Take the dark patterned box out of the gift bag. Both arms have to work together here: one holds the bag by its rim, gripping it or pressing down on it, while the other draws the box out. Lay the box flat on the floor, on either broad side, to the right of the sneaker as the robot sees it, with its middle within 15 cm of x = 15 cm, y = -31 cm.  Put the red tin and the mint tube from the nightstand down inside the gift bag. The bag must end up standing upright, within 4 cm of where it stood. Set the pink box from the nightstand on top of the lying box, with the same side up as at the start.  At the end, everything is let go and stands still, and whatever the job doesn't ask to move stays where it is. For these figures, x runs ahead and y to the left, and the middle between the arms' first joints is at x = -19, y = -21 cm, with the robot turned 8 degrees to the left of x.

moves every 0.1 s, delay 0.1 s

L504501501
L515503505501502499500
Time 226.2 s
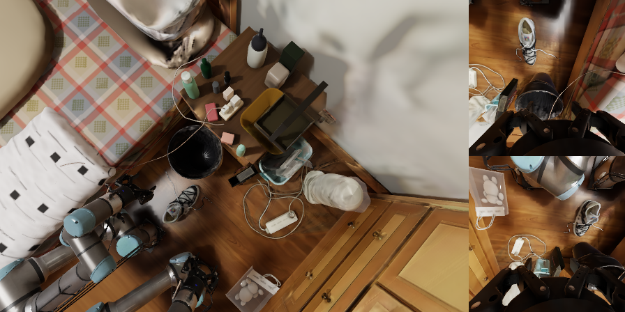C584 R471726161527589538418500558087 L403722245529586541419500558088

L532507511502503499500
L553513517504506498500
L575519521505508497500
L595526522506510496500
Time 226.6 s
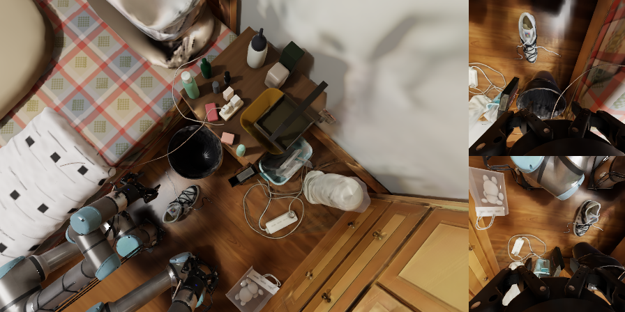C584 R471726161527589538418500558087 L409724247531585542420499560088

L611534518507512494500
L623541512508513493500
L597533506506510494500
L601538499506511494500
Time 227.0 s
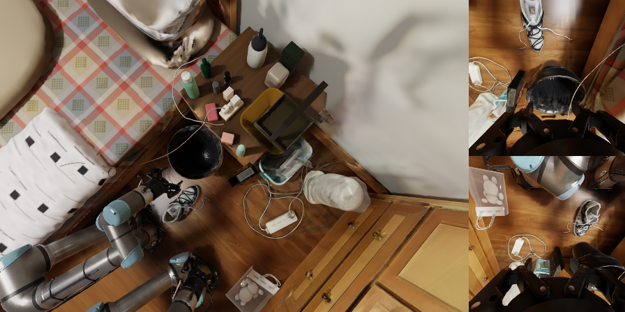C584 R471726161527589538418500558087 L434731252539581543426499567088

L604542491506511494500
L613549482507513493500
L616555473507513492500
L589544475506511493500
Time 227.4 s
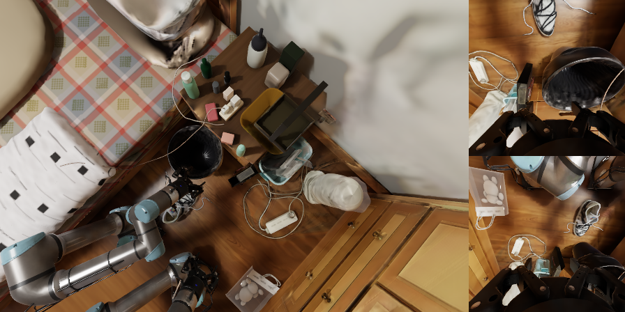C584 R471726161527589538418500558087 L460741251547577543433499574088

L583544469505510493500
L575543465505510493500
L572544462504510493500
L565542461504509494500
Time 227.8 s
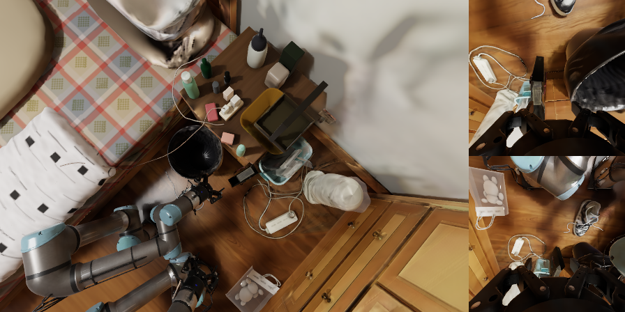C584 R471726161527589538418500558087 L481752244555572542440499580088

L553537465503508494500
L538528472502506496500
L524518481501504497500
L514511489
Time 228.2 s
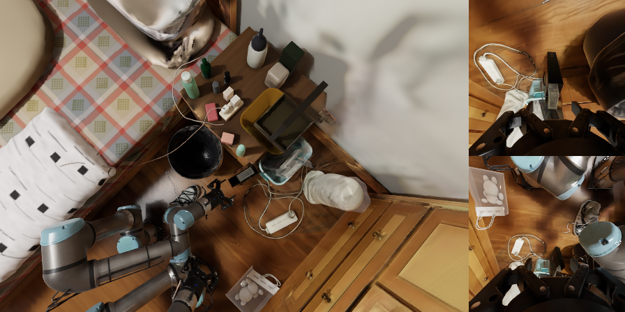C584 R471726161527589538418500558087 L495761235561568540445500584088

L507505494
L504503497
L502501498
hold
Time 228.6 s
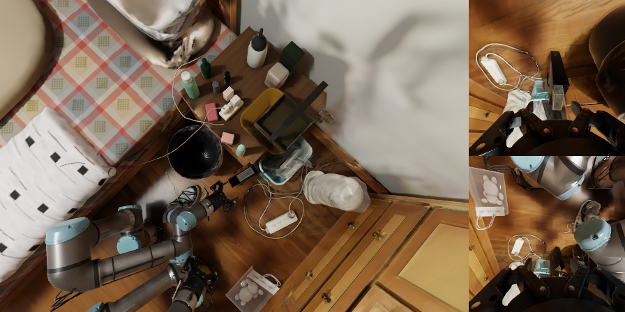C584 R471726161527589538418500558087 L497763233563567539447500585088

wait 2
R502499501
R509496505500501501500
R519492511499503502500
R532488519498505504500
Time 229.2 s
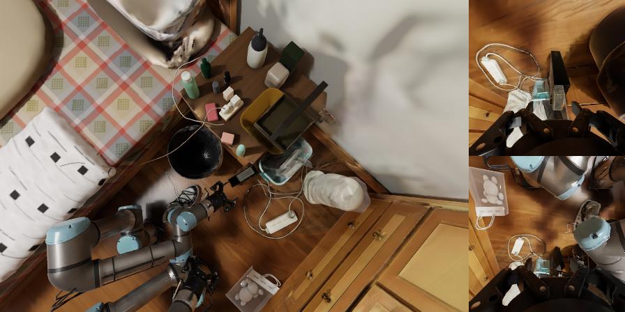C584 R471726162526589538418500558087 L497763233563567539447500585088

R545487530497507505500
R557488543497509506500
R567492558496511507500
R574499574496512507500
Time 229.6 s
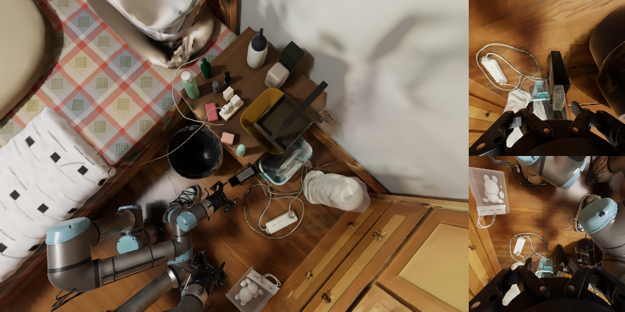C584 R479723166525590535421498561087 L497763233563567539447500585088

R577509591495513506500
R576522607495514505500
R557522587496511503500
R551534597496511503500
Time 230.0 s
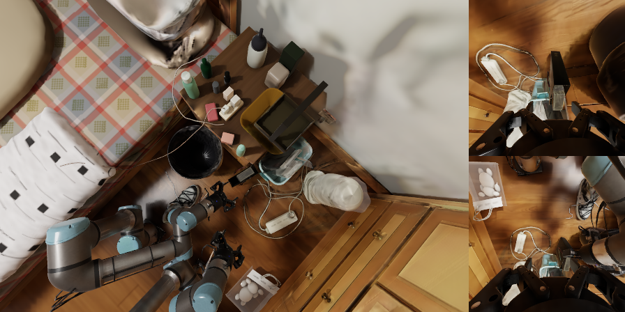C584 R499723188523593529429496570087 L497763233563567539447500585088

R544545606496511502500
R538559619496512501500
R527550596497510501500
R520559599498510500500
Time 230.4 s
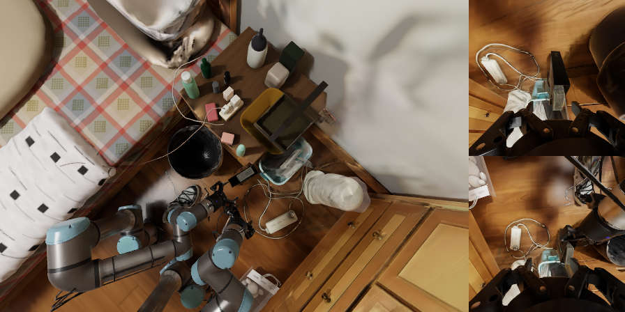C584 R511733212524594523436497577087 L497763233563567539447500585088

R512564598498509499500
R506570599498509499500
R500571594499509499500
R496565580499508499500
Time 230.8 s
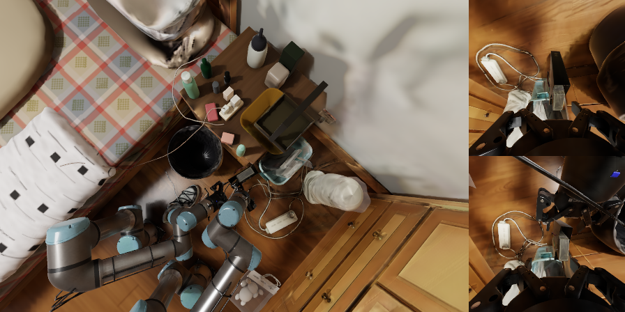C584 R514748235525595519442499582087 L497763233563567539447500585088

R494551560499506499500
R495534539500504499500
R497520523
R498511512
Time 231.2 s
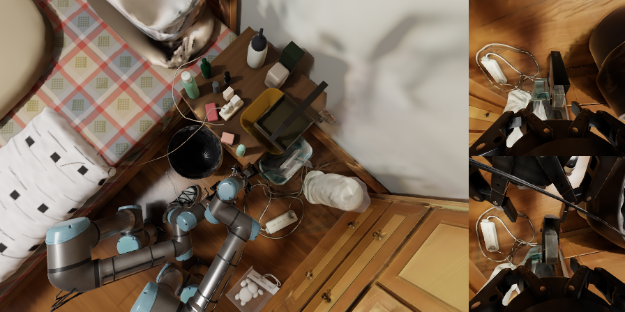C584 R513761251527595517447500585087 L497763233563567539447500585088

R499505506
R500503503
R500501502
hold
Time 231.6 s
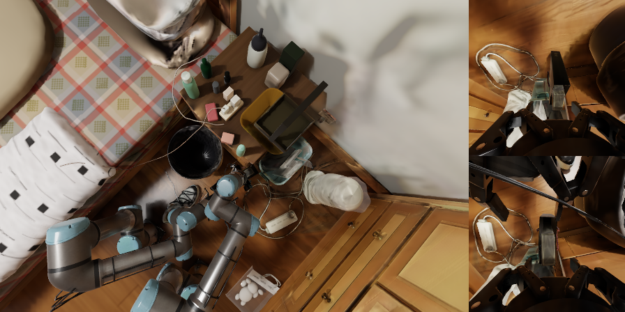C584 R513762253528595517447500585087 L497763233563567539447500585088

hold
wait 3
R501503500499500500481 L502505502500500500460
R502506500499499500481 L503509504500500500460
R503510500499499500481 L505514506500500500460
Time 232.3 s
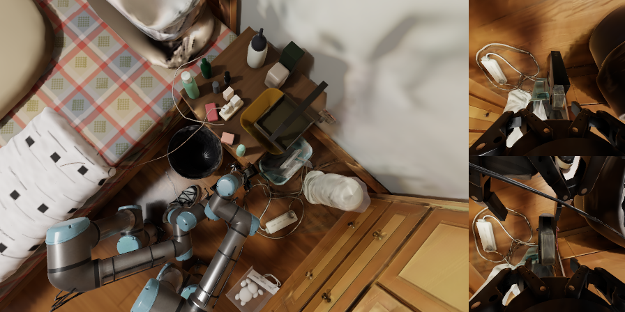C584 R513762254528594517447500585087 L497763233563567539447500585088

R504512500 L506519507
R505514500 L507521508500499501460
R506515500 L507522508500499501463
R505512500 L506518507500499501478
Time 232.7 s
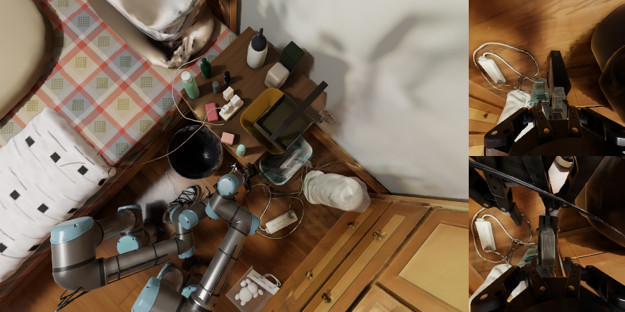C584 R514764254528595517447500585069 L499766235563567539447500585051

R505512500 L506517506500500500481
R504512500 L506516506500500500484
R504512500 L506516505500500500494
R504512500 L506516505
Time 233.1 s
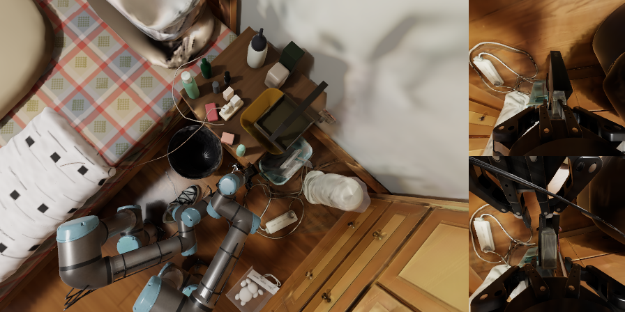C584 R515768254528595517447501585069 L500770236563567540446500584028

R504511500 L505515504
R504510500 L505514504
R503509500 L504511503
R503508500 L504510503
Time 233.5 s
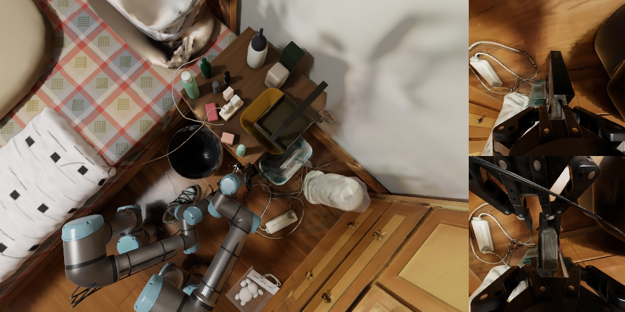C584 R516770254528595517447501585069 L501774237563567540446500584028

R503507500 L503509503
R502507500 L503509502
R502507500 L503509502
R502506500 L503508502
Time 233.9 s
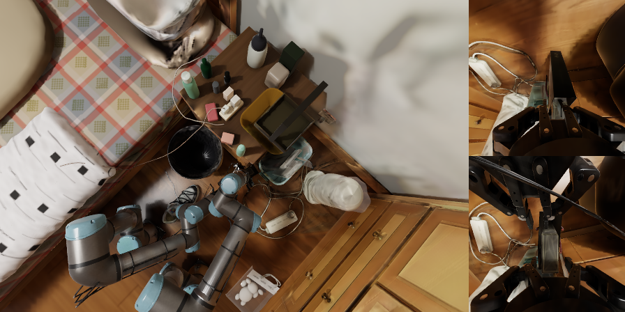C584 R517772254528595517447501585069 L502776238563567540446500584028

R502506500 L503508502
R502505500 L503507502
R502505500 L502506501
R501504500 L502506501
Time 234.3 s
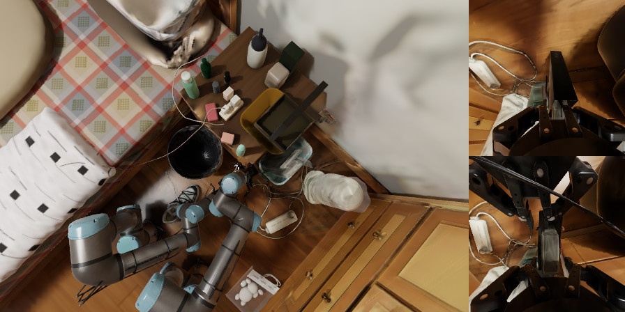C584 R517773255528595517447501585069 L503777238563567540446500584028

R501504499 L502505501
R501504499 L502505501
R501504499 L502505501
R501504500 L502505501
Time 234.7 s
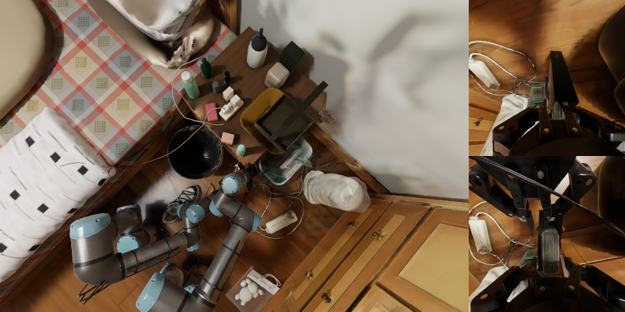C584 R517773255528595517447501585069 L503778239563567540446500584028

R501503500 L502505501
R501503500 L502505501
R501503499 L501505501
R501503499 L501505501
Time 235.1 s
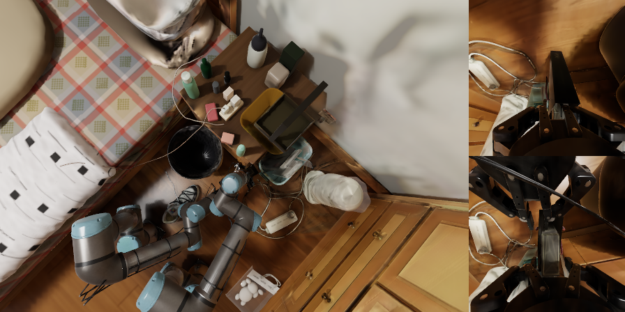C584 R517774255528595517447501585069 L504779239563567540446500584028

R501503499 L501505501
R501502500500500500460 L501505501500500500472
R500501500500500500460 L501504501500500500472
R500500500500500500460 L500503500500500500472
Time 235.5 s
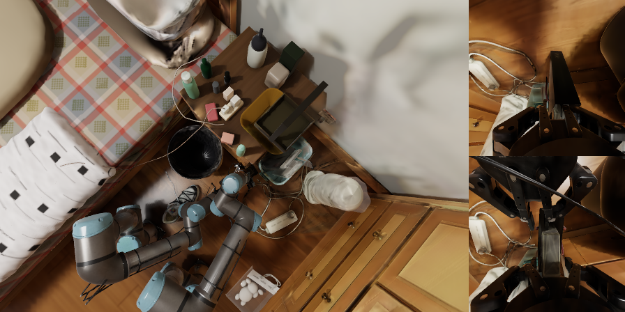C584 R518775255528595517447501585068 L504780239563567540446500584028

L500502500
R500499500500500500460 L500503500500500501480
R500499500500500500460 L500503500500500501494
R500499500500500500460 L499503500
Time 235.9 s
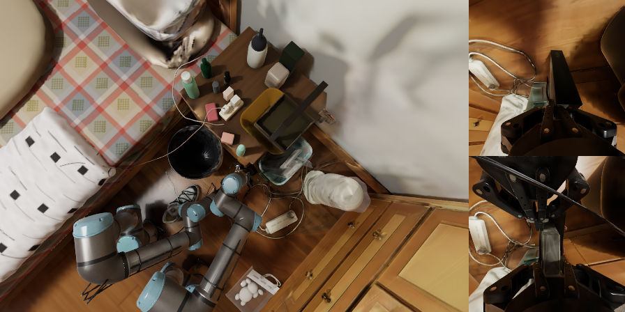C584 R518775255528595517447500585042 L504780239563567540446500584004

R500499500500500500460 L499503500
L499503500
L499502500
L499502500
L499502500
R500491500 L499502500
R500484500 L499502500
R499463500 L499502500
R499445500 L499502500
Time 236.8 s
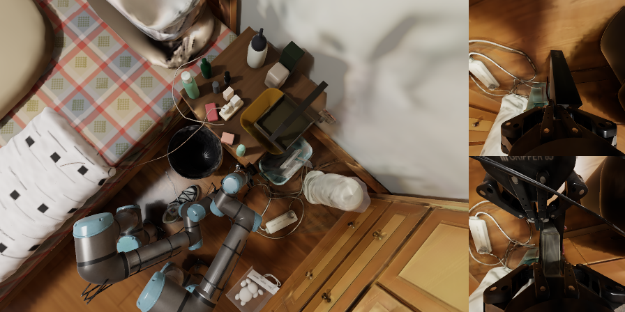C584 R518773255528595517447501585042 L504780239563567540446500584004

R499427499 L499502500
R499416499 L499502500
R499409499 L499502500
R499428499 L499502500
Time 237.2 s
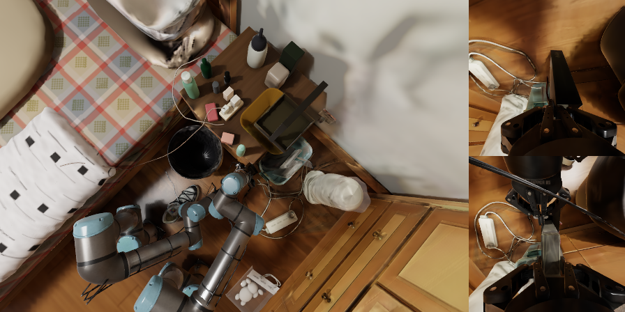C584 R518758255528595517447501585042 L504780239563567540446500584004

R498427499 L499502500
R498424498 L499502500
R498417499 L499502500
R498410498 L499502500
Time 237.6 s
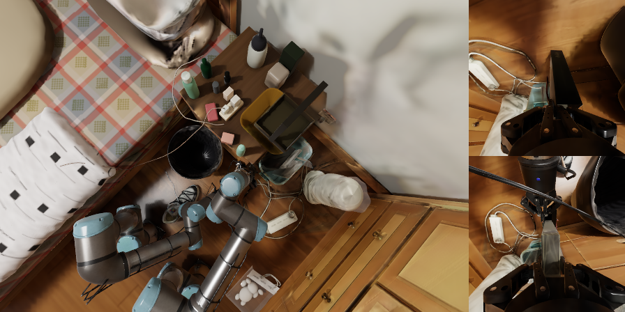C584 R518739255528595517447501585042 L504780239563567540446500584004

R498430499 L499502500
R498430499 L499502500
R500436495 L499502500
R502438491 L499502500
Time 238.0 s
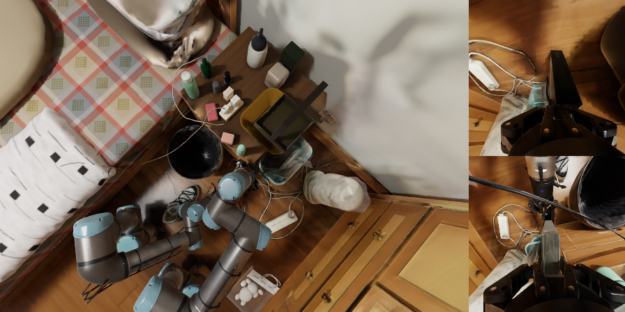C584 R518720254528595517447500585042 L504780239563567540446500584004

R504449485 L499502500
R507460481 L499502500
R507473482 L499502500
R506482485 L499502500
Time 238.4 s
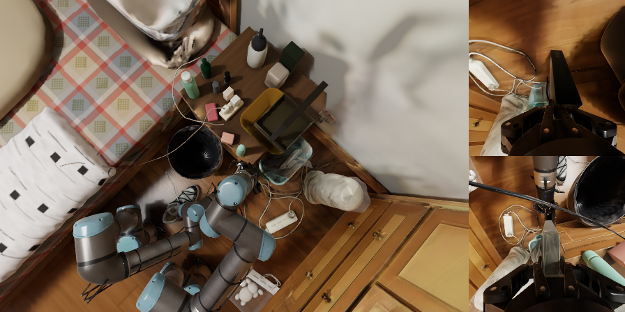C584 R518707251528595517447500585042 L504780239563567540446500584004

R504488489 L499502500
R502493493 L499502500
R501496496 L499502500
R500498498 L499502500
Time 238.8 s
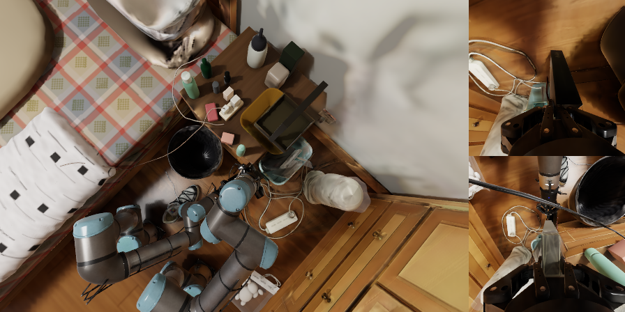C584 R520704248528595517447501585042 L504780239563567540446500584004

L499502500
L499502500
L499502500
L499502500
L499502500
L499502500
L499502500
L499502500500500501525
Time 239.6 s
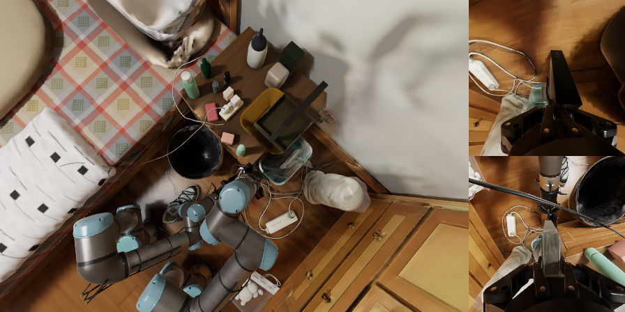C584 R520703248528595517447500585042 L504780239563567540446500584004

L499502500500500501525
L499502500500500501525
L499502500500500501525
L497498498500500501519
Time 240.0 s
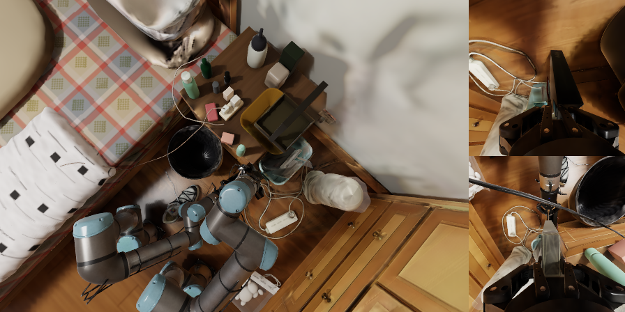C584 R520703248528595517447500585042 L504780239563567540446500584017

L494496496
L486486492
L479476489499499500500
L471462493496495499500
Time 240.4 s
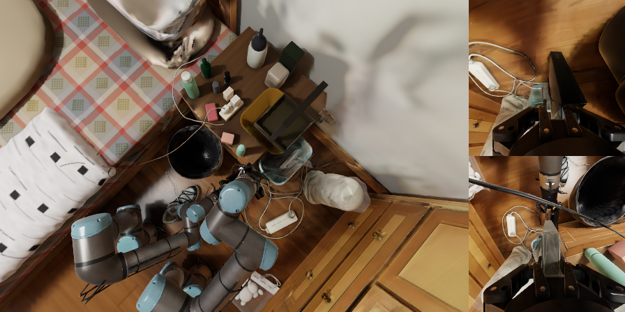C584 R520703248528595517447500585042 L503779238562567540446500584029

L465453499493492498500
L460446511489487497500
L457442522485483496500
L456439533483480496500
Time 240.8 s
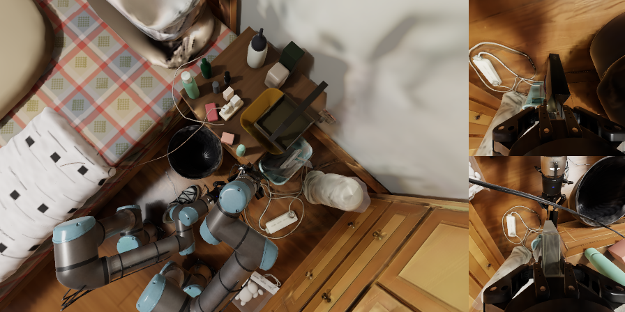C584 R520703248528595517447500585042 L495769238561569540441505581029

L456438541482479495500
L456439549481478496506
L457440555481478496506
L467454543486484497512
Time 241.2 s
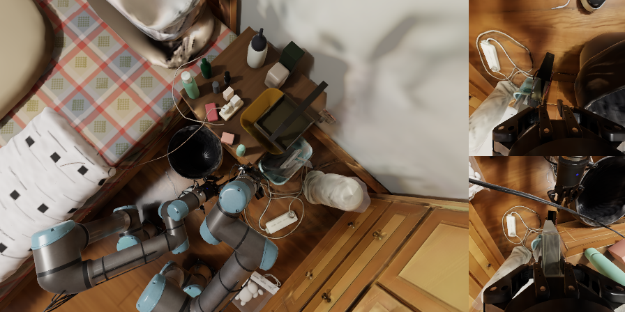C584 R520703248528595517447500585042 L486757246557572540430516570029

L468455548486484496512
L469456552487484496509
L467452559485483496511
L465450565484481496508
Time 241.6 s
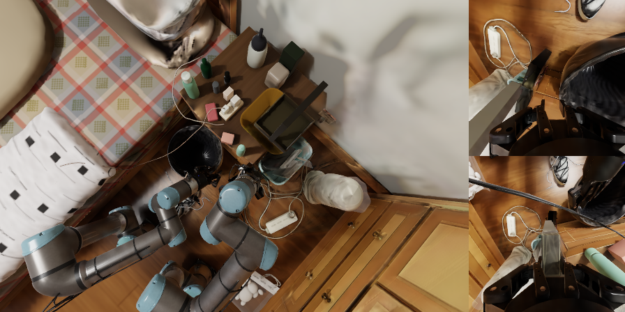C584 R520703248528595517447500585042 L477744259553576538421528554039

L472461551488485497510
L471460553487485497510
L470459555487485497508
L468454561485483497510
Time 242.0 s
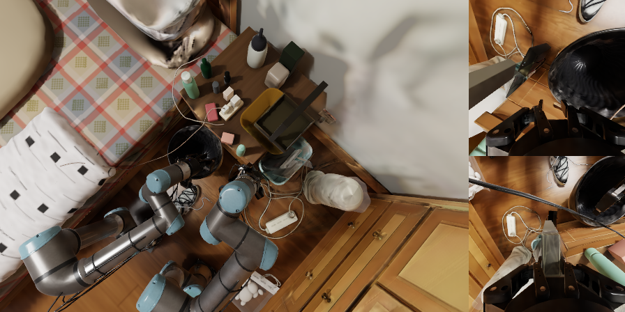C584 R520703248528595517447500585042 L469734273550579536415535539047

L466451566484482496508
L474461552488486497510
L478460553488486497510
L483459555488486497508
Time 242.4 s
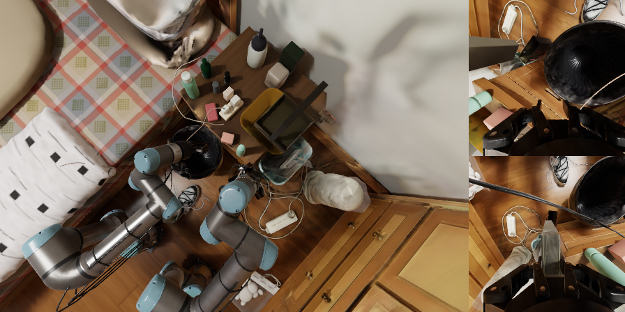C584 R520703248528595517447500585042 L462723288547582533412541523054

L491455561487485497505
L497451566486484497500
L508449569486484497500
L516448571487485497500
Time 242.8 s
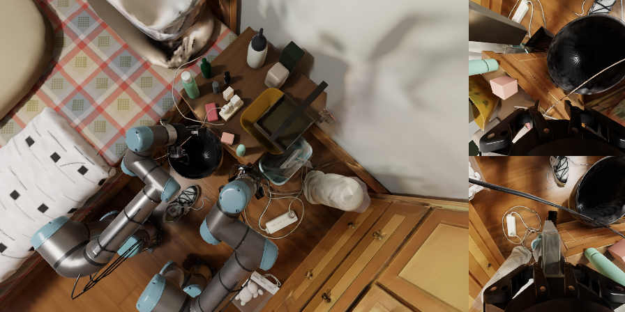C584 R520703248528595517447500585042 L460714300545584530411545510061

L521452566488486497500
L523455562489488498500
L520465549492490498500
L516474537494492499500
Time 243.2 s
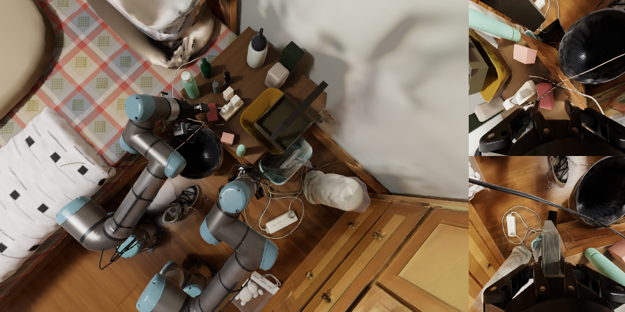C584 R520703248528595517447500585042 L465700318544586526412547492061

L510484523496495499500
L505491513498497499500
L503495507
L501498503
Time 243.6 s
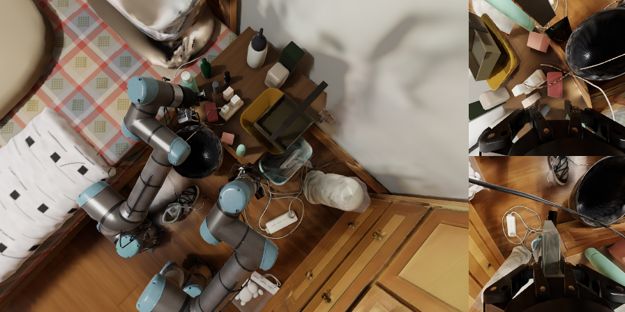C584 R520703248528595517447500585042 L468696325543587525413547486061

L500499502
L500499501
hold
hold
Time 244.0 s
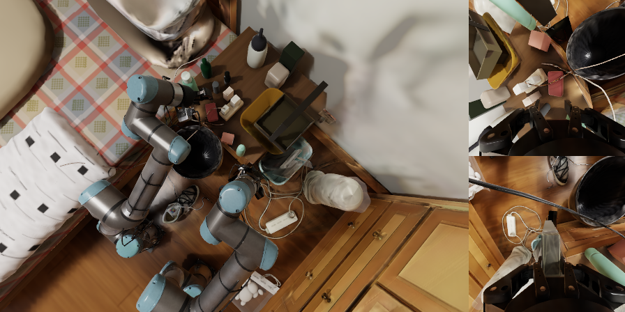C584 R520703248528595517447500585042 L468695326544586525413548486061

R501502499500499501490
R503509497498498502490
R506520493496495504490
R510534487493492506490
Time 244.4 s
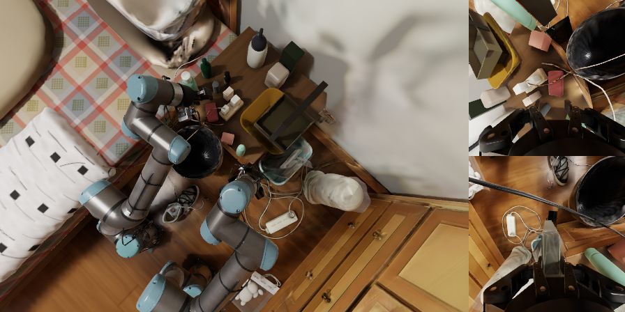C584 R520703248527595517446500584042 L468695326544586525413548486061

R513549481490489509490
R515562474488486513490
R516573467487483516490
R515583460486480520490
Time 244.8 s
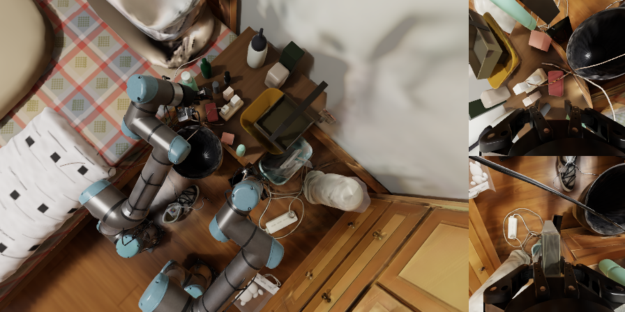C584 R523714244519597512439503579042 L468695326544586525413548486061

R513591454487478524490
R510596447488476527490
R505599441491476530490
R500600436494475533490
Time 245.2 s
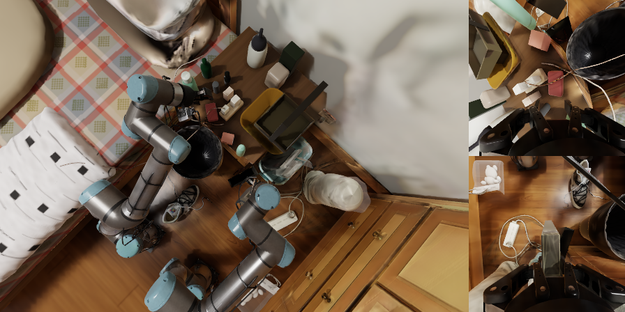C584 R526732235503600503427500569042 L468695326543587525413548486061

R493598433498476535490
R487594431502477537490
R480589431506479538490
R474582432511481539490
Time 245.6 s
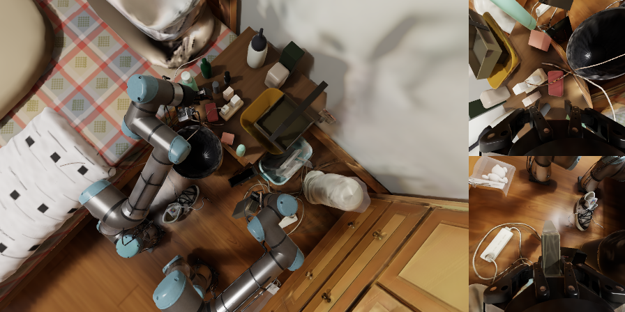C584 R526759218472596496417478551042 L468695326543587525413548486061

R468574435515483538490
R464566439519486537490
R461558444522489535490
R460550449524492533490
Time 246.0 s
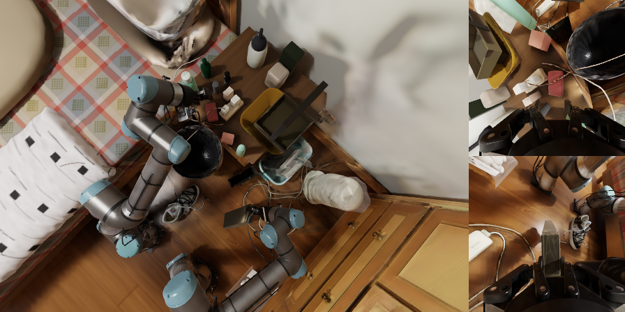C584 R519778202444583499422447534042 L468695326544586525413548486061

R460542455525495530490
R461534461525498527490
R463528467525501524490
R466522473524502520490
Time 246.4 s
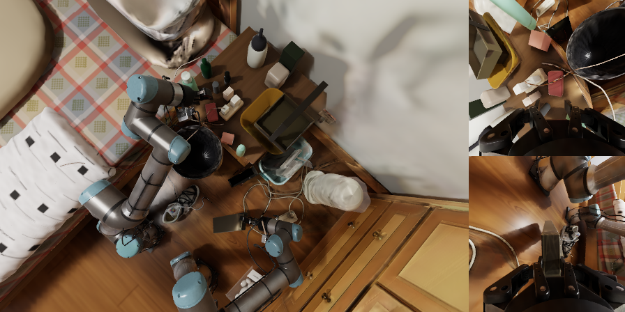C584 R511788192426567508436426519042 L468695326544586525413548486061

R469517479522504517490
R474512483519504514490
R479509488515504510490
R485506491511503507490
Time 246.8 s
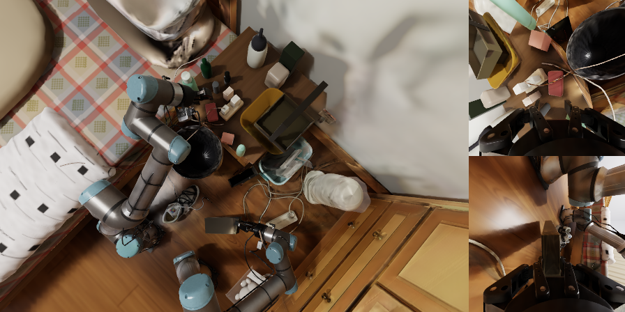C584 R503793185416551521449414505042 L468695326544586525413548486061

R490503495507502505490
R494502497504501503490
R496501498
R498500499
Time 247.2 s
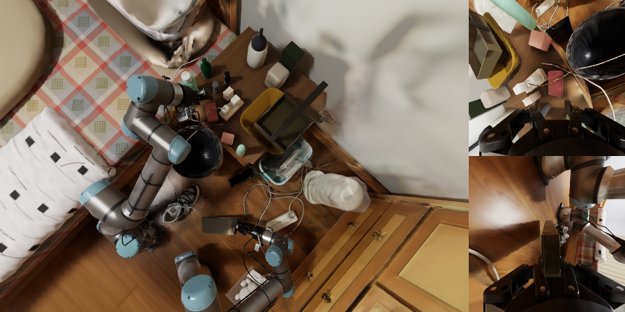C584 R500794183414544527454411498042 L468695326544586525413548486061

hold
hold
hold
R502505500500500502490
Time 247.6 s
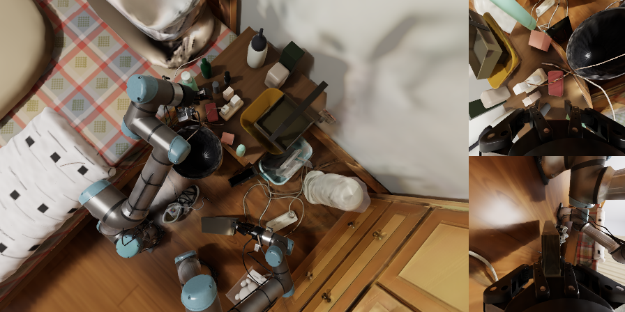C584 R499795183414543528455411497042 L468695326544586525413548486061

R508518501499500507490
R514535502499500514490
R519551502499500520490
R519559501499500522490
R516554501499500520490
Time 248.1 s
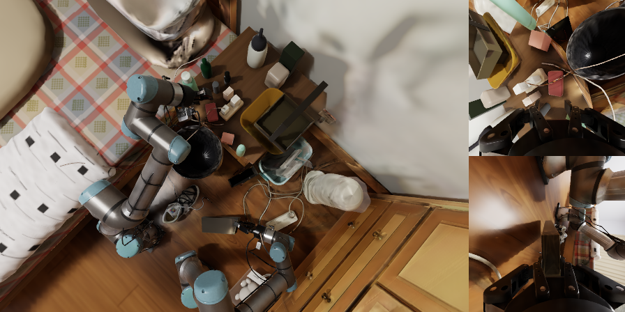C584 R502801184410534527464407498042 L468695326544586525413548486061

R511540500499500514490
R506525500499500509490
R504514500500500505490
R502507500
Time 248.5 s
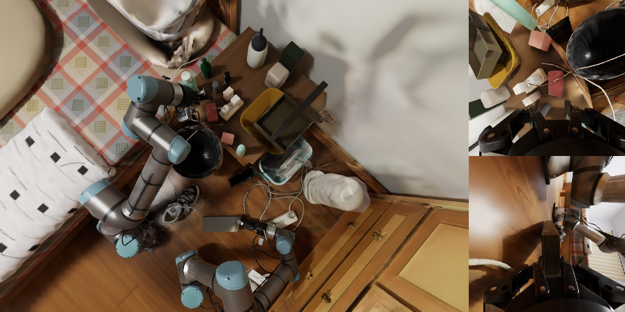C584 R505812184406521527477403499042 L468695326544586525413548486061

R501503500
hold
hold
hold
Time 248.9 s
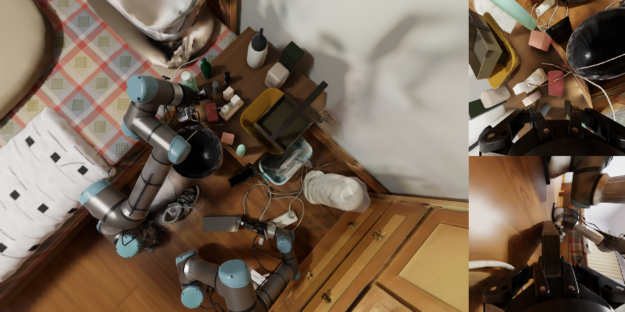C584 R505813184406520527479402498042 L468695326544586525413548486061

R501500500500500499515
R500499500500500499515
R500502501500500497515
R499504501500500494515
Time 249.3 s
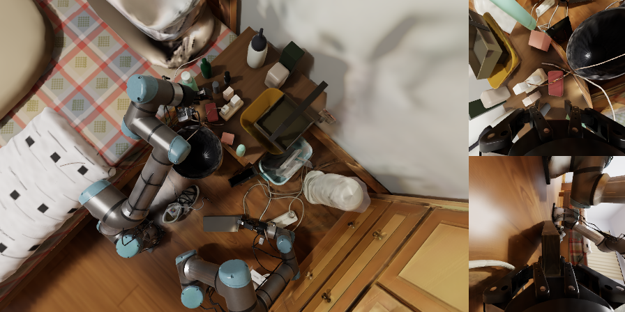C584 R505813184406520527479402498042 L468695326544586525413548486061

R497510501500500488510
R496515502501500482500
R496514502501500483500
R502514502501500483500
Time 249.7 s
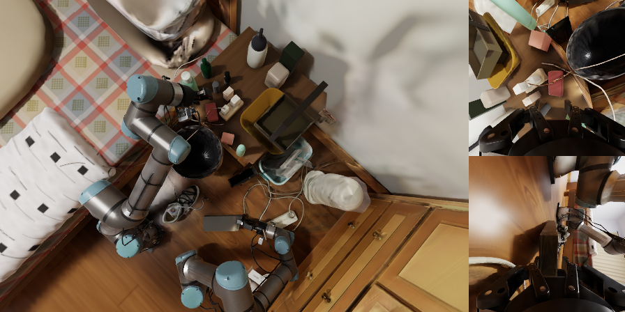C584 R505816184408528528471404498057 L468695326544586525413548486061

R508512502500500485500
R516497502500500489500
R523483502500500493500
R523461505502499494500
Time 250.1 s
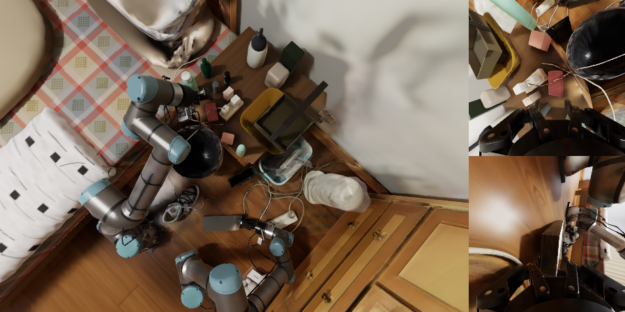C584 R506818184412539528459409498057 L468695326544586525413548486061

R521443509503499495500
R511430517507497492500
R501422525511496490500
R492417533514494487500
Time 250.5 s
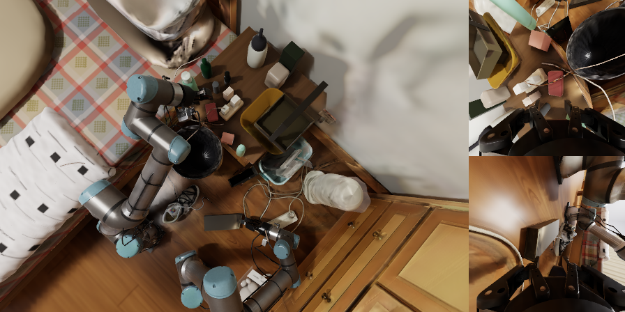C584 R511809186414542528455411496057 L468695326544586525413548486061

R491436528512495489500
R488435530513495488500
R486433532514495487505
R484426536516494486505
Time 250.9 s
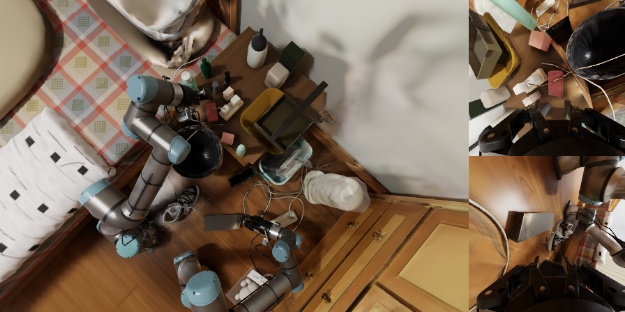C584 R510789194417548530446417484057 L468695326544586525413548486061

R482420540517493484507
R485437531514495488507
R485435532514495487500
R484433533514495487500
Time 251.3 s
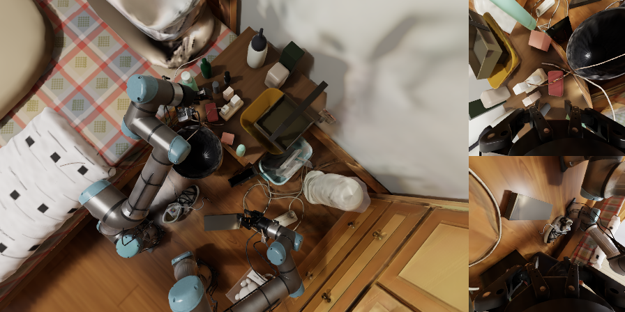C584 R506772202422553532438427471063 L468695326544586525413548486061

R483426537516494485500
R482420540517493484500
R485437531514495488500
R485435532514494487500
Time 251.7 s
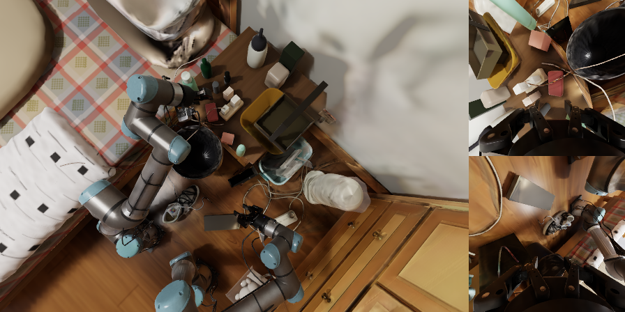C584 R503755211427558536432439460064 L468695326544586525413548486061

R484433533514494487505
R483426537516494486505
R482420540517493484507
R485437531514495488507
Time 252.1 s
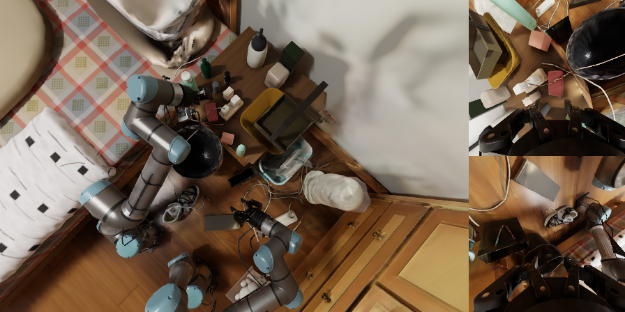C584 R500742217431561539429450451064 L468695326544586525413548486061

R484435532514495487500
R484433533515495487500
R483426537516494485500
R482419540517493484500
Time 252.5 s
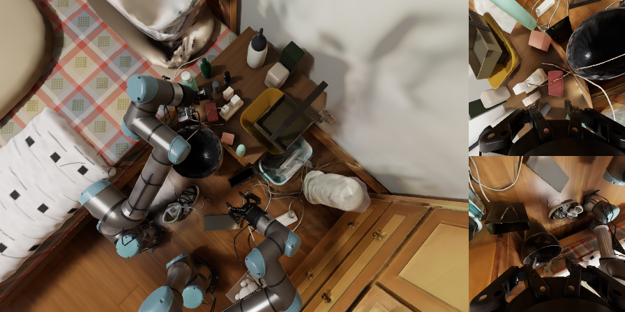C584 R496723227437563544426467442071 L468695326544586525413548486061

R485436531514495488500
R485434532514494487500
R485438530513495488505
R486437531514495488505
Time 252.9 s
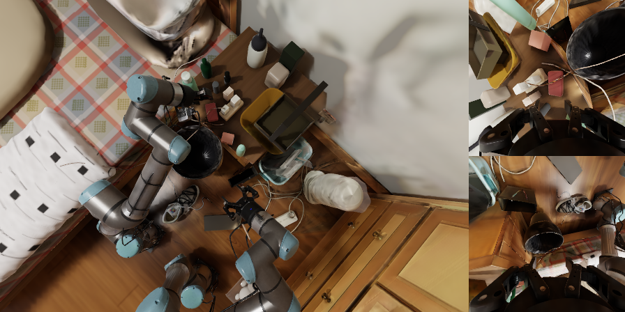C584 R492706235442565550426483435071 L468695326544586525413548486061

R488447527512495490505
R490457522509496492505
R493472515506497495500
R495483509504499497500
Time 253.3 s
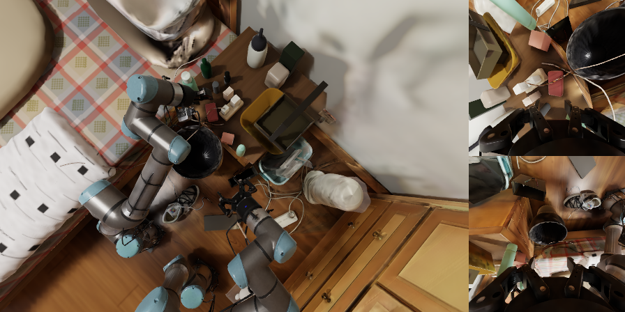C584 R489693242446564554428497431076 L468695326544586525413548486061

R497492505
R499496503
R499498502
hold
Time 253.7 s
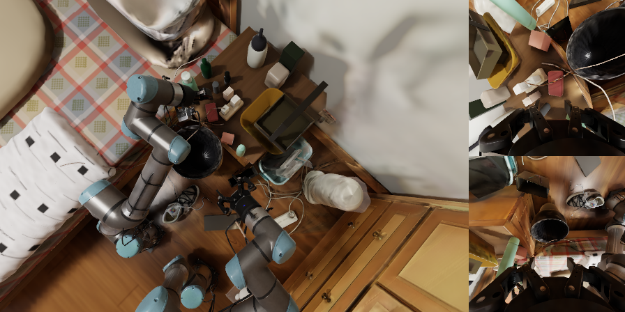C584 R489690243446564555428500430076 L468695326544586525413548486061

hold
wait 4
L503509500499499504500
L509529499497497512500
L514547497495495521500
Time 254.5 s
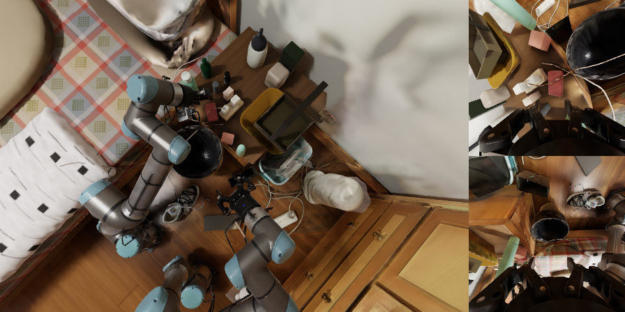C584 R488690244447564555428500431076 L468696326543587525413547485061

L515551496495495523500
L511541496496496519500
L507527497498498513500
L504515498499499507500
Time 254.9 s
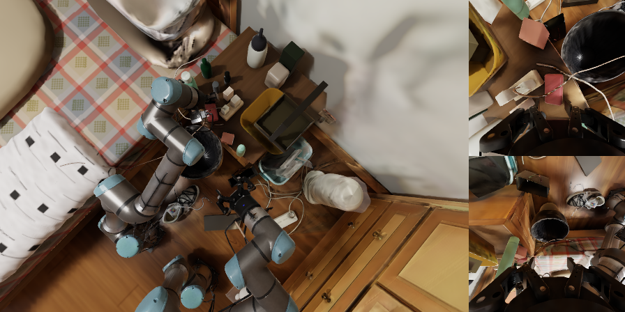C584 R488690244447564555428500431076 L471706325527593523407532480061

L502508499500500503500
L501504500
L501503500
hold
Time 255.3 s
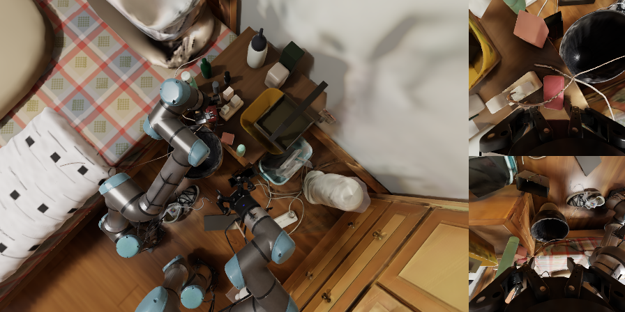C584 R488690244447564555428500431076 L472709325523595523406527480061

L500498499
L499498499
L499498500
hold
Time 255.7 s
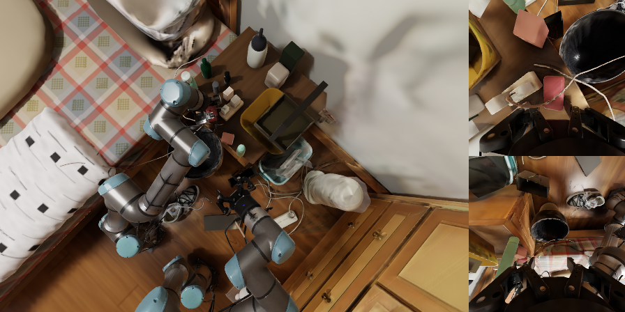C584 R488690244447564555428500431076 L472709325523595523406527480061

hold
hold
hold
hold
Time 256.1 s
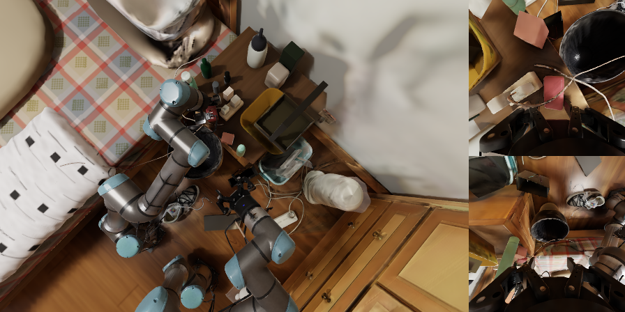C584 R488690244447564555428500431076 L472709325523595523406528480061

hold
L501502500
L501503500
L501502500
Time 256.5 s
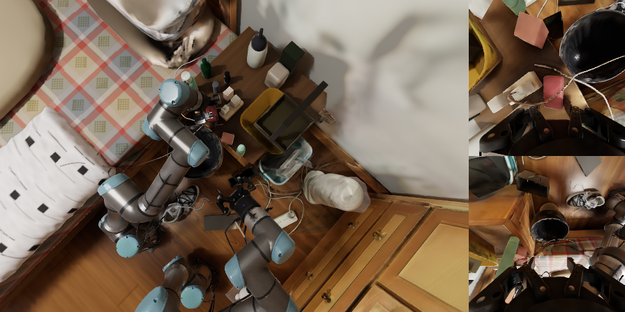C584 R488690244447564555428500431076 L472708325523595523406528480061

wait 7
L500501500
hold
hold
L499500499
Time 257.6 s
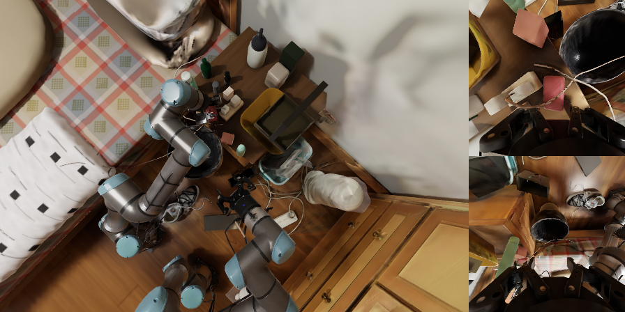C584 R488690244447564555428500431076 L472710325523595522406527480061

L499499499
hold
L499500500
L499501500
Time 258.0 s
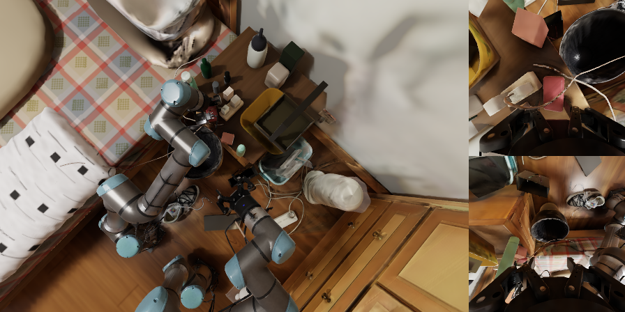C584 R488690244447564555428500431076 L472710325523595523406527480061

hold
L499501500
L499502500
L500500500
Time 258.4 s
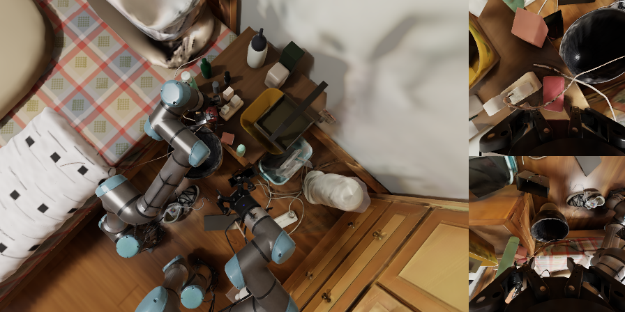C584 R488690244447564555428500431076 L472710325523595523406528480061

hold
L500499500
hold
L501501501500500500460
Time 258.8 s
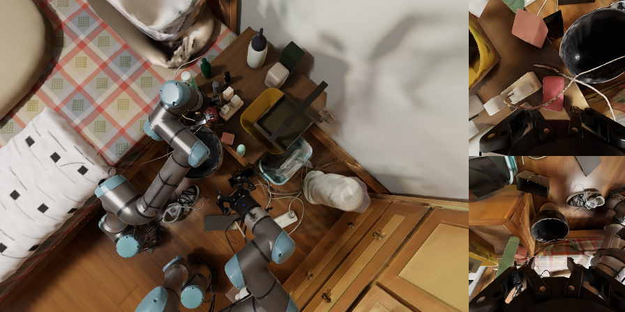C584 R488690244447564555428500431076 L472710325523594523406528480061

L501502501500500500460
L501502501500500500460
L500502501
L500501500500500500460
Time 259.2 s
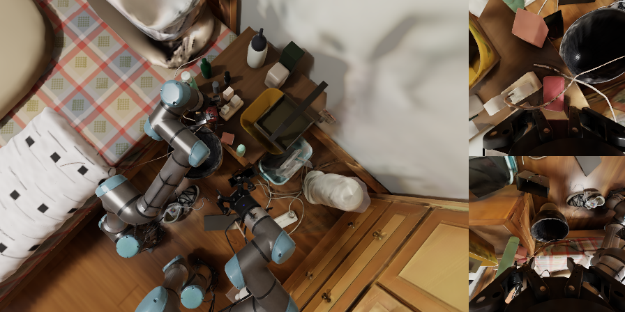C584 R488690244447564555428500431076 L472710325523594523406528480050

L500500500500500500460
L491492499501500499460
L482484499502500498460
L466471494504500496490
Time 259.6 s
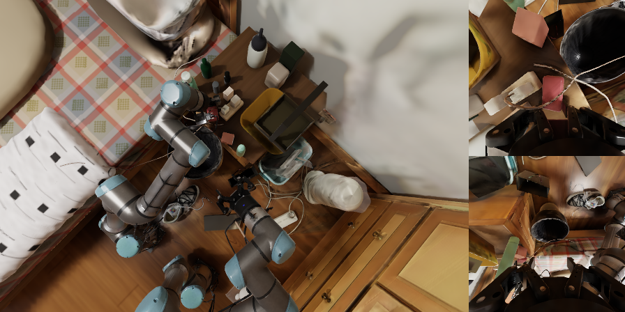C584 R488690244447564555428500431076 L472710325523594523406528480047

L451458490507500493490
L446448479509500491490
L445442469511500490490
L455445463510500490490
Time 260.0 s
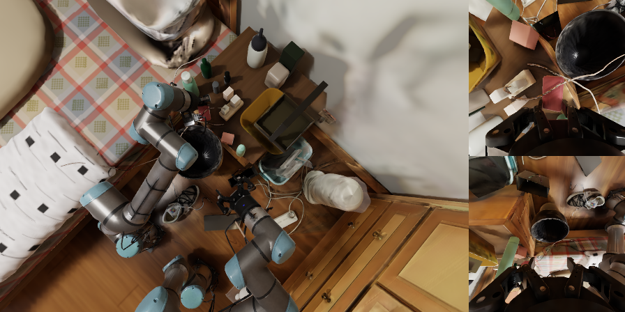C584 R488690244447564555428500431076 L463702323528592527407533482047

L464449461509500491490
L476463470507500494490
L485475479504500496490
L491484488503500498490
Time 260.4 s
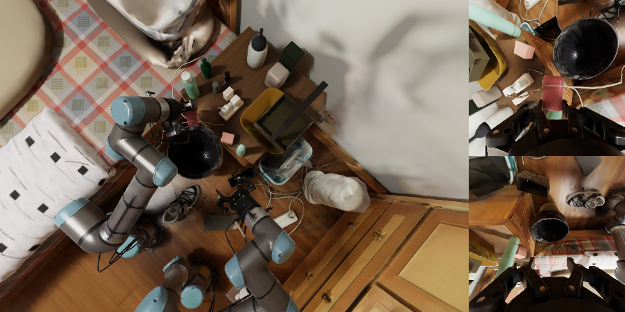C584 R488690244447564555428500431076 L453691315534588534410541484047

L496490493
L497493496
L498494498
L499496499
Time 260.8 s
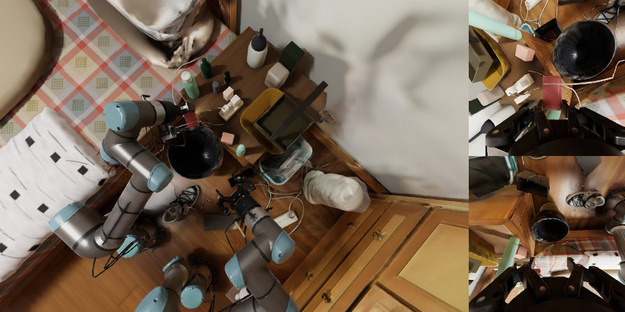C584 R488690244447564555428500431076 L452688313535587535410542485047

L499497499
hold
hold
hold
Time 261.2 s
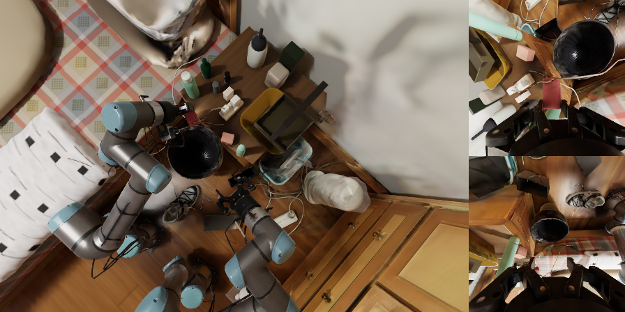C584 R488690244447564555428500431076 L452687313535586536411542485046

L501502501
L501502501
L501502501
L501502501
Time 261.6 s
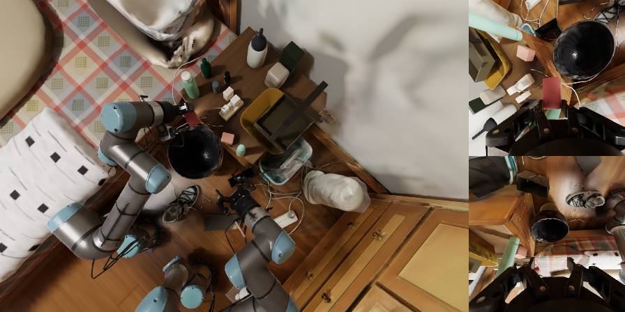C584 R488690244447564555428500431076 L452687312535586536411542485046

L501502501
hold
hold
hold
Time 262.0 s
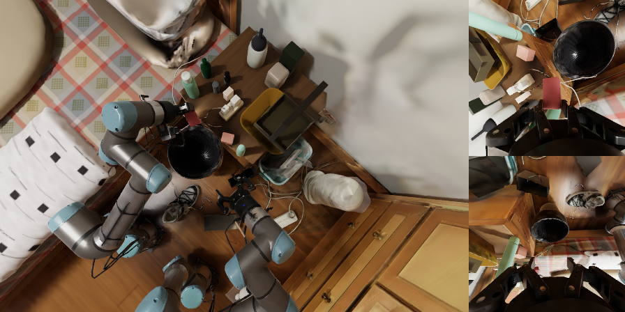C584 R488690244447564555428500431076 L452687313535587536411542485046

hold
hold
hold
hold
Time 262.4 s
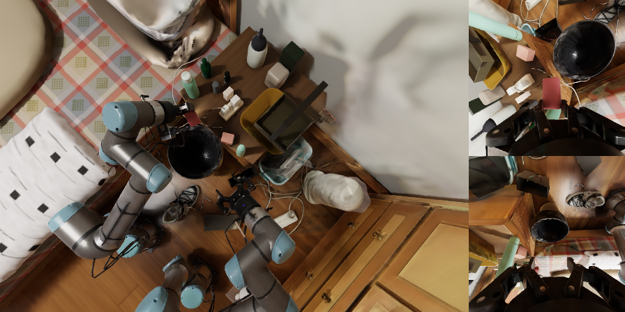C584 R488690244447564555428500431076 L452688313535587536411542485046

hold
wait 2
R500499500 L498496495498500499490
R500498500501500501500 L496493490496499498490
R500498500502500502500 L495491487495499497490
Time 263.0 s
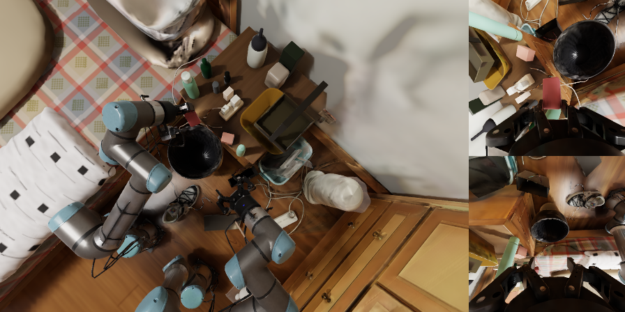C584 R488690244447564555428500431076 L452687312535587535411542485046

R500497500503500503506 L493490485494499497490
R500497500503499503506 L493489484494499497490
R500497500503499503506 L493489485494499497490
R499497499503500502506 L493489486494499497490
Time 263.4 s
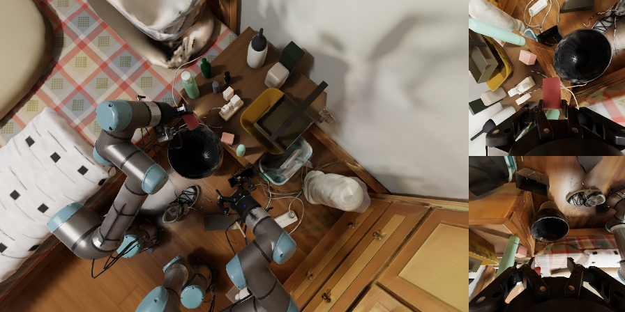C584 R488689244445562556428500430078 L451686309537587532412543483046

R500497500503500502500 L494490487495499498490
R500498500503500502500 L494491488495499498490
R500497500502500502500 L495492490496499498490
R500498499 L496493491496499498490
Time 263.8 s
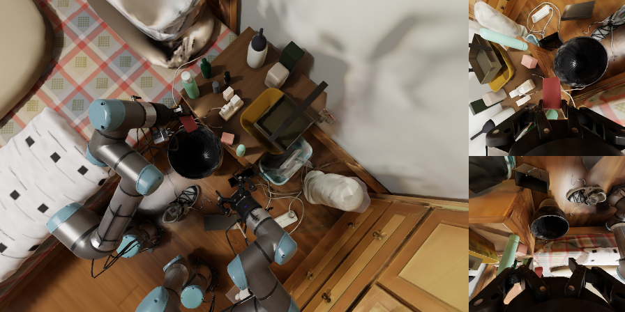C584 R488689244444560557428500430082 L450684306538588528413544480046

R500498499502500501500 L496494492497499498490
L496494492497499499490
L496495493
R499499500501500501500 L496494493498499499490
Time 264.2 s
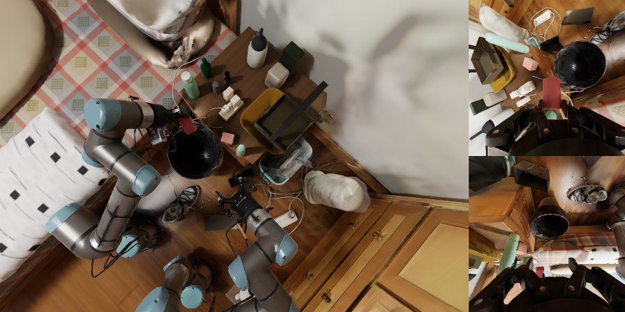C584 R488688244443558559428500430082 L449682304539588525413545478046

L497495494
L497495495
L497496496498500499490
R500500500501500501500 L497496496
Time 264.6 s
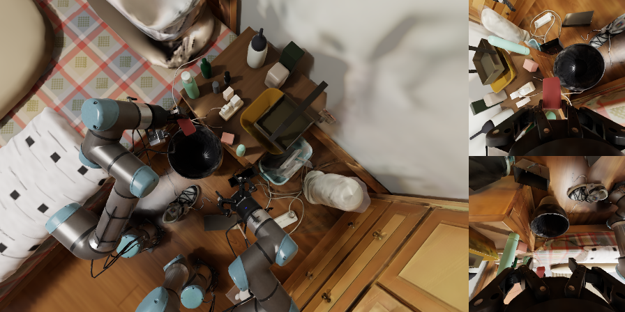C584 R488688244443557559428500430082 L448681302540589524414545477046

L498496496
R500500500 L498497497498499499490
R500499500 L499498497
L498499497
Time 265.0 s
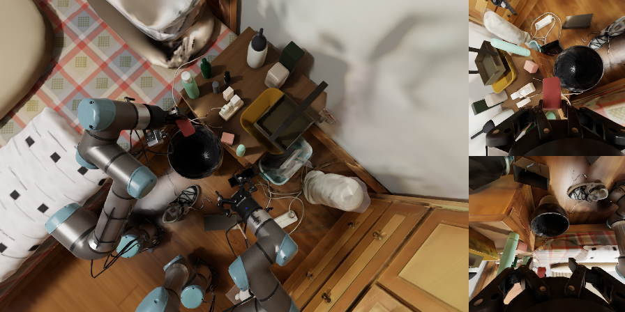C584 R488688244442556559428500430082 L448680301540588523414545477046

L498499497
R500499500501500501500 L498498497498500499490
L498498497
L498497497
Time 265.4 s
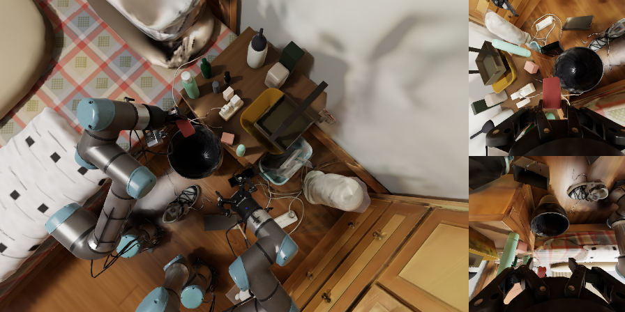C584 R488688244442556560428500430082 L448680301541589523414545476046

L498497497
L499499498
hold
hold
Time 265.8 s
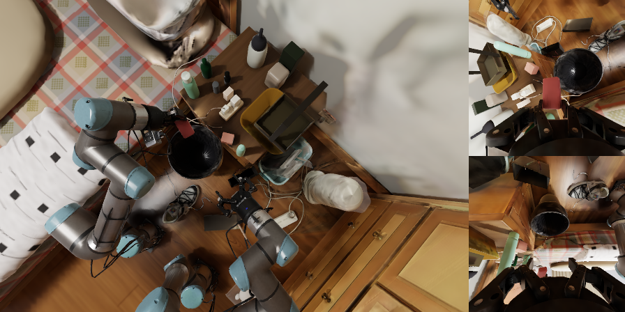C584 R488687244442555560428500430082 L447679300541589522415546475046

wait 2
L503502497498499499490
L514507490493498495490
L529514478487496489490
L547522464478495483490
L562528448470493479490
L570532434462492476490
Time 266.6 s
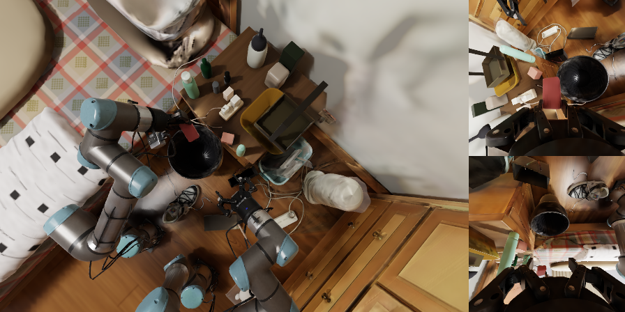C584 R488688244442555560428500430082 L453682295547587514419549468046

L572533421455492475490
L569531413450493476490
L560527408448494478490
L549521409448496481490
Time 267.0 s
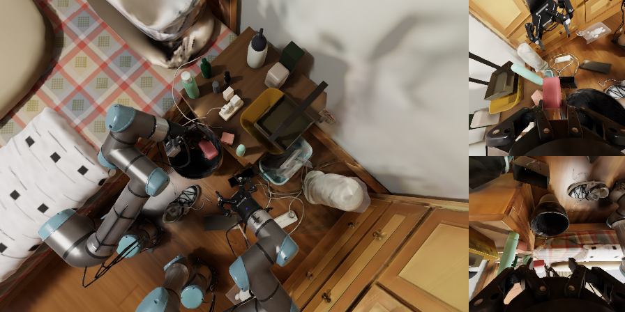C584 R488688244442555560428500430082 L470690278564576489432549445046

L536516416452497485490
L525511428458499488490
L515507446468500492490
L509503465479500495490
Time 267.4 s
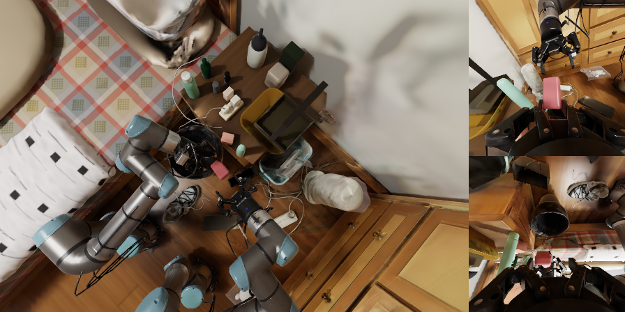C584 R488688244442555560428500430082 L480695258575556464440532426046

L505501479488500497490
L503500489494500499490
L501500495
L501500497
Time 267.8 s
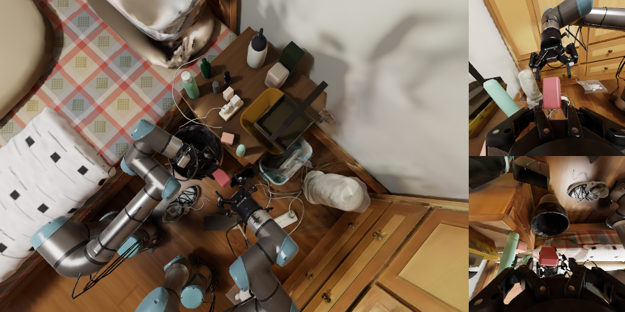C584 R488688244442555560428500430082 L482696251576548457441524423046

hold
hold
hold
hold
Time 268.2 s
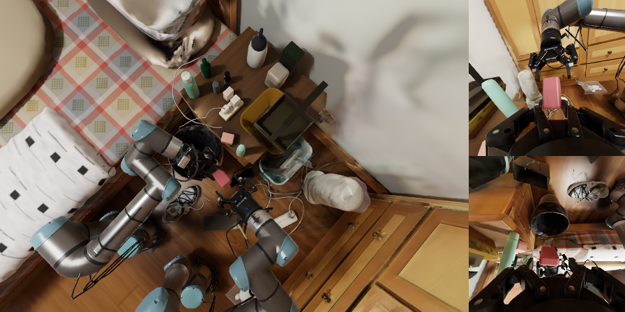C584 R488688244442555560428500430082 L482696251576548456441523422046

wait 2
R501500501499501500500
R501501501498501501500
R501501501
R502503501497501501485
R502504501496502501485
R502505501496502501485
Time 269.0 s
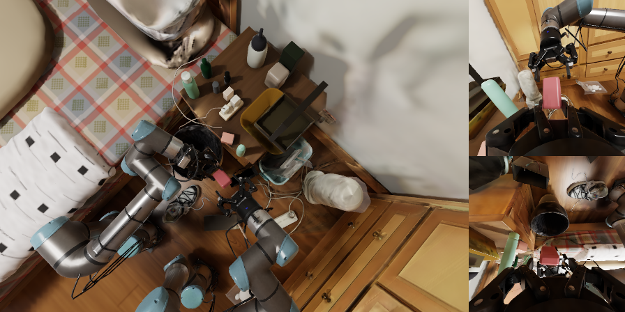C584 R488687244442555560428499431081 L482696251576548456441523423046

R503505501496502500490
R503504501497502500500
R503504501497502500500
R502504502497502500500
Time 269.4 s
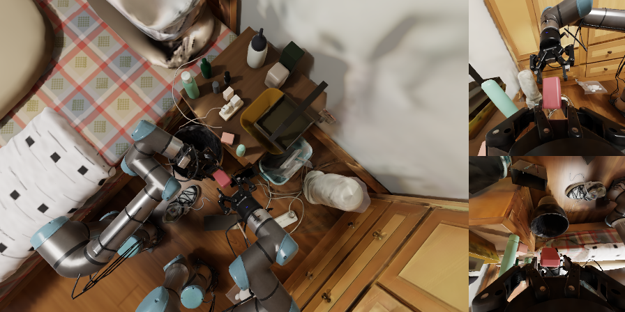C584 R489688244443557559426497432066 L482696251576548456441523423046

R502503501497501500460
R501503501498501500460
R501502501499500500460
hold
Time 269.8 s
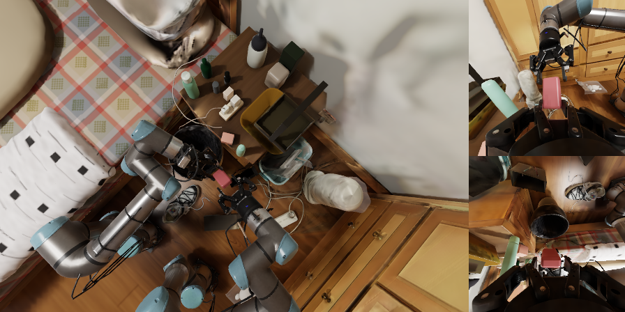C584 R489689244444558559426495433058 L482695251576548456441523423046

R501501500499500500460
R501501500499500500460
R501501500500500500460
R501501500500500501460
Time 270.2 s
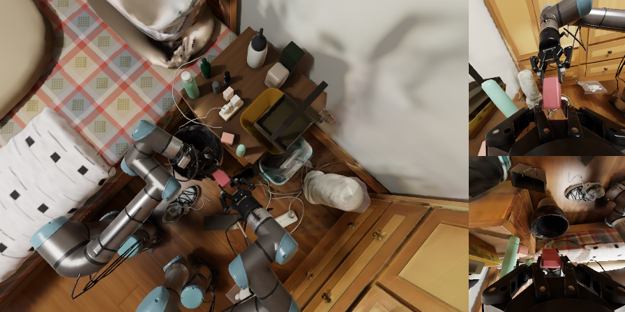C584 R489689244444559558426495433045 L482696251576548457441523423046

hold
hold
L500500500500500500524
L500499500500500500524
L498498501500500500524
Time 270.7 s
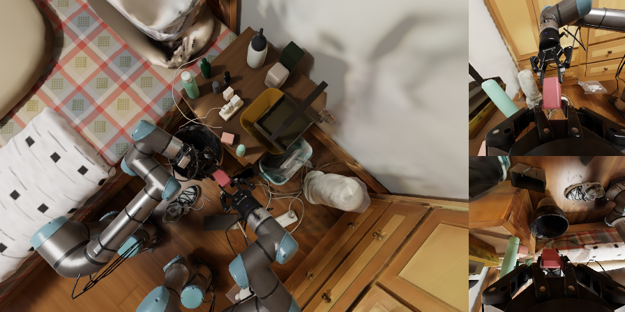C584 R489689244443558558426495433045 L482696251576548457441523423046

L496497502500500500524
L492494505500500499524
L488492507500499499510
L487491508
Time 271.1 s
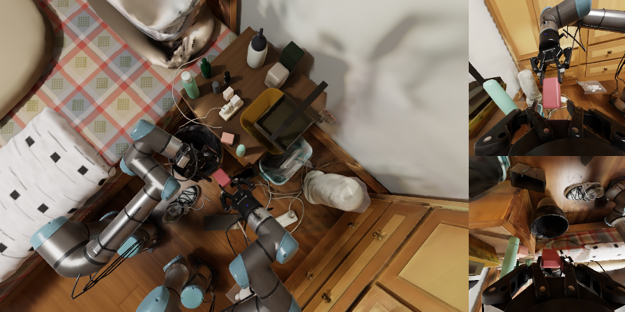C584 R489689244443558558426494433045 L481695251576548457441523422070

L487490510498495499500
L487489511497490498500
L489488512494484497500
L491489513493478496500
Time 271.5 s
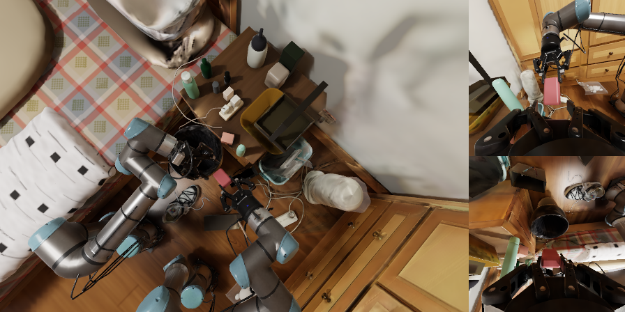C584 R489689244443558558426494433045 L478693254578547459445523420070

L493489514491474495500
L493490515491471495500
L494490515490470495500
L494490515490469494500
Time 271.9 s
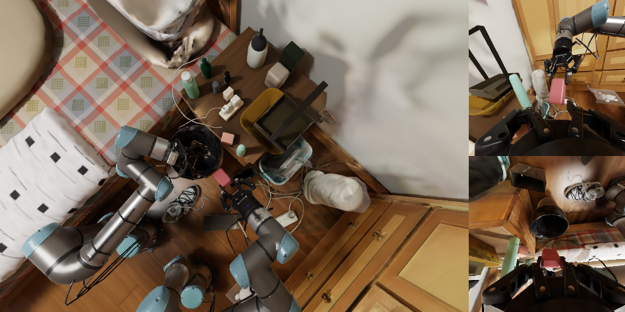C584 R489689244443558558426494433045 L476690257587542473463519409070

L494490515490469494500
L495490514490469494500
L494489515490469494500
L494489515490469494500
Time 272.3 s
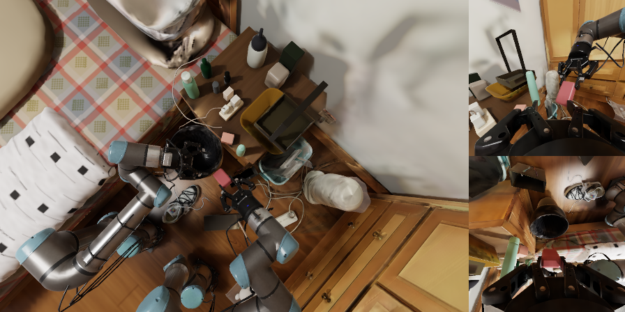C584 R489689244443558558426494433045 L475688261593537493488512401070

L494490514490471494500
L495491513491473494500
L496493510493479495500
L497494507495484496500
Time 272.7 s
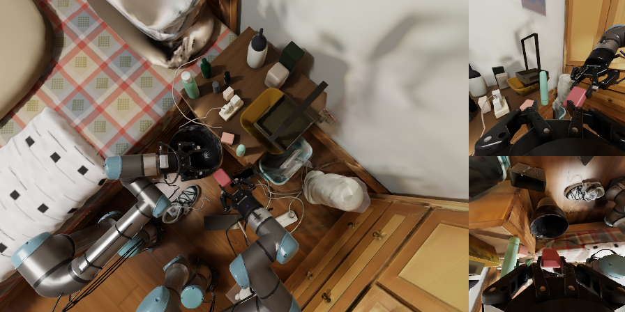C584 R489689244443558558426494433045 L474686265593533514513504401070

L498496504496490497500
L499498502498494498500
L499499501499497499500
hold
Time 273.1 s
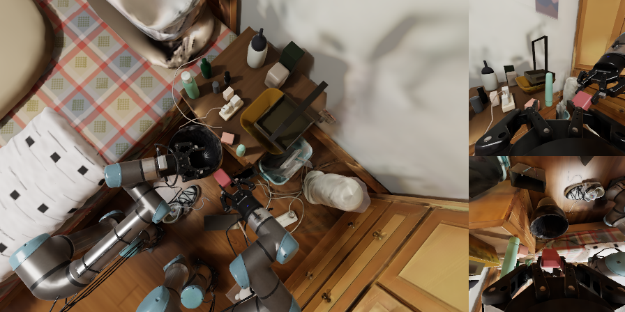C584 R489689244443558558426494433045 L473684266592531522523500403070

hold
hold
hold
hold
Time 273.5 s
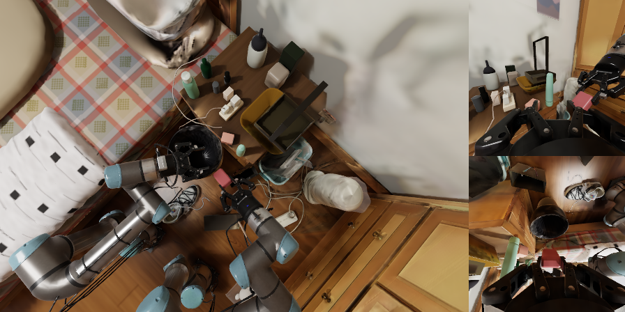C584 R489689244443558558426494433045 L473684266592531523524500403070

R500504500499500499490
R500516500495499497490
R501535500490499494490
R502557500484499490490
R506579501478499486490
R510596500473501481490
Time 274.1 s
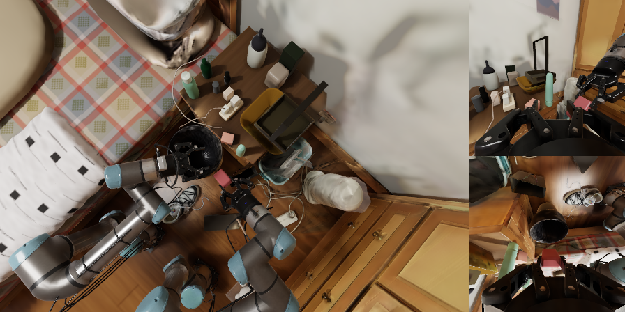C584 R489696244446565554426493433045 L473684266592531523524500403070

R515607500470503477490
R521612500469505473490
R526612500470508469490
R530606500472510467490
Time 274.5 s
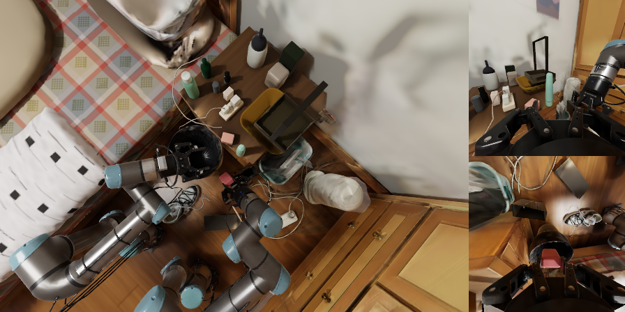C584 R492717244457582539424491435045 L473684266592531523524500403070

R533596501476512465490
R533584502480513465490
R531570503484513467490
R527556503488513470490
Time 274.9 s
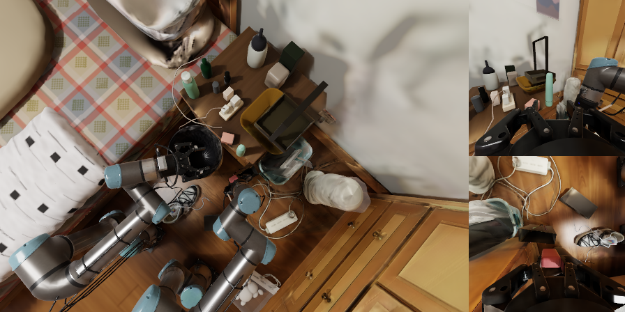C584 R499742244485597521418499443045 L473684266592531523524500403070

R522542503491511475490
R516529502494508481490
R510519501496505487490
R506511500498503493490
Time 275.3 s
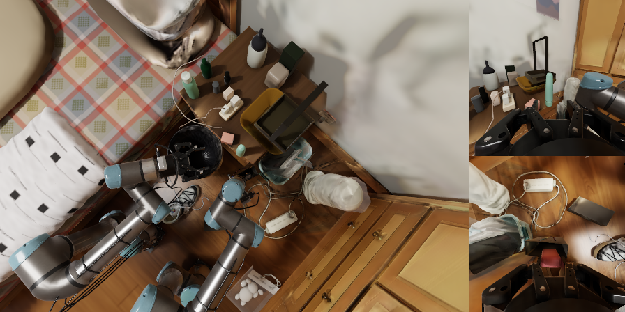C584 R505755245512599511414516451045 L473684266592531523524500403070

R503507500499502496490
R501505500
R501504500
R500503500
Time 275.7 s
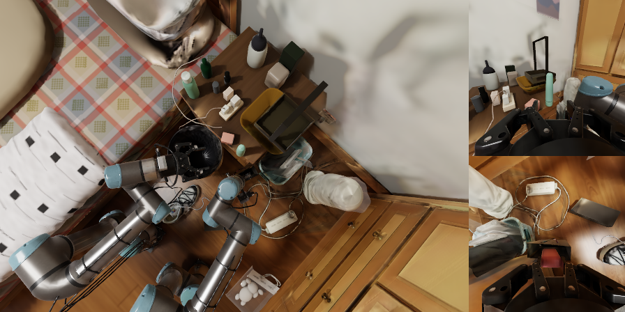C584 R506756245517598509414519453045 L473684266592531523524500403070

R500503500
hold
hold
hold
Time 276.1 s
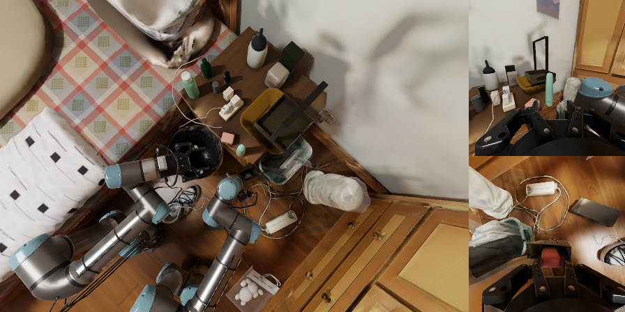C584 R506757245517598509414519453045 L473684266592531523524500403070

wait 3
R503510503
R511537510
R520575518
R527611521
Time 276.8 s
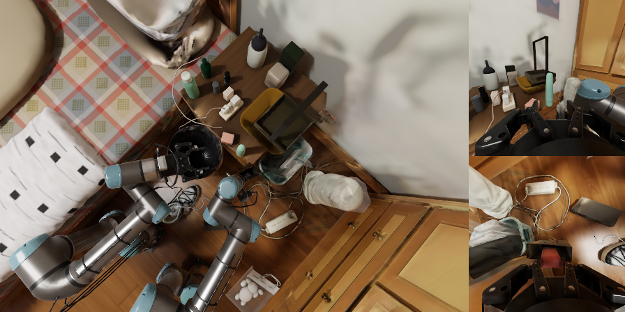C584 R507760246517598509414519453045 L473684266592531523524500403070

R523597517
R522610513500501500490
R519608508
R515595504
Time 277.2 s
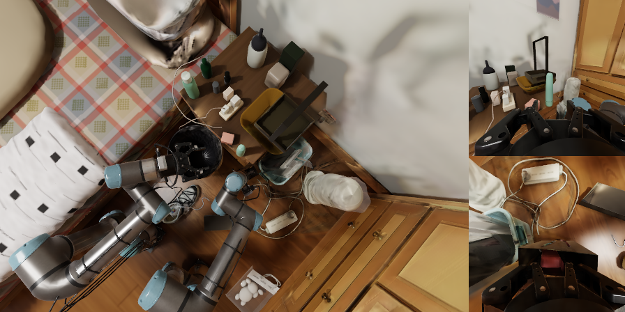C584 R513785251517598509414519453045 L473684266592531523524500403070

R510569501
R506543500
R503523499
R502511499
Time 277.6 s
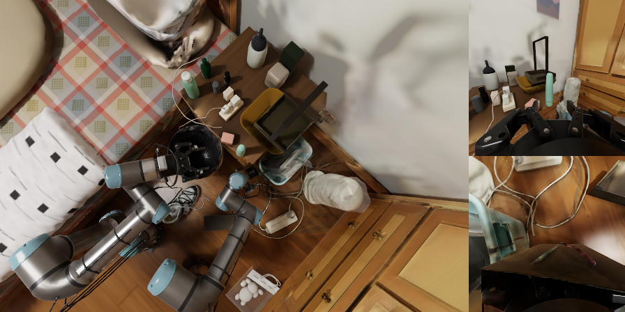C584 R516803252517598509413519454045 L473684266592531523524500403070

R501505500
R501503500
hold
hold
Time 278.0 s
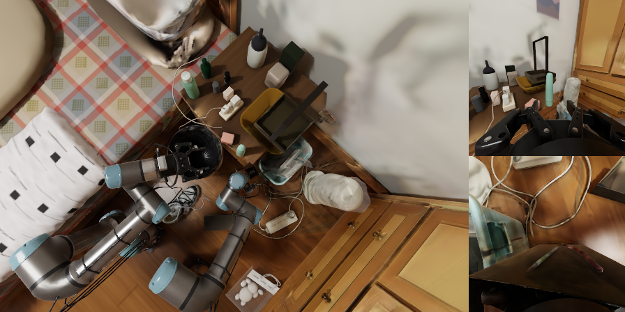C584 R516805251517598509413519454045 L473684266592531523524500403070

hold
hold
hold
R500499500500501500514
R500498500500501500510
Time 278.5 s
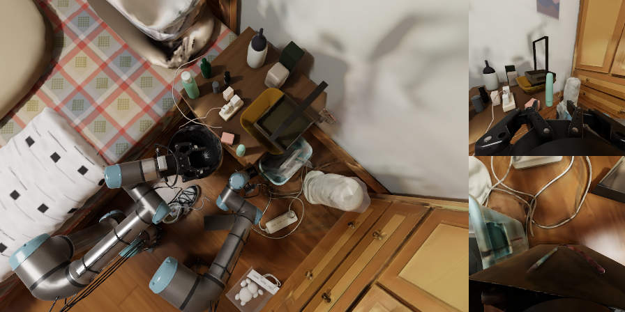C584 R516806251517598509413519454045 L473684266592531523524500403070

R498491499500501500510
R497484499500500500510
R494463497500500500506
R491445496
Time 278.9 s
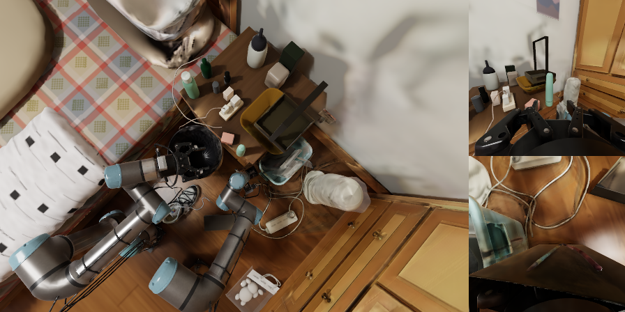C584 R516804251517598509413519454055 L473684266592531523524500403070

R488428494
R485417493
R484410492501500501500
R488429494
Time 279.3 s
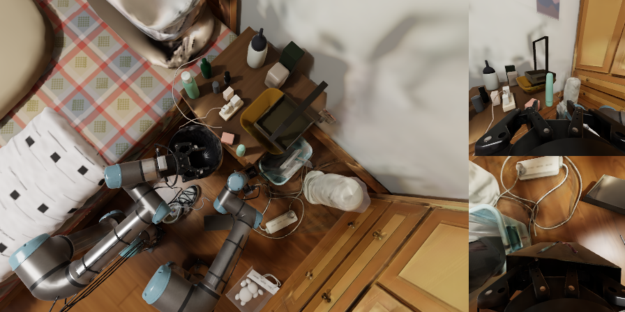C584 R514792250517598508413519454056 L473684266592531523524500403070

R488427494502500501500
R488425495504499503500
R488417496507498506500
R489410496510497509500
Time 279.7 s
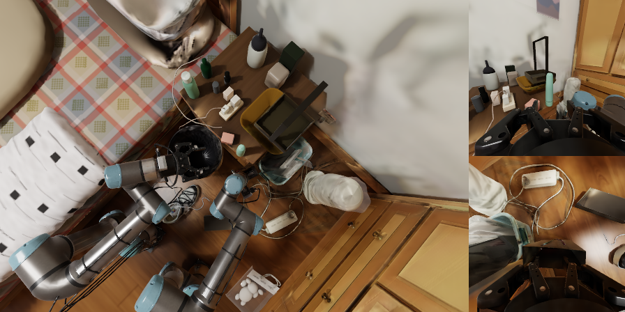C584 R510771249515598510413518455056 L473684266592531523524500403070

R493429497509498508500
R493426497511497509500
R494424498512497510500
R494416498514497512500
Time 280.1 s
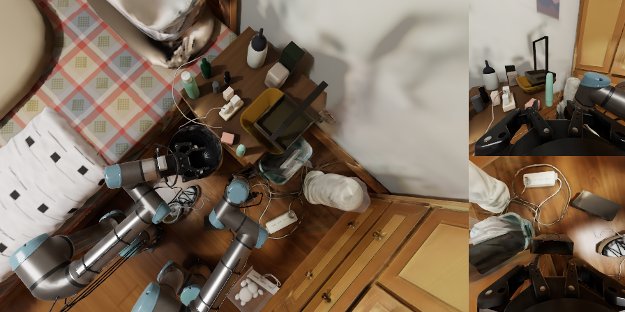C584 R508752248508598518412515454056 L473684266592531523524500403070

R493409498516497513505
R494428498513497511505
R494426498513497511505
R494423498513497511506
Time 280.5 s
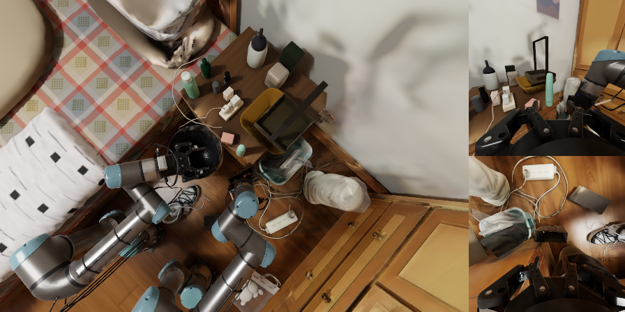C584 R507733248497596529412512454058 L473684266592531523524500403070

R494416498514497512500
R493409498516497513500
R494428498513497510500
R494426498513497511500
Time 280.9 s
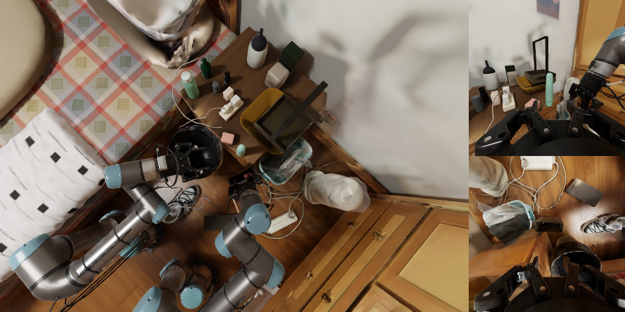C584 R506714247487591539412508453061 L473684266592531523524500403070

R494423498513497511500
R494415498514497513500
R494410498515497514500
R493406498516496514500
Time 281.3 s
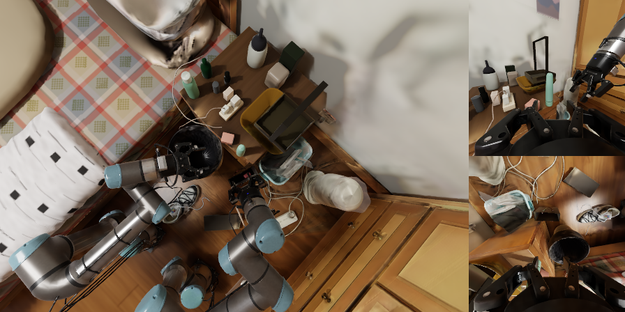C584 R504698247479585548413506452061 L473684266592531523524500403070

R495428498513497511505
R495434498512497510505
R496438498511498510505
R496448499509498508505
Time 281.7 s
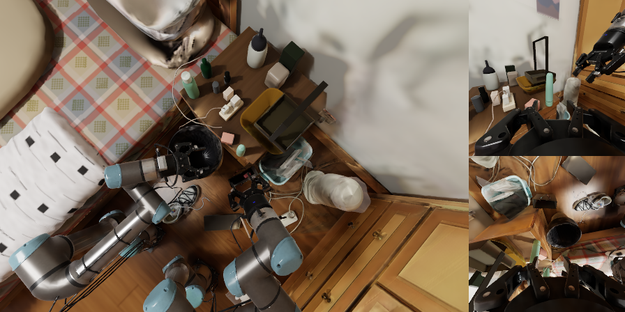C584 R503678247469576557414502450061 L473684266592531523524500403070

R497456499508498507500
R498470500505499504500
R499482500504499503500
R500490500
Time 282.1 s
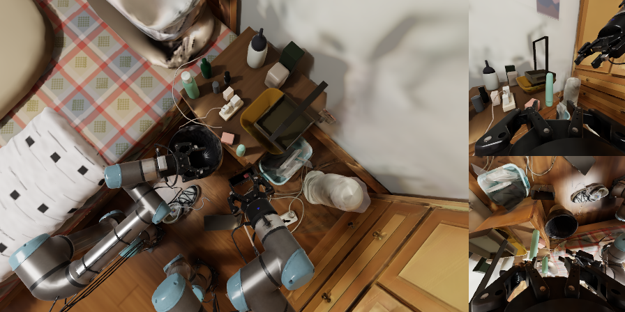C584 R502665246463569562414500448066 L473684266592531523524500403070

R500496500
hold
hold
hold
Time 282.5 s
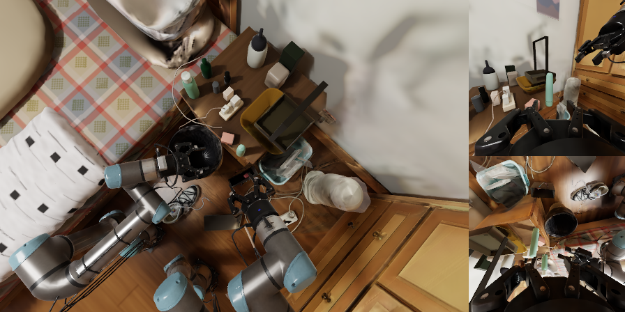C584 R502663246462568563415500448066 L473684266592531523524500403070

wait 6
L521507508
L567523523
L613543533
L603539529
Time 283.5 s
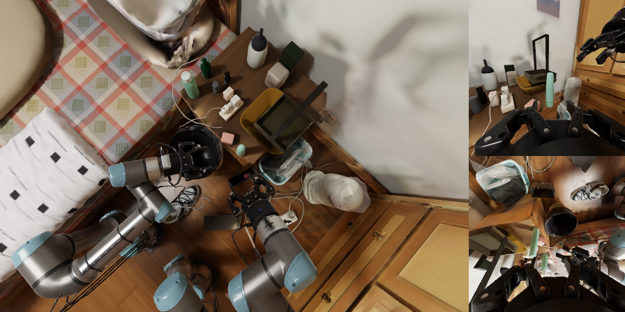C584 R502663246462568563415500448066 L479686268592531523524500403070

L601542524
L569530514
L545520508
L525511504
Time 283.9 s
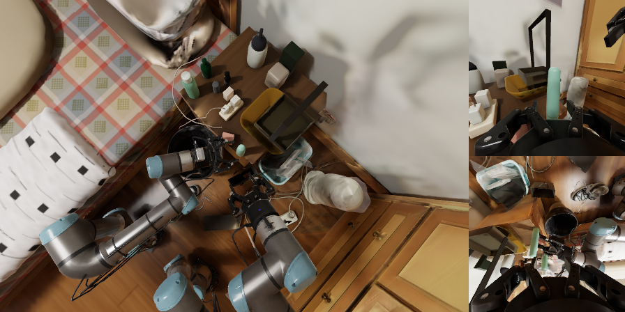C584 R502663246462568563415500448066 L502696274592531523524500403070

L513505502
L506502501
L503500501
hold
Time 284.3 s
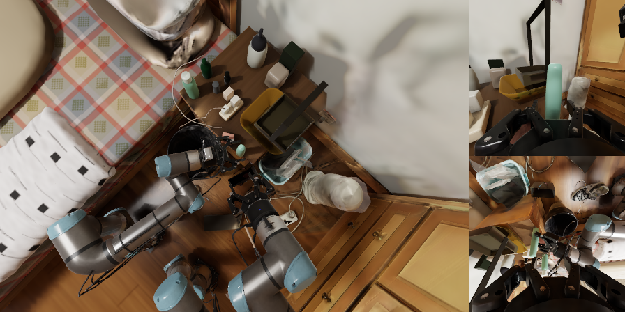C584 R502663246462568563415500448066 L507698275592531523524500403070

hold
L498499500
L498499499
L498499499
L498499499500500500460
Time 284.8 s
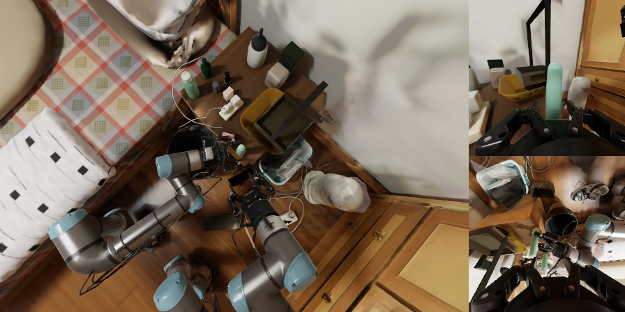C584 R502663246462568563415500448066 L507698275592531523524500403070

L498499499500500500460
L499500500500500500460
hold
L500500500500500500460
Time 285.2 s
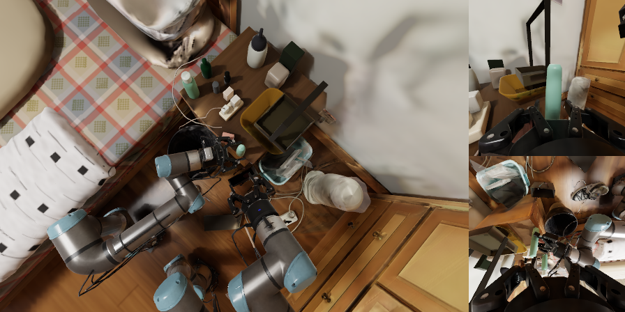C584 R502663246462568563415500448066 L507698275592531523524500403055

L500500500500500500460
L500498500500500500466
L500496500500500500466
L499491499500500501466
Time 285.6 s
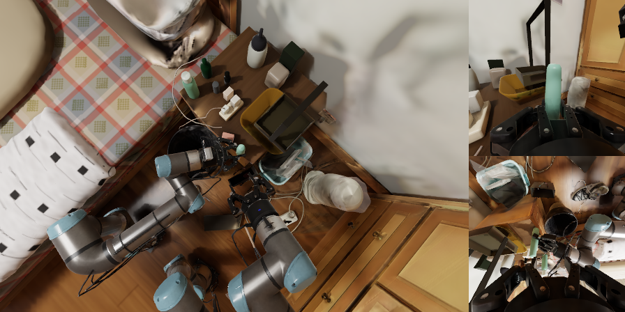C584 R502663246462568563415500448066 L507698275592531523524500403035

L498485498
L495481495506500503490
L493480493510500506490
L490480490517500510490
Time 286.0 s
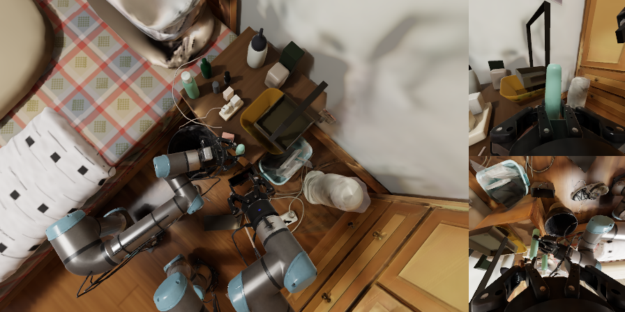C584 R502663246462568563415500448066 L506695275592532523524501403035

L488481487522500513490
L486482485526500515490
L484482484528500516490
L483484484528500517490
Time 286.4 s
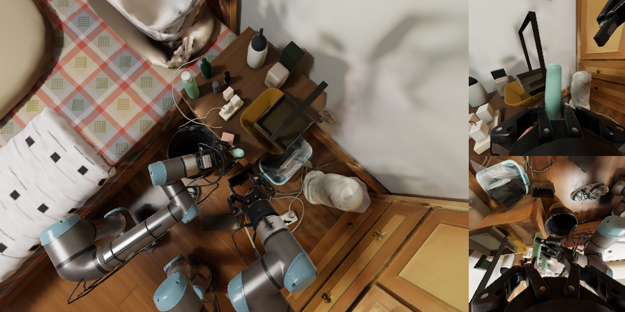C584 R502663246462568563415500448066 L503691272589536529523520405035

L483484484529500517490
L483484484529500518490
L483484484529500518490
L485483483527500517490
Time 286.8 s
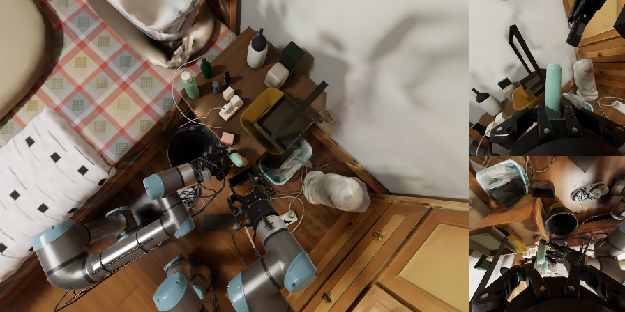C584 R502663246462568563415500448066 L499687268583540539519545413035

L487482482525500516490
L493480481520500512490
L498478479516500510490
L504477479510500506490
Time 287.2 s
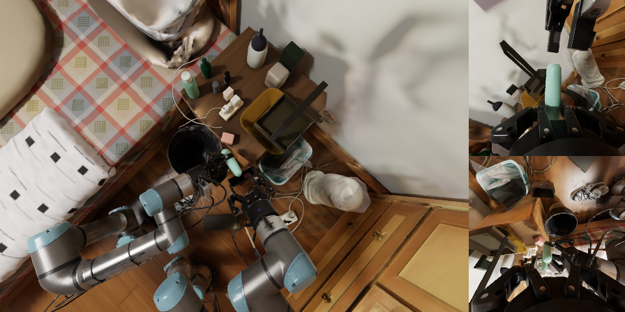C584 R502663246462568563415500448066 L496683264578542547512564424035

L508477479506500504490
L508480482504500502490
L507484486
L505489490
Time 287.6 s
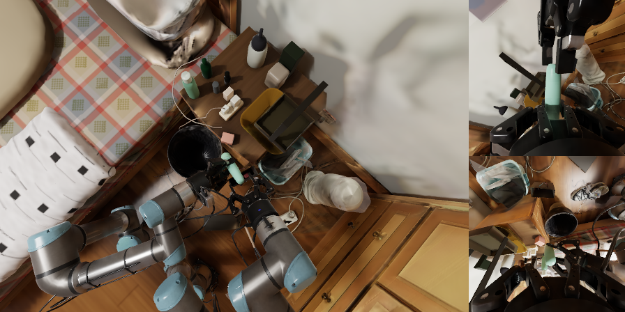C584 R502663246462568563415500448066 L497678259576542550509569428035

L504492494
L502495497
L502497498
L501498499
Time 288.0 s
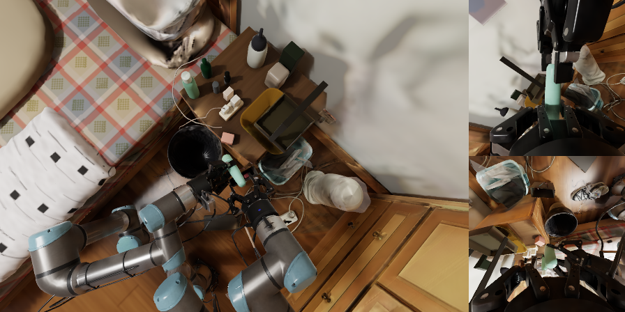C584 R502663246462568563415500448066 L498676258576542550508570429035

L501498499
L501498499
hold
hold
hold
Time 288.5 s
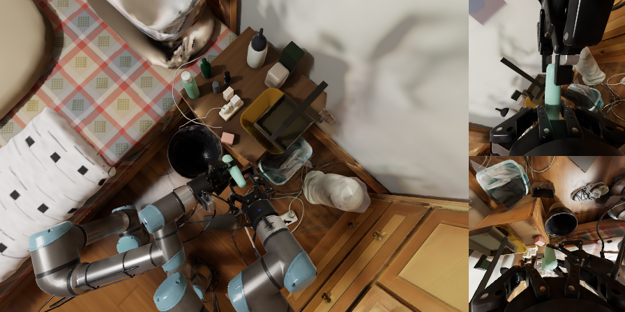C584 R502663246462568563415500448066 L498675257576542550509570429035

hold
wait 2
R500499500500500500460
R500499500500500500460
R500499500500500500460
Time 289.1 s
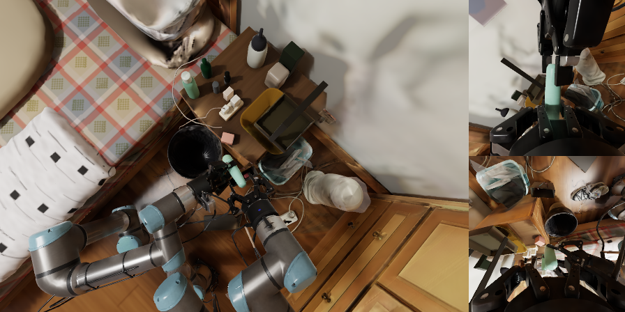C584 R502663246462568563415500448066 L498675257576542550509570429035

hold
R500500500500500500460
R500500500500500500467
R500500500500500500473
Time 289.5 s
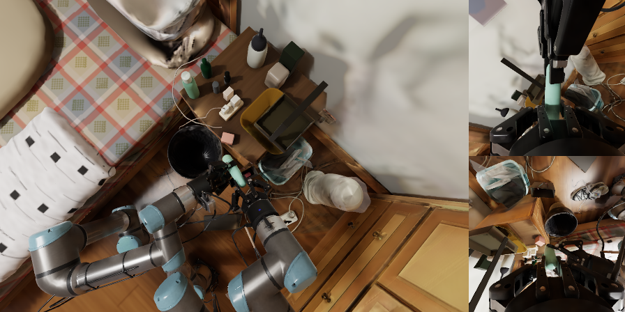C584 R502663246462568563415500448028 L498675257576542550509570429035

R500500500500500500473
R500500500500500500473 L500501500500500500536
L500500500500500500536
L497498498500500500536
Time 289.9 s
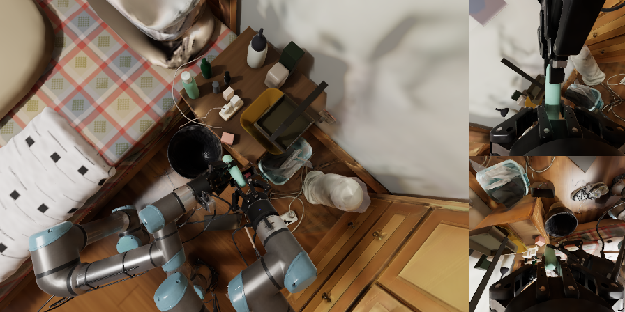C584 R502663246462568563415500448028 L498675257576542550509570429035

L494496497500500500536
L486489492500500500535
L477482487500500500520
L466474486500500500505
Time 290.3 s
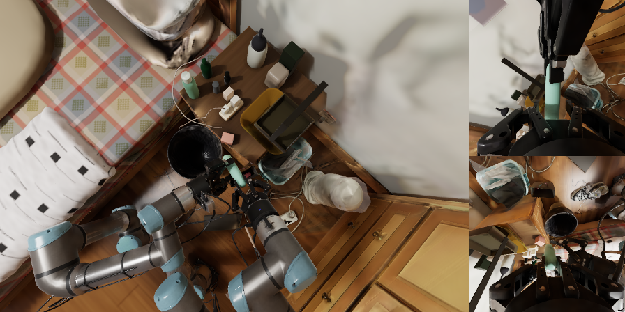C584 R502663246462568563415500448028 L497675257576542550508570429068

L457469487
L446463493
L437459500
L429455506
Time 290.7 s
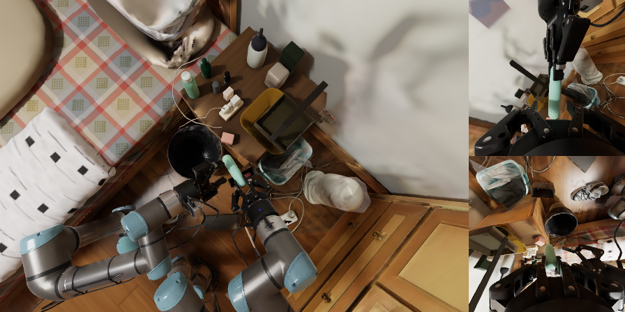C584 R502663246462568563415500448028 L488668254575542550508570429071

L424452510
L440463509
L439462510
L436461510
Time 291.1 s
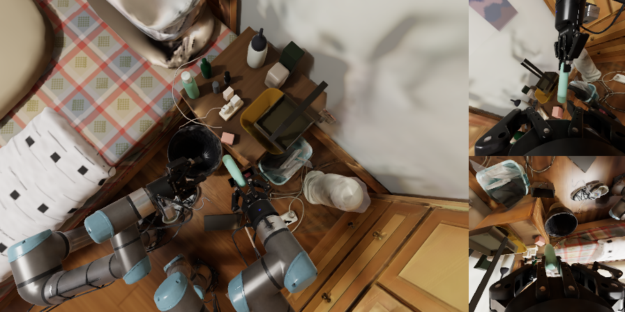C584 R502663246462568563415500448028 L471658256575542550508570429070

L430457512
L424453513
L440463510
L439462510
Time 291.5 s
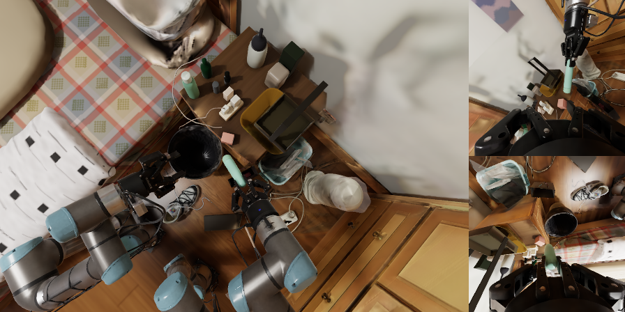C584 R502663246462568563415500448028 L458650259575542550508570429070

L437461510
L436460511
L436460511
L447467509
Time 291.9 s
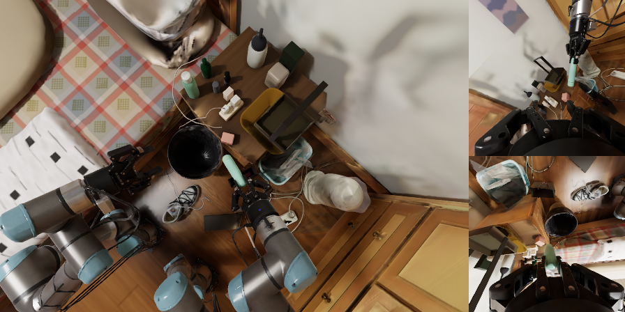C584 R502663246462568563415500448028 L441640262576542550508570429070

L458474507
L472482504
L483489502
L491494501
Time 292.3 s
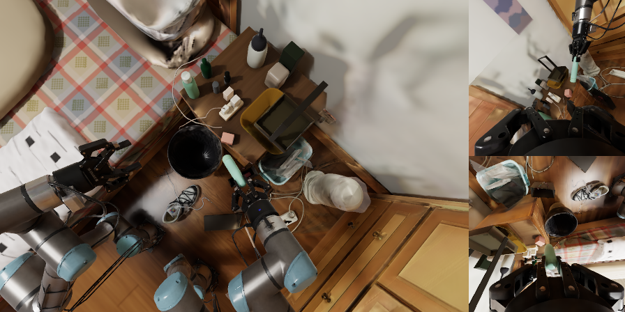C584 R502663246462568563415500448028 L430633264576542550508570429070

L496496500
L498498500
L499498500
hold
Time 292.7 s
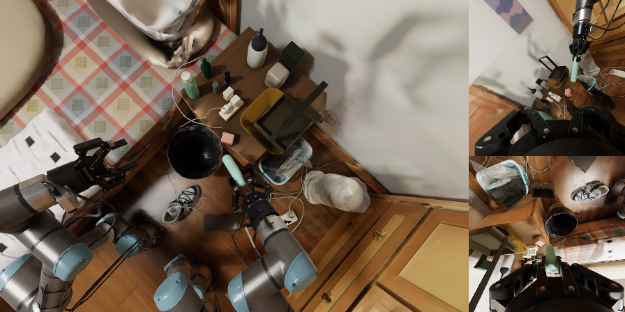C584 R502663246462568563415500448028 L429633264576542550508570429070

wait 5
R500507501498500499490
R501526503492500498490
R502553505485500497490
R503585507476501495490
R504615507469501492490
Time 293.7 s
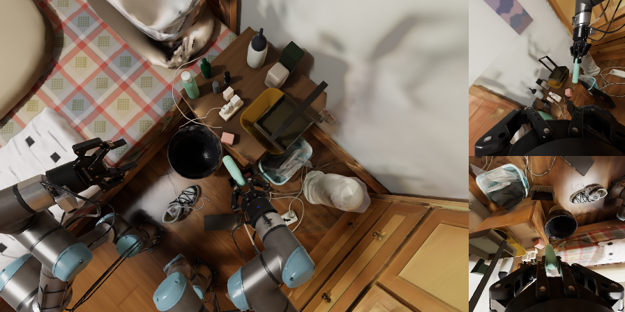C584 R502668247463572559415498448028 L428632264576542550509570429070

R504636504463501488490
R503611502470501490490
R502616498468500487490
R500618494468500484490
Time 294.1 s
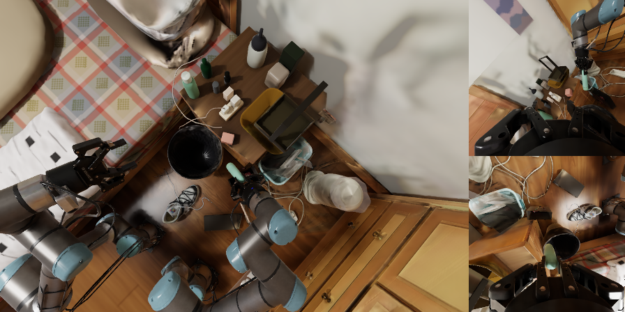C584 R503697248469587538414491450028 L428632264576542550508570429070

R499621490467500482490
R499616487468500480490
R499600487472500481490
R499576489479500484490
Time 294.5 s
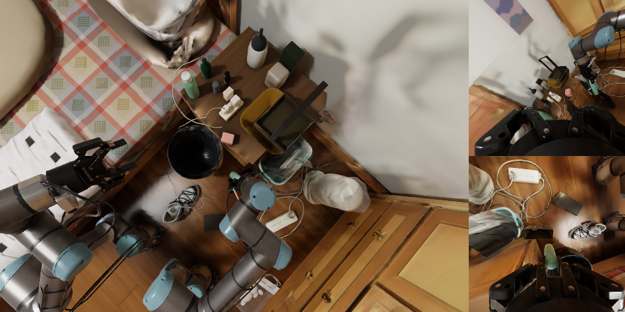C584 R503724246482597513412490453028 L428632264576542550508570429070

R499550492486500489490
R500529495492500493490
R500515497496500497490
R500508499
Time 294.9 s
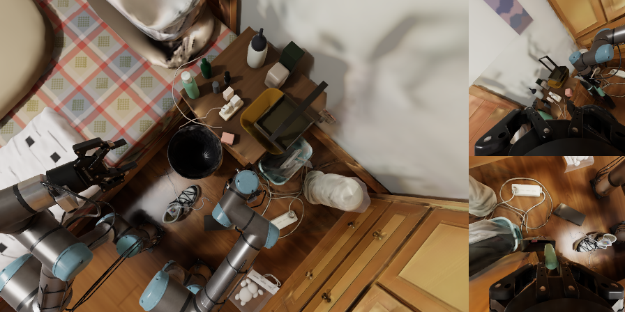C584 R502739244492600499412493454027 L428632264576542550509570429070

R500504500
R501503500
R501502500
hold
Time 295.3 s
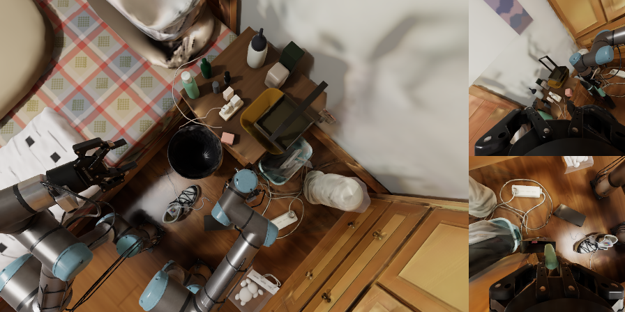C584 R502740244493600498411493454027 L428632264576542550509570429070

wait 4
R502507502
R506528507
R512558512
R517590515
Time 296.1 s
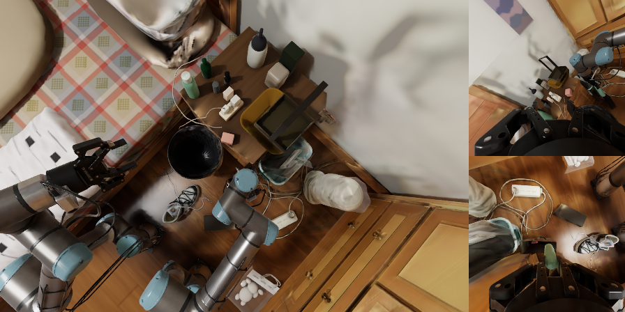C584 R503743244493600498411493454027 L428632264576542550509570429070

R518617515
R516633510
R511606505
R507604499
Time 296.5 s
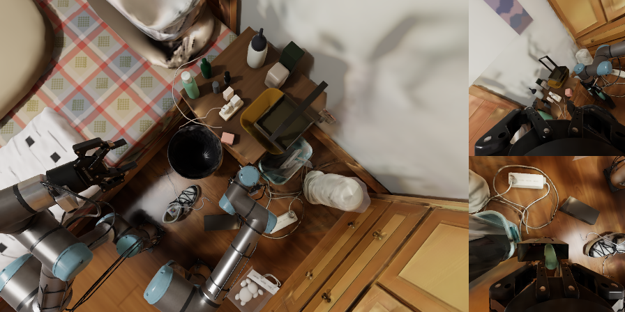C584 R507767248493600498411493454027 L428632264576542550509570429070

R503592495
R501576493
R500554494
R499533496
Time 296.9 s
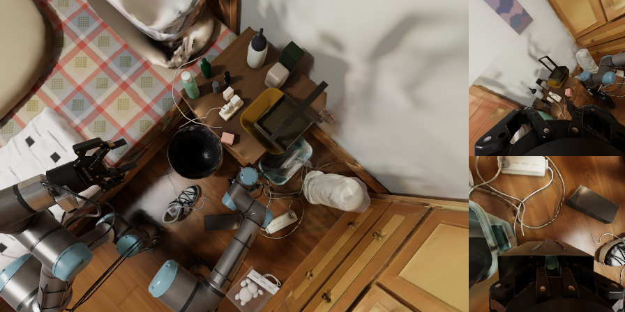C584 R509790248493600498411493454027 L428632264576542550509570429070

R499518498
R500509499
R500504499
hold
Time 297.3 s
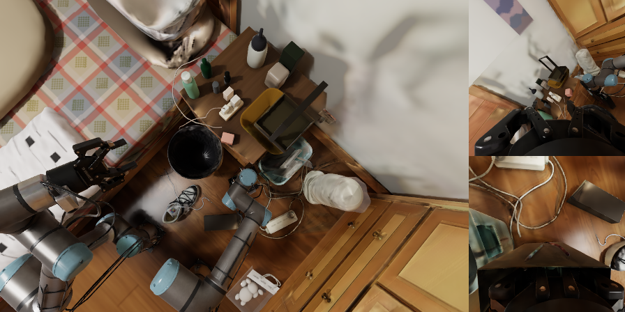C584 R508796247493600498411493454027 L428632264576542550509570429070

hold
hold
hold
hold
R500499500500500500514
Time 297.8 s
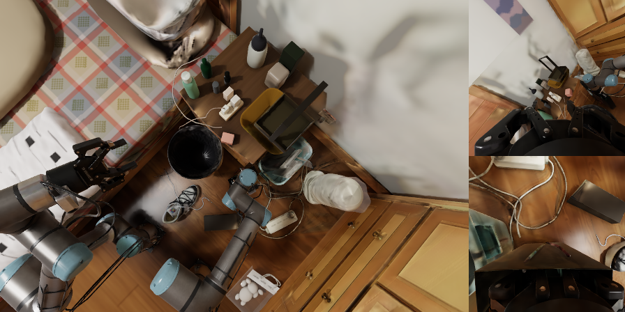C584 R508797247493600498411493454027 L428632264576542550508570429070

R500499500500500500513
R500491501500500500513
R500482501500500500513
R499460501500500500507
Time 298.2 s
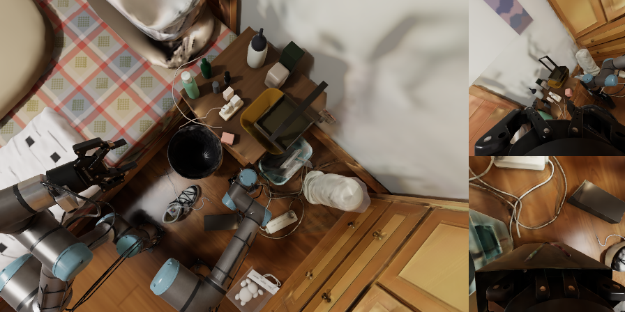C584 R508796247493600498412493454037 L428632264576542550508570429070

R499441501
R494424503502503499500
R490413504503506499500
R490431504503505499508
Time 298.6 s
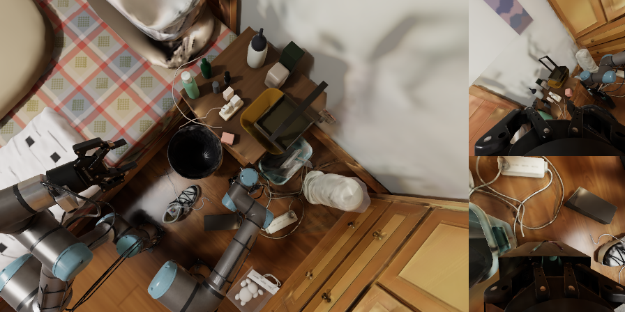C584 R508784247493600498411493455041 L428632264576542550508570429070

R483429507506509500508
R477427509508513500508
R470420512511517500513
R464414514513520500506
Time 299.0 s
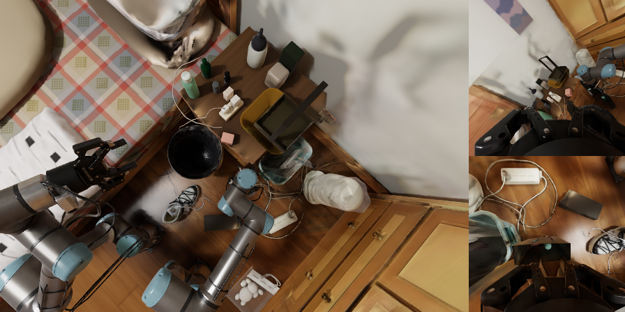C584 R505767248493600503408495461048 L428632264576542550508570429070

R471432511511516500511
R469431512511517500511
R468428512511518499506
R464421514512520499512
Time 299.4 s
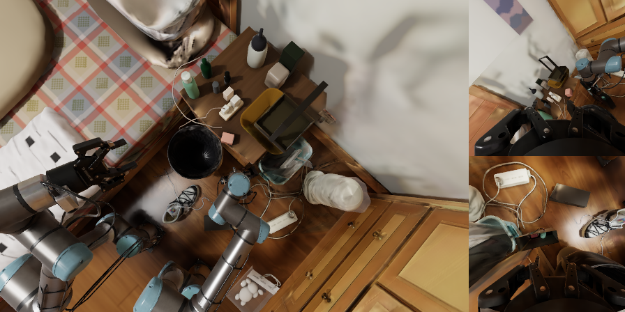C584 R498749251495599513403498475057 L428632264576542550508570429070

R471436511510516499506
R469433511511517500506
R471431515511517500512
R471425520512519500506
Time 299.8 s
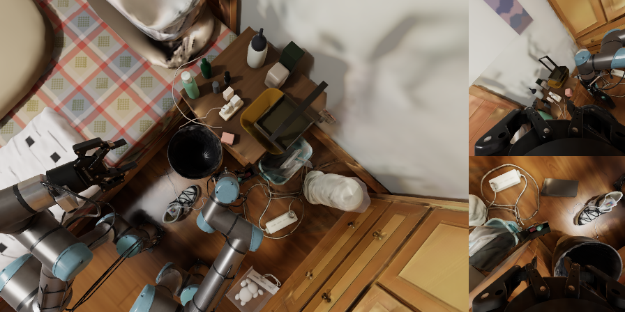C584 R490732255498597522401501490066 L428632264576542550508570429070

R478424531513519500507
R485425540513519500507
R497430553512518499500
R507437563511518500500
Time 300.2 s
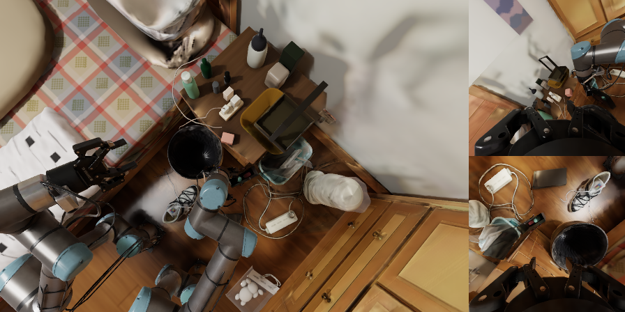C584 R485714261503595532400501505072 L428632264576542550508570429070

R513444566510516500500
R516450566509515500500
R514461554507511500500
R512471543505509500500
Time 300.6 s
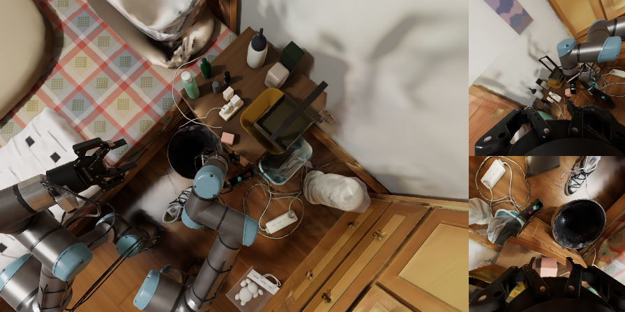C584 R488700277508591540402501519072 L428632264576542550508570429070

R507482528503505500500
R504490517502503500500
R501495509
R500498505
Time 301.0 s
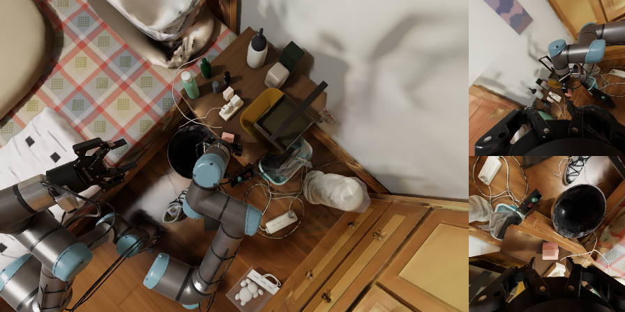C584 R490694285511590542403500525072 L428632264576542550508570429070

R500500502
hold
hold
hold
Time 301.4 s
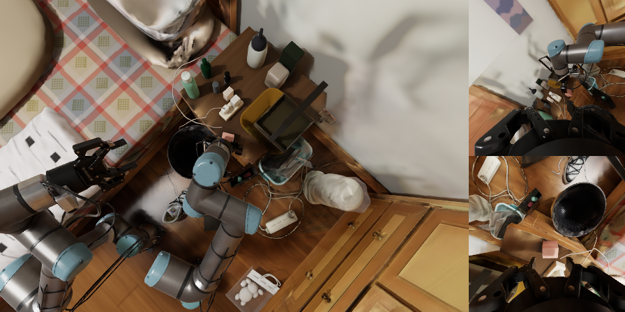C584 R490693285511590543403500525072 L428632264576542550508570429070

R500509503
R502527509500499500500
R503546513
R503549512500498500500
R502539508
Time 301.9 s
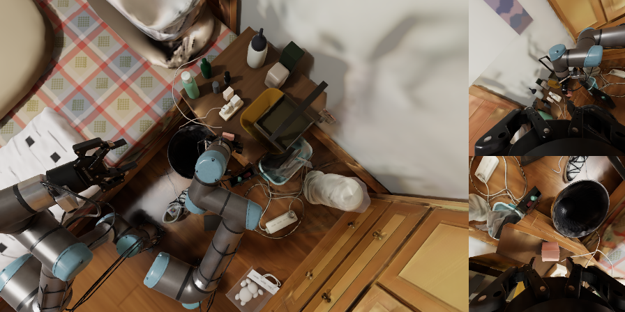C584 R491700287511590542403500525072 L428632264576542550508570429070

R501525505
R500513502
R500505500
hold
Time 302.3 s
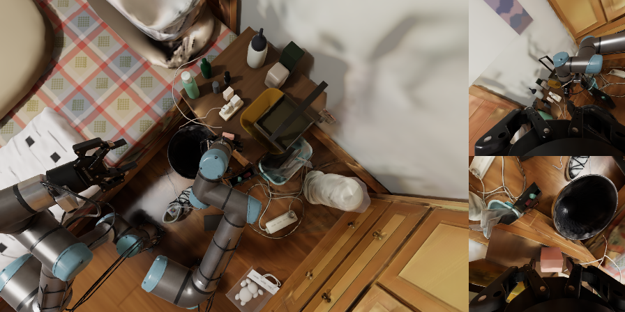C584 R491708289510590542403500524072 L428632264576542550508570429070

hold
R499498499
R500498499
hold
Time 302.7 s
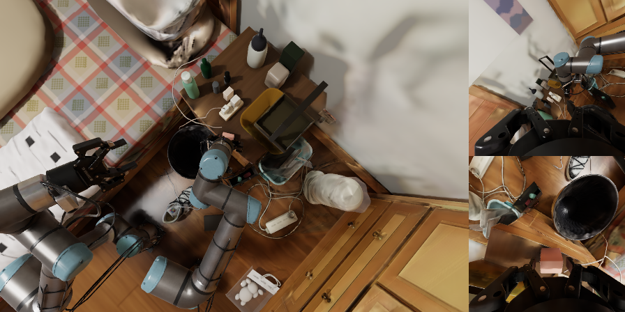C584 R491708289510590542403500523072 L428632264576542550508570429070

hold
hold
hold
hold
R500500500500500500460
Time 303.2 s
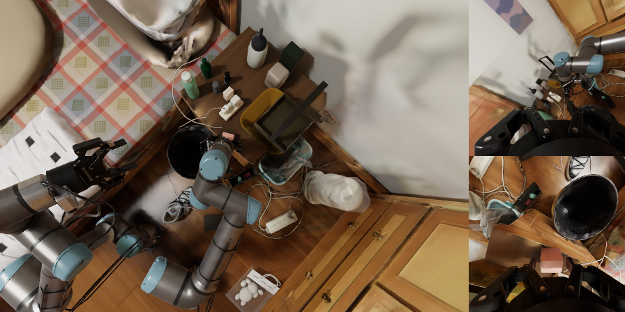C584 R491708289510590543403500523072 L428632264576542550508570429070

R500500500500500500460
R500500500500500500460
hold
R500500500500500500460
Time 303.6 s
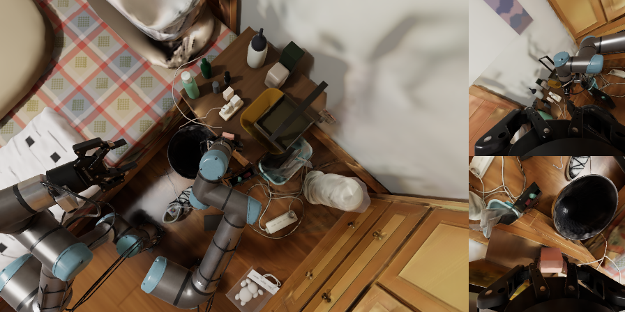C584 R491707289510590543403500523056 L428632264576542550508570429070

R499497499500500500460
R499496499500500500460
R499494498500500500460
R498488494
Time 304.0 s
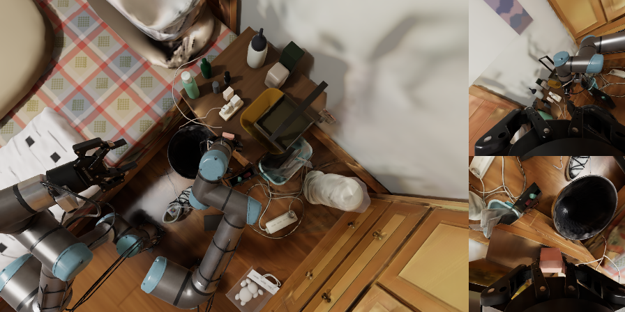C584 R491707289510590543403500523049 L428632264576542550508570429070

R498483491
R497473479
R496464468
R496459458
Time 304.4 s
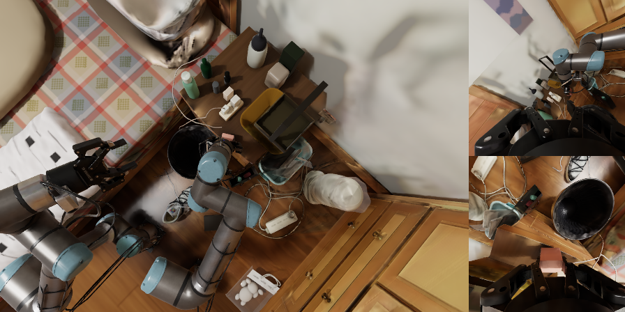C584 R491703286510590542403500523049 L428632264576542550508570429070

R496456451
R496463456
R497471463
R498481475
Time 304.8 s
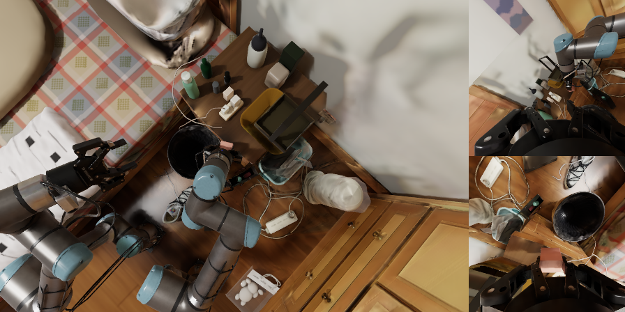C584 R490693276510590543403500523049 L428632264576542550508570429070

R498489485
R499494492
R499497496
hold
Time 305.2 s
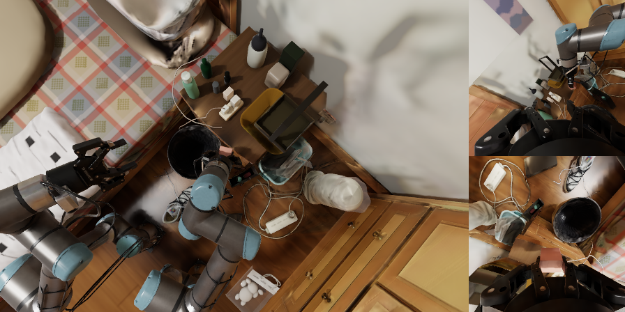C584 R490689271510590543403500523049 L428632264576542550508570429070

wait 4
R502502500
R505507497499498499490
R511514493498497499490
R518522488497494499490
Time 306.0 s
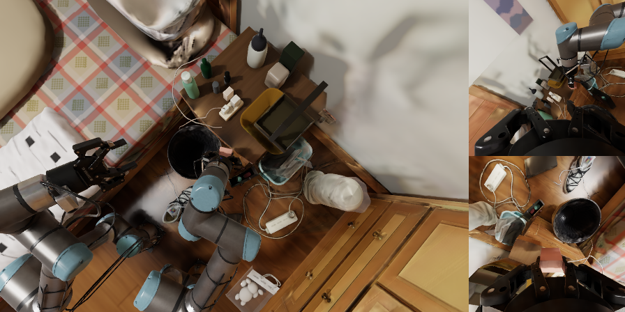C584 R490690271510590542403500523049 L428632264576542550508570429070

R525532482496492499490
R531542474495490499490
R535552467494487499490
R538562458493485499490
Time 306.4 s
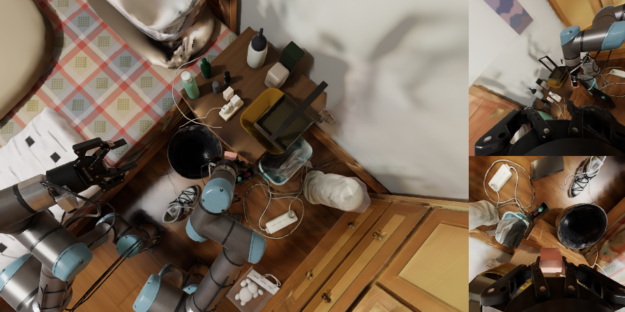C584 R495697267508591540401501517049 L428632264576542550508570429070

R539571450493483499490
R538580441493482500490
R535587433494481500490
R530594426495480501490
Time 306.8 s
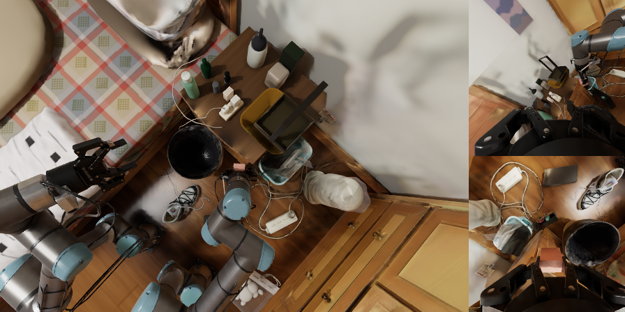C584 R505713255504594535400503503049 L428632264576542550508570429070

R523600419496479502490
R515578437497483502490
R508581433498483502490
R501585429499482502490
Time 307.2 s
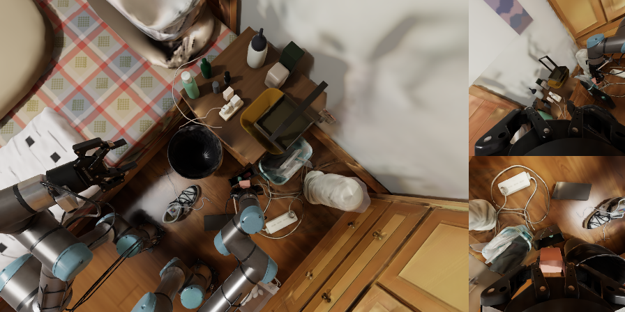C584 R511733239498595532401502488049 L428632264576542550508570429070

R494594420500481503490
R486602414501480503490
R486579433501484503490
R479580433502484503490
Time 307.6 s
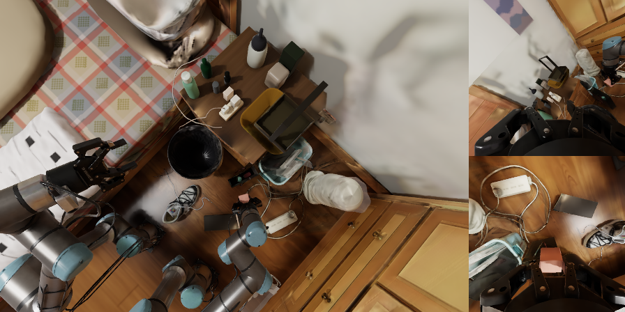C584 R511753222491595530404499473049 L428632264576542550509570429070

R472580434503485503490
R464585430504484503490
R456588430505484503490
R451585433506484503490
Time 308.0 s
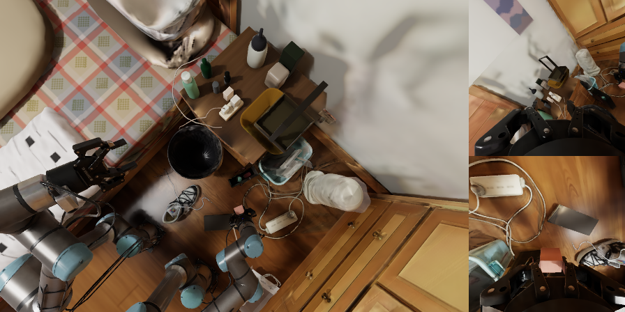C584 R504776203484594530409497459049 L428632264576542550509570429070

R449580439507485502490
R449572447507487502490
R452563455507488501490
R457553464506490501490
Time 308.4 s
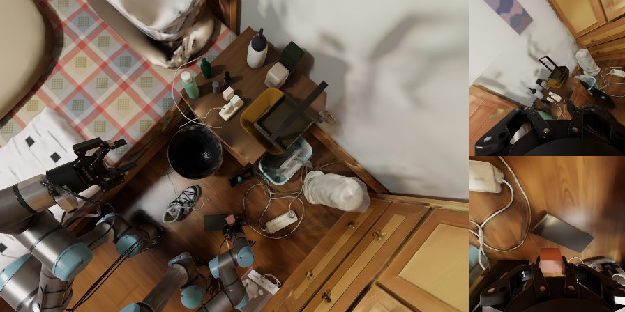C584 R492795188478592533415498448049 L428632264576542550509570429070

R465542472505492501490
R474530481503495501490
R483519488502497500490
R490511493
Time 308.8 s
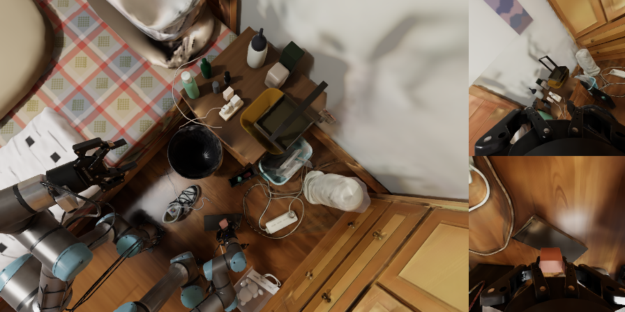C584 R484805181475590535419499442049 L428632264576542550509570429070

R495505497
R498503498
hold
hold
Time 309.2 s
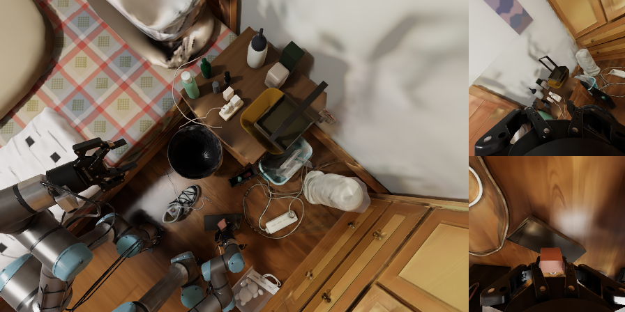C584 R482808179474590535419500441049 L428632264576542550509570429070

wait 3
R502506501
R506519500
R507525500
R506523500
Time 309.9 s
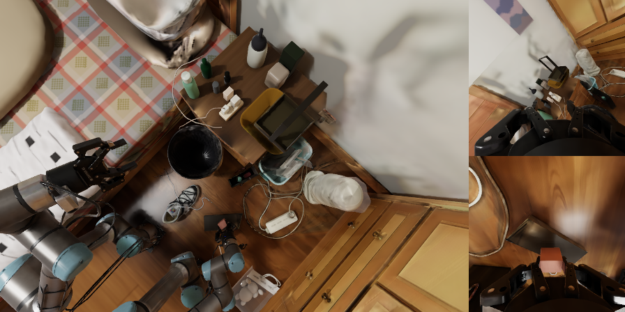C584 R482810179475590535419500441049 L428632264576542550509570429070

R504516499
R502509499
R501505499
R500503500
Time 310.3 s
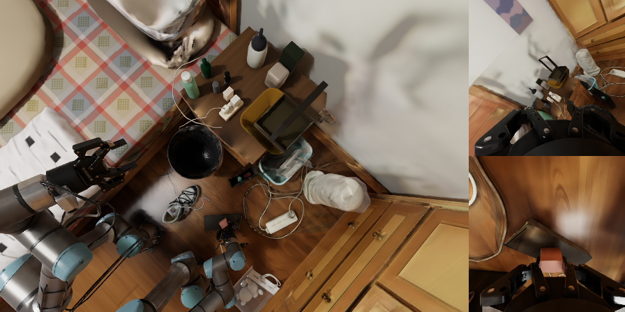C584 R483814179475590535419500441049 L428632264576542550509570429070

hold
hold
R499500500500500501526
R499499500500500501526
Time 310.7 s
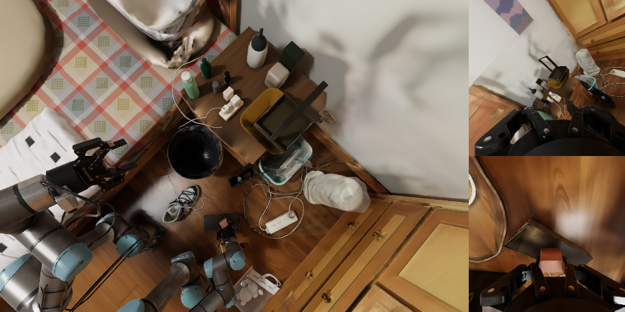C584 R483815179475590535419500441049 L428632264576542550509570429070

R499499500500500500526
R500499500500500500526
R501492499500500500519
R502485498
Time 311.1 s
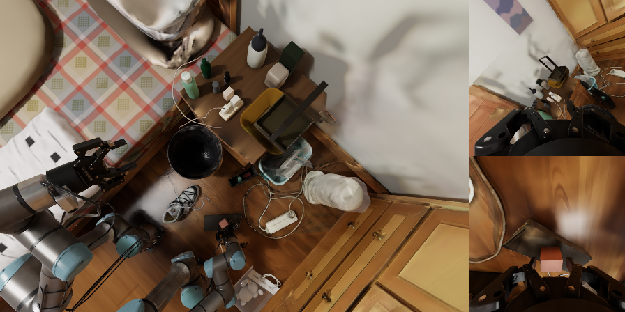C584 R483815179474590535419500441073 L428632264576542550509570429070

R504465495
R506449493
R508438491
R508434490
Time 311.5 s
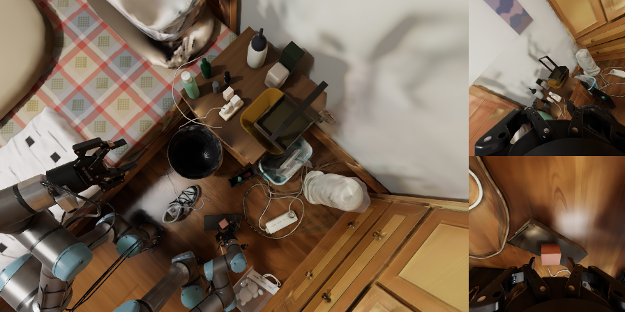C584 R484810178474590535419499441074 L428632264576542550509570429070

R506443491
R505454492
R503470495
R502482497
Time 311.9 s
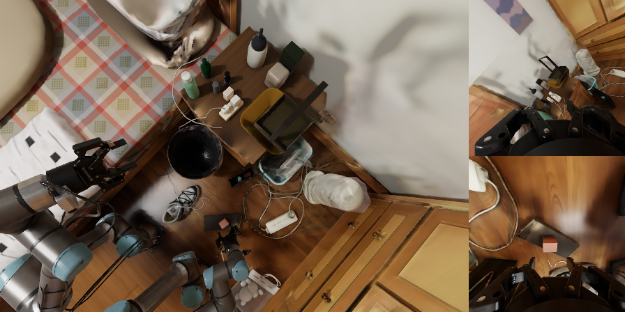C584 R485794176474590535419500441074 L428632264576542550509570429070

R501491498
R501496499
R501498499
hold
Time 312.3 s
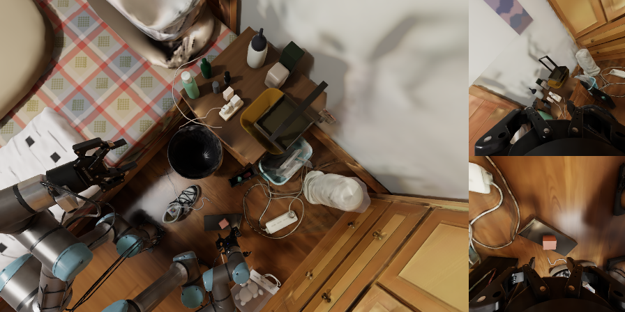C584 R486791175474590535419500441074 L428632264576542550509570429070

hold
hold
hold
hold
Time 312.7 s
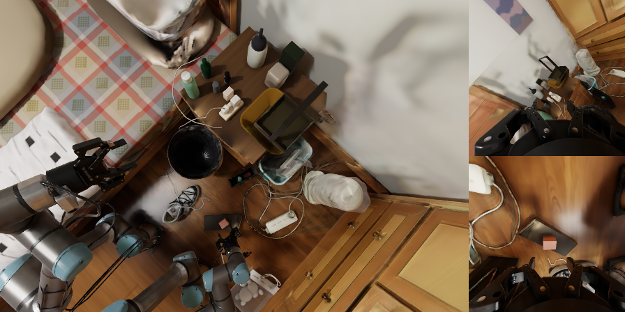C584 R486790175474590535419500441074 L428632264576542550509570429070

hold
hold
hold
hold
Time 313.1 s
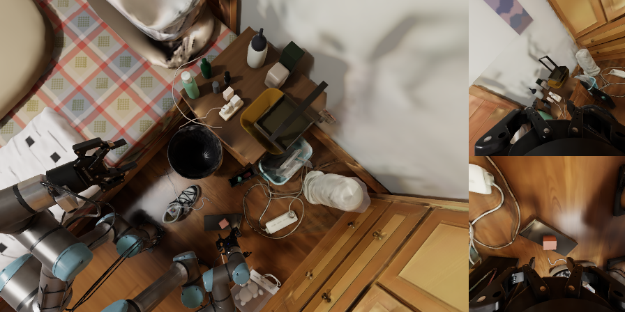C584 R486790175474590535419500441074 L428632264576542550509570429070

hold
hold
hold
hold
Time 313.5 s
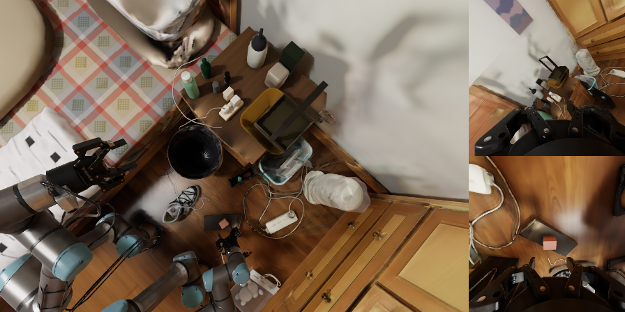C584 R486790175474590535419500441074 L428632264576542550509570429070

done
